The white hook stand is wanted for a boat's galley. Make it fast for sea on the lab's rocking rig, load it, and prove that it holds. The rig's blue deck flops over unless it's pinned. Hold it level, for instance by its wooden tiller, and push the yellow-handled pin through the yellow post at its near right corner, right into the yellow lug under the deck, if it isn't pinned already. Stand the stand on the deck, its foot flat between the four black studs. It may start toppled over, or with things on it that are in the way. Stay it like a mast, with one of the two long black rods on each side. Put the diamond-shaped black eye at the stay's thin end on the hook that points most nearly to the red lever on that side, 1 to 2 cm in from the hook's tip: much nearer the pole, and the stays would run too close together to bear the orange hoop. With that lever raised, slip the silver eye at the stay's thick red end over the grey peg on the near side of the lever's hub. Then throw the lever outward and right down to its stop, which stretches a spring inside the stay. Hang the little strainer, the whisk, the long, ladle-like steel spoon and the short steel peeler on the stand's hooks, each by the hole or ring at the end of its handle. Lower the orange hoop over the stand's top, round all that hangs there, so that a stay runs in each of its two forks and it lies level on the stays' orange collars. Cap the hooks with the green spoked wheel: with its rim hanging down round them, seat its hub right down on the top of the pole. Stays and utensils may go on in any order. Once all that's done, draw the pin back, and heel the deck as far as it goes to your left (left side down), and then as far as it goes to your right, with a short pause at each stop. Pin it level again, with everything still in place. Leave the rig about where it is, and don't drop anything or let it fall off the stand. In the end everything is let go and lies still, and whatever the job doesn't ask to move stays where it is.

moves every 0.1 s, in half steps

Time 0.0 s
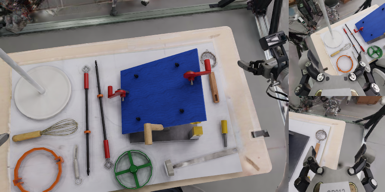C572 R593702355469557576593502536126e606692233 L405659284523556580596502471126e417667173

R495504490502486494460 L515506500498502493460
R490508478503470490460 L528510498493502488460
R493512473502464486460 L540516497490504483460e483466472
R493514473500466485460 L547518497488504482460e477456464
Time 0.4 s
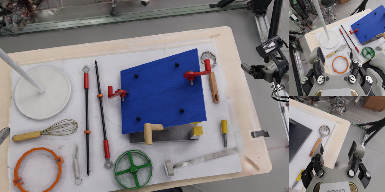C572 R591703351458558570584495554076e611690232 L411660284529556578595491470076e415664171

R491514474502466486460 L546526492486504483460
R491514474502466486474 L548522493488506482474
R491514474502466486490e556468500 L547518495489506480489e486470483
R491512474502464486500e565460500 L547518495489504480500e482464482
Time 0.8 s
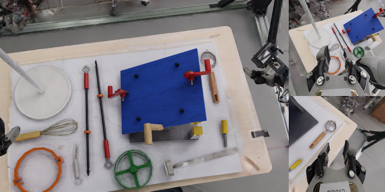C572 R588705345448561559567486573043e619686232 L420663283539557572592476469043e413659168

R494518471501464484500 L546524492487504482500
R491516473500464485500 L548522493487506482500
R489510474501464488500e555450510 L549518495488506482500
R492510477501466488500e587416510 L547518495489504480500
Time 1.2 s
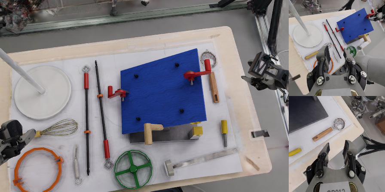C572 R585706340439565546544480587043e629677234 L429667282549557566587461469042e411656167

R496518472501464484500 L549518497489504480500e488482497
R496522470501464482500 L549518497489506480500e486480498
R494518469501464484500 L548522493488506482500
R496516470501464484500 L545520494489504480500
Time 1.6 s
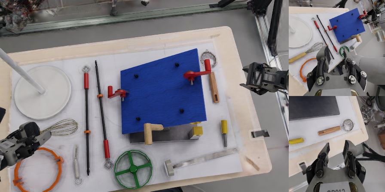C572 R583709334436570531518475595043e642658239 L439670281559554561579448469042e410654167

R498516470501464482500 L547518495489504480500
R498514472501464484500 L547516497489504480500
R497510474502466484500 L546516499489504480500
R499510475502466484500 L544516498489504480500
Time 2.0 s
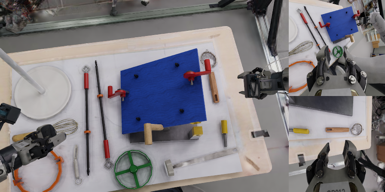C572 R581712328438577516491472596043e644643246 L448673280568549555570435472042e410655169

R495510474502464486500 L545516496489504480500
R495510476502464486500 L547516497489504480500
R492508477502464486500 L547516497489504480500
R490508476502466486500 L546516499489504480500
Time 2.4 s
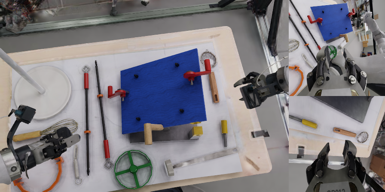C572 R580714323443582501464473589043e642636252 L457676280576543549560424476042e410657170

R490508476502466486500 L544516498489504480500
R490508476502464486500 L545516496490504478500
R488508476504464487500 L547516497490504478500
R488508476503464488500 L546516499489504480500
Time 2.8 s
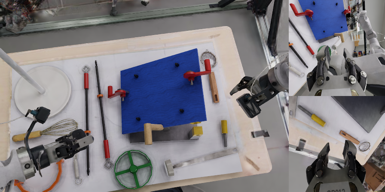C572 R578716318453588490440477576043e639632257 L466680279583535544547414480042e411660173

R487508473501464488500e477462531 L546516499491504481500
R487508473501464488500e474456532 L546516499491504481500
R493508473502464486500 L547516497490504478500
R493510475502464486500 L547514497490502478500
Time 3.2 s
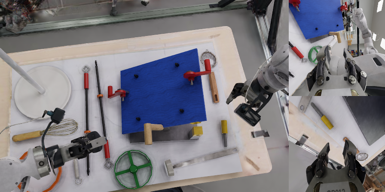C572 R577718313465592480420482558043e634626262 L475683278588527539535407485042e413664175

R489510474504464487500 L546514499489502480500
R489508474504464487500 L546514499489504480500
R489508472501464488500e468464526 L546514499490504478500
R489508474501464488500e463462527 L545516496489504480500
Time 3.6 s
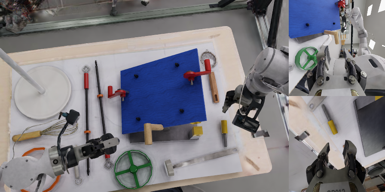C572 R574720307479595475407488535043e629622267 L484686278592517536521403492042e417669177

R498506485501478490500 L528510498493504488500
R496504484500480492500 L525506499495502488500
R496506484502478492500 L525506499493502488500
R490504483502478494500 L528508498493502488500
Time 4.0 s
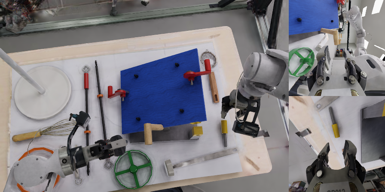C572 R574721304489596474402494521043e625618270 L490687277594511534513401496042e420672179

R495504488501486496500e480480511 L518506501496502493500
R496502491499488496500e478478510 L515504500498502493500
R502502492500488494500 L513504499498502493500
R498502491502488494500 L513504498495500494500
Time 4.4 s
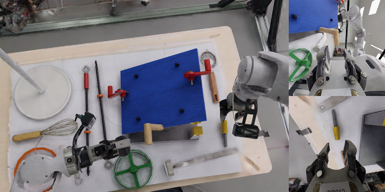C572 R573722303494596474401497512043e621616271 L493689277594507532508400498042e422674180

R496504491501488496500 L513502499497500495500
R496502493501490496500 L513502499498502493500
R498502493501490496500 L513504499498502493500
R498502493501490496500e481484507 L510504501
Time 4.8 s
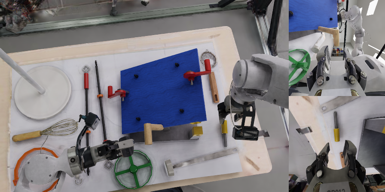C572 R572722301498597474400499505043e620615272 L495689277595505532505400500042e423675180

R499502496e484486506 L506500500
hold
hold
hold
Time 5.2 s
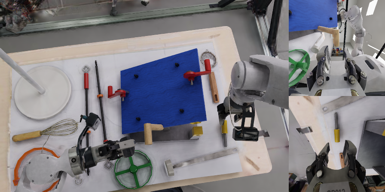C572 R572722301499597474400500503043e618613273 L495689277595504532504400500042e424675180

hold
R498516493506496500500 L519500506
R497528489515494500500 L532500511
R499532481512494501500 L535498510
R500524485506496502500 L527498508
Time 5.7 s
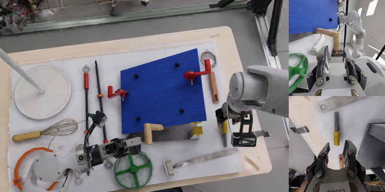C572 R572727299500598482400500500043e620615272 L500690279595504532505400500042e426677182

R501520490 L523500507499500498500
R500516494e490498505 L519500506
R499514496e490494505 L515500504
R502510499502500499500 L511500505
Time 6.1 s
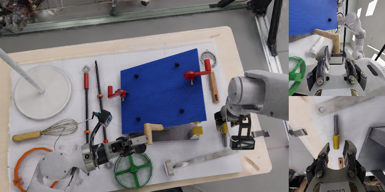C572 R572730299500599483400499499043e619615273 L504690280595503532504400500042e428678183

R502510499 L510500503
R502510494 L510502503
R503512497 L512502503
R502508499 L509500505
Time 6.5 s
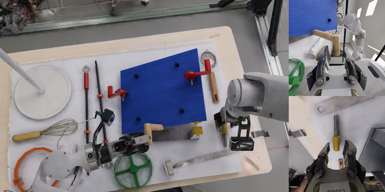C572 R572732298500599484400500499043e619616273 L506690280595503532503400500042e429679184

R501504498e491492504 L503500503
Re491490504
hold
hold
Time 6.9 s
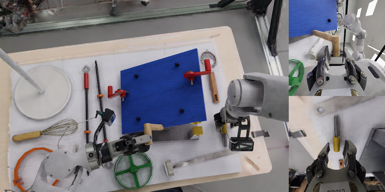C572 R572732298500599484400500500043e618615273 L506690280595503532503400500042e429679184

hold
hold
R500500500500498500460 L500500500500500500460
R500500500500498500460 L500500500500500500460
R502500501500500500471 L500500500500500500471
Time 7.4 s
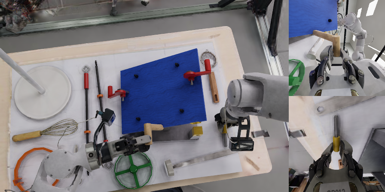C572 R572732298500599484400500499019e618615273 L506690280595504532504400500022e429679184

R502500501500500500482 L500498500500500500479
R500500500500500500482 L500500500500500500479
R500500500500500500482 L500500500500500500479
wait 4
R508470502 L502498501499500502490
R516442502 L504498499500500506490
R513452506 L504498499
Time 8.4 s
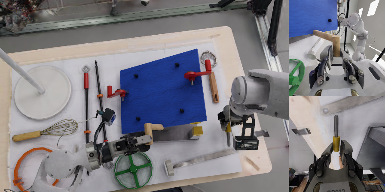C572 R573726298500599484400499498019e620611271 L507690280595506532506400501022e428679184

R510454501496514501490 L504496499500500506490
R510444493489524501490 L506496500500500508490
R506454495489530503490 L508496500499500510490
R498476493486534504490e504488493 L510496501501500513490
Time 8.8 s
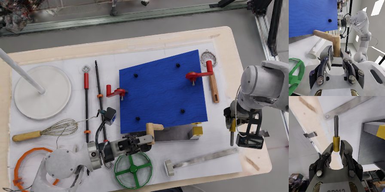C572 R574717296494597476401498516019e623608268 L508689280594512532512401501022e427679185

R495492490484536506490e499494498 L513494499500502515490
R500496494487534502490 L513494499499502516490
R498498491485534502490 L515494500499500518490
R495498488484536504490 L516494501501500519490
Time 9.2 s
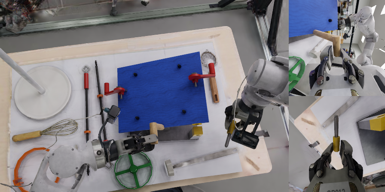C572 R573716293485593468408499540019e624608267 L510688281592523532524403502022e425678187

R495498490484536506490e499494498 L518494501500500521490
R495496490484534506490e494488500 L518494501500500521490
R502498494485532502490 L518496501500500521490
R499498489485534502490 L518496501501502519490
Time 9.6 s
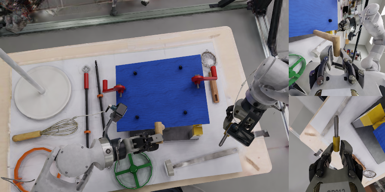C572 R571715291472588462421501562019e625608267 L514688281588537531538407503022e424678192

R497500489484536504490e506496495 L516496501501502517490
R493498488484536504490e499488498 L516496501501500517490
R501498490485534502490 L515498500500500515490
R499496487484532504490 L513498499501502513490
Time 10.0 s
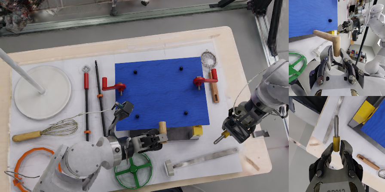C572 R569714289459583461439507579019e626607265 L517688281583547531548412504022e423678197

R498498487482534503490e501490496 L511498499501502511490
R496498486482534503490e492482500 L509498498501500511490
R499500487483532501490 L508498500500500508490
R498498485482532503490 L509498498500502506490
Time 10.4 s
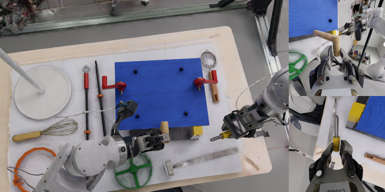C572 R567714286447576463460516590019e626606265 L518688281579552531554416504022e423677201

R496498484482534503490 L506498500
R496498484482534503490e489480501 L504498499
R494496484482534503490e482476503
R499498483483532501490
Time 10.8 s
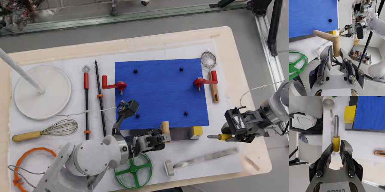C572 R565713283436570468483527595019e626603264 L518688281579553531555416503022e423677202

R499498483482532503490
R494498484480532505490
R494498484480532505490e494490500
R494498484480532503490e494488500
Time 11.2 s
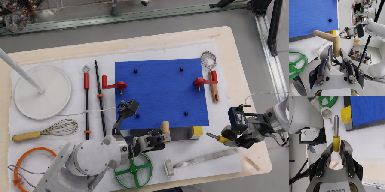C572 R564712281427563475504540591019e627602263 L518688281579553531555416503022e423677202

R495498482480532503490
R495498482480532505490
R493496479480532505490
R493496479478532504490
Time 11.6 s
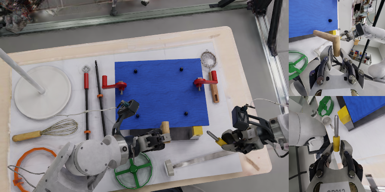C572 R562711278420558485523553581019e627601262 L518688281579553531555416503022e423677202

R493496479478530504490
R493498479478530504490
R492496479477530506490
R492496479477530506490
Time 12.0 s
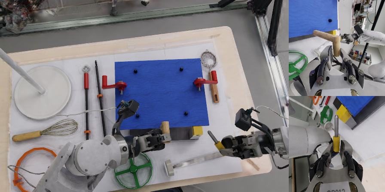C572 R560710274416553494537566565019e628600261 L518688281579553531555416503022e423677202

R492496479477530506490
R490496478476530505490
R490496478475530507490e521508485
R490494476477528508490e526510481
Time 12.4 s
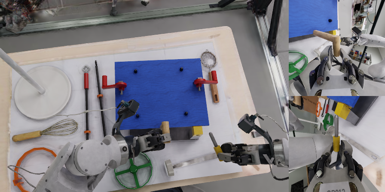C572 R558709270413549504546578544019e629601260 L518688281579553531555416503022e423677202

R490494478477530508490
R490494478475530507490
R486496477475530507490
R484498477475530507490e524516482
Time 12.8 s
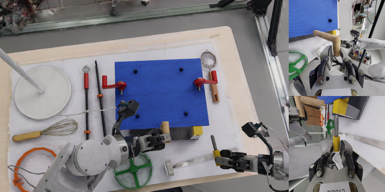C572 R556708267413546515549585519019e632603258 L518688281579553531555416503022e423677202

R471504479477526506490e527528485
R462508487482522505490
R465506492488514505490
R472506496494506505490
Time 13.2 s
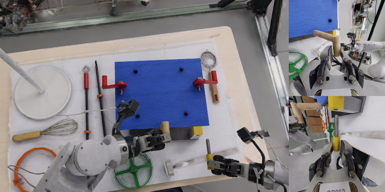C572 R550710264414546522548588503019e635608257 L518688281579553531555416503022e423677202

R475508501
R478508504
R484506504
R488506505
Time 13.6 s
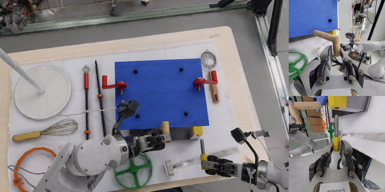C572 R546711264413545521547588503019e635612259 L518688281579553531555416503022e423677202

R489506503
R491506504
R491504504
R490504505
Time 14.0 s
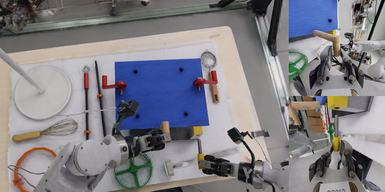C572 R544712265413545522547588503019e635613260 L518688281579553531555416503022e423677202

R493504504
R498502501
hold
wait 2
R503502505 L501498498501498498490
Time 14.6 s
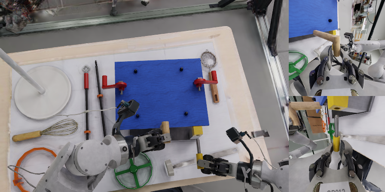C572 R543713265413545522547588503019e635614260 L518688281579553531555416503022e423677202

R504502507 L498498499499498496490
R504502509
R501500511
R500500508
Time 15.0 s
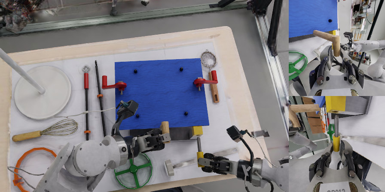C572 R544713267414546522547588502019e634614260 L518688281579552531554416504022e424678201

R500498508
R499498510
R499498510
R497498512
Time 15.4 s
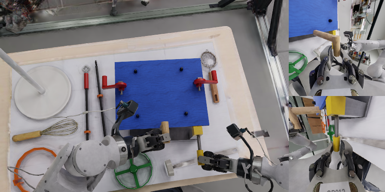C572 R544713268414545522547588502019e634614261 L518688281580552531553416504022e424678200

R499498512
R499500512
R501500513
R502502515
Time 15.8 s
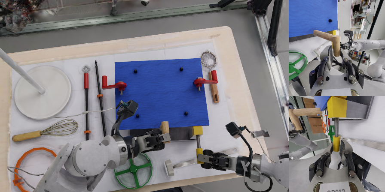C572 R543713269413545521546589502019e633613261 L518688281580552531553416504022e424678200

R501502517
R502502515
R501502511
R501502513
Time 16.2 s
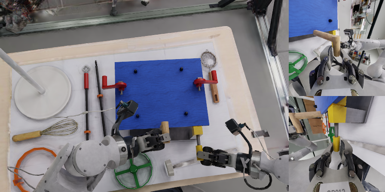C572 R543713272413545522547588503019e633613262 L518688281580552531553416504022e424678200

R502502515
R501502511
R501502511
R502500513
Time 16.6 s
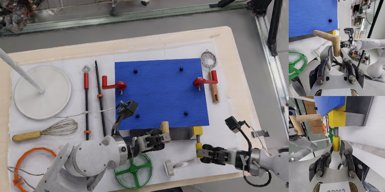C572 R543713273413545522547588503019e632613262 L518688281580552531553416504022e424678200

R502502515
R502502513
R500500500
R500500500
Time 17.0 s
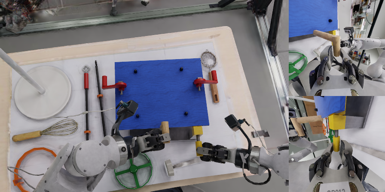C572 R543713275413545522547588503019e632612262 L518688281580552531553416504022e424678200

hold
hold
hold
R502500507
R502500513
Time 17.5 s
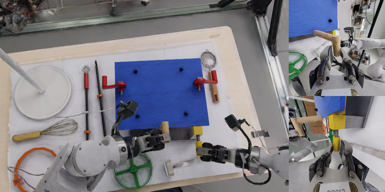C572 R543713275413545521547588502019e632612262 L518688281580552531553416504022e424678200

R502502513501498498490
R502502515
R501502517
R501502517e508506494
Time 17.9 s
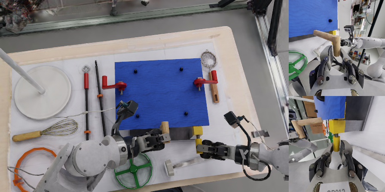C572 R543713277413546520547588503019e631612263 L518688281580552531553416504022e424678200

R501502519e510506493
R501500517
R501500517
R501502511
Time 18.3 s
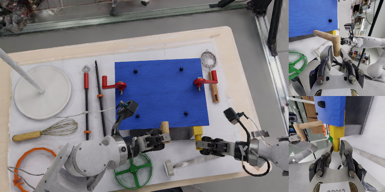C572 R543713280413546520547588503019e632612262 L518688281580552531553416504022e424678200

R502502507
R503502505
R503502505
R503502505
R503502505
R503500505
R503500505
R501500504
R501502504
R501502504
R503500505500502500522 L500500500500500500519
R503500505500502500522 L500500500500500500519
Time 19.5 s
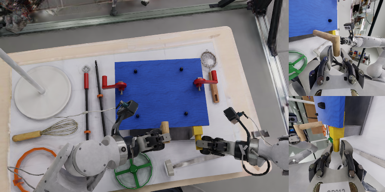C572 R543713280413546521547588503029e632612262 L519687281580551531552415504030e424678200

R501500502500500500518 L500502500500500500516
L493512504
L493512504
R497498497 L493512504
R497498497 L493510504
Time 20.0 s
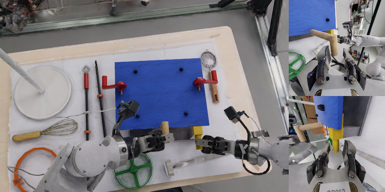C572 R543713281414546521547588503040e632612262 L519686281581550531552415503039e424678200

R499500498 L493510504
L495508503
R499498498 L495508503
R497498495 L495508503
R497498497 L495508503
R497498497 L495508503
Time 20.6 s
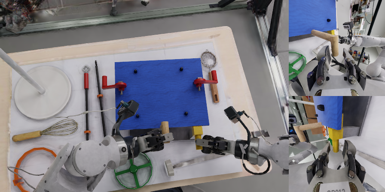C572 R543713281414546521547588503040e632612262 L519687281580551531552415504039e424678200

R497498497 L496506501
R497498497 L498504501
R497498497
R499498498
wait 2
R514492496 L477486491500500500520
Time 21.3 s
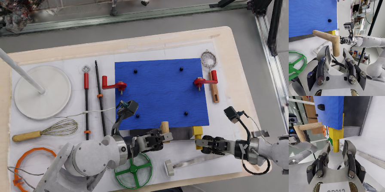C572 R544713280413546520547588503040e632612262 L518687281580551531553415504043e423677200

R526486491 L455472483500500500520
R535484493 L438468484503498503513
R535482493 L432472489507500504500
R526486495e526490466 L450482494505500504500
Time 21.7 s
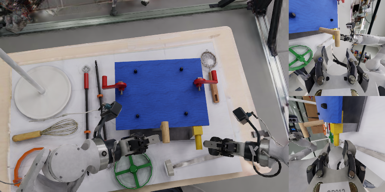C572 R549709279413546520547588503040e635608258 L506682278579552532554416502059e417672194

R525488501e526494466 L447496510510498507500
R527486506 L441504518516500509500
R531484509 L428510525519500512500
R521492508 L454510516510498509500
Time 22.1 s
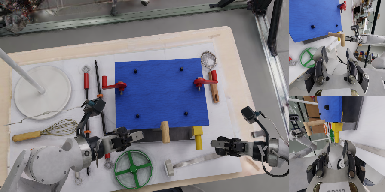C572 R554707279413545520547588503040e638606253 L495682282576553538559420493059e412668190

R515496521e511500484 L454510516510498509500
R513494533e510502486 L444510521516500511500
R514490546 L427514529519498514500
R508494529 L454510516510498507500
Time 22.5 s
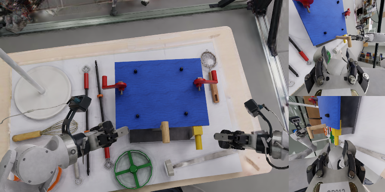C572 R556706285413546520547588502040e639605252 L485684286572554544565425485059e409664187

R508494529501498498500 L454510516510498507500
R508494536e506504493 L441510523516500511500
R510494546e509510492 L427512529519498514500
R507494533 L453508518510498507500
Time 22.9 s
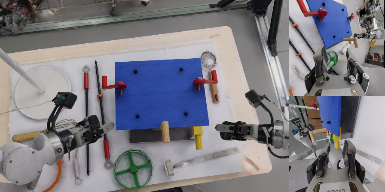C572 R558704291413546519547588503040e639606252 L474685290568554549570432477059e408661185

R508496531 L454508516510500507500
R508496536499500498500 L441508523516500511500
R510496545 L427512529519498512500
R508498529e505510497 L455508518512498508500
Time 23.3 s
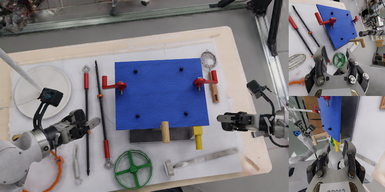C572 R559703298414547519548588502040e638606253 L463687295565552555574440469059e407660183

R509498527e507512496 L454510516510498507500
R508496536501500498500 L442508521516500511500
R511494547 L425512528518498511500
R508498529 L453508518510498507500e504506499
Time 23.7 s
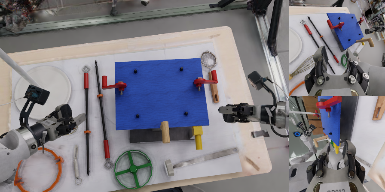C572 R561702304414547519549587503040e638607254 L452688299562551560578449464059e407659183

R508498529 L453508518510498507500
R508498536498498499500 L445506524518500509500
R510496546 L429508530519498512500
R506498529e501510504 L455504518513498506500
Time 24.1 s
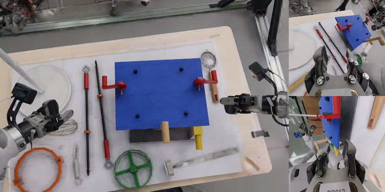C572 R562701311414548518549587503040e636608257 L442690303558548565581458459059e407660183

R507498527e501510502 L455502520513500506500
R510496536501500498500 L443506525518500509500
R511494547 L429508530519498512500
R506498529 L458504517511498505500
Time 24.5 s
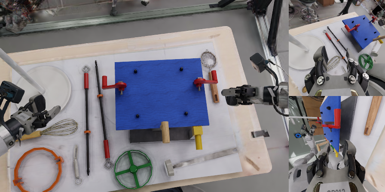C572 R563700318414548518549587503040e635610258 L431692307555545570583469454059e408662185

R509500527499498498500 L455502518511498505500
R509498534 L443504525518500509500
R511494547 L429508530519500512500
R508498529 L457504519513500506500
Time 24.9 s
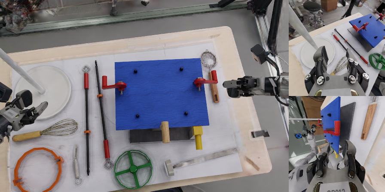C572 R565699324414549516550587503040e632611261 L420693311553541575585480451059e409663189

R508500529 L457504521513498506500
R507498533e495518509 L448506522516500509500
R510496538501500498500e495518511 L443504525517498507500e490492526
R508496529 L454500522513498506500e484482520
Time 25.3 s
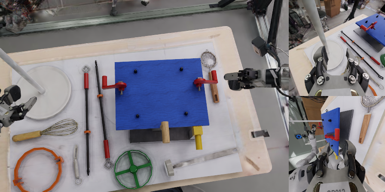C572 R566698330414549516550586503040e631614263 L410694316550535579586490450059e409664193

R508500523 L465508513507500506500
R506500516499500498500 L472506511507500504500
R504500514 L476502512508500502500e486484513
R502500513 L483502510508500502500e480474511
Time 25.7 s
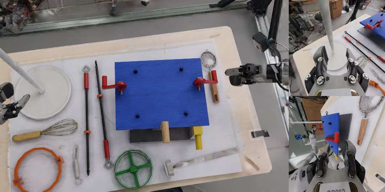C572 R567698333415550516551586503040e630615265 L405694318549532581586496450059e407662196

R504500509 L484506504
R504500507 L489506503501502502500
R502500507 L490500505
R502502507 L490500505504500501500e482474505
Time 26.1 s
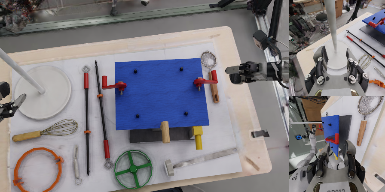C572 R567697335415550516551586503040e629615265 L402695319548531582586499450059e405659198

R502502507 L493502504e480468505
R502500507 L491508502501502504500
R501500504 L497504503
hold
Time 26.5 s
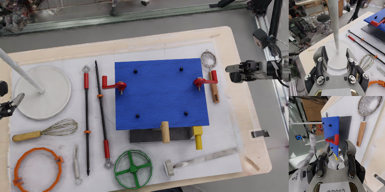C572 R567697336415550516551586503040e629615266 L400696320548531582586501449059e403656199

Le492488500
Le492488500
hold
hold
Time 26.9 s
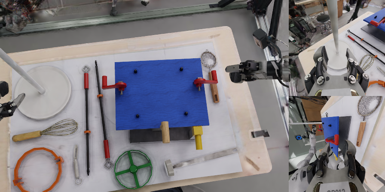C572 R567697336415550516551586503040e629616266 L400696320548531582586501449059e402655199

hold
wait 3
L507504512
L513510527
L520514533
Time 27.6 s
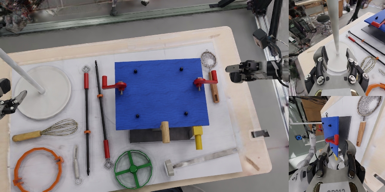C572 R567697336415550516551586503040e629616266 L402697323548530582586501449059e403656202

L517512528e501498525
L514510523e496490520
L507508510
L508506509
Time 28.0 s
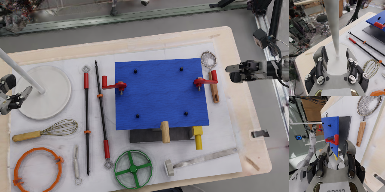C572 R567697336415550516551586503040e629616266 L404698327548531582586501449059e403655206

L507506512
L509506513
L508508509e495490511
L506506508e493486510
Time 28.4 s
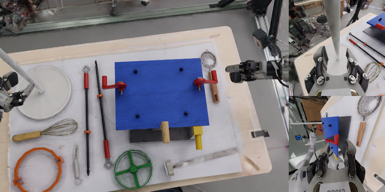C572 R567697336415550516551586503040e629616266 L405699329548530582586501449059e403655208

L506508508
L506506508
L505504506
L504504501
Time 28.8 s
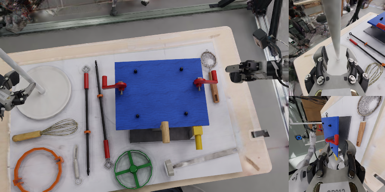C572 R567697336415550516551586503040e629616266 L406699330548530582586501449059e403655209

hold
hold
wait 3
L502502501500500500460
L500500500500500500460
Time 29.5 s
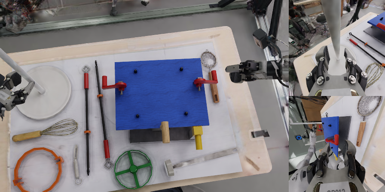C572 R567697336415550516551586503040e629616266 L406700330548530582586501449038e403655209

L500500500500500500460
L500500500500500500472
L500500500500500500482
L500500500500500500482
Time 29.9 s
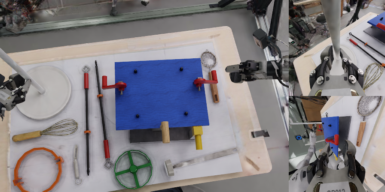C572 R567697336415550516551586503040e629616266 L406700330548530582586501449019e403655209

L500500500500500500482
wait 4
L504466499
L509430498500498500490
L514390502502498499490
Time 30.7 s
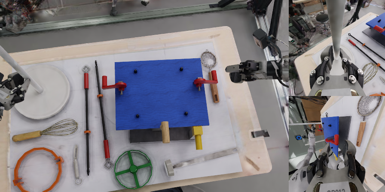C572 R567697336415550516551586503040e629616266 L407693330547533582587499450018e400651206

L517368505505498497490
L520364504
L518366501504498501490
L527368501
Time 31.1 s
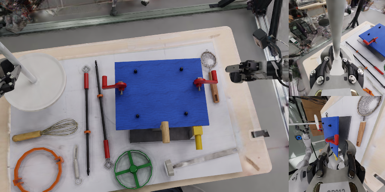C572 R567697336415550516551586503040e629616266 L411670330545532583588499452018e395640200

L538372498506498502490
L559384498504498499490
L574394496504498499490
L581422494504500499490
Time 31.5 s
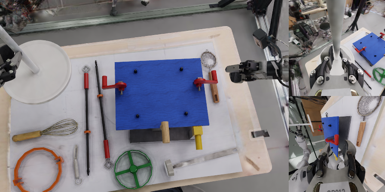C572 R567697336415550516551586503040e629616266 L422650329543532585589499455018e393630197

L576446495504500501490e501500498
L574462496502498501490e503516503
L552466498
L555470497
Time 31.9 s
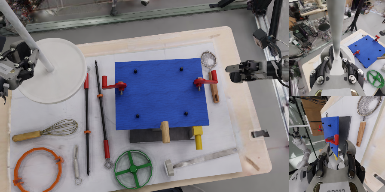C572 R567697336415550516551586503040e629616266 L434646328541533585590499457018e393631198

L563476499504498499490
L582480497
L557484496
L555484497503500497490
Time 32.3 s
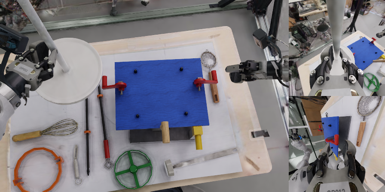C572 R567697336415550516551586503040e629616266 L445645328540532586591499458018e394635200

L563488499
L585490495504500499490
L557488496
L557488496
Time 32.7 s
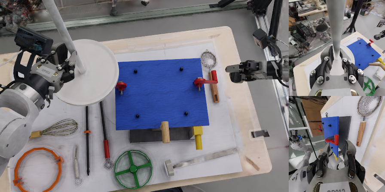C572 R567697336415550516551586503040e629616266 L457645327539532586591499459018e396641205

L563490497502498499490e519542535
L583490495e527548543
L559486496
L557486498504500499490
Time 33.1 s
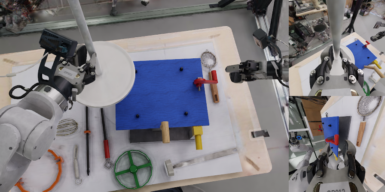C572 R567697336415550516551586503040e629616266 L469646326538533587592499461018e400648212

L563490499
L585490493503502497490
L557488496
L557488496504500499490
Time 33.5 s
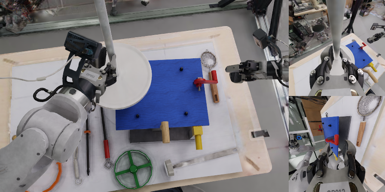C572 R567697336415550516551586503040e629616266 L481646326536532587592498462018e405653220

L563490499
L583490493502502499490
L557490496
L555488495504500499490e535518537
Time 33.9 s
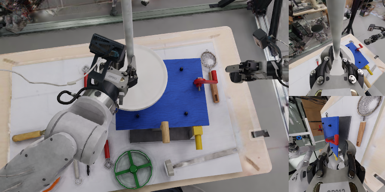C572 R567697336415550516551586503040e629616266 L493647325535533588593499463018e411656228

L561490497e544522544
L574492494
L557492498502500499490
L542490500
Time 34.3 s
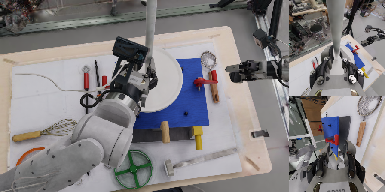C572 R567697336415550516551586503040e629616266 L504647324534533588593498464018e419659236

L535490500
L531490501e530516517
L524490503e530518511
L520492502503498497490
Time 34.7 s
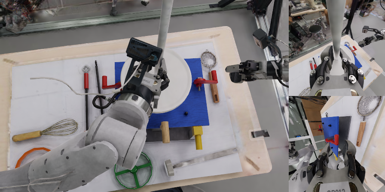C572 R567697336415550516551586503040e629616266 L510647324534532588593498464018e424662239

L512492503
L513494499
L510492501
L512488503e522516502
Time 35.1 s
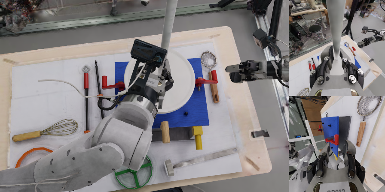C572 R567697336415550516551586503040e629616266 L513648323534532588594498465018e426663240

L512488503e527520501
L508490502
L501492502
L499490504
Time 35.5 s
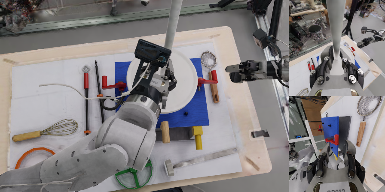C572 R567697336415550516551586503040e629616266 L514648323534532588593498465018e429665240

L499490504
L497490503
L497490503
L497490503
L497490503
L497490503
L499492502
L499494502
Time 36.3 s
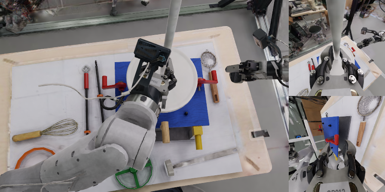C572 R567697336415550516551586503040e629616266 L514647324534531589594498465018e429665240

L500496500
L500496500
L499516498
L497536495501500496490
L500560494
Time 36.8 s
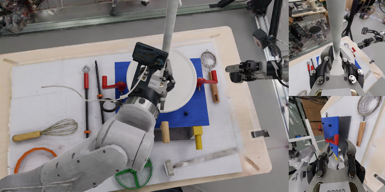C572 R567697336415550516551586503040e629616266 L513651323534529589594497465018e429667237

L502568494e508536457
L501562496e511534462
L501542498
L500528500
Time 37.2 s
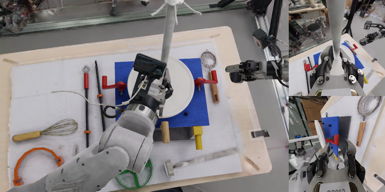C572 R567697336415550516551586503040e629616266 L513661323534530589594497465018e429672230

L502526501
L502528499
L502524499
L501518498
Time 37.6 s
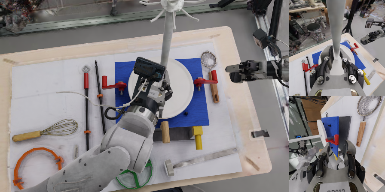C572 R567697336415550516551586503040e629616266 L513665323534530589594496465018e429674228

L501516498
L502516499
L502514499
L502514499
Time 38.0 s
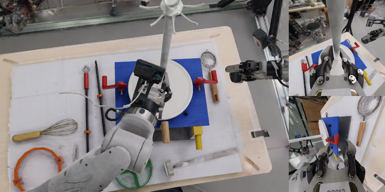C572 R567697336415550516551586503040e629616266 L513668323534530589594497465018e429674226

L502512499
L502508499
hold
hold
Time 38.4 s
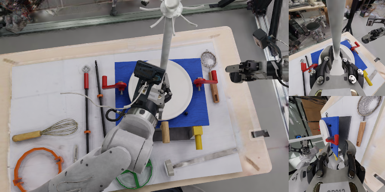C572 R567697336415550516551586503040e629616266 L514669323534530589594497465018e429675226

hold
L501510498
L499516498
L497516497
L498514499
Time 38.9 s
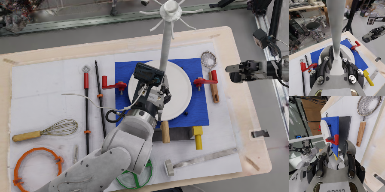C572 R567697336415550516551586503040e629616266 L513671323534530589594497465018e429675224

L500512500
L501514498
L502514499
L502514499
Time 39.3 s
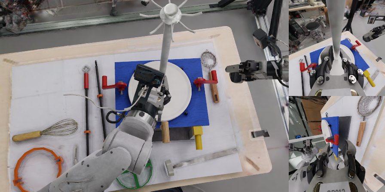C572 R567697336415550516551586503040e629616266 L513673323535530589594497465018e429676224

L500512500
L500508500
L498506499
hold
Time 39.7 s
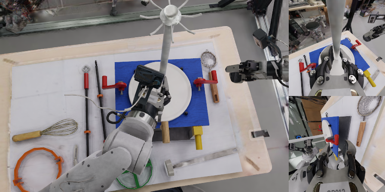C572 R567697336415550516551586503040e629616266 L513674323535530589594497465018e429676223

hold
L500502500498498499528
L500502500498498499528
L502504499498500499523
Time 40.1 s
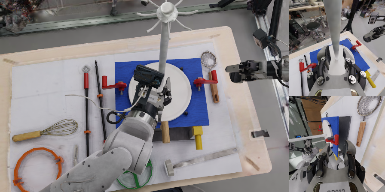C572 R567697336415550516551586503040e629616266 L513673323534529589594497466041e429676223

L501506498498500499506
L501506498
L501508498
L501508498
L501508498
L501508498
L501508498
L501508498
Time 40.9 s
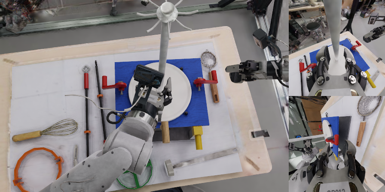C572 R567697336415550516551586503040e629616266 L513673323534529589594496466044e429676223

L501506498
L501504498
hold
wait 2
L491492474500500500491
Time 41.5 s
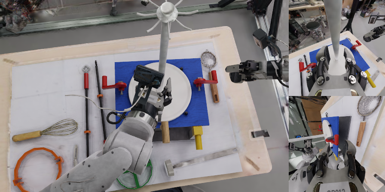C572 R567697336415550516551586503040e629616266 L513674322534530589594496466043e428676222

L481484449500500500491
L461486447493502496494
L446494457488504490500
L452494480493502494500
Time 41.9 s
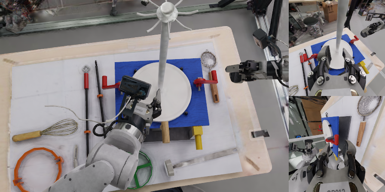C572 R567697336415550516551586503040e629616266 L506673313537534587593490465036e421673214

L449504498488502492500
L440512508481504486500
L429510515485500487500e479490463
L429514515482498489500e483492466
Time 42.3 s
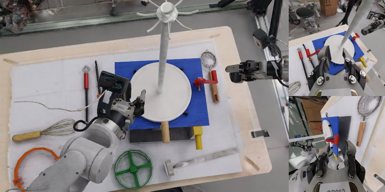C572 R567697336415550516551586503040e629616266 L496675313543541580590477463036e416671208

L427520514477500485500
L430516517482500489500
L429518517482500489500
L429522515477504485500
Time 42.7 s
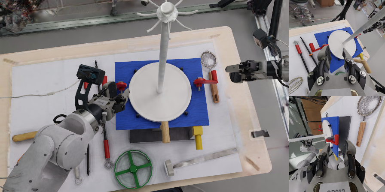C572 R567697336415550516551586503040e629616266 L484680315551548572585461465036e412668205

L437518517482500489500
L438518520481500488500
L441522518474504482500
L431524530472502482500
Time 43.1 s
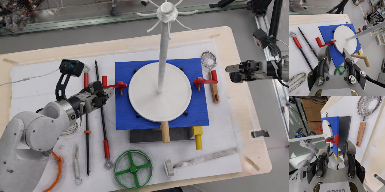C572 R567697336415550516551586503040e629616266 L473685317559554560579446471036e411666206

L439524530473502480500
L450522529473502480500
L458522532471502479500
R480512503 L470524533471504479500
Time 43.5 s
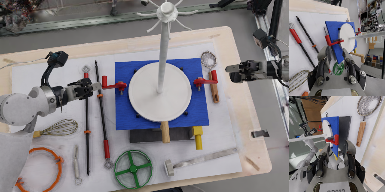C572 R567698336415550516551586503040e628616266 L464690321569555546568429483036e413665215

R460524507 L476526533471504479500
R446530507501498498500 L480526532471504479500
R445530509 L482524532471504479500
R465518505 L499530533476504483500
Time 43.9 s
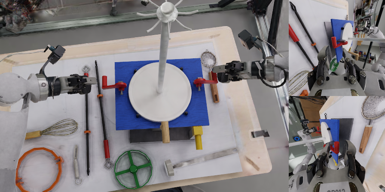C572 R558703338415551516552585503040e623618270 L461696326579553532556417497036e417664228

R488508499 L513530533481502486500
R500500500 L519526526486502490500e519478551
L518516518493502496500e506478531
L513516512
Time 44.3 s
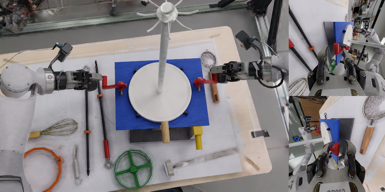C572 R557703338415551516552585503040e622618271 L465701330582550526551414504036e421661237

L514510508
L514506508
L510506507
L509504507e493490504
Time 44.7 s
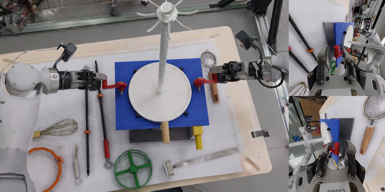C572 R557703338415551516552585503040e622618271 L468703331583550526551414504036e423661238

L509504507e491488504
L503506503
L505506504
L505502506
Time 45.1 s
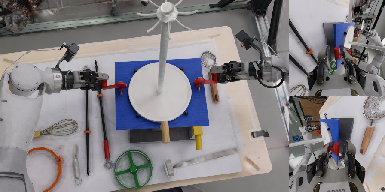C572 R557703338415551516552585503040e622618271 L470704332582550526551414504036e422660238

L503500505
L499498504
L499498504
L499498504
L499498504
L499498504
L499498504
hold
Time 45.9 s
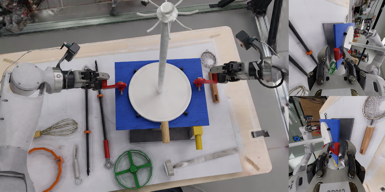C572 R557703338415551516552585503040e622618271 L470704332582551526552414503036e422660239

hold
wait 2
R502500501500500500461 L500500500500500500464
R502500501500500500461 L500500500500500500464
R500500500500500500474 L500500500500500500477
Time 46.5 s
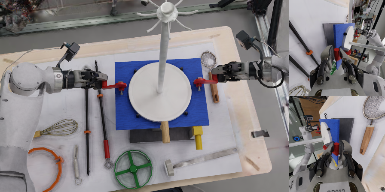C572 R557703338415551516552585503017e623618271 L470704332582551526552414503018e422660239

R499500502500500500484 L500500500500500500483
R499500502500500500484 L500500500500500500483
R499500502500500500484 L500500500500500500483
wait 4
R502482501500500492490 L498480499500500506490
R504462501501500484490 L496462499500500515490
R496448501501500482490 L501450498499500518490
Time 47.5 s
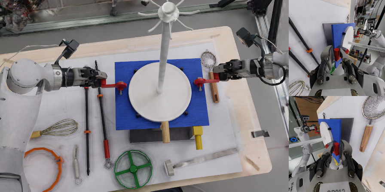C572 R557699338419557516558581503017e622612270 L469700332579556526557418504018e420658238

R490450499501500482490 L508450500499500518490
R482452499501500482490 L519454499501500519490
R473456499503500482490 L525458501500502521490
R465462498503500482490e486460492 L533464501501502519490e489468516
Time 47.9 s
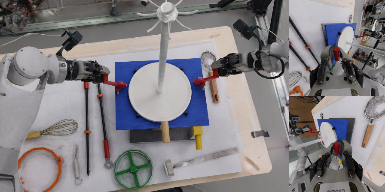C572 R554691337428568516569572504017e620602268 L473691333570567526568427505018e417654239

R459468499501498482490e483464495 L539466501501502519490e493466519
R455474497502498484490 L537480500501502519490
R459484499502500486490 L535486500499502516490
R469490499501500488490 L533492501499502512490
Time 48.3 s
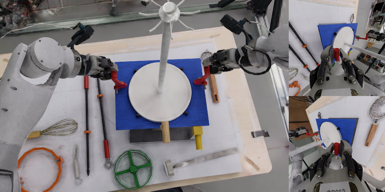C572 R546687337436575516577564504017e616596268 L480687333562575525576435505018e417650243

R484494499502500492490 L521496500500500506490
R487498501502500494490 L515498500500500506490
R485500500502500494490 L513500499500500506490
R484500499502500494490 L515500498498500506490
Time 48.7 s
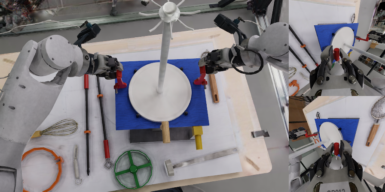C572 R543687337439578517579561505017e612594268 L483687333558577525579439505018e419649245

R488500499502500494490 L513502499e500484508
R488500499 L513502499499500504490e497484510
R488500499499500496490 L509502498500502506490
R488500499500500494490 L509500498500500506490
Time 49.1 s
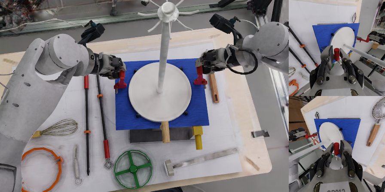C572 R541687337442580517581558505017e610593269 L485687333556579525581442505018e419647246

R492500500 L511500499
R496500501e504504501 L509498498
Re508506500 L504498499
hold
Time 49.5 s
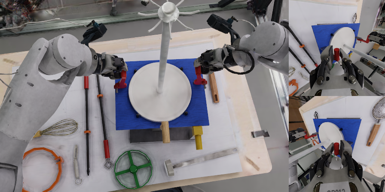C572 R540687337443581517582557505017e610593269 L486688334555580525582443505018e419647247

hold
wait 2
R500498500500500500518 L501498498498502499517
R500498500500500500518 L501498498498502499517
R500498500500500500515 L502500501500500500514
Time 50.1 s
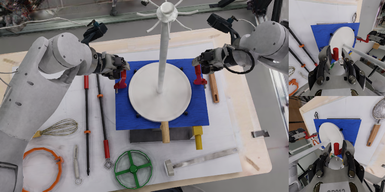C572 R540687337443581517582557505032e610594269 L486687333555580524582442505032e419646247

L500502500
hold
hold
L498504499
L498504499
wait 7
R511484497 L485480494
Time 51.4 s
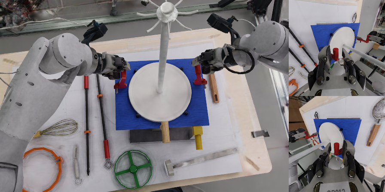C572 R541687336443581517582557505033e611593268 L486687333555580524582443505033e419646247

R523466492 L470460487
R531454492 L452462480499500504500
R533454493 L438476476498500508500
R521470498 L459490484496500505500
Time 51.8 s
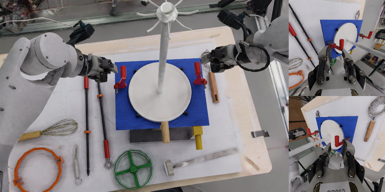C572 R546679335443581517582557505033e614590264 L476683329552582523584446507033e413643243

R508490500e515502492 L465512486495498509500
Re509506498 L458532480494498513500e479480486
L449540475494498515500e476478483
L449542475494500515500
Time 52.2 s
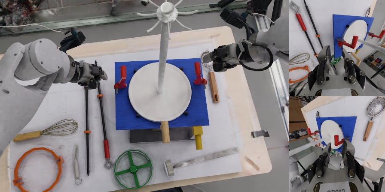C572 R547678335444581517582556505033e616590263 L467689325544587520588453510033e410640240

L453542476492500514500
L455544475492500514500
L464554473491498518500
L471562471488498519500
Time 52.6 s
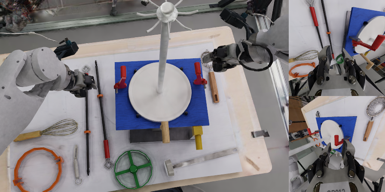C572 R547678335443581517582557505033e616590263 L458699320533593516593465513033e408640238

L482558470487500517500
L498560472488500519500e509496513
L511560476488498519500e515496521
L518550482491500516500
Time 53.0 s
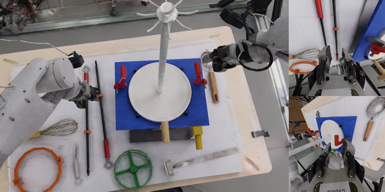C572 R547678335443581517582557505033e616590263 L458711315520598508596479516033e410640240

L512534489495500511500
L509526492495500509500
L510524495495500509500
L512520495496500507500
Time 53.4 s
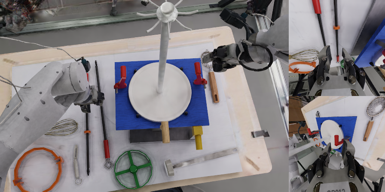C572 R547678335443581517582557505033e616590263 L460717313513599505598486517033e412641243

L509514496496500505500
L507512498496498505500e506488514
L507510498e506486514
L502506501499500504500
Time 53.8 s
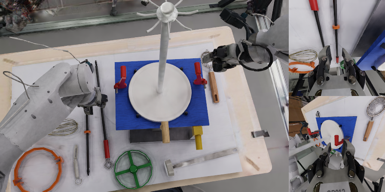C572 R547678335443581517582557505033e616590263 L461720312510599503598489518033e414640245

L504506499499500504500
L506506500
L506506500499500504500
L502504501
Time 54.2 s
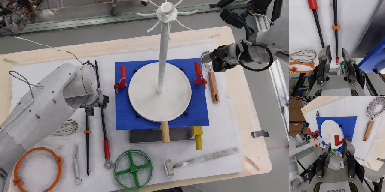C572 R547678335443581517582557505033e616590263 L462722311508600502598492518033e415640246

hold
L501496502
L501496502
L501496502
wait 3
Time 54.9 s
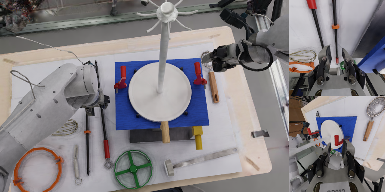C572 R547678335443581517582557505033e616590263 L462721311508600502598492518033e415641246

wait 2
L500518500500500500494
L500530500500500500494
L501536496
L501524496
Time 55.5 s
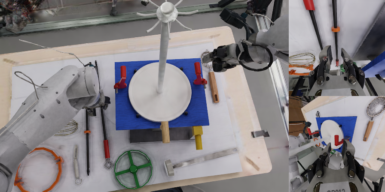C572 R547678335443581517582557505033e616590263 L462726312508600502598492518028e416642246

L501520498
L501520498
L501520496
L501516496
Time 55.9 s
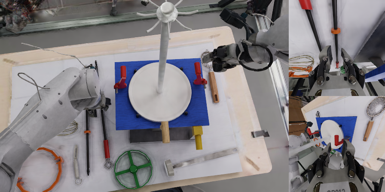C572 R547678335443581517582557505033e616590263 L462729312508600502598492518028e417644247

L501514498
L501516498
L501516498
L501514498
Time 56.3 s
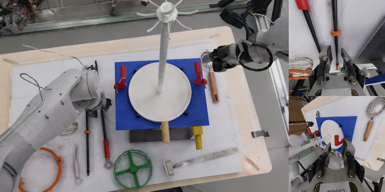C572 R547678335443581517582557505033e616590263 L462731312508600502598492518028e418645247

L501508498
L501506498
L501504498
L501504498
L501504498
L501504498
L501504498
hold
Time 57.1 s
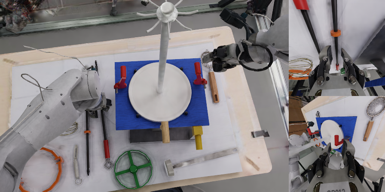C572 R547678335443581517582557505033e616590263 L462732312508600502598492518028e418645247

hold
hold
L501500498500500500472
L501500498500500500472
L498500499500500500485
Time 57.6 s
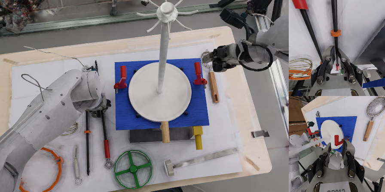C572 R547678335443581517582557505033e616590263 L463732312508600502598492518007e418645247

L498500499500500500493
L500500500500500500493
L500500500500500500493
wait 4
R495492490509494505500 L496470499
R488484478516488511500 L494440498
R493486479510492507500 L494446505
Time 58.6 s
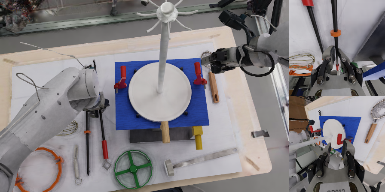C572 R545676332439577519579559513033e619589261 L462726311507600501598493518007e416642246

R497488482510494507500 L499444502505502497493
R493486481514490508500 L500434492506504495493
R493488479512490508500 L502428494508504494493
R492486479512490508500 L507430483513510489493
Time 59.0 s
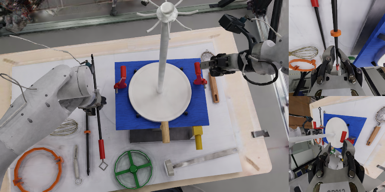C572 R543674329434572522575562524033e623589258 L461715309511599505598489514007e411638242

R490484476516488511500 L511432470518516487493
R493486481512492508500 L508448473516514488493
R492486479512490508500 L513452468518516487493
R487480473518486511500e533516480 L515446461523520484493
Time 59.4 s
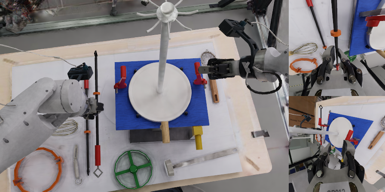C572 R541671325428565523569563537033e627590255 L463704303521596517598478501007e402634231

R488480469519486512500e538520478 L515438454524522482493
R484476468519486514500 L516438452524522482493
R484476468519484514500 L513438454526522482493
R486480469519484512500 L514440452526522482493
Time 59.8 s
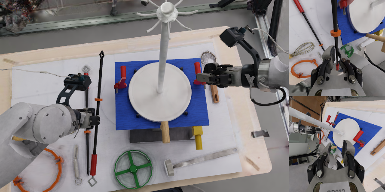C572 R537666318420555523558562554033e633593251 L467692295537588529592468480007e395628215

R485480471519486512500 L515442456523522484493
R486478469519486514500 L516442459523522484493
R486480469519486514500 L519440464526522482493
R486480469519486512500 L521440464526522482493
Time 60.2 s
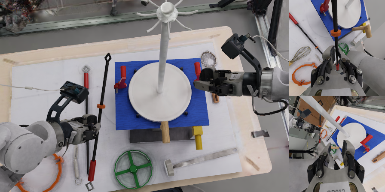C572 R534662312413544522546557568033e637597248 L471680287554576537583462459007e392620201

R486480469519484512500 L524442467523520484493
R485478471519484514500e524530488 L525442472523520484493
R487480471519486514500e522534490 L530442475523522484493
R486478469519486514500 L531442480523522484493
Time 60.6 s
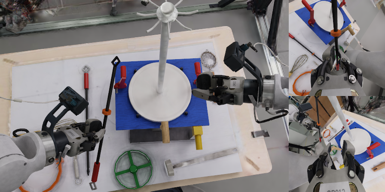C572 R531658306407533517533549581033e641602246 L477668281568562539570461440007e392613193

R484478468519486512500 L534440485526522482493
R484478470519484512500 L534440489526520482493
R484478468519484514500 L538442490525520484493
R485480471519486514500 L541442493525522484493
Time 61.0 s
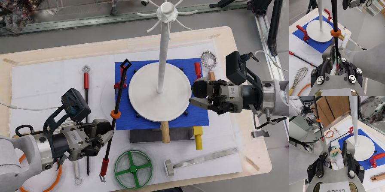C572 R528653300403523510519539590033e643605245 L484657279581546537554465423007e392612191

R485480471519486512500 L545440496526522482493
R485480471519484512500 L545438503526522482493
R486478469519484514500 L546438505526522482493
R485480471519486514500e507528504 L548438507526522482493
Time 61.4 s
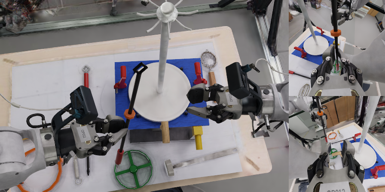C572 R525649293401513502505526596033e643609246 L494645279591529529537474411007e392615196

R490488483510492507500 L529462506515512490493
R490488483510492507500 L529460506517512490493
R488482476518488511500 L540448507523518486493
R492488483510490507500 L532458505516514488493e503536534
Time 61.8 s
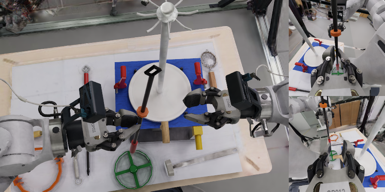C572 R523646289400507495497516599033e644611247 L501637280596517522525483405007e392621204

R494490486509492507500 L527464506513510489493e506536531
R492488483512492508500 L528462504515512490493
R490488483510492507500 L530460504515514490493
R495492490507494504500 L517474505510508493493
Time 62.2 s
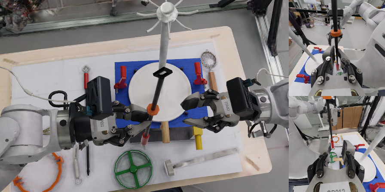C572 R521644286401503490491509599033e643612248 L506631280598509515516491402007e393627210

R496496491506494502500 L513476504510506495493
R496494493507496504500 L514478502510506495493
R496494493507496504500 L516476502510506495493
R495496494506496502500 L512480501507506496493
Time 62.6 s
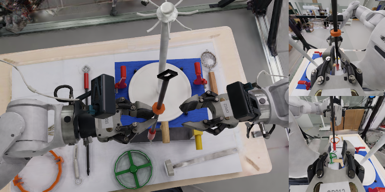C572 R520642284401501487487504599033e643613249 L509628280599505511512495401007e394629214

R497496495 L510482503506504495493
R497498497503498503500 L507484504506502495493
R497498495 L508486502505504497493
R499498498504498501500 L508486500505504497493
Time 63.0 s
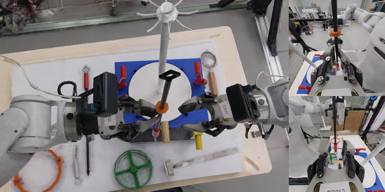C572 R520642283401500485485502599033e643613250 L510626281600503509509498400007e395631216

R499496498 L508486502505502497493
R498498499504498501500 L504488501
L502490501
L499492502
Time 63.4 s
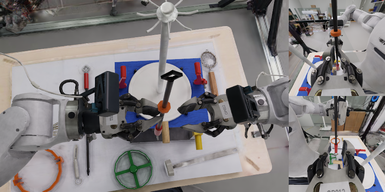C572 R519641282401500484484500599033e642613250 L511625281600502508508499400007e396631218

L500494500
L500494500
L500494500
L500494500
L500494500
L500494500
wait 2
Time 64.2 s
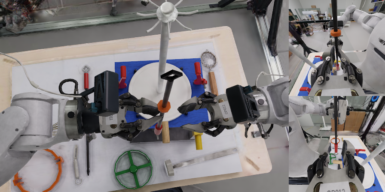C572 R519642283401500484484500599033e642613250 L511624281600501508508499400007e396631218

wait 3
R481500494
R465500492
R464500488
R481500493
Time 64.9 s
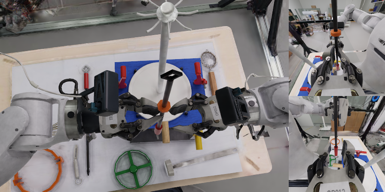C572 R514642281401500484484500599033e639611254 L511624281600501508508500400007e396631218

R483500493
R481500494
R481500493
R485500496
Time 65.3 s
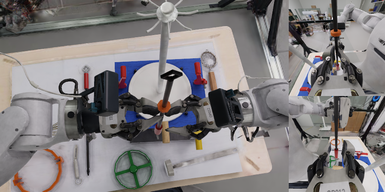C572 R511642281401500484484500599033e637610256 L511624281600501508508500400007e396631218

R485500496
R485500494
R485500494
R489498495
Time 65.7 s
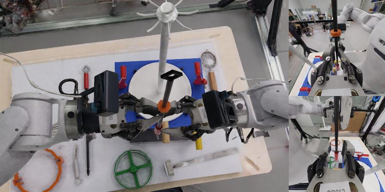C572 R508642280401500484484500599033e636610257 L511624281600501508508500400007e396631218

R495498496e501508502
Re504510499
hold
hold
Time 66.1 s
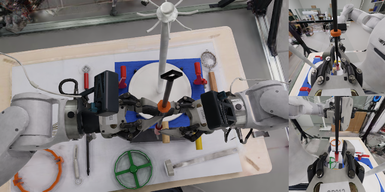C572 R507641280401500484484500599033e636610258 L511624281600501508508500400007e396631218

hold
hold
R500500500498502499467
R500500500498500499467
R500500500500500500480
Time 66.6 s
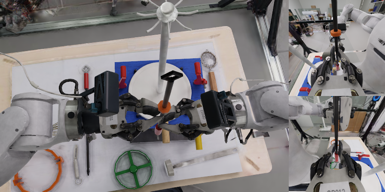C572 R507641280401500484484501599008e636611258 L511624281600501508508500400007e396631218

R500502500500500500494
R500502500500500500493
R500500500502500501493
hold
hold
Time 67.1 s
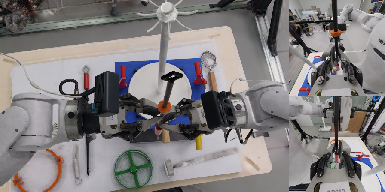C572 R507641280401500484484500599008e636611258 L511624281600501508508500400007e396631218

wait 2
L499500502502500501524
L499500502502500501524
L500500500500502500519
hold
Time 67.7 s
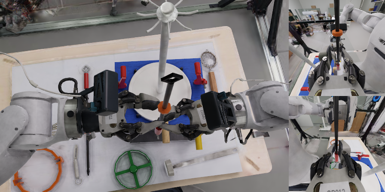C572 R507642280401500484484500599008e636611257 L511624281600502508508500400030e396631218

hold
L503502497
L503502497
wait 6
R522504517509510505493 L474500497
R544508534518518509493 L449498496
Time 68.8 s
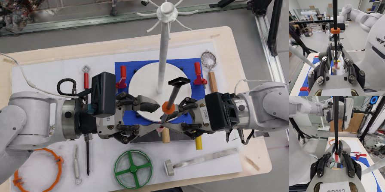C572 R510642282401498488488494599008e638612255 L508624280600502506506500400030e395630216

R556512545520524510493 L434514500505500506500
R558512544520526510493 L433530495509506511500
R538508528512516508493 L454524499506504508500
R538508528514516508493 L468532501507506512500
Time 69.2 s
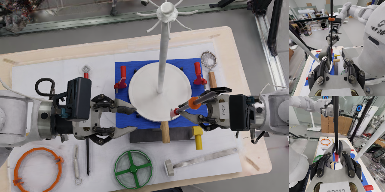C572 R520643289400493501503481598008e645619247 L498629278600508502502505400030e393626211

R549510539520522510493e526542460 L469550491513514520500
R539510532512518508493e520534468 L478536498509510513500
R539508532512518508493 L471544494512514518500e502388513
R550508537520522510493 L461560491516518525500e509390519
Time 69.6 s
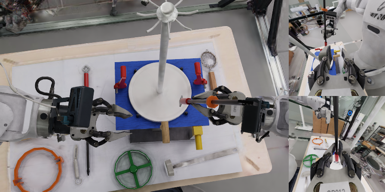C572 R528645295402485513517469594008e649625241 L495635277599516495493512401030e393617213

R537510529513516506493 L463550491513514520500e509416513
R537512529513516506493 L455560489516516525500e509434511
R549508539520522510493 L453566491517518528500e509454511
R539512530513518506493 L474538497510510515500
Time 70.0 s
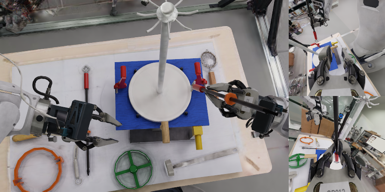C572 R537646302405477523531460586008e650628238 L488646275594532487480520404030e395606215

R538514528513518506493 L478534496511510513500
R550512537518524509493 L471550492515516521500
R560520546518530509493 L467558491514518523500
R556520543517532507493 L468560489515518521500
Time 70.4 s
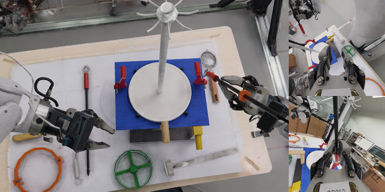C572 R547648309413467536548452574008e651630236 L482657273586547480465526410030e395605217

R552522538512534508493e503518490 L466562488517518521500
R548522535509534507493 L467560486517518521500e506484508
R541520532504534507493 L468560487515518521500e506480508
R535518529500536506493 L467560486516518525500
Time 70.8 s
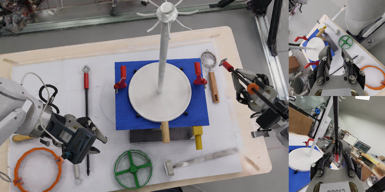C572 R557651317426461555567452556008e651633235 L475670271574563477449530419030e396603218

R522520519494534505493 L467560484516520523500
R513520512490534505493 L469558485517520521500
R505520506486532506493 L469558485514520523500
R496520499482528505493 L469560485516520523500e505486506
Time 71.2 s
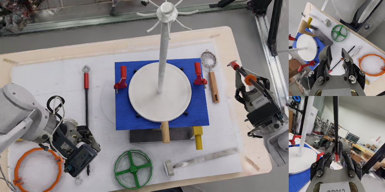C572 R560655320445463574582458540008e650634236 L468682268558578476433529431030e397603219

R489516495478526504493 L469560485516520523500
R486514492476526504493 L466560482516520523500
R482512489476526505493 L467560484516520523500
R481512488476524505493e497548489 L470560483517520521500
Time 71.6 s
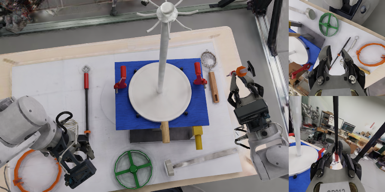C572 R558658319461475589589466530008e649636239 L460694266540590480420524445030e397601220

R482510491474518505493 L470560483517520521500
R497510495480522503493e493618436 L484536483507510512500
R500512494478530504493e472654425 L484538483507510512500e505492510
R502518494472540504493e448678429 L472552488513516520500e506492514
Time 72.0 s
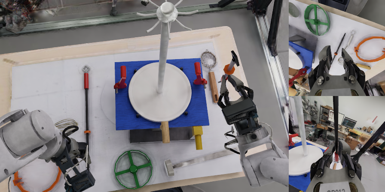C572 R552659318464483592590468529008e647649236 L455704265527595486412518455030e397601221

R513522498463550506493e424688439 L466560482514522525500
R524524505460558509494e400684457 L472558482515520521500
R528524510459558511494e382668470 L477554479512516518500
R524522509466550511494e382642475 L483540480507512512500
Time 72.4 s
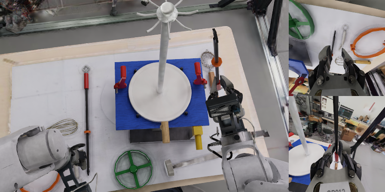C572 R549661318483498599595472516008e635672233 L449714263511599494406508468030e398602224

R509516513474536511494e390614479 L488530484504510509500
R492510514485518508494e411578483 L491524489504508507500e510494517
R483506514494506505494 L493520490504506507500e509492519
R486502513 L492514491502504507500
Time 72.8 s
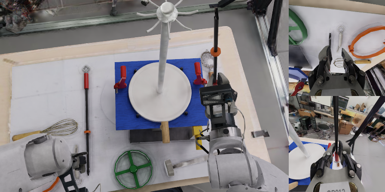C572 R548663320495507600597477507008e620686230 L447719262505600498404504473030e400602226

R487502511e457530483 L495510494501504504500
R488500507e455532475 L496510493
R492506506 L496510493501504502500
R492502506 L497510495e509494513
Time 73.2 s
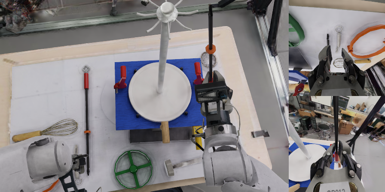C572 R545663322495507600597477507008e613691227 L446720261502600499403502475030e400602228

R492500506498502499494e467516491 L498510493501502502500e510490515
R490500505e463520485 L495508496503504505500
R496502505 L499506496
L501502496
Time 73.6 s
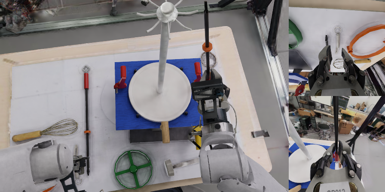C572 R544663323495508600597477506008e609693226 L445722261500600500403500476030e401601230

L501502496
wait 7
L495516496498498499500
L489528495498496499500
L486532498500494500500
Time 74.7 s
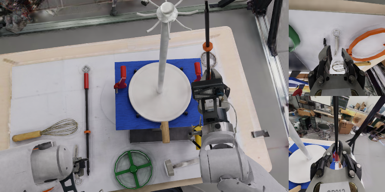C572 R544663323496508600597477506008e609693226 L444725259501600499403500475030e401602231

L492520500
L496516501
L499516504
L499516504e510500517
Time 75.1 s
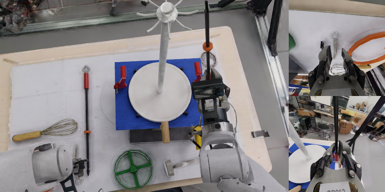C572 R544663323496508600597477506008e609693226 L443729259501600499403501474030e402604232

L499512504e510498517
L496512501
L496512501
L498512501
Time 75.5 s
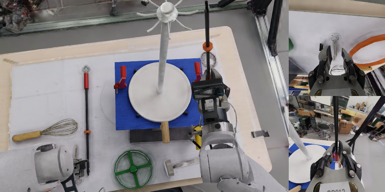C572 R544663323496508600597477506008e609693226 L443731259501600499403500474030e403605234

L497510503
L499506504
L499502504
L500500506
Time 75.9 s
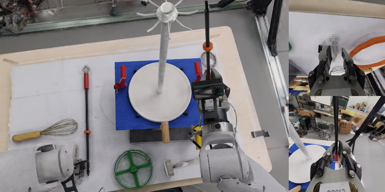C572 R544663323496508600597477506008e609693226 L443732259501600499403500474030e403606235

L500498506
L501498504
L499498504
L499500504
L501500504
L501498504
L499498504
L499498504
L499498504
L499498504
L499498504
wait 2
L499500502500498500470
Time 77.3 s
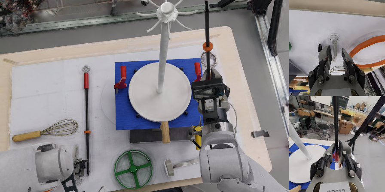C572 R544663323496508600597477506008e609693226 L443732259501600499403500474024e403606235

L499500502500498500470
L499500502500500500482
L499500502502500501489
L499500502502500501489
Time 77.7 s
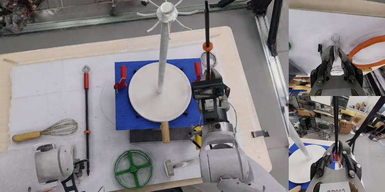C572 R544663323496508600597477506008e609693226 L443732259501600500404500473012e403605234

L502500501500500500489
hold
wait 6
L500468500
L498436499
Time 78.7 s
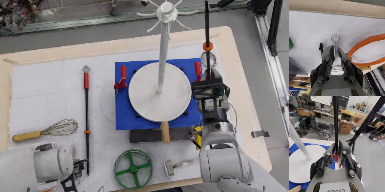C572 R544663323496508600597477506008e609693226 L443728259500600498404500473012e402603232

L505408510502496494490
L511398513501490490490
L520406524501480484490
L527418531498474477490
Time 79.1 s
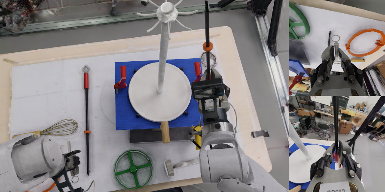C572 R544663323496508600597477506008e609693226 L446710260510599496407508463012e399596220

L528428533497472474490e492486456
L527434537499470475490e493490465
L524438534498470477490
L524438532496470476490
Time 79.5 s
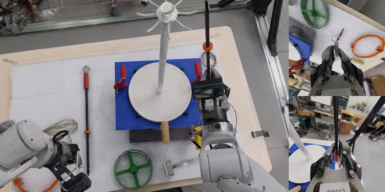C572 R544663323496508600597477506008e609693226 L452697266529596497420522444012e397595212

L526438534497472474490
L527436535499472475490
L526438532497470474490
L527436535497472474490e497500480
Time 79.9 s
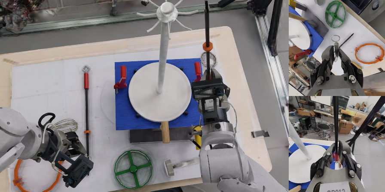C572 R544663323496508600597477506008e609693226 L459685271547588500439533428012e395598207

L526438534498472477490e499496483
L522440531498472479490
L523440529496470476490
L524438532497470474490
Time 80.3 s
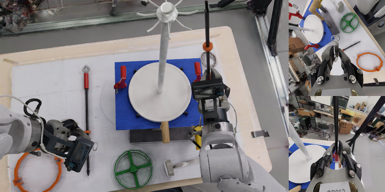C572 R544663323496508600597477506008e609693226 L465673277561579509462539416012e394599203

L526438532497472474490e499504483
L527438531496472476490e500498485
L523442529496472478490
L526440526496472476490
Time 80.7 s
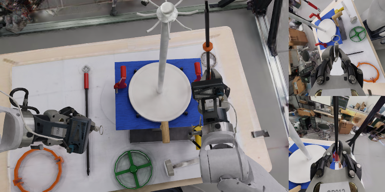C572 R544663323496508600597477506008e609693226 L470660283572567520488540409012e394601200

L526440526497472474490
L528440527497472474490
L528440527496472476490
L528440525496472476490
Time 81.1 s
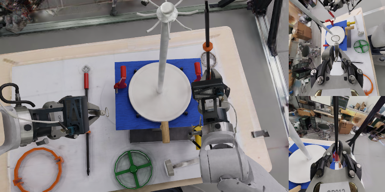C572 R544663323496508600597477506008e609693226 L476647289577554534515536408012e393604197

L529440523495472476490
L529440523495474476490
L529440523496474476490
L529442523496472476490
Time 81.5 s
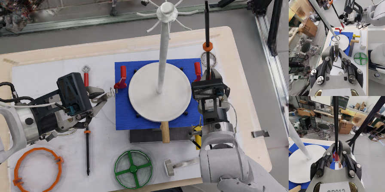C572 R544663323496508600597477506008e609693226 L481635294578541548541526412012e393604196

L531438523496472476490
L531438523496474476490
L529440521496474478490e505478510
L529442521496474476490e507476512
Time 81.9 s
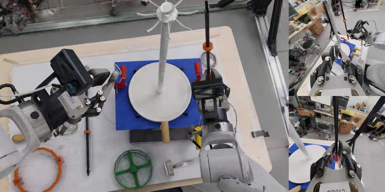C572 R544663323496508600597477506008e609693226 L486622300572528563562513423012e394600197

L535444523495474476490
L538444526494474477490
L538464521497486489490
L533486514501496498490
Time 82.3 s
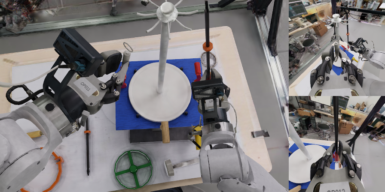C572 R544663323496508600597477506008e609693226 L493613305566521572574502432012e398589202

L523498515e513476527
L517498513501498498490e508486523
L513496512
L510498509
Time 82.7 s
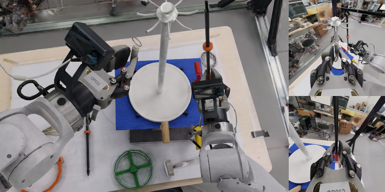C572 R544663323496508600597477506008e609693226 L497612307565521573574501433012e400585207

L508496509500498500490
L506496508
L509496507
L508498509501498498490
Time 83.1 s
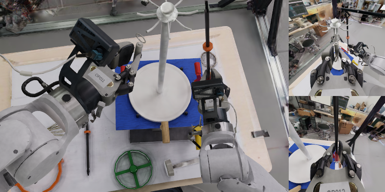C572 R544663323496508600597477506008e609693226 L499612308565520573575501434012e402583209

L505498506
hold
hold
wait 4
R496504499 L501500504
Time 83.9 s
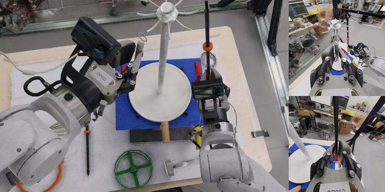C572 R544663323496508600597477506008e608693226 L499611309564520574575500434012e402582210

R492508498 L504502507
R488512497501500498493 L505502510
R487512496501500496493e478512481 L505502510
R488514499e479512479 L505502510
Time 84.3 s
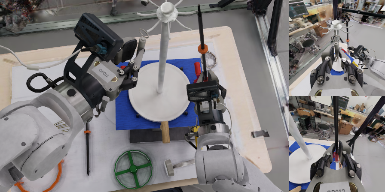C572 R542665322496507600597475506008e606694224 L500612311564520574575500434012e404580212

R491518502501500498494 L507504510
R494516505501500496494 L509506511501500498490
R494514505501500496494 L511508513503500497490
R496508507504500499494 L511508512506500495490
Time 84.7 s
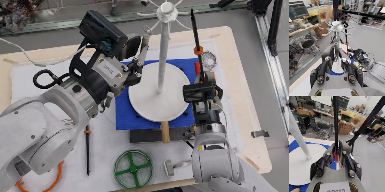C572 R541667323496505600596473505008e605695223 L502613313565517574575500434012e405579215

R497506510504500499493e493504490 L511508512508500494490
R499504510504498499494e493504488 L510508509506502493490
R499504510 L508510509506502495490
R500502508502500501493 L506508508505500497490
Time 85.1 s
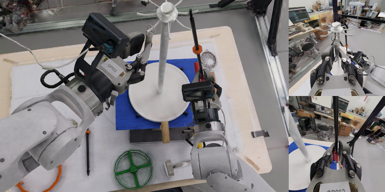C572 R540667325495502600596473505008e604695221 L503614315565511575575500434012e406580219

R500502508502500501493 L507510506503500497490
R500502508504498499493 L507508504506500495490
R501502511 L505510504506500495490
R504502507e493504490 L504510501
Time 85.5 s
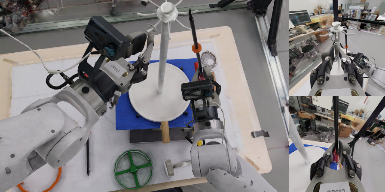C572 R540667327494500600596473506008e605695222 L504615316566506575575500434012e407580222

R503502503e491504489 L502508499
R504504501
R503502503
R503502503
R501504502
R502504501
R504504501
R503502503
R501502502
R501504502500502500520 L500502500500500500515
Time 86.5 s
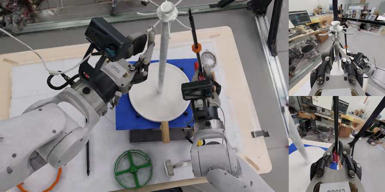C572 R540667327494500600596473506009e603696220 L505615316566506575575500434013e407580222

R503504503500502500520 L500502500500500500515
R502502501500500500515 L498502499500500500512
L500498500
L499496502
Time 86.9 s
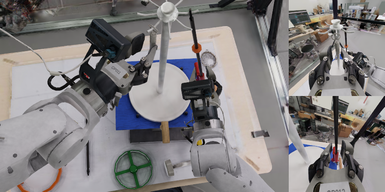C572 R540668327494500600596473505026e604696220 L505616316566507575575500434025e407581222

L499494502
L500494500
L500494500
L499494502
L499494502
L499494502
L499494502
L499494502
L500496500
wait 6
R502500471 L483496480
R504500443 L465494461
R508512444498488491500 L445508461492494498500
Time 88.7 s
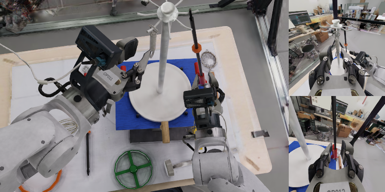C572 R541668320493499600596472506026e607695216 L500615312565507575576500435025e403584216

R516522459499480483500 L435520471489488495500
R519516476501484484500e567470476 L451518482491490493500e464558452
R518514488501484484500 L452526493490486493500e471560463
R520516495500482479500 L442536500486482492500
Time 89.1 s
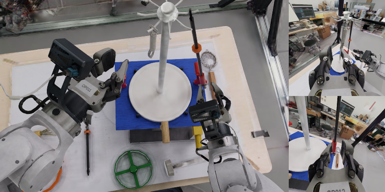C572 R544671316480501598590461519026e621688212 L489619309558510581581492442025e396595206

R523516498502484480500 L448536500486484492500
R521514498501482482500 L446536501484484489500
R522518496500480479500 L442538500484482489500
R521514498502484480500 L446534501486482492500
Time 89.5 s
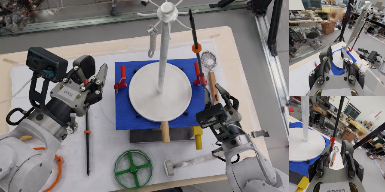C572 R548674315468504595581449530026e635677213 L477627310548515586587481454025e393606198

R521516498501484482500 L448534500486484492500
R522518496502480480500 L442536500484482491500
R521516498502482480500 L446534501486482490500
R523520500500484479500 L448532502486482490500
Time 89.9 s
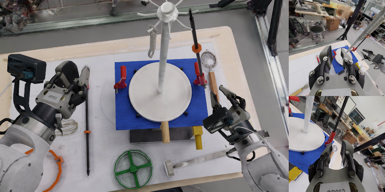C572 R552677315457508590569440539026e645664214 L466633310539521590590472468025e392617192

R523522498500482479500 L442540500484482491500
R523520498501482482500 L446534501486484492500
R523520498500482479500 L443532502486482490500e505516476
R523522498500480477500 L437538503484480491500e505508476
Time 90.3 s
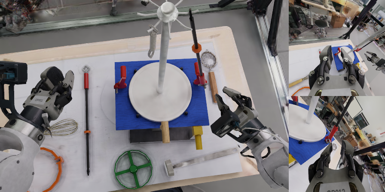C572 R556681314446514583555431547026e651648218 L455640310529528591591464482025e393624187

R519518499502482480500 L441538502485482494500
R521522500500484479500 L444538500486482492500
R521522500500482479500 L439540501484480489500
R520520502501482482500 L444536500486482492500
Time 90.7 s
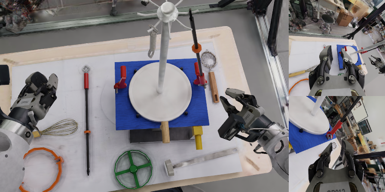C572 R559684314438521576539425553026e654630226 L444647310519536591591458498025e394627184

R520522502500482479500 L444536500484482491500
R522526502500480477500 L440542499482480489500
R518518503501484482500 L450534500486484492500
R519520506500484479500e491462518 L451538496484482491500e499488498
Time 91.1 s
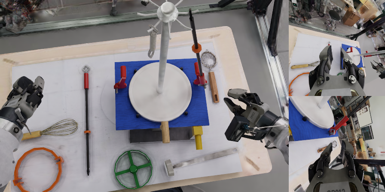C572 R562688314432530567521421557026e652619230 L433653310510545589587452514025e394628182

R518524503501478475500 L445546495482478489500e498482501
R517516507501484482500 L457534498487484494500
R517518507501484482500 L459538497485484494500
R515524506500476477500 L454546493480478490500
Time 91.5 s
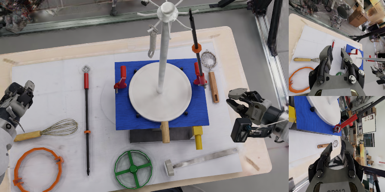C572 R565692314428540557501419558026e650613234 L424661309502554584580449531025e394625183

R519528512499474473500 L448554491479474488500
R519526514502474471500 L455550491479474488500
R515526515502474471500 L457552490478474490500
R513526514499474473500 L462552489478474490500
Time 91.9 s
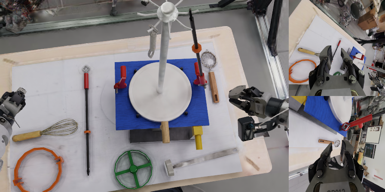C572 R567697316427553543474421555026e646608241 L415671307492567574567449553025e393622187

R510526515499472473500 L467554486479474488500
R510528517502472471500 L468552487478474490500
R507528521502474471500 L471552485478476490500
R505528520500474471500 L471550483478476490500
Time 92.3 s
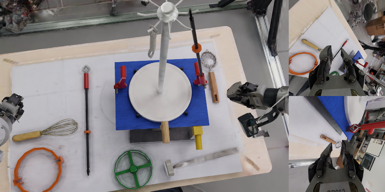C572 R568702318432567529449428547026e638603251 L410681304487578561551452572025e392615193

R505526520500472471500 L476552481478474490500
R502526521502472471500e456490546 L479554479477474491500
R501528525501474473500e454496545 L484556477477476491500
R497526524501474473500 L484556477478476490500e504484543
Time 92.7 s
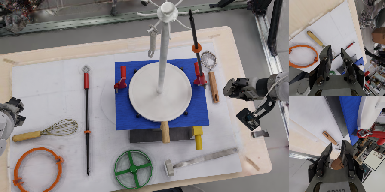C572 R568707322441579517428440534026e629601260 L407692300484587546532461586025e393607202

R499526527502474471500 L486556477476474489500e506490543
R497526526502474471500 L490554478478474490500
R499526527500474471500 L492552479478476490500
R497526526499472473500 L490552478478474490500
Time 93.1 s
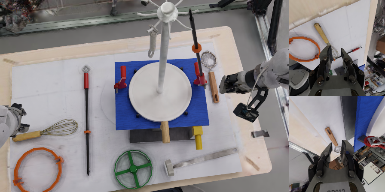C572 R567713327456590506412456518026e616600269 L406702296486595528512473596025e394605211

R498526529501472473500 L487552480478474490500
R498526529502474471500 L487552480478474490500
R497522524501476473500 L487548480480476490500
R496518522502480480500 L490540485483480493500
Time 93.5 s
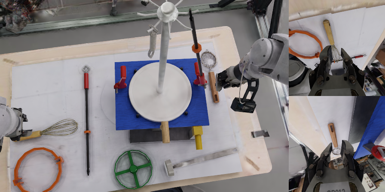C572 R566717331472596500404472500026e604602276 L404711292490599512493487599025e397603220

R499516518502484484500 L492534485487484494500e516494540
R501510511501492490500 L494520492492492498500e513490527
R502508509500494492500 L490516491492494498500
R503508511501492490500 L496516493493492496500
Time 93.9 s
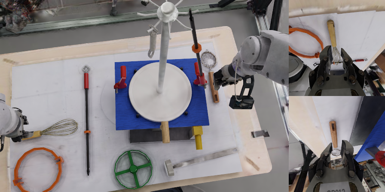C572 R566719333479598499402479493026e598604278 L403715290493600505486493599025e399603226

R503508511501492490500 L496518491492492498500
R504506509500494492500 L496516491494494498500
R506506508502494492500 L496514493494494498500
R504506507502494494500 L498514493495494496500e512492522
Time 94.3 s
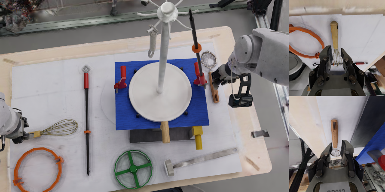C572 R566721334484599498402484487026e594605279 L403718289495600501481498598025e400603228

R504506507500496494500 L499512496495494496500e514490525
R504504507500496494500 L491510493494494498500
R504502507 L495506496
R505502504 L497506495
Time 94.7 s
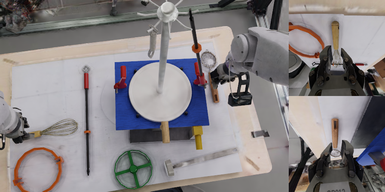C572 R565721335487599497402487485026e592606279 L403719289496600499478500598025e402602231

R505500504 L499504496
R503500503 L499504496
R504500501 L499504496
R504500501 L499504496
R505500504
R505500504
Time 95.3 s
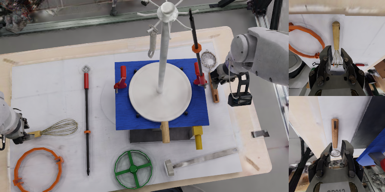C572 R565721335487599497402487485026e592606280 L403720288496600498478501598025e402603231

R505500504
R506500502
R506500502
R505500504
R503500503
R503500503
R504500501
R504500501
R504498501
R505498504
R505498504
R505500504
R505500504
R505498504
R505498504
R505500504
R505500504
R505516504502504499516 L500518500501502502516
R507528504502506499516 L500530500501502502516
R506532502501506498510 L501532496498502499511
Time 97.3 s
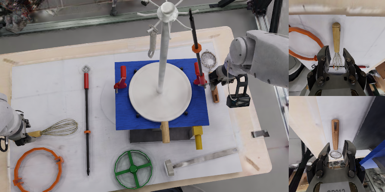C572 R566725335487599498402487487040e592608280 L403724288495600499479500598040e402604233

R507520504 L500518500
R505516504 L498516501
R503516505 L499516504
R501516502 L499514502
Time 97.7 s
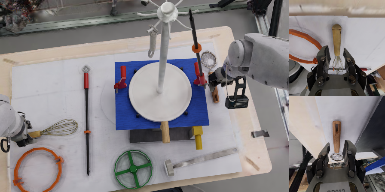C572 R566729335488599498401488488041e592611281 L403727288496600498479501598042e403606235

R499512502 L499510502
R499510504 L499510502e509498513
R501510504500502500500 L501510502e510498515
R501510504 L498510501
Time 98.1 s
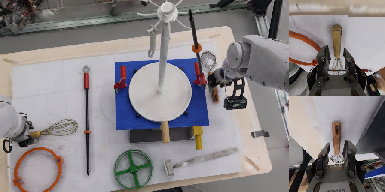C572 R566731335488599498401488489041e591613281 L403729288496600498479501598042e404606237

R501510502e485502502 L497508503
R499506502e485498500 L498506499
R507502504
R507498504
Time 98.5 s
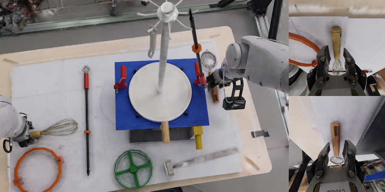C572 R565732335487599498401487489041e589613282 L402730288496600498479501598042e404607238

R505498504
R505500504
R505500504
R505500504
R503500503
R503500503
R504498501
R504498501
hold
R503500503
R503500503
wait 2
R502500501500502500460 L500500500500500500460
R502500501500502500460 L500500500500500500460
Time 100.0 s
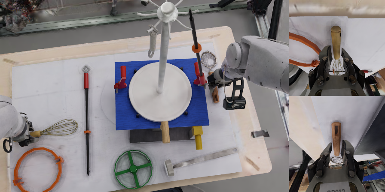C572 R566732336488599498401488489025e589613282 L402730288496600498479501598025e404607237

R502500501500500500473 L500500500500500500471
R502500501500500500480 L501500498500500500479
R502500501500500500480 L501500498500500500479
R502500501500500500480 L500500500500500500479
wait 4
R500470500 L501466498
R500442500 L500432500
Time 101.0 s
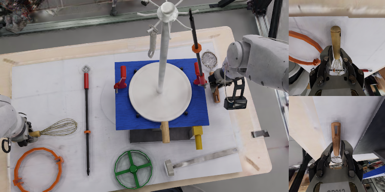C572 R566729335488599498401488489022e590611281 L402726287496600498479501598021e404605235

R497416503501504502490 L507406510507504504490
R496408499499506504490 L516398515510510509490
R491404493493514510490 L533412522515518515490
R484406491491522518490 L542426529519522520490
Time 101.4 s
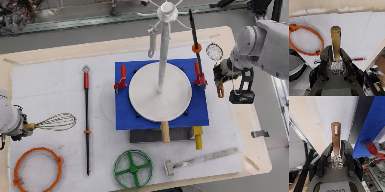C572 R565711334482598495402482497022e594600277 L406709291486599507488492599021e402596228

R482416489490524520490 L547440526521526523490
R481426486488524519490 L544446527521526523490
R481430486488526521490 L545450525521526523490
R481430486488526521490 L545448525521526523490
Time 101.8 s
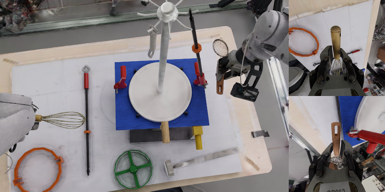C572 R561696331467594491407469517022e601594272 L414698297473593525508477597021e403590226

R481430486488526521490 L547448526519526522490
R479428486488524521490 L546448528521526523490
R482430484488524519490 L547446530521526523490
R482430484488524519490 L547448526519526522490
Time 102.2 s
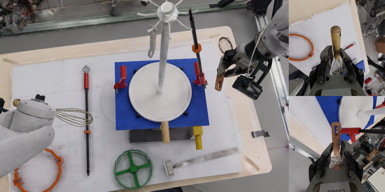C572 R558683328452587490417458537022e608589267 L422688303464583543530466589021e406586227

R482430484488524521490 L546446528520526524490e513488512
R482430484488526521490 L546448528520526524490e513492514
R482434484486526521490 L549452526521526523490
R482436484488524521490 L547452526521524523490
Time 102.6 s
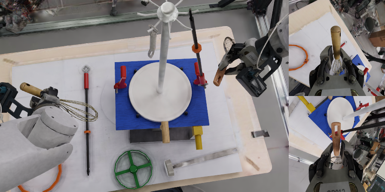C572 R554670325437578492433451556022e614586261 L430677309460568562551461576021e409583230

R482438484488524521490 L545452523519524522490
R482438482488524519490 L547452526519526522490
R482440482488524519490e542498462 L544450527520526524490
R482440482486524521490e542500462 L544448527520526524490
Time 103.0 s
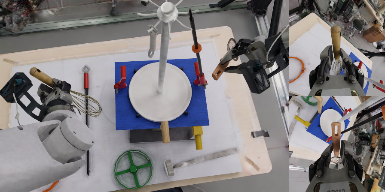C572 R551658322426567498452449571022e622584254 L439667315462551577570461560021e414580234

R480442482486524521490 L545448525521524523490
R482444482488524519490 L543448525521524523490e517492513
R485448481488524519490 L544448527520524524490e517492513
R485450481486524521490 L543452525518524524490
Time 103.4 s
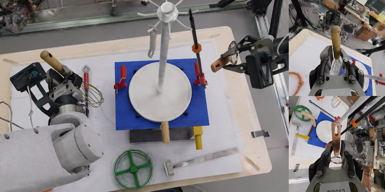C572 R547646320417555507474451583022e628583247 L448656321470533590585467541021e419578237

R485452479486524521490 L545452525518526524490
R485456479488524519490 L541450524520524524490
R485456481488524519490 L538450526520522524490
R483458480486524519490 L538450528520522524490
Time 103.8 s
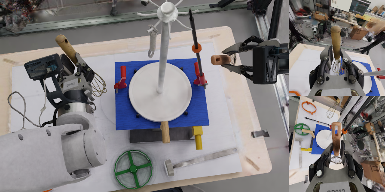C572 R544637317412543518498458591022e632581238 L457646326483516597595478520021e424575240

R485460481486524519490 L536446527522524523490
R485462479488522519490 L536446527522524523490e510492501
R485462479488522519490 L534448526520522524490e508494500
R483464479486524519490 L536450527520522524490
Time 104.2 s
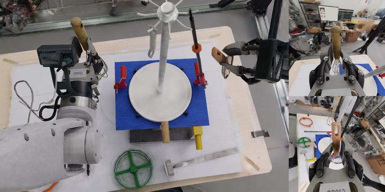C572 R541629314410532531520468593022e633579230 L466635331500499600600493500021e427573240

R483464479486524519490 L536450527520522524490
R483466479489524518490 L535450529520522524490
R483466479489524518490 L535448529522522525490
R483466479486522519490 L535446529522522523490e513492499
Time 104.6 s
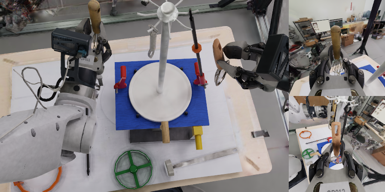C572 R538621311413523545541482589022e633577222 L475625337519486597598512483021e432570241

R483466479486522519490 L536448527521522523490e511492499
R483466480489524518490 L533446528521522523490
R476468481491524516490e502498471 L537448525521522523490
R473472484492520512490e501500484 L533454522519518520490
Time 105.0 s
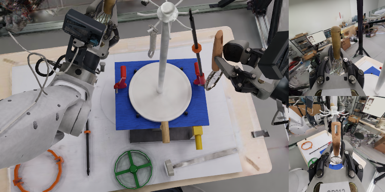C572 R535615309421516559559496581022e633575216 L483616341538477590591530470021e436568242

R475480485493512509490 L524466517514512517490
R474488495499508504490 L523480507507506510490
R475494501502508501490 L524488496505502506490
R477500502500506500490 L525490493e498500499
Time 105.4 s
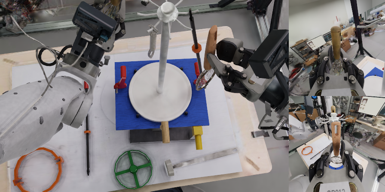C572 R531612309425514565565499576022e631574216 L488612343543475587587537468021e439567242

R479502500500504500490 L523492492502504501490e494500498
R483500501501504498490 L519492493
R485500500501504498490 L514498496
R488500499 L512498495501500502490
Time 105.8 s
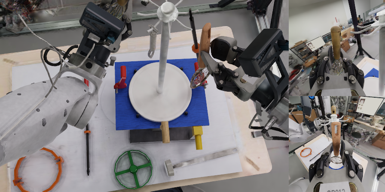C572 R529612310428514568568499573022e628571218 L492611341544474586586538467021e439567242

R488502499500502500490 L512498495
R487502501 L512496495
R488502499501502498490 L514494496502502501490
R492500500 L509496496
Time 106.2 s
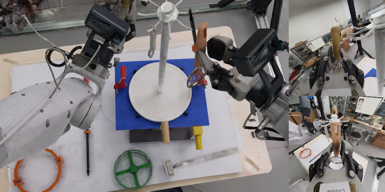C572 R527612311429514569570499572022e627570219 L494611341545474586586539467021e440566242

R494500498 L505498497
L502498499
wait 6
R498500501500504500490 L501502496
R493502502500508500490 L502502494
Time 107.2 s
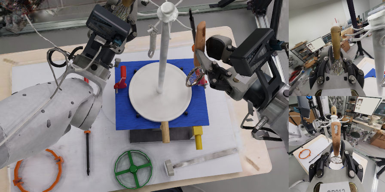C572 R527612311431514571571499570022e625570220 L494611340545474585586539466021e440566242

R489506503 L503504490
R486508504502504501490 L505504491
R489508509 L507506490
R488510507502502501490 L509506490
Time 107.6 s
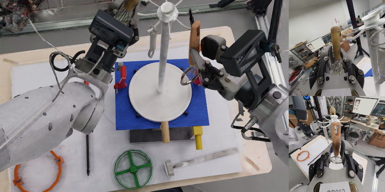C572 R524613312433512573573498568022e622568223 L495611338545474585586540467021e440566242

R489508509502502501490 L511508491
R487508509503502503490 L511510491
R489508509505502506490 L512510489495500496490
R489510509505500506490 L512510489493500494490
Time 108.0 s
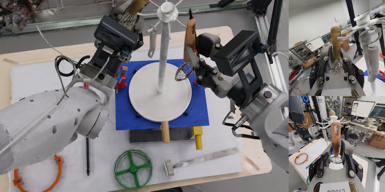C572 R522614314434508574575498567022e620568228 L498613336545475586586538466021e440567243

R489512509505500506490 L513508489492500491490
R489510509504500507490 L511508491491500489490
R490514507504498507490 L511508491487500486490
R492514506507500506490 L509508490485500485490
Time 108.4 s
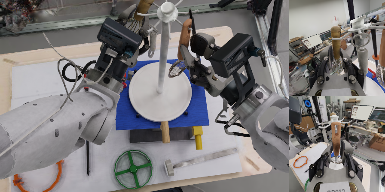C572 R520616316433501574574499567022e618568234 L500614334543477587589528464021e439567243

R496512505 L506504493492500491490
R496508499 L506504493494500492490e484508499
L504504493492500491490e482508499
L506506493490500491490
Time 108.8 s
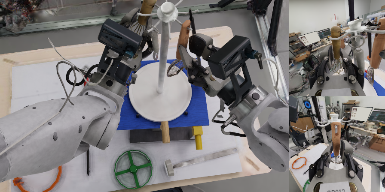C572 R520617316434500575575499566022e617569237 L502615333542479588590521462021e437568242

L506504493491500489490
L508504494489500487490
L506506495489500488490
L503504497493500494490
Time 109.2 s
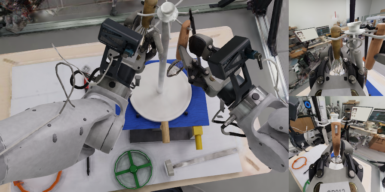C572 R520617316434500575575499566022e617569237 L503615332541482590591512461021e436568242

hold
hold
hold
R500500500500500500514 L498502499500500500514
R500500500500500500511 L498502499500500500511
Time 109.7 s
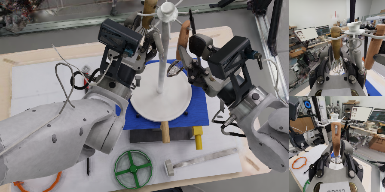C572 R520617316434500575575499566027e617569237 L503615332540482590591512461026e435568242

R500500500500500500509 L498502499500500500509
hold
hold
hold
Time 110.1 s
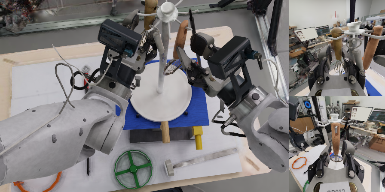C572 R520617316434500575575499566031e617569236 L503615332540482590591512461031e435568242

hold
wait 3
R512500487500486500500 L489506474
R522500473500472500500 L477510450
R540502476495472503500 L476520439502514507500
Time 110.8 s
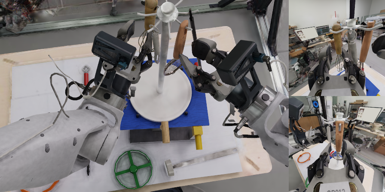C572 R521617312423501564564499577031e622571233 L501617325543481588590513459031e432568240

R546506476493474502500 L480526440507526512500
R551516496486492504500 L475532455506528514500e474502480
R550528514476510505500 L480530467506528514500e479504488
R539532517474516505500e524518488 L482528476508528515500
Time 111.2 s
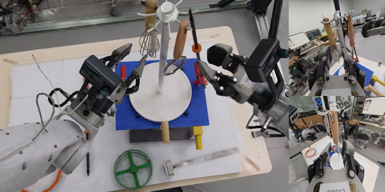C572 R530622311421507561562510578031e629574227 L499623315564482575577523440031e428568236

R532532518476518505500e521516493 L484526477510530515500
R530530519476520505500 L484528477510530517500
R530532517476520504500 L484530477510530517500e481514501
R530532517476520504500 L486530477508532517500e473522501
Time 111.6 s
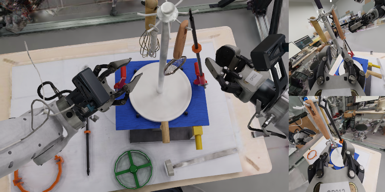C572 R537629315431516570572526565031e631576226 L497629308582486555556536426031e427570237

R530532517476520504500 L483528480509530513500
R528532518476518504500 L486526477511530513500
R528532518476518504500 L486530475508530517500e482522505
R530530519476520504500 L488530476510532517500e472526502
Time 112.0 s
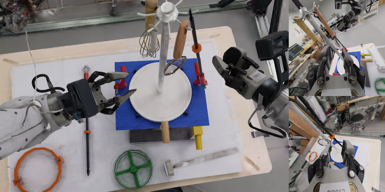C572 R543636319441528575579538548031e631576227 L495635301594493533532546417031e424573238

R528530518476520504500e510512507 L485524481513530514500
R527532516476520504500e510512509 L489526480513532514500
R525532513476520505500 L490532478512532516500e485526510
R524534509476518505500 L487534480512530518500e476532505
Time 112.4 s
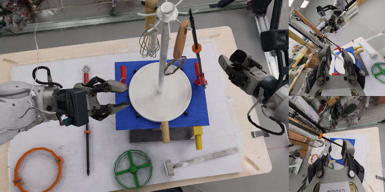C572 R549643322451541577584547528031e632577228 L493642295600503509506555417031e422578241

R524534509478518504500 L485528485513528514500
R523536507476520504500 L488528484514530517500
R522538502476520504500 L488536484515530519500e492526514
R521540500476518504500 L487536486516530517500e485532510
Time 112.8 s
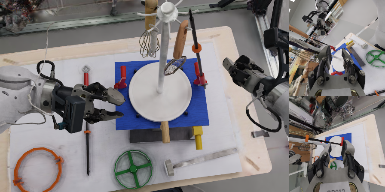C572 R554651322461553575585553507031e632578231 L490649290598516487480561424031e421582244

R521542498476518504500 L486532492517528513500
R521542493476520504500 L484534491518528516500
R519544491476520504500e503512518 L484540491518528518500e504518516
R518544488476518504500e505512520 L483542493520528518500e499522512
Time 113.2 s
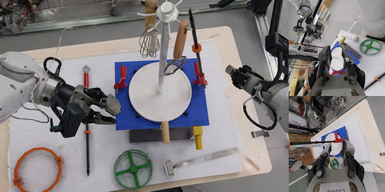C572 R558661320470565569583554485031e631578234 L486658287590530470457566438031e422586247

R517544486476518504500 L484538498520526516500
R516546482476520504500 L482540499522526517500
R515550477476520504500 L482544499522526517500
R514552473476518504500 L479548500522524517500e505512512
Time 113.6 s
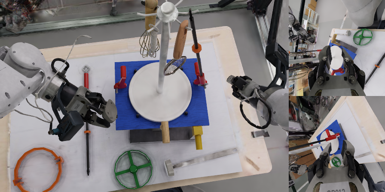C572 R562671316477576560578552464031e630580238 L481667285579547459439567458031e424588250

R515552471476518504500 L478550504524524517500e502512509
R513554468476520504500 L478548510527522516500
R510556463476520504500 L478550512526522518500
R510558459477518502500 L475554516526520520500
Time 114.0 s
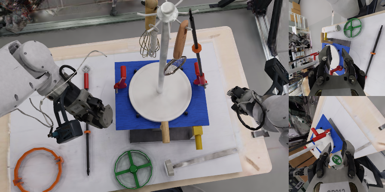C572 R564682308483586549570545444031e629581242 L476678287564564457425564482031e426589252

R508558457474518503500 L470556518525518522500
R503536474485512502500 L482534512515510513500
R505534476487512502500 L482534518515508515500
R504544464482516503500e502520521 L472550525521510521500
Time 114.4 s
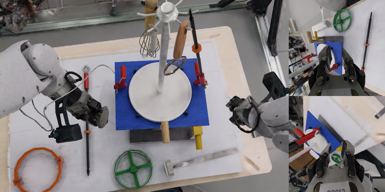C572 R566690302487591539562538432031e628583246 L470688290552576462417555497031e429588254

R504536470485510502500 L480534519515506515500e507502504
R502536471484510504500 L479534521512502516500e505504506
R505542468482514503500 L476546535517502521500
R506538473485514502500 L481540530515502519500
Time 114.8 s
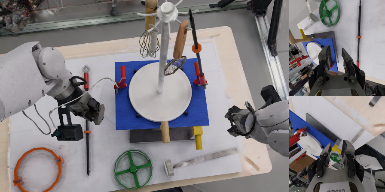C572 R566698295488595529556530423031e628586250 L465696295540586469410543505031e432589256

R506538473485514502500 L476538535513498518500
R507542469484514504500 L471544544515494521500
R507540469485512502500 L474542540513494520500
R507540469483514501500 L473540542513492520500
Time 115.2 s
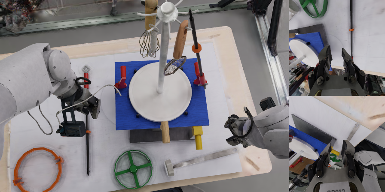C572 R567706288489598519548522415031e628589253 L460704303528594479405530504031e436591259

R507542469482516503500 L471542550515490521500
R508540473485514502500 L474538547511490520500
R506542471483514501500 L474538547511488520500
R506540471484514504500 L474538549513488518500e510530515
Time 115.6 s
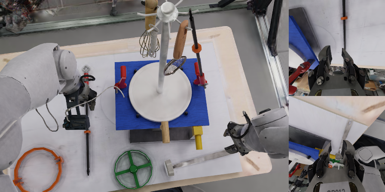C572 R568714282488599508539512409031e627593257 L454712312515598489401515498031e440595262

R506536473487512502500 L478534541512490518500e509530513
R505524483491510502500 L492520529507494510500
R504520487491508502500 L497516526506496508500
R503518488491508502500 L492516527506496508500
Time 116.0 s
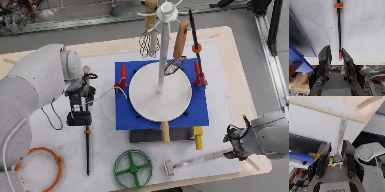C572 R569719278487599502533506406031e627596259 L451717317507600494400507494031e441599264

R505518489494506500500 L493516523507496506500
R505516491496504501500 L493512519505496506500
R502512492496504501500 L494508515503496505500
R502510494496504501500 L496506513503496505500
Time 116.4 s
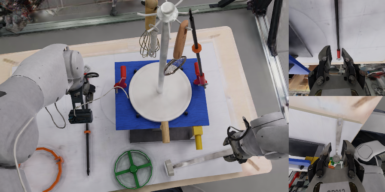C572 R570721276487599498531502405031e627598260 L449720320503600497400503492031e443602265

R501508496 L499506512
R503508497498504501500 L499506512503498503500
R501508496 L496506513505498504500
R503508497498504501500 L497506512
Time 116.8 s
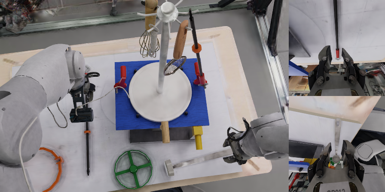C572 R570723274487599497530501405031e628599261 L448721322501600499400501490031e443603265

R502506499 L500504508
L500500506
L503498505
L501498504
L501498504
L503498505
L503498503
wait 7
R496516499500504500506 L499516502501498502500
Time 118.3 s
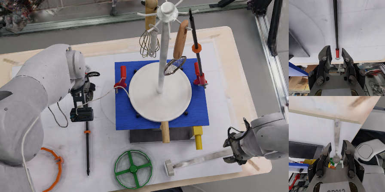C572 R570724274486599496528500404032e628600261 L448722323501600500401501490031e444604266

R494530498500506500506 L499530502
R495532496499506498500 L499536498
R496520499 L498524499
R496514501 L500518500
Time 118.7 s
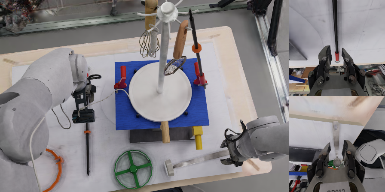C572 R569729274487599496525499403037e626604264 L448727323500600500401500489031e444608267

R495514503 L500518500
R496514501 L500518500
R496512501 L500514500
R496512501 L502514501
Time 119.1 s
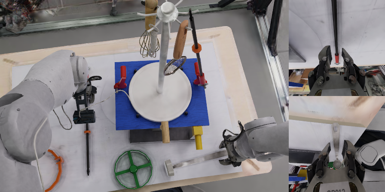C572 R569732274487599496525499403037e625606266 L447729323500600500401500489031e445610267

R498510501 L502514501
R498510501 L502514501
R496508501 L502510501
R496504501 L502506501
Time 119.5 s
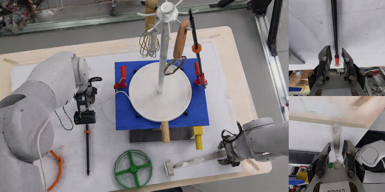C572 R568733274487599496525500403037e624607267 L447731323499600500401499489031e445612267

R498504501
hold
hold
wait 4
R501504498500502500464 L500500500500500500469
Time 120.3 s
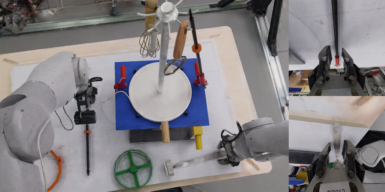C572 R568733274487599497525500403030e624607267 L448732323500600500401500489025e445612267

R501504498500502500464 L500500500500500500469
R503504497500500500476 L500500500500500500481
R503504497500500500483 L500500500500500500493
R504504495498500499483 L500500500500500500493
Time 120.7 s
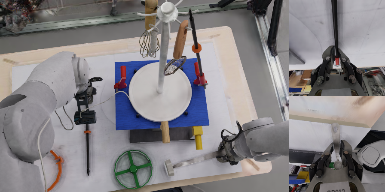C572 R568733275486599497525501403018e624607267 L448732323500600500401500489007e445612267

R504504495498500499483 L500500500500500500493
R503502497
R503502497
R504504495
R504504495
R504504495
R504502495
R504502495
R503504497
R514480496 L500468500
R526456497 L500434500
R530434503 L497408497502492492493
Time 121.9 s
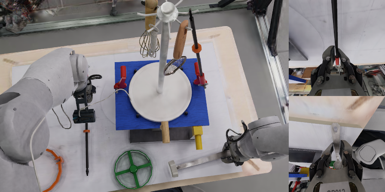C572 R571728274487599496525499403018e628603262 L448724323501600500401501489007e443606266

R531426507 L497402489504484487493
R529426506 L497426480504478480493
R529428506 L504450478505474476493
R519452506 L499476481502482484493
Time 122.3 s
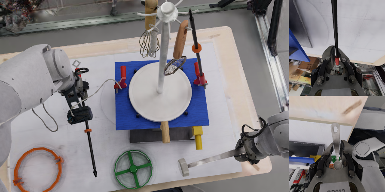C572 R577714274487599496525499403018e634594250 L448712319514599504404514474007e434595259

R519452507 L501480482502482484493
R524440505502498499490 L504478480504478478493
R517450507 L499482483502482484493e451492467
R507446512509494498490e509478455 L501482484502482484493e453496468
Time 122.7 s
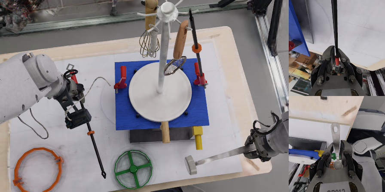C572 R581705275488599497526501403018e636589241 L448709316524597508411526462007e426593254

R501436513511490499490 L505480483504478480493
R497442518511492499490 L501482482502482484493
R490444520514488496490 L501482482503482482493
R480438526519482493490 L502480480504478478493
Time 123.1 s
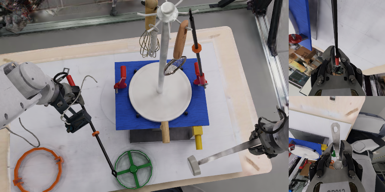C572 R580693278490599504533508406018e636584234 L449705312535592515421538451007e418592247

R481450522516486494490 L499484483502482484493
R479452523516484494490e473464484 L499482481502482484493
R474444526519480493490e468458480 L502478480504476478493
R481454522516486494490 L499484481503482482493
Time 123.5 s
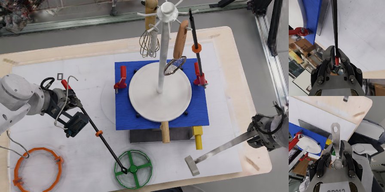C572 R576683283492599515544517412018e631577231 L449702309544587523435548442007e410592239

R479454521516486494490 L501484482502482484493
R474444524519482493490 L503480482504476478493
R479454521514484494490 L501486482502482484493e466514453
R477454521516484494490e474474480 L501484482503482482493e466518451
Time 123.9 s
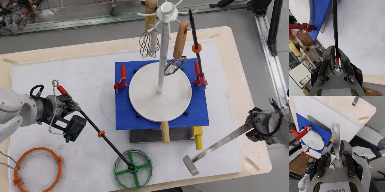C572 R571675287494597524553523419018e629574228 L449699306550581531449557435007e404594230

R472446525521480493490e470470475 L508476486505476476493
R479458521516486494490 L506484487502482484493
R479458517514486496490 L506484485502482484493
R471448521519480493490 L508476486505476476493
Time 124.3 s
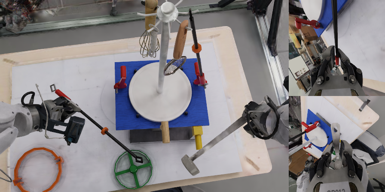C572 R567666291494594534563530429018e625570224 L450695304555572541468564430007e399597221

R464438525525478493490e476478474 L509476484504472472493
R463442521525478493490e473476471 L513476485504470472493
R463444519526478491490 L514474487506470473493e475548428
R463448514523476492490 L516474488506472473493e479552427
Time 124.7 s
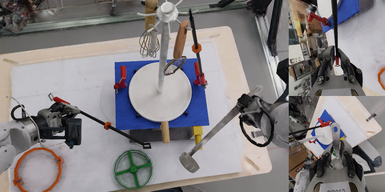C572 R560654296493587548575537445018e621567219 L451691301557560556496570429007e394605207

R459452511523476492490 L519472493506472473493
R460454509523476492490e480486476 L521470493506472473493
R460454507523476492490e477484472 L522472496506472473493
R462454508525478493490 L522474496506472471493
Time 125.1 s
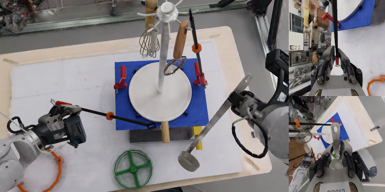C572 R552645298488579560585540465018e619565216 L454685301554546570524572434007e392612197

R461458505525478493490 L524478495504472472493
R460460503523478492490 L524480495502472471493
R460460503523476492490 L528478498504474472493
R458462500523476492490 L530482498503474474493
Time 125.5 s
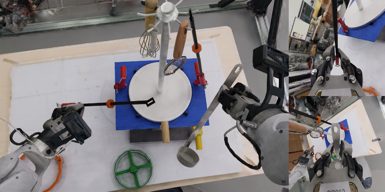C572 R544637299482569570591539486018e618564214 L458679303545533583551567446007e392613197

R459466499523478492490e486492483 L532484499501474475493
R457466498523476492490e484492483 L534484499501476473493e504486559
R459466497524476490490 L536480504503476474493
R459466497523478492490 L538482505503474474493
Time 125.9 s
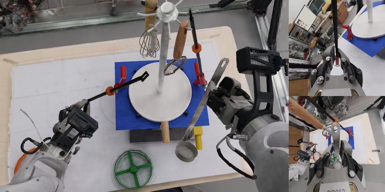C572 R536630299473558577594534507018e616563212 L462675304531523592573556461007e393611209

R459468497523478492490 L541480503503476474493
R459468497523478492490 L541480503503476474493e511538555
R458468494523476492490 L538478507506476473493e497610495
R457468496523476492490 L536478506504474470493
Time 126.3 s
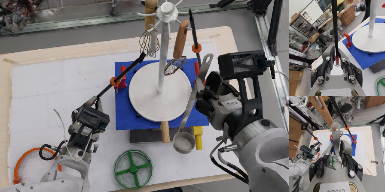C572 R528623299463547580593526527018e615563212 L470671306521516596586545474007e395620218

R459470497521478492490 L522474510505466468493e520704431
R459470497521478492490 L516466515506456464493e555744418
R454468499523480492490 L514462525508446459493e590760434
R456470502521482492490 L499462533505438454493e621756441
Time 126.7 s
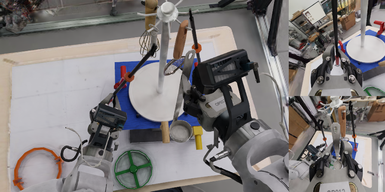C572 R520617299454536581589515544018e613562212 L481666307515510598592534483007e400645215

R468480501514488494490 L470476531501442459493e615706441
R481490509507500496490 L465496529496456472493e597640453
R483494514503506497490 L491508524495482488493
R484496512503506497490 L514500523
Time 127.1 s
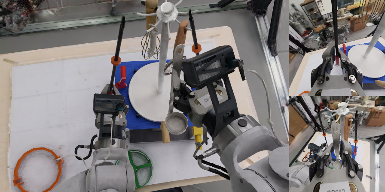C572 R516614301455534582589510545018e608560213 L479665313494511599598520504007e416671210

R487496511503506497490 L515496519502498499493e541536495
R490498507 L515494515e546540484
R490496507502504499490e487496511 L507502510
R492498506 L505500510
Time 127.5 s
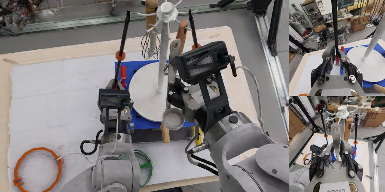C572 R514614303458533584591509542018e604558214 L481665315493510599598519505007e423676209

R491500504501502498490 L508496509e535526485
R494498505 L510494509501500498493e543532479
R493498504502502499490 L504500507
R495498503 L502498507
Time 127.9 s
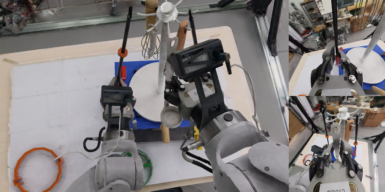C572 R513614304460533585591508540018e602558215 L483665317493510599598518505007e429680207

R496500501 L501498504e520512489
L501496502e518512488
hold
hold
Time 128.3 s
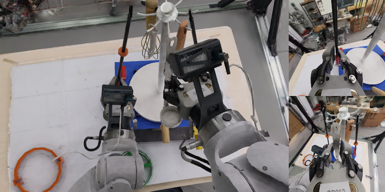C572 R513614304460533585591508540018e601558216 L483664317493510599598518505007e431682205

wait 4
R499500502501502498490 L500506500
R500502506501504498490 L502512501499498502493
R500502506 L506516502e525514486
R500504506498504499490 L515516500499500504493e532516484
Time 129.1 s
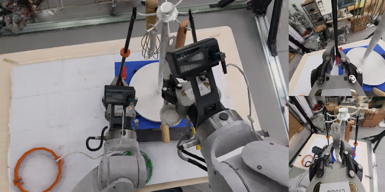C572 R513614305462533586592507538018e600557216 L484666318492510599598520506007e433683204

R500504506 L510516501
R498502508500504500490 L509516505501500504493
R499502504 L508512509503502503493
L505508510506502502493e515506490
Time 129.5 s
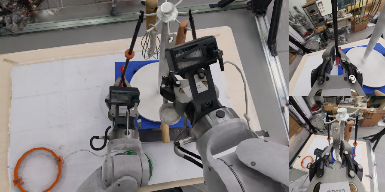C572 R513614306464533587593507536018e598557216 L485668319492507599597522506007e436684203

L501504513e518508488
L499506512502500501493
L497502510504500501493
L499500510504502499493
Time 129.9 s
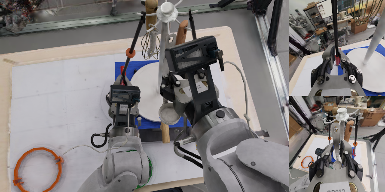C572 R513614306464533587593507536018e598557216 L486669321493505600597522506007e438685202

L499500510504502499493
L497500510e509504496
L498500506e509504496
hold
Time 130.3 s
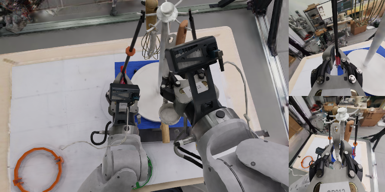C572 R513614306464533587593507536018e598557216 L485669322493503600597522506007e439685202

hold
hold
R499500504
R496502507
R495502509502500499490
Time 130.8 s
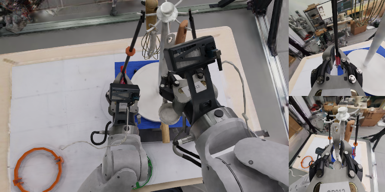C572 R512615307464533587593506536018e597557217 L485669322493503600597522506007e439685202

R495504509
R497504512504500501490
R498504516506500502490
R499504510
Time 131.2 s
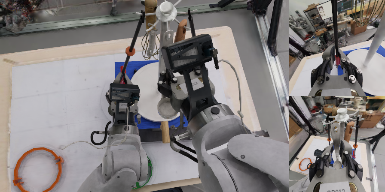C572 R512616309464531588593505536018e595557219 L485669322493503600597522506007e439685202

R499506510502500501490
R501504513506500502490
R501504511
R500508508504500499490
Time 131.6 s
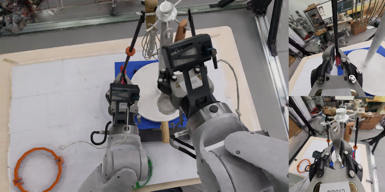C572 R512616311464527589593504536018e593557221 L485669322493503600597522506007e439685202

R499508510506500500490
R500510508
R501506504
hold
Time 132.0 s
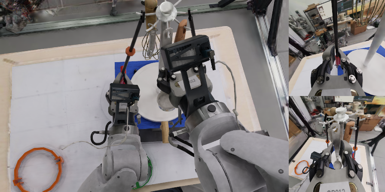C572 R512617312464526590593503536018e592557222 L485669322493503600597522506007e439685202

hold
hold
R500500500500500500514 L500500500502500501519
R500502500500500500511 L500500500502500501519
R500500500500500500509 L500500500500500500516
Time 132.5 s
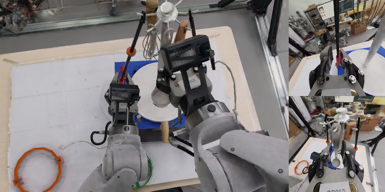C572 R512617312464526590593503536028e591557222 L485669322493502600597522506024e439685202

hold
hold
hold
hold
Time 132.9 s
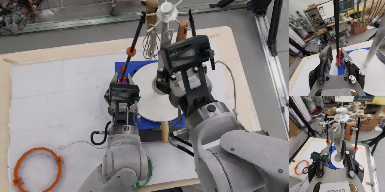C572 R512618312464526590593503536028e591557222 L485669322493503600597522506026e439685202

hold
hold
hold
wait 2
R510494480500500500506 L502498471500500500510
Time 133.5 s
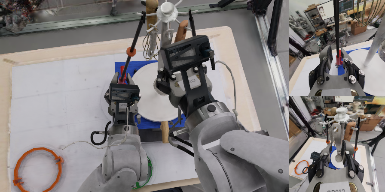C572 R512617311464526590593503536029e593557221 L485668322493502600597522506027e438685201

R518488457500500500506 L502498442498500499510
R536494462491498504500 L490496447484504491507
R552504478482498505500 L476488468471508483500
R564516508477500508500 L460470495474506482500e487494502
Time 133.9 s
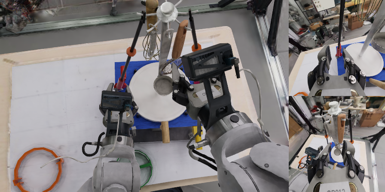C572 R520618306463533587593508537033e604559216 L483668314498518598599515499036e435684197

R561524526475498507500 L459470507476504483500e494498519
R547520526479500507500 L468476510485500487500
R546518528479502507500 L469472512485500487500
R551524531475500507500 L469480512475504485500
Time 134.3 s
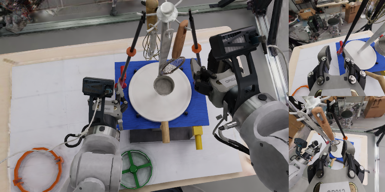C572 R530622311460545580592517536033e614563218 L478666314504535594600504495036e434683201

R544518527479502507500 L467472513484502489500
R542524529479500507500e540524522 L468474516485502487500
R545532532475498507500e542528529 L473484515476504483500
R538526528479502507500 L473480515484500489500
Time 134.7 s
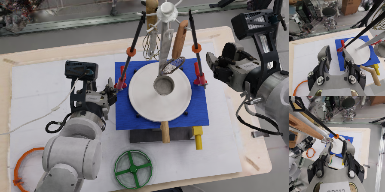C572 R539628316458556571591526533033e622568221 L473663316510548587599493492036e433682210

R532530526479502507500 L479484517482500489500
R535544529473498507500 L485498516474504482500e473470557
R530532525479500507500 L480490517484502489500e459466540
R524536526481502507500 L478496519484500491500
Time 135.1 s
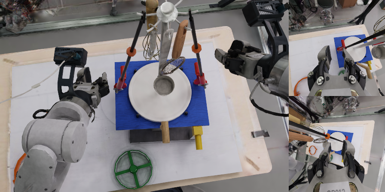C572 R544635320455564562589535529033e625570226 L470663318518559579598483491036e429677219

R519552526475498507500 L493504517473504484500
R519544522480500505500 L491500518482502489500e471466535
R514546523482500505500 L494500519484502489500e465462529
R510558524476498505500 L499514516475504487500
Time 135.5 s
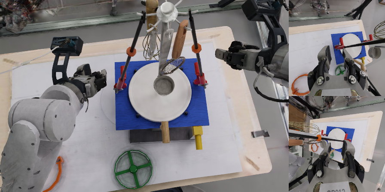C572 R547644324451571551587542525033e625573234 L471664321527568568595471491036e424671226

R512552522478500504500 L498510516480502490500
R507552521480500505500e501526548 L501512517482502491500e478466527
R500562521477500506500e498532558 L512520516477504487500e479464529
R499560518480500505500 L503520520478502490500
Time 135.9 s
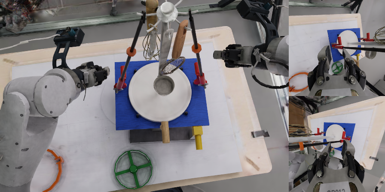C572 R548655328449576539586548517033e624578244 L472667324535575556592462494036e421665232

R497560518480498505500 L507520519479502488500
R496566520477498506500 L516524517477504485500e497474530
R498564520480500505500 L514522517479504488500e494472527
R494562519480500505500 L511526520478502490500
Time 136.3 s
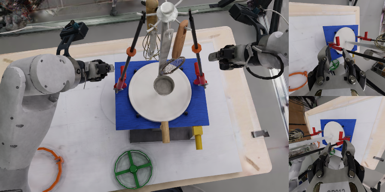C572 R548667332446579527584554511033e621583254 L475671326544579542588452498036e421661237

R490566520477498506500 L515528521475504487500
R493560517482498503500 L518524518479504488500e504474530
R487550515491500502500 L517530520482502491500
R480540511495500503500e489530530 L521538521483502493500
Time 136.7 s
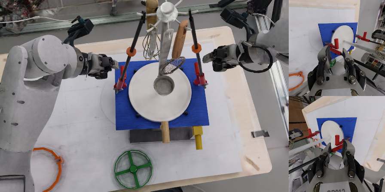C572 R546678335444580519582556506033e617589263 L479677330552580529584445502036e423657243

R481536507e490528526 L527540516486502492500
R488524507498500501500 L518524511491500495500e496480513
R488518505 L512520510e486476506
R484516504 L504522509
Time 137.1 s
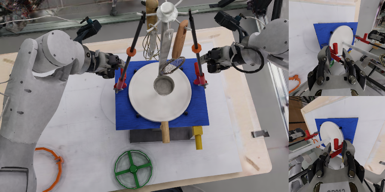C572 R544683336443580518582557505033e615593266 L483682332555580525582443505036e424655246

R485516502 L509522505
R489512503 L509516505
R491510504 L507514504e487482502
R491508504 L505514504e482478503
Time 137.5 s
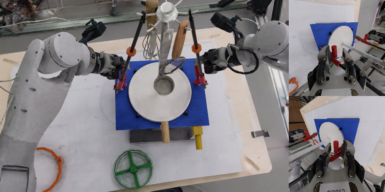C572 R542686336443580518582557505033e614594268 L486685333555580525581442505036e424654246

R491508502 L496514505
R491506502 L503512505
R491506502 L505510506
R493504502 L505508504e491486504
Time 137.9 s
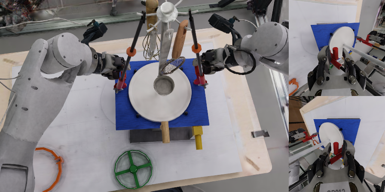C572 R541687337443580518582557505033e613595268 L487687333555580525582442505036e423653246

R496502501 L499504502e489484501
R496500501 L493504502
R496500501 L498502501
R496500501
hold
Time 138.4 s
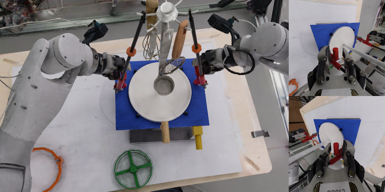C572 R541687337443580518582557505033e613595269 L486687333555580524582443505036e422651247

hold
hold
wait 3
R500500500500500500467 L498500501500500500464
R500500500500500500467 L498500501500500500464
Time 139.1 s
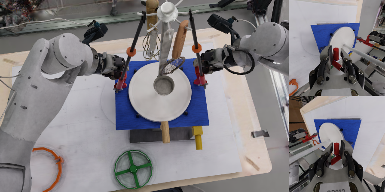C572 R540687337443580518582557505019e612595269 L486687333554580525582443505020e422651247

R500500500500500500480 L500500500500500500477
R500500500500500500484 L502498501501500498483
R500500500500500500484 L502498501501500498483
R500500500500500500484 L502498501501500498483
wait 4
R518498501498500508490 L482496499500500492490
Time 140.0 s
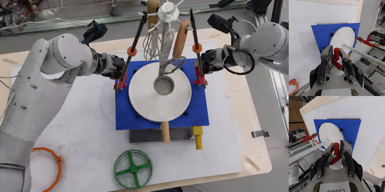C572 R541687337442580517582558505017e613596268 L486687333555579525581442505017e422651246

R537494502498500516490 L463494498501500484490
R549500504498502520490 L449502498499500481490
R551510502498502520490 L451508498499500481490
R549520502497502518490 L452518499501498482490
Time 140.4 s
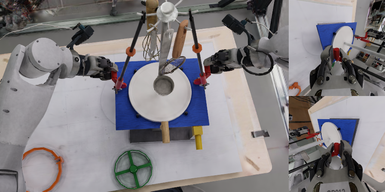C572 R548687337432571517573569505017e621601267 L478688333566571525573431503017e419653242

R547528503497502518490 L453528497501498482490e480502476
R541538501497502518490 L457538498499498481490e485502481
R539546503497502518490 L457548498498498485490
R529548502498502516490 L471552498498496485490
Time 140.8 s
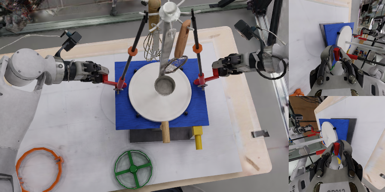C572 R556694338423562516563578505017e625609267 L471693333575560525562422502017e417655239

R516544501498502514490 L484546499498496487490
R508534500499502512490 L492538500499498489490
R502518501498502508490 L498524499498500493490
R498514499498500506490 L502518501500500494490
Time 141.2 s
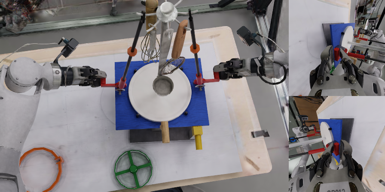C572 R557699338419556516558582504017e626616268 L469699332579555526557418503017e419657238

R498514499498500508490 L504516501500500494490
R498514499498500508490 L504516501500500494490e501498502
R496512499 L504516499e499496504
R496510499501500504490e487502511 L504518499499500498490
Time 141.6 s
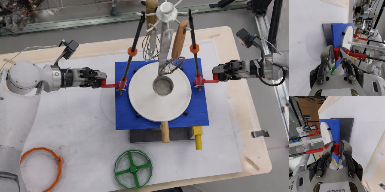C572 R557702338417553516554584503017e625619269 L469702332581552526553415502017e419657239

R496510499500500506490e484500512 L506516500499500496490
R498512499 L506514500
R498510499499500502490 L504512499499500496490
R498504499 L504506499
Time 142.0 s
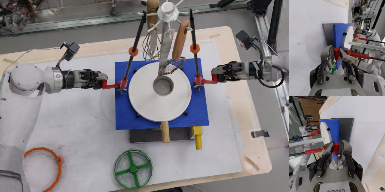C572 R557704338415551516552585503017e623619271 L470704333583550526551414502017e420658239

hold
hold
hold
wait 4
R498500499499500502518 L502504501498500499517
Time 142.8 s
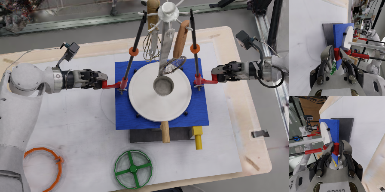C572 R557704338415551516552586503018e623620271 L470704333583549526551414503018e420658239

R498500499499500502518 L502504501498500499517
R498502499500500500515 L502502499499500502515
hold
L499502496
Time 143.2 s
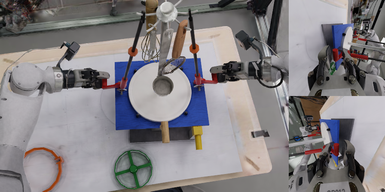C572 R557704338415550516551586503033e623620271 L470703333583549527550414503034e420658239

L497506495
L499506496
L501504498
L501504498
L501504498
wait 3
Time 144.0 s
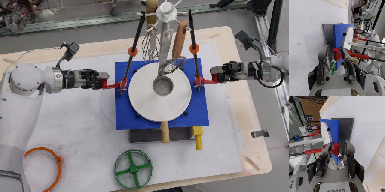C572 R556704338415550516551586503033e623620271 L470704333582550527551414503034e420658239

hold
hold
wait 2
R520488497 L476484491
R537478494 L451470484
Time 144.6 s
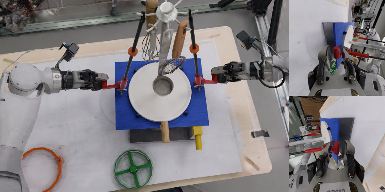C572 R558703337415550515551586504033e624619270 L467703331583550526551414503034e419657238

R550472493 L432474474502506507500
R548474493 L435488465502516515500
R532482497 L457494475502512513500
R515492500 L463502475503516518500
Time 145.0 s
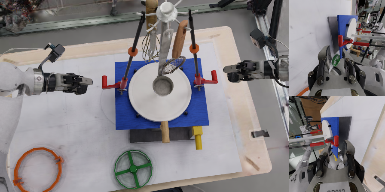C572 R566698336415550516551586504033e628617266 L457701325580557519558419497034e414653236

R502498499 L462514460504524524500e477466500
Re490490505 L454512458503528526500e473458499
Re490490507 L451516455502528530500
L454516458504528528500
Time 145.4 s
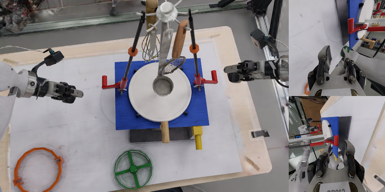C572 R566698336415551516552586503033e627616267 L448704316570571505571432482034e410647236

L454514456505528526500
L454514456504528528500
L454514456504528528500e474460488
L456514456503528526500e473456486
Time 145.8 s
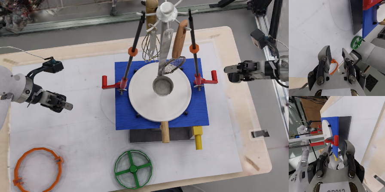C572 R566698336415550516552586503033e627615267 L438708307555583495577447465034e406642233

L453516453502528528500
L455516454502528528500
Re490492505 L457514454502528528500
Re490492505 L457514454505528526500
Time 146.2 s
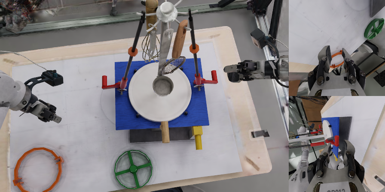C572 R566698336415550516551586503033e627615267 L429712298535593488578464449034e402637229

L459514453505530526500e478462477
L457518452503530526500e479460477
L456516452502530528500
L457514452502528528500
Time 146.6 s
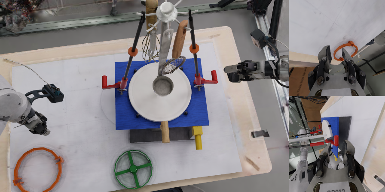C572 R566698336415550516551586503033e626615268 L419715289512598485571481432034e398632224

L461514454503528526500
L480512469501516513500
L484512470499514510500
L477510472502518515500e492478485
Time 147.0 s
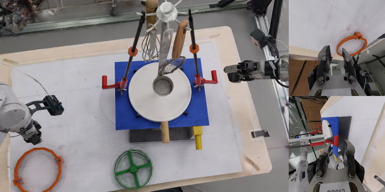C572 R566698336415550516551586503033e626614268 L413717283498599486562490423034e396630220

Re490494505 L476512468502516515500e490476483
Re490492505 L487504482502510509500
L490504485500508506500
L489504487502508509500
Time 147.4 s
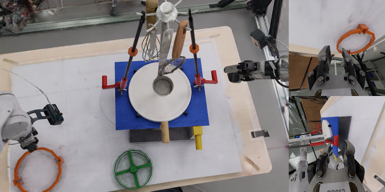C572 R566698336415550516551586503033e625614268 L409719279488599487557496418034e395627218

L488504484500508508500
L492506485501508504500
L493504488501506504500
L495504488499504504500e499486498
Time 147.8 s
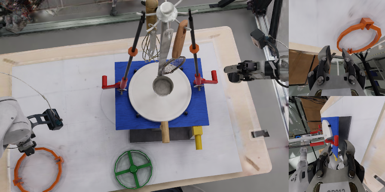C572 R566698336415550516551586503033e625614268 L407720277484598488553499415034e394626216

L495504490499504504500e498486499
L492502491501504504500
L494502492501504502500
L497500495
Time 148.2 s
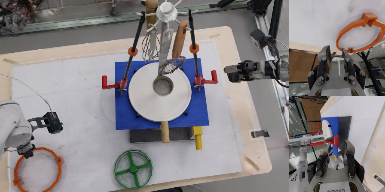C572 R566698336415550516551586503033e625614268 L406720275481597489550500413034e394625216

hold
hold
hold
L499518496
L496532493500502500500
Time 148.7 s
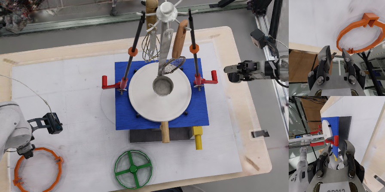C572 R566698336415550516551586503033e625614268 L405722275481598490549501413034e394625216

L495534490
L498522493
L497518495
L497518497
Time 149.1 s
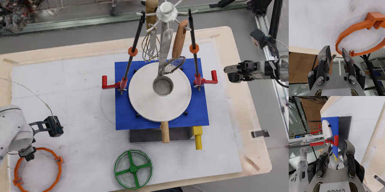C572 R566698336415550516551586503033e625614268 L405726274480598490549501413034e394627216

L497518497
L499514498
L499514498
L499514498
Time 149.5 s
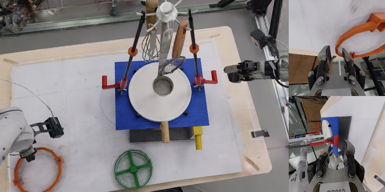C572 R566698336415550516551586503033e625614268 L404729274481598490549500413034e395627217

L497514497500502500500
L497512497
L499508496
L501504498
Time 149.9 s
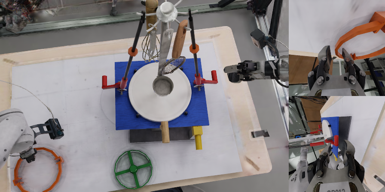C572 R566698336415550516551586503033e625614268 L404730273480598490548501412034e395628217

hold
hold
L500502500500500500466
L500502500500500500466
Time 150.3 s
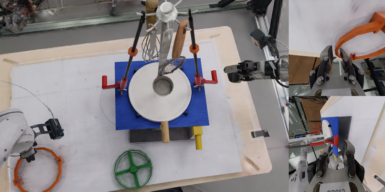C572 R566698336415550516551586503033e625614268 L404730273480598490548501412015e395628217

L500500500500500500479
L500500500500500500493
L500500500500500500493
L502500501500500500493
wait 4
R498492491499500502505 L500470500
R494482484499500504505 L500440500
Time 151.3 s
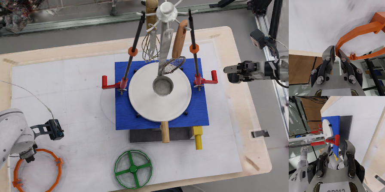C572 R565697335415550515551586503036e625613268 L404727272480597489548499412008e394627216

R498486487 L498448508
R496484484499500504500 L507448510502496494493
R496478478496498505500 L518436503499492489493
R496476478498498506500 L513432512502492492493
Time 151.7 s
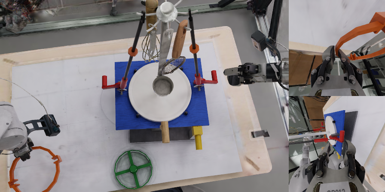C572 R564693331413547513548588503038e628610265 L406716273485598487551497414008e393623213

R493470473498498508500 L527444514502486484493
R490464464497498510500 L542450512501478475493
R488460461497498512500 L544456515499474473493
R488460461497498510500 L542462514499474473493
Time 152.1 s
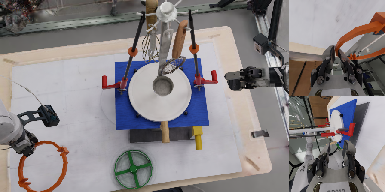C572 R562686324410541511542591503038e632607261 L416708274505599485562485423008e393621212

R486460461497498510500 L544466515499476473493
R484458460497498510500 L544466515499476473493
R482460462497498510500 L544466515499474473493
R479462463497498510500e526496466 L542464512500474471493
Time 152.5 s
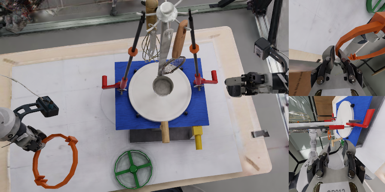C572 R558678316407536508536593502038e636604255 L426701276528595486570470435008e393620211

R476464462497498510500e526500468 L544464513498476470493
R473460463497498510500 L544466513498474472493
R471462465497498510500 L544468515499474473493
R471466465497498510500 L545468511500476471493
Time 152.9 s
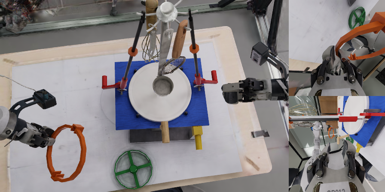C572 R553671309405530506530596501038e639603250 L436695278550586491572453449008e392619209

R469468464498498508500 L547468509498476470493
R466468465498498508500 L548468507498476472493
R464468465498498508500 L546468507498476472493
R464470465498498508500 L546470507496476470493
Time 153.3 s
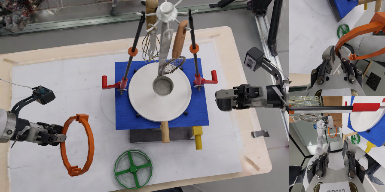C572 R546664302403525504525597500038e641602246 L447688280568573500568437462008e392619206

R464470467498498508500e511504482 L548470507496476470493
R464470467498498508500e511506484 L548472507498476472493
R459468468498498508500 L546472505498476472493
R457470467498498508500 L547470503496476472493
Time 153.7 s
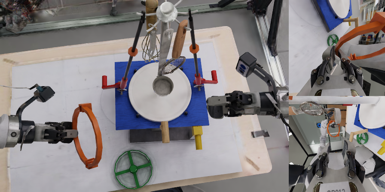C572 R538659296402519503519598498038e642601244 L457681282581558512559423475008e392618202

R457472467498498508500 L547472503496476472493
R458472465498496506500 L549472504496476470493
R458472465498496506500 L549472504496476470493
R457472467498498506500 L549472502496476472493
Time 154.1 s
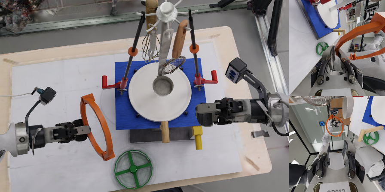C572 R530653289401515501515599497038e641600244 L467675284588540527544411486008e392618199

R457474467498498506500e501504502 L549470502496476472493
R457474467498496506500e498504506 L549470502496478470493
R457472467498496508500 L549472502496478470493
R457474467498498508500 L549472504494476469493
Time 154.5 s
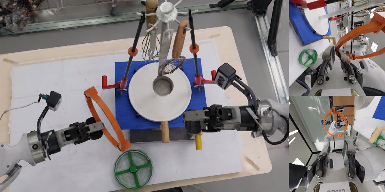C572 R522648283401510500510599496038e640600246 L476669286588522542526404494008e392618197

R475484478 L530484498497486482493
R479488479 L528486498498490485493
R476484483499498504500 L528480504499486483493
R473484478 L534482499497486480493
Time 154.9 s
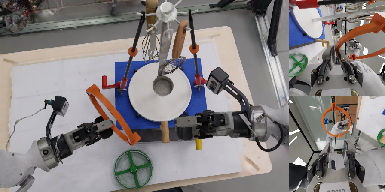C572 R517644279400508499508600496038e639599247 L482665287586511550515401498008e392618197

R485492487 L521490500497492489493
R490494491 L517492499496494491493
R491494493499500502500 L514488502499492489493
R491494493 L517490499499494489493
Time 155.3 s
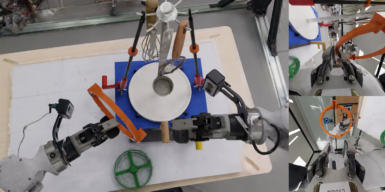C572 R515643278400507498507600495038e638598248 L485663287583506555507400500008e392619198

R491496493 L515492500498494491493
R493496494 L512492501500496494493
R493496494 L510494501500496494493
R495496496499500502500 L508494500500494494493
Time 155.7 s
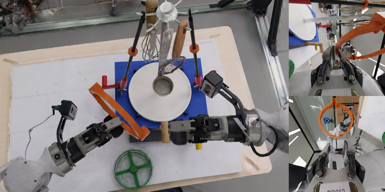C572 R513642277400506498506600495038e638598248 L487662288581502558503400500008e392620199

R495496496 L511494499500496494493
R495498496 L509494498
R497498497 L504498499
hold
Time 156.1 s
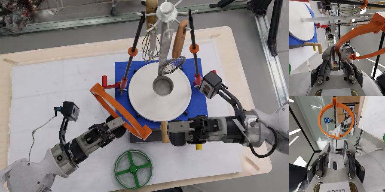C572 R513642276400506498506600495038e637598249 L489661287581501559501400500008e392621200

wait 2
R484502499503500503500
R471502500505500506500
R469506499503498505500
R481504501
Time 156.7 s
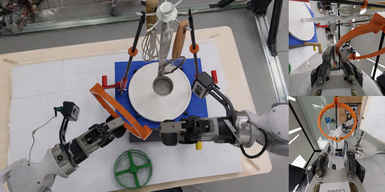C572 R508642276400503498503600497038e633598254 L489661287581501559501400500008e392621200

R485504500501500502500
R485502502
R484504499501500502500
R485502502
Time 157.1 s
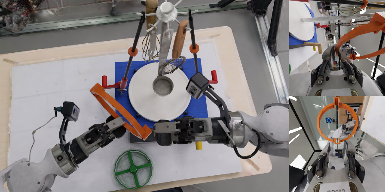C572 R505643276400501498501600498038e630598257 L489661287581501559501400500008e392621200

R485504500504500501500
R485502502
R487502501501500502500
R494500500e500510506
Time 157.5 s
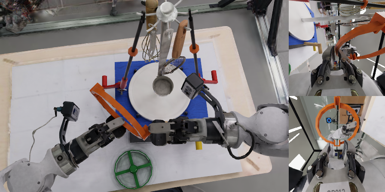C572 R502643276400500498500600500038e628598259 L489661287581501559501400500008e392621200

Re504510501
hold
hold
hold
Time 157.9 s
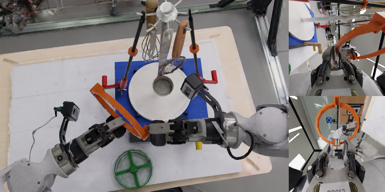C572 R502643276400499498499600500038e628599259 L489661287581501559501400500008e392621200

R501500502500500500462
R501500502500500500462
R499500502500500500476
R500500500500500500481
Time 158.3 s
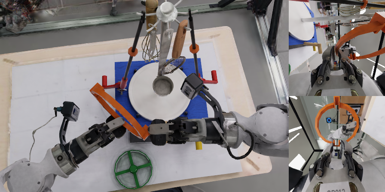C572 R502643276400499498499600500020e629599259 L489661287581500559500400500008e392621200

R500500500500500500481
R500500500500500500481
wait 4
L500500500498498499529
L500500500498498499529
L500498500500500500522
L498500501500500500505
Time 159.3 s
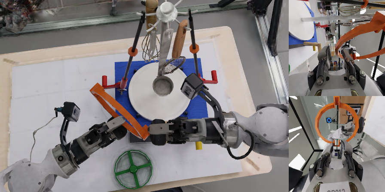C572 R502643276400499498499600500020e629599259 L489661287581501559500400501035e392621200

hold
L497500503
L498498501
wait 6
L477500485
L457500469
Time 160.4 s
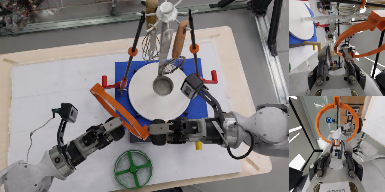C572 R502643276400499498499600500020e629599259 L486660285581500559500400500035e392619197

L453492476508496509500
L463480490518496518500
L483466508524498524500
L498458522526498526500
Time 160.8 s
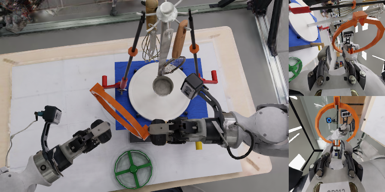C572 R502643276400499498499600500020e629598259 L480657284580504560514402489035e392614190

R508472500509498496490 L505456524526498524500
R517442499519494491490 L505458524527498522500
R515446500518496495490 L503472518518498516500
R515444500518496495490e526490460 L504474514515498513500
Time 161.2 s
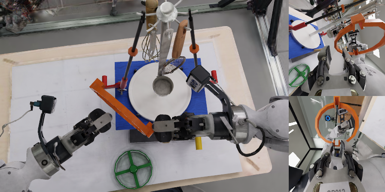C572 R505635276400505495504599509020e633595252 L481651288578506562527407475035e392613189

R518438497519494491490e530490454 L504476516516498515500
R519418499525492493490 L503470518518498518500
R512450501516496496490 L503480511512500510500
R512450503516498496490 L503478511514500510500
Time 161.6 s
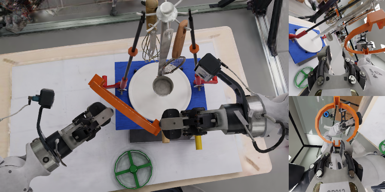C572 R508624275401511492509597522020e637592244 L482647290577508563536413466035e392613189

R517442499519494491490 L502476515516498515500
R520422502526494491490 L505470518518498516500
R512450503516498496490 L505480510512500510500
R512450503516496496490 L505480510512500510500
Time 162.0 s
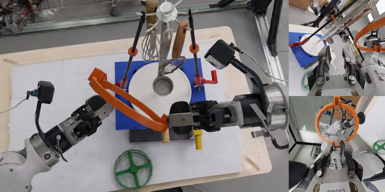C572 R511613275402517489513593534020e638589238 L482643293575509565545420459035e392613190

R516440501519494491490 L504476516516498515500
R519424506525494493490 L505468518520498516500
R519428506527494491490 L507466519522500519500
R521430512529494487490 L507464519521500521500
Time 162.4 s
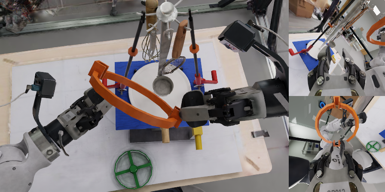C572 R515601275404526488517586549020e637586234 L483638296573510567555433450035e392613191

R516442511524494490490 L506470516518500516500
R517442520526494491490 L508468517520498518500
R520442524531492488490e480478505 L506464523524498524500
R521438535535490487490e474476509 L510454524528500525500
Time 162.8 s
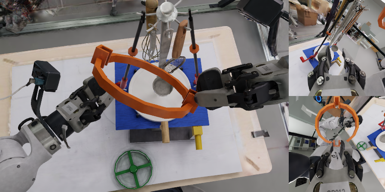C572 R519590279408537488520572566020e634581234 L484632300571511570564450442035e392614194

R519448541535490487490 L507456527528498525500
R519460551535490487490 L507456527528498525500
R518468555533490487490 L507456525526498524500
R515482565533492487490 L505456526526498524500
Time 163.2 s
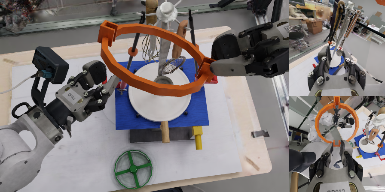C572 R523583288413549491521551583020e627576238 L485624305568510573572474436035e392614199

R514490568533492487490 L505454526528498525500
R513498572531490486490 L505456526528498525500
R512502574531490486490 L507458525526498524500
R507502550519496491490 L504472516516498515500
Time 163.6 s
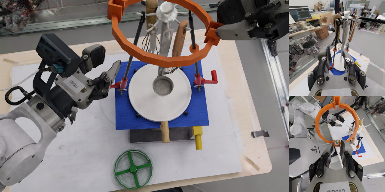C572 R526583302419558497519530593020e619574244 L486617310565509575576498435035e392615204

R505502547519496493490 L502484507507500504500e501512511
R510506561526490489490 L499494504e501512504
R507506550519494491490
R505508549519494493490
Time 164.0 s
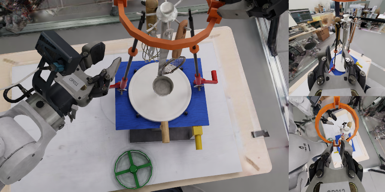C572 R528584312423564503515514598020e614574248 L486616310565508575576500435035e392616204

R508514560526490489490
R507514548519494491490
R504532530509494496490
R503554526507490498490
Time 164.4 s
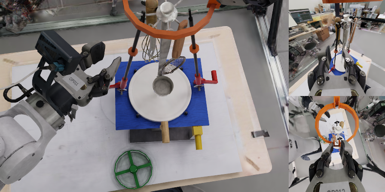C572 R529589320426567506509501600020e611575252 L486616310565508575576500435035e392616205

R503548518503494497490e514526523
R502548507500496500490e523530521
R496552501499492504490
R498544499498494499490
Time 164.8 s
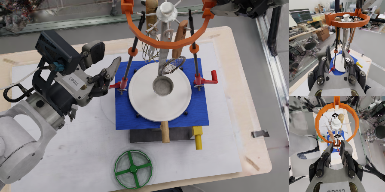C572 R529600322426568504505500600020e614580256 L486616310565508575576500435035e392616205

R501540502498494499490
R503538505499492502490e515534521
R503546505498492499490e518540526
R498524501498494501490
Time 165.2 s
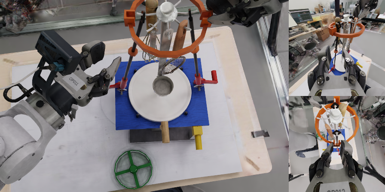C572 R530607323427568500500500600020e616585259 L486616310565508575576500435035e392616205

R498518499499496502490
R501518502499496502490
R501522502499494502490e508526517
R501518504e508528517
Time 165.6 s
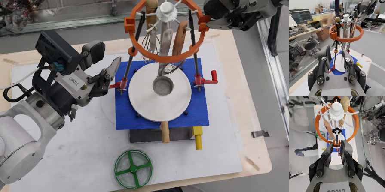C572 R530611324426568498497500600020e617588261 L486616310565508575576500435035e392616205

R499512502
R500510500500498500490
R499510502
R501510502500496500490
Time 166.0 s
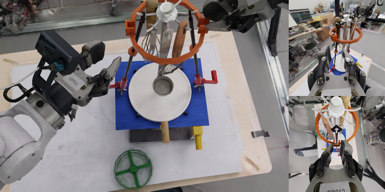C572 R530614324426568497495500600020e618590262 L486616310565508575576500435035e392616205

R499510502
R499506502
Re502512507
Re502510507
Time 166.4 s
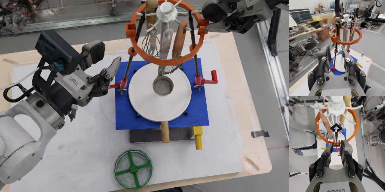C572 R530615324427568496494500600020e618591263 L486616310565508575576500435035e392616205

hold
hold
hold
R498510499
R497520497500504500490
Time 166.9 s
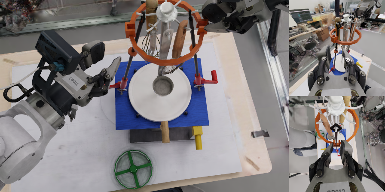C572 R530616324426567497495499600020e619592263 L486616310565508575576500435035e392616205

R497530497
R499534498
R501538498
R502538499
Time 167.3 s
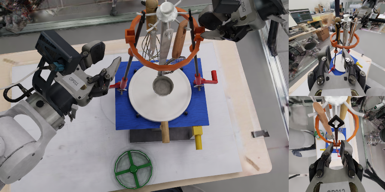C572 R530622324426567497496499600020e621595263 L486616310565508575576500435035e392616205

R501536498
R502532501
R500526500
R500514500
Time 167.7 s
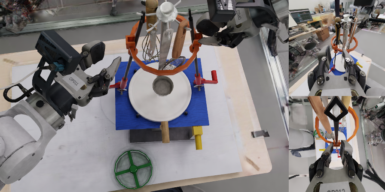C572 R530627324426567497495500600020e622597264 L486616310565508575576500435035e392616205

R502512501
R502514501
R500518500
R500518500
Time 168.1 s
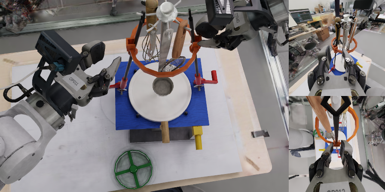C572 R530630324426567497495499600020e623598264 L486616310565508575576500435035e392616205

R500516500
R502510501
R502504501
hold
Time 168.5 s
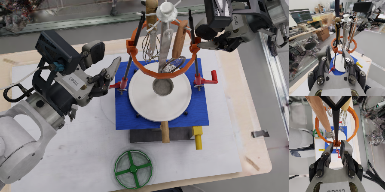C572 R530631324426567497496500600020e623599264 L486616310565508575576500435035e392616205

hold
R500502500498500499515
R500502500498500499515
R500502500500500500513
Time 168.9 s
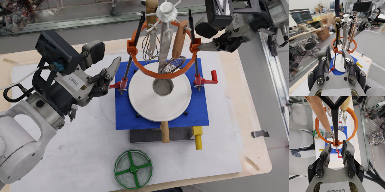C572 R530631324426567497496500600032e623599264 L486616310565508575576500435035e392616204

hold
hold
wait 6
R514486502 L502528486496502505507
R529474502 L502554471493506510507
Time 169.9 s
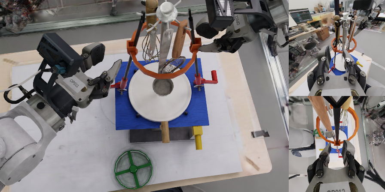C572 R531630323426567496495501600034e624599264 L486619309566510574575502434039e392616203

R524476505 L501548475491506508500
R520478504501502502500 L499550475491504508500
R523478500501504504500 L501560469491506510500
R529472502502506507500 L502572463488508511500
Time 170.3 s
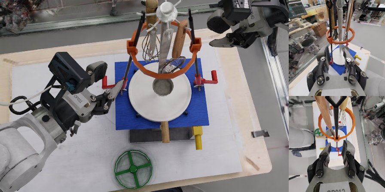C572 R536626324425566498497500600034e626598261 L487629303568519571572503430042e392615199

R519482499503504505500 L500546477491504508500
R509488498502506507500 L501546475493504509500
R503490497503510511500 L501558467493506510500
R504488495504512514500 L503572461488508511500
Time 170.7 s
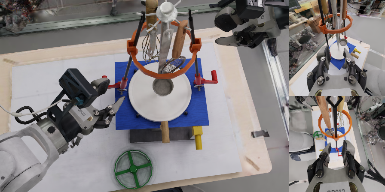C572 R538623324421561504503498600034e631600258 L487640298569527567568505427042e392615196

R502492494502506509500 L501546475492504506500
R500492494502506509500 L501546475492504506500
R499492496503510511500 L501558469491506510500
R502492492504512514500 L503570461488508511500
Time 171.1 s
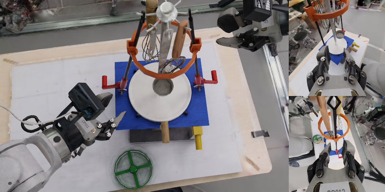C572 R538622324417554510510497599034e636603255 L487650292570535562565505424042e392614195

R500494494504506509500 L501544475492506506500
R500494494502506509500 L501544475492504506500
R499494496503510511500 L498558470493506510500
R500494494504512514500 L501570461490508512500
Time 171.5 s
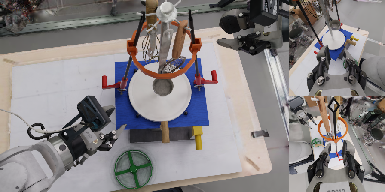C572 R538621323414547517517496598034e640607251 L487661287570542557561506421042e392615194

R498496493502506507500e514500481 L501546473491504508500
R500496494502506507500e511500482 L501546473491504508500
R501494496503510511500 L503556468491506510500
R502496494502512513500 L505568460488508511500
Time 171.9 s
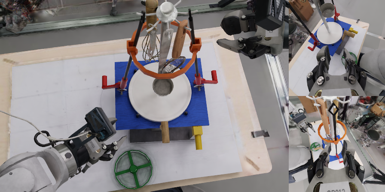C572 R538620322412540524524495597034e643609247 L487671282569550552558506419042e392615194

R500498494502506507500 L504544472492506506500
R500498494502506509500 L504544472492506506500
R501494496503510511500 L503556470491506510500
R502496494502512513500 L503570461488508511500
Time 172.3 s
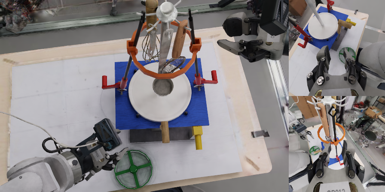C572 R539619322411533530531495595034e646612244 L488681276568558546553505415042e392617196

R500498494502506509500 L501544475492504506500
R500498494502506509500 L501544473492504506500
R501496496503510511500 L501556469491506510500
R500496494502512513500 L501570461488506511500
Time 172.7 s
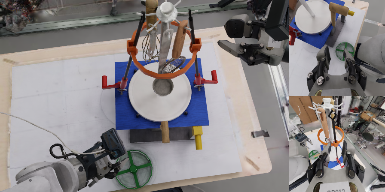C572 R539618321411525537537496593034e648616241 L488692270565564540549504413042e392620198

R499498496502508507500 L501544475494504507500
R499500496502506507500 L501544473492504506500
R501496496503510511500 L500554471491506510500
R502500494501510511500 L501560467491506510500e503534505
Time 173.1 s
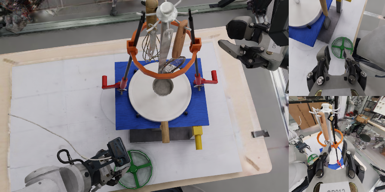C572 R539617320412518543544497590034e650619238 L488702265562570534545503411042e392623200

R500500494500506508500 L501546473494504507500e502530501
R499500496502506507500 L502534480493502504500
R501498498502506507500 L501528484494504505500
R499500496500504506500 L501524488497504503500
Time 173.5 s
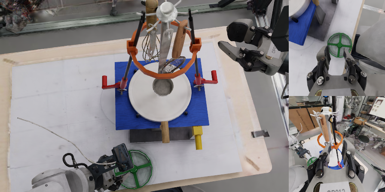C572 R539616320413513547547498588034e651621236 L488709261561574530543502410042e392627201

R501500498500504506500 L500522485497502503500
R501502498501504504500 L499520487
L501516490497500503500
R500500500499502502500 L500512492
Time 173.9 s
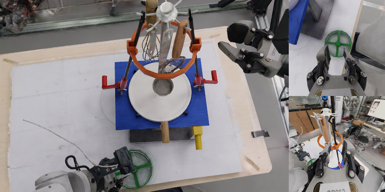C572 R539616319413510549549499587034e651622235 L488712260559575529542502409042e393629202

R500500500499504502500 L502510492498502501500
R500500500499504502500 L500512492
R501500498501502502500 L500512492498502501500
L500508494
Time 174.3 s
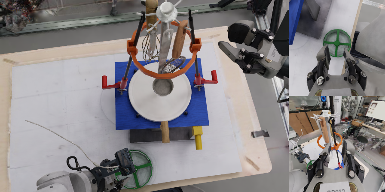C572 R539616319414509551551499586034e651622234 L488714259559576527541501409042e393630202

L501504496
hold
hold
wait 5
L509514505
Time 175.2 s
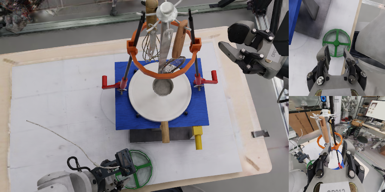C572 R539616319414509551551500586034e651622234 L488715258559576527541501409042e393630202

L516524509
L517524507
L510514503
L508512502
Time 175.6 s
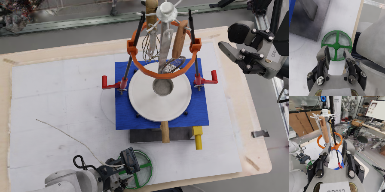C572 R539616319414509551551500586034e651622234 L491718260559576527541501409042e394635205

L507512504
L507512504
L507510504
L508510502
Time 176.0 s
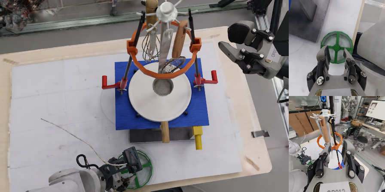C572 R539616319414509551551500586034e651622234 L492721260559576527541501409042e395637207

L506510502
L505510504
L505508504
L504504501
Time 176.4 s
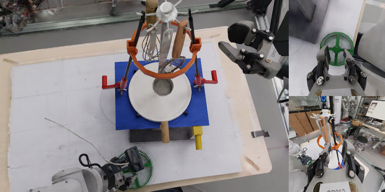C572 R539616319414509551551500586034e651622234 L493722261559576527541501409042e396639208

hold
hold
hold
L500500500500500500460
L500500500500500500460
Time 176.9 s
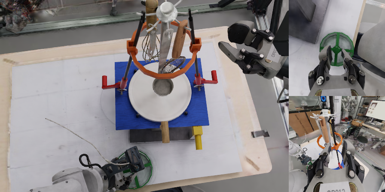C572 R539616319414509551551500586034e651622234 L494722261559576527541501409025e396639208

L500500500500500500472
L500500500500500500480
L500500500500500500480
L500500500500500500480
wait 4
L500466500
L500434500
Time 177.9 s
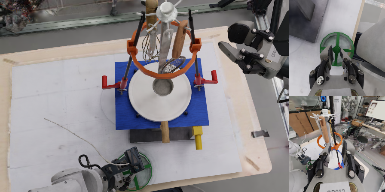C572 R539616319414509551551500586034e651622234 L493719260558577526541499409020e395637207

L494402515
L488394521
L471390537
L460390545504498499490
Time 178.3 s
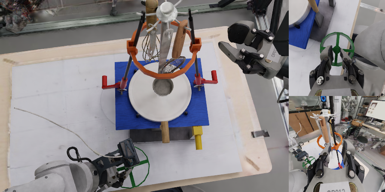C572 R539616319414509551551500586034e651622234 L489700263559577525541498409020e392627203

L451392555506496502490
L452394553506498502490
L452392553506500502490
L449394556506498502490
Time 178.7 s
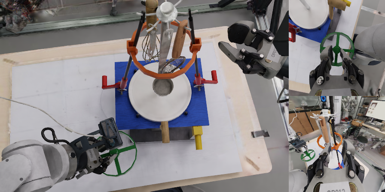C572 R539616319414509551551500586034e651622234 L480680271559577525542497409020e392618198

L448392558508496502490
L449392556506496502490
L453390555506498500490
L457390556506498500490
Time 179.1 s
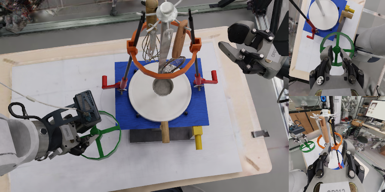C572 R539616319414509551551500586034e651622234 L471660280558577526543498410020e392615199

L464388554506498500490
L468386555506498500490
L474384555506498500490e506526566
L478382554504498499490e510524580
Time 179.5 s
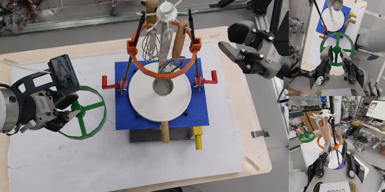C572 R539616319414509551551500586034e651622234 L464640290556578527544499410020e393617209

L489382553506498495490
L492382556505496497490
L501380554
L505382554
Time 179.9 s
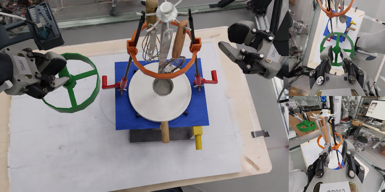C572 R539616319414509551551500586034e651622234 L463618300558577528545499411020e397611224

L512386553504496501490
L518390555504494501490
L533394551
L543398552502496501490
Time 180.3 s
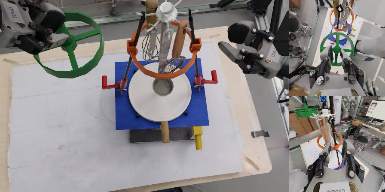C572 R539616319414509551551500586034e651622234 L469597311557576530547499412020e406591231

L563412547502494501490
L575422542502494501490
L579446529e567442528
L573464521
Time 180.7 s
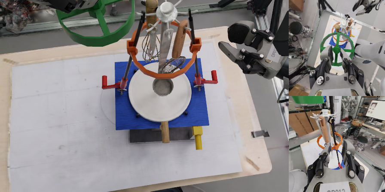C572 R539616319414509551551500586034e651622234 L483585318556577531549500413020e420578239

L566476517501496502490
L545482509
L548484507
L559486511e540472505
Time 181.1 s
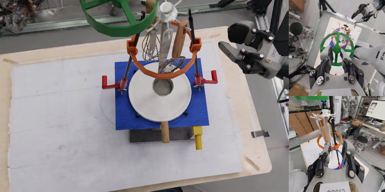C572 R539616319414509551551500586034e651622234 L494582321555577532551500414020e427574242

L576486509e550468506
L546490507
L543494508502498499490
L552498509
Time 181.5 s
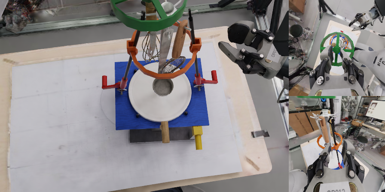C572 R539616319414509551551500586034e651622234 L505582323555577533551500414020e434570243

L557502506
L542500506500498500490
L522510504e512488495
L508518500e497490489
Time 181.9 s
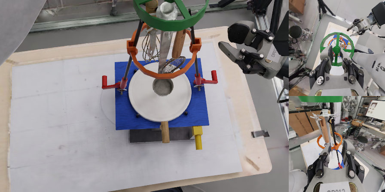C572 R539616319414509551551500586034e651622234 L512584324555577533552500415020e439569244

L499520498
L501514498
L502510499
L501508498
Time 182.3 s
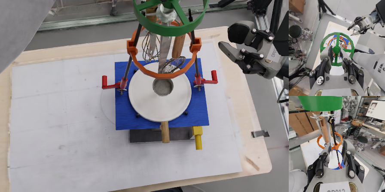C572 R539616319414509551551500586034e651622234 L513587324555577534552500415020e437569243

L500508500
L500510500
L500512500e498492491
L500508500e501490490
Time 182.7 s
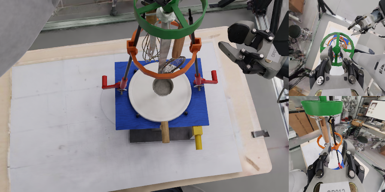C572 R539616319414509551551500586034e651622234 L512589324555577533552500415020e437569243

hold
L503496497
L506494495
L505494497
L503496497
L503496497
L503494497
L502494499
L502494499
L502494499
L502494499
L502494499
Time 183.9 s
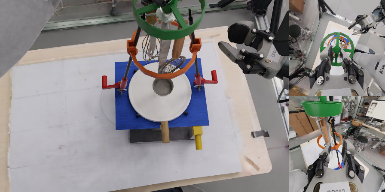C572 R539616319414509551551500586034e651622234 L512590324554577534552500415020e437568242

L501496498
hold
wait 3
L499502498
L498506499
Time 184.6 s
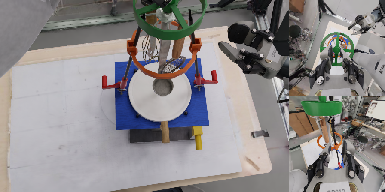C572 R539616319414509551551500586034e651622234 L513589324555576534552500415020e436568242

L496510499
L496510501
L498512501
L498512501
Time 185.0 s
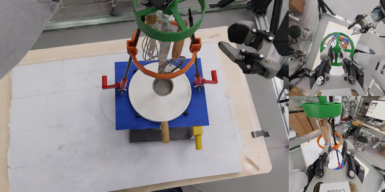C572 R539616319414509551551500586034e651622234 L512591323555576534552500415020e435568242

L498516501
L497516503
L497520503
L495524503e499498496
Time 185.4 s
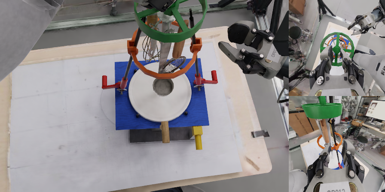C572 R539616319414509551551500586034e651622234 L513591323557575534552500414020e435568241

L500500500500500500490
L500500500500500500490
hold
hold
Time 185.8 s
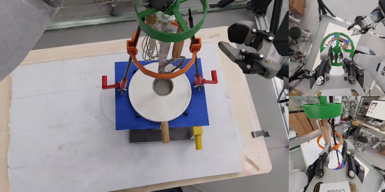C572 R539616319414509551551500586034e651622234 L513591323557575535552500414020e435568241

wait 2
L498502501
L495502503
L493502504
L491504504
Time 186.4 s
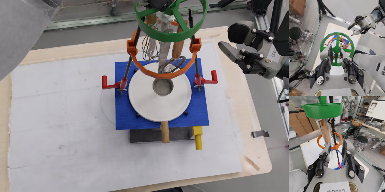C572 R539616319414509551551500586034e651622234 L513591324557575534551500414020e435568241

L489504503
L491504502
L496504499
L499504498
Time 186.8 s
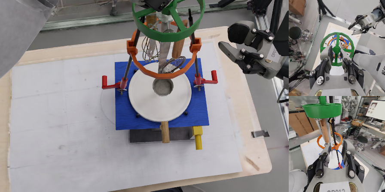C572 R539616319414509551551500586034e651622234 L512591324557574535552500414020e434568240

L501504498
L505504497
L504504499
L505504504
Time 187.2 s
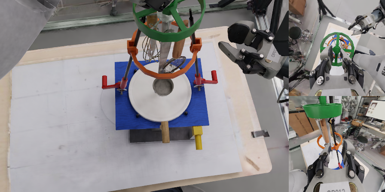C572 R539616319414509551551500586034e651622234 L512591324557574535552500415020e434568240

L501504504
L496504505
L495504503
L496504501
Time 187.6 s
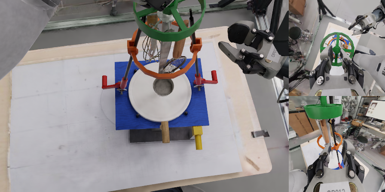C572 R539616319414509551551500586034e651622234 L512591324557575534552500414020e434568241

L496508499
L498512499
L498508499
L498510499
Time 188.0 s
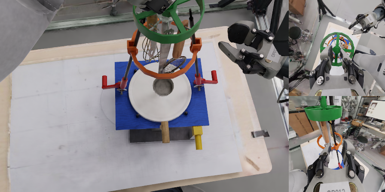C572 R539616319414509551551500586034e651622234 L512593324557575535552500414020e434568241

L498512499
L500514500
L500510500
L498508499
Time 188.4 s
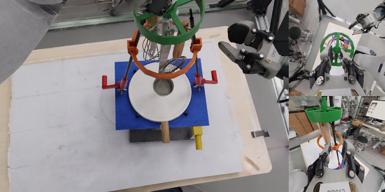C572 R539616319414509551551500586034e651622234 L512594324557574535552500414020e433568240

L498506499
L498506499
L498506499
L498506499
L498506499
L498506499
L500500500
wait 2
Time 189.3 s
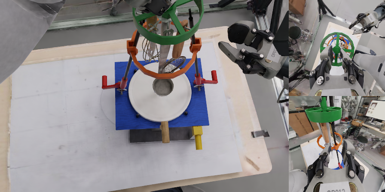C572 R539616319414509551551500586034e651622234 L512594324557575535552500414020e433568240

hold
hold
L500500500501500498518
L500500500501500498518
L500500500501500498516
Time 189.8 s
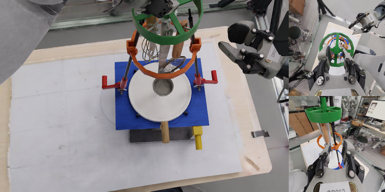C572 R539616319414509551551500586034e651622234 L512594324557575534552500414035e433569240

hold
hold
hold
hold
hold
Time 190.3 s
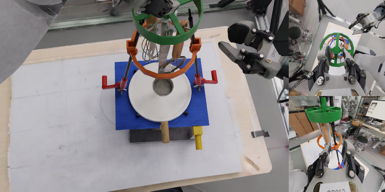C572 R539616319414509551551500586034e652623233 L512594324557574535552500414037e432569240

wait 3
R518520495491502502509 L484478489
R537540488482502503509 L468458480
R549552483478502504505 L458464471497496495500
R549554483476502505500 L456482465493490490500
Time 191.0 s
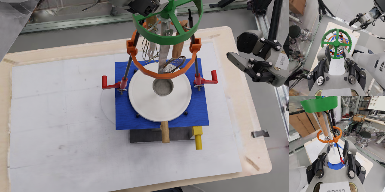C572 R547624317415513551552511585042e653628227 L506589320559573535554497416037e428569236

R544548484478502504500 L459500463490490491500
R544548484480502503500 L462516464488488490500
R547550482480502505500 L463528462485486487500
R544548485480502505500 L465532463485488485500
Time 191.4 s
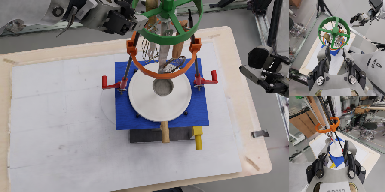C572 R556633313415518550553525581042e654636218 L498592313562571534560485422037e418572230

R544550485478502504500 L469536462485486485500
R548552485478504504500 L474542461484486485500
R546548486480504503500 L477540464485488487500e453540474
R540550484478502504500 L481546465485486485500e455546475
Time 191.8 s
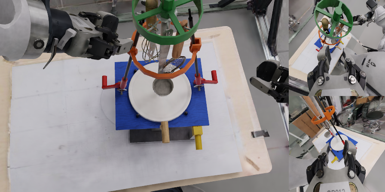C572 R564643310415524548553538576042e654641211 L493600306565568533566470431037e409579223

R538556482476502505500 L486554463484486483500
R536554483478504504500 L490552464485488487500
R528552481478504504500 L493558467485488487500
R523556478476502504500 L497564466484486485500
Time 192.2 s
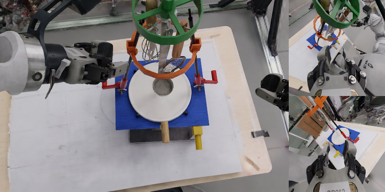C572 R571654306416529545553551568042e653644205 L491610300569564534569457441037e402587217

R521554479478502504500e492520477 L495564467483486487500
R514552479478504504500e493520479 L501564467483488487500
R508550479478504504500 L506568466484486485500e476552476
R505550476478502504500 L504572466484486485500e476554474
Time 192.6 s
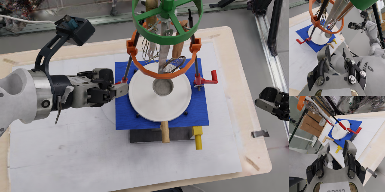C572 R573664302416533542553562558042e652647201 L490623294572560535569444454037e397596211

R499554475476502504500 L509568467485488485500
R495556474476502504500 L513568470485488485500
R492554471476502504500 L513574468483488487500
R493534481485502502500 L507548477488494492500
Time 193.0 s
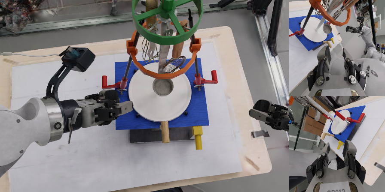C572 R573674297415537538553571547042e651647199 L492635289574557536567434466037e394603207

R487534482487500502500 L510548478490494493500
R480544476482502503500 L516558480489490488500
R476554468476502504500 L518576472483488487500
R483532479485500502500 L512548481488494492500
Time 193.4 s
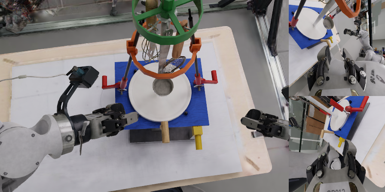C572 R569682293415540535552577537042e651646198 L495646285575554537564428475037e393606205

R479534479485500502500e499506502 L516548482490494493500
R470542475482502503500e500504506 L521558483491490489500
R464550467478502504500 L527576472484492489500
R478532477485500502500 L516550480489496495500
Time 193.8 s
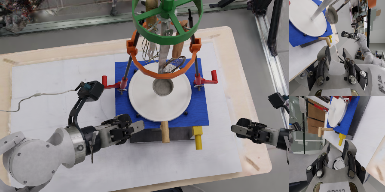C572 R564690288415542531550582527042e652646199 L499656283576551539561422483037e393608207

R478534477487498502500 L518548482491496493500e499520512
R470542475482500503500 L523556484490492491500e500522521
R466554467476500504500 L530570475486492490500
R479534477485500502500 L522544481491496493500
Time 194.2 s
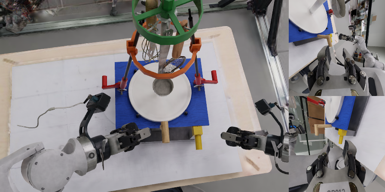C572 R559697283414543527548586517042e653644204 L503666280577549541557418491037e393611211

R479534477485500500500e502500515 L520550481490496493500
R471542477483502501500e504496530 L525558484490492491500
R465548471480502503500 L528576477486492492500
R481532480487500501500 L517548484491496495500
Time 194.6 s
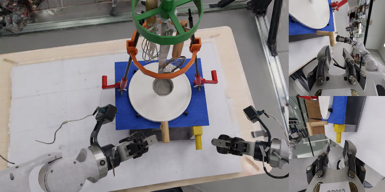C572 R554705279414545523548588506042e654642211 L507676277578547542553415498037e395614218

R478526490492498500500 L521540493493498496500
R471524500 L527536506495496496500e515526544
R471528494494498500500 L529542500494498498500e516530544
R480522490494498498500 L522528502497498497500
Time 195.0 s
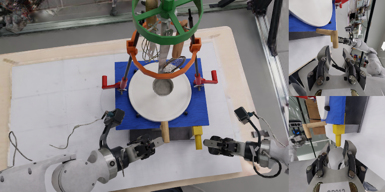C572 R548709279413544522546589503042e653633227 L512683278578547542551414502038e397618225

R484522491 L519520506
R482514497 L518514509
R484510499 L516510509
R487508501 L513508506
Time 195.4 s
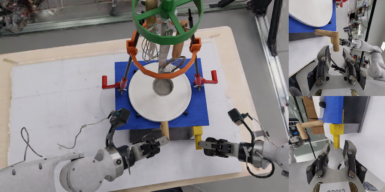C572 R545711279414546521547588502042e650628238 L515685279578546542550414502037e399620230

R489506501 L511508505
R491506502e484488533 L511506505
R491506502e484486535 L509506507
R492508500 L509506507
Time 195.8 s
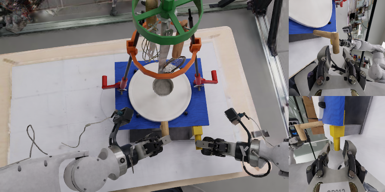C572 R543712279414546521547588502042e648626243 L517686280578546542550414502038e401621233

R494506500 L509508507
R496502501 L505504504
Re495494511
hold
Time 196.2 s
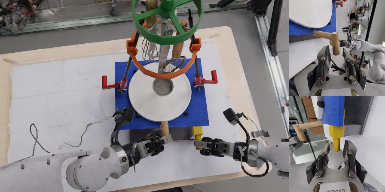C572 R542713279414546521547588502042e647626245 L518687280578546542550414502037e401621234

hold
hold
hold
R499500502500500500460 L500500500500500500462
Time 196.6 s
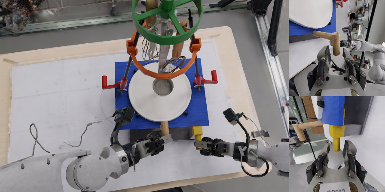C572 R542713279414546521547588502035e646625246 L518687281578547542550414502031e401621234

R499500502500500500460 L500500500500500500462
R500500500500500500472 L500500500500500500476
R500500500500500500481 L502500499500500500479
R500500500499500502481 L502500499500500500479
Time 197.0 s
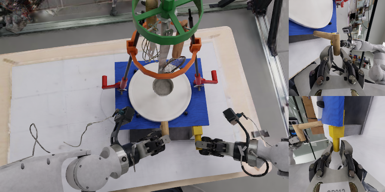C572 R542713279414546521547588502020e646625246 L518687281578547542551414503022e401621234

R500500500499500502481 L502498499501500498479
hold
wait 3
R499500498
R497502497 L501500498500500500490
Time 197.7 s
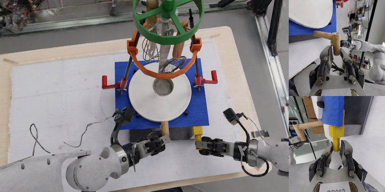C572 R542713279413545521546589502020e646625246 L518687281578547542550414503022e401621234

R498502487
R500502477
R499502473e501492498
R499502481e496490505
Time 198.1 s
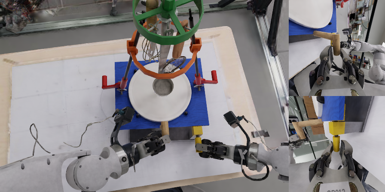C572 R542713277413545522546589503020e647625245 L518687281578547542550414503022e401621234

R501502482
R500502479
R499502481
R501502484
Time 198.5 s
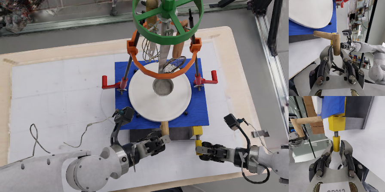C572 R542713275413545522546589503020e647625245 L518687281578547543550414503022e401621234

R501502482
R501502482
R501502490e499494502
R500502494e496494505
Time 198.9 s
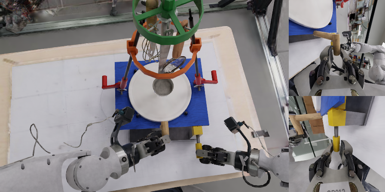C572 R542713273413545521546589502020e647625244 L518687281578547543550414503022e401621234

R499502496
hold
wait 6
L498498501499500496490
L494498500500500492490
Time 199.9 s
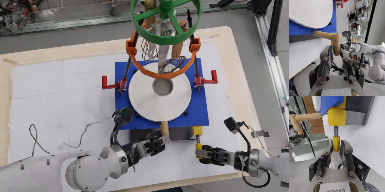C572 R542713273413545521546589502020e647624245 L517687281578545543549413503022e401622233

L490500499499500487490
L487500501500500485490
L484500499501500482490
L482500499500500477490
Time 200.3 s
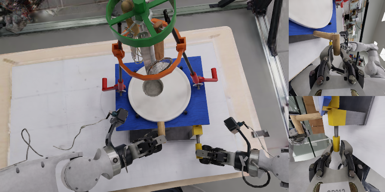C572 R542713273413545521546589502020e647624245 L515687280583536543539408502022e399623230

L477502500501500475490
L475504499501500473490
L475506499500500471490
L477506500501500473490
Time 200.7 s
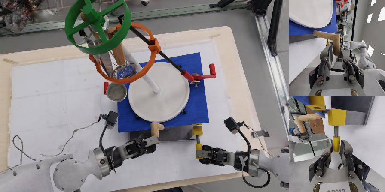C572 R542713273413545521546589502020e647624245 L510688280588519543520402501022e398627227

L485504500501500484490
L489504501500500485490e500520492
L489504501500500485490e502522494
L491504502502500486490
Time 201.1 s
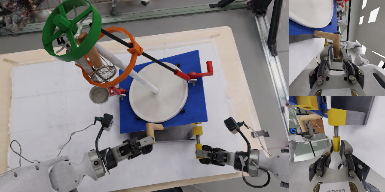C572 R542713272413545521546589502020e647624245 L507689280590509543509400501022e398631226

L492502500501500488490
L494502500501500488490
L496502501501502490490
L496502501500502492490
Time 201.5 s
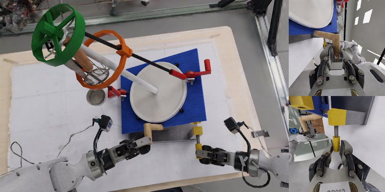C572 R542713272413545521546589502020e647624245 L506690280590502543502400500022e399633226

L496502501500500492490e500520492
L496502501500500494490e499518489
L496502501
hold
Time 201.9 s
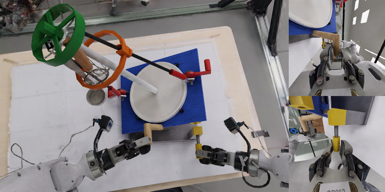C572 R542713272413545521546589502020e647624245 L506690280590499543498400500022e399636225

hold
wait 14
L501500502501498504490
L504498501500498508490
L510496501498500514490
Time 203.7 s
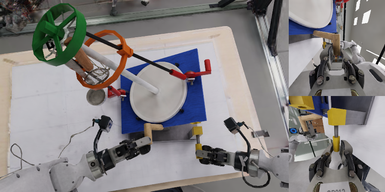C572 R542713272413545521546589502020e647624245 L506690280590502544502400500022e399634225

L514494502499502516490
L518492501500502521490
L520492502500500523490
L524492503499500527490
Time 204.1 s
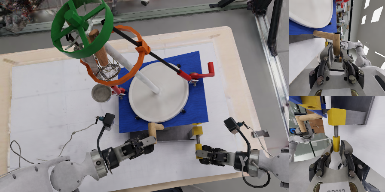C572 R542713272413545521546589502020e647624245 L509688280589516543517401501022e398631224

L524492503498500529490
L526494503497500530490e499490504
L526496503498500529490e502494509
L524496503498500529490
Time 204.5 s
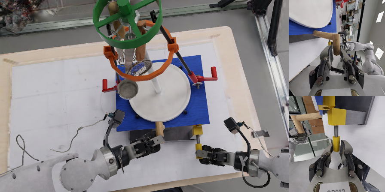C572 R542713272413545521546589502020e647624245 L515687280583535543537407502022e398628226

L524498503498500529490
L526500503498500529490
L526500503497502530490
L527502501497502530490
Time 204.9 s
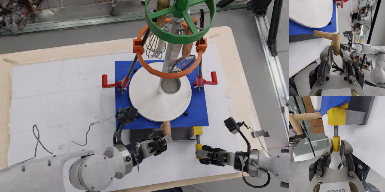C572 R542713272413545521546589502020e647624245 L520687281574552542556417504022e402627234

L524502503500500529490e530504548
L524504503500500529490e536508550
L524506503498500529490
L524506503498500529490
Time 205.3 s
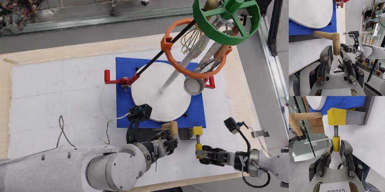C572 R542713272413545521546589502020e647624245 L524689281561567542572431504022e409627244

L524508503499500527490
L516504502498500516490
L512504501498502514490
L510506501498500516490
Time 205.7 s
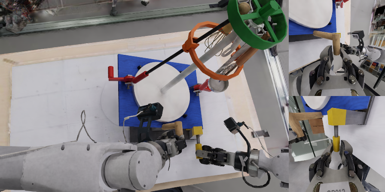C572 R542713272413545521546589502020e647624245 L528690281552575541581442505022e417627252

L512504501498500514490e540468536
L510504501499500512490e538456534
L508504502501500513490
L508504502499500510490
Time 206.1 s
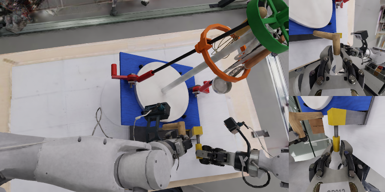C572 R542713272413545521546589502020e647624245 L530691281545579541586449505022e424622258

L506504502499500510490e531462521
L506504502499500510490e537452523
L506504502500502506490
L506502502
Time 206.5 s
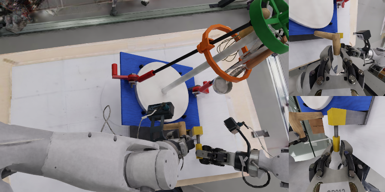C572 R542713272413545521546589502020e647624245 L530691281540582541589454505022e429616261

L504502501
L504502501
L504502501
L504502501
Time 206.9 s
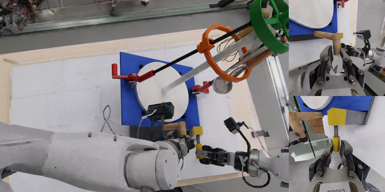C572 R542713272413545521546589502020e647624245 L530691281540582541589454505022e429616261

L504502501
L504502501
L504502501
L504502501
L504502501
L504502501
L504502501
L504502501
L504502501
L504502501
L504502501
L504502501
L502500501499500496490
L501498498498500491490
L496496499498498485490
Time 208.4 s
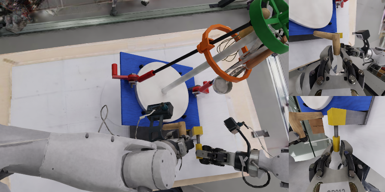C572 R542713272413545521546589502020e647624245 L530691281544580541587450504022e427616260

L492492498499498483490e472482482
L484490498500498479490e460484472
L480488496502500478490
L476488497501500473490
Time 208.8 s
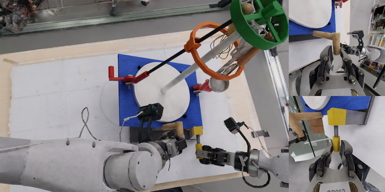C572 R542713272413545521546589502020e647624245 L527690281556572541578437504022e418615254

L476490497500500471490
L474492497500498471490
L474492497499498473490
L482496497499498483490
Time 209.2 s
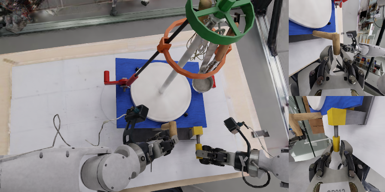C572 R542713272413545521546589502020e647624245 L523688281568560542565424503022e408617244

L486498498500498485490
L486498498501500484490
L486498498498500485490
L488500499499500487490
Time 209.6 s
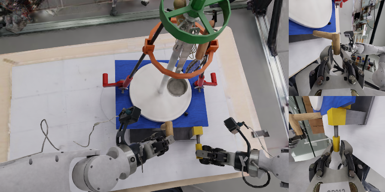C572 R542713272413545521546589502020e647624245 L520687280574552543557418503022e404619239

L490500499499500487490e482516474
L490500499499500489490e486516477
L492500500498500491490
L492500500499500489490
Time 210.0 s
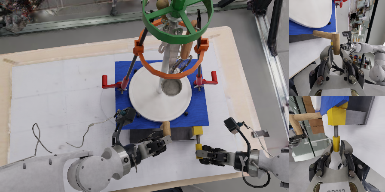C572 R542713272413545521546589502020e647624245 L518687280578547542551414502022e402621235

L494500500500498494490
hold
hold
hold
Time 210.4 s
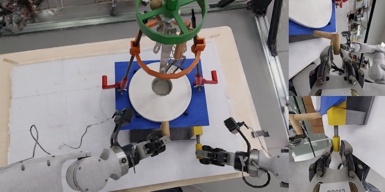C572 R542713272413545521546589502020e647624245 L518687280578545543549413502022e401622234

hold
hold
hold
hold
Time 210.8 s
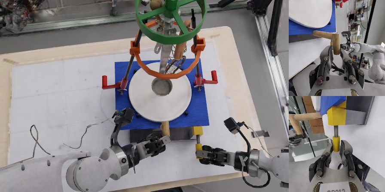C572 R542713272413545521546589502020e647624245 L518687280578545543549413503022e401622234

hold
R504498501501498498490
R508498502
R507498510
R506498516
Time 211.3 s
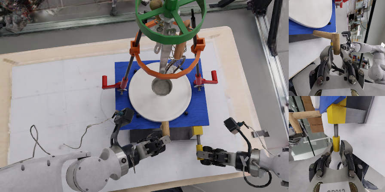C572 R543713272413546519547588503020e647624244 L518687280578545543549413503022e401622234

R505498524
R504498530
R503498532
R502498530
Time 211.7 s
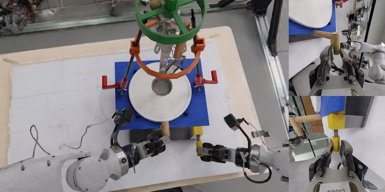C572 R543713275413546519547588502020e646623246 L518687280578545543549413503022e401622234

R502498521
R502498521
R501498525
R502498523
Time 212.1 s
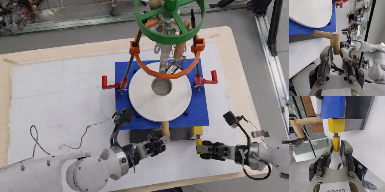C572 R543713276413546518547588502020e646623247 L518687280578545543549413503022e401622234

R502500528
R502498528
R504500524
R503500518e493494510
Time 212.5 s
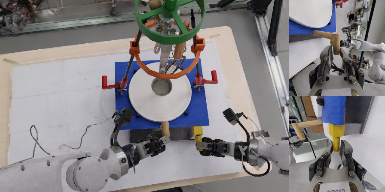C572 R543713279413546519547588502020e645623249 L518687280578545543549413503022e401622234

R502498515e493494509
R504500514
R504500514
R504498514
R504498514
R504500514
R502500513
R502498515
R503498518
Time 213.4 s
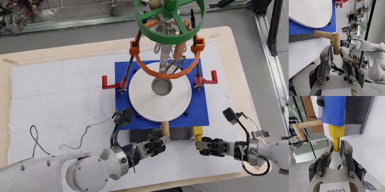C572 R543713279413546519547588502020e644622250 L518687280578545543549413503022e401622234

R503498520
R503498520
R503498518
R500500500500500500490
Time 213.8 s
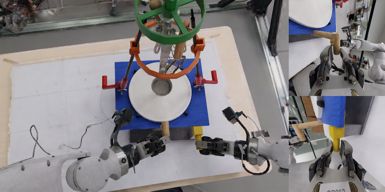C572 R543713279413546518547588502020e644622250 L518687280578545543549413503022e401622234

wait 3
R499500502500500500521 L500500500500500500519
R499500502500500500521 L500500500500500500519
R501498502500500500518 L500500500500500500516
R498494506
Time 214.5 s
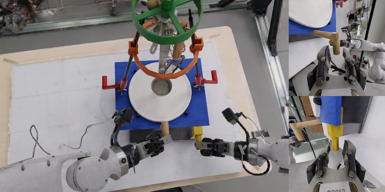C572 R543714279413547517548588502039e644622250 L518687280578545543549413503039e401622234

R498494508
R498494508
R498494508
R498492508
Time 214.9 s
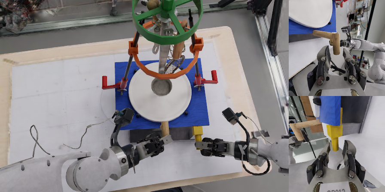C572 R543714279414547517548588502040e644622250 L518687280578545543549413503039e401622234

R496492507
R496494505
R496494505
R496494505
R496494505
R499494504
R499494504
R498494506
R497494503
R497494503
R498494506
R496494505
R497494503
R499494504
R498494506
R496496505
R497496503
R499494504
R498494506
R498494506
R497494503
R497494503
R497494503
R497494503
R521482500 L479488488500504500500
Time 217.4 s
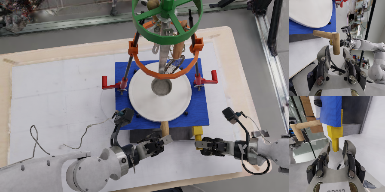C572 R544713279413547517548588502040e644621249 L517687279579545542549413503039e400621232

R545470494 L457476477500508500500
R560462494 L443466475500508500500
R563460497 L441464475500508500500
R545468503 L457472483
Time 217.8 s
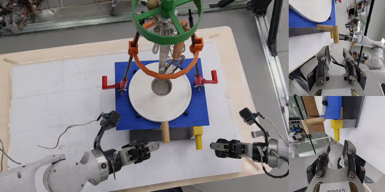C572 R554707277413546517547588502040e649615237 L507681274581546537549413500039e394617216

R559462504e490430485 L444462486
R577446501e478404483 L426446477
R586444506 L418440483
R581450507 L427442485
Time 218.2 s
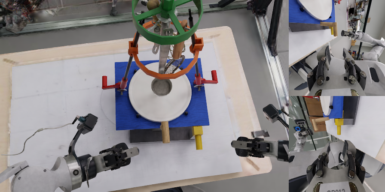C572 R568696277413545517546589502040e645600235 L494672269581546536549413501039e392615195

R549472504 L460464495
R520492504e503494482 L486484504
Re508508488 L500496500
hold
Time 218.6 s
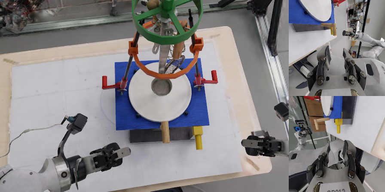C572 R572694277413547518548588502040e644595232 L490669269581545537549413500039e392616187

hold
hold
hold
hold
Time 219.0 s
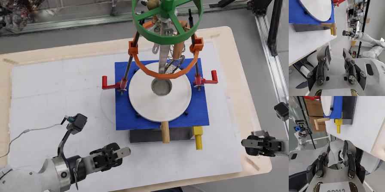C572 R572694277413547518548588502040e644595232 L490669269581545537549413500039e392616187

hold
hold
hold
hold
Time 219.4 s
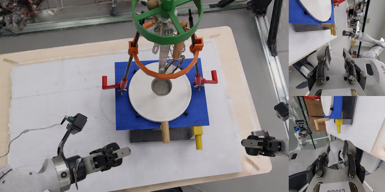C572 R572694277413546518548588502040e644596232 L490669269581545537549413500039e393616187

hold
hold
hold
hold
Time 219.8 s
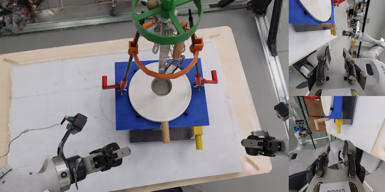C572 R572694277413546518548588502040e644596232 L490669269581545537549413500039e393616187

done
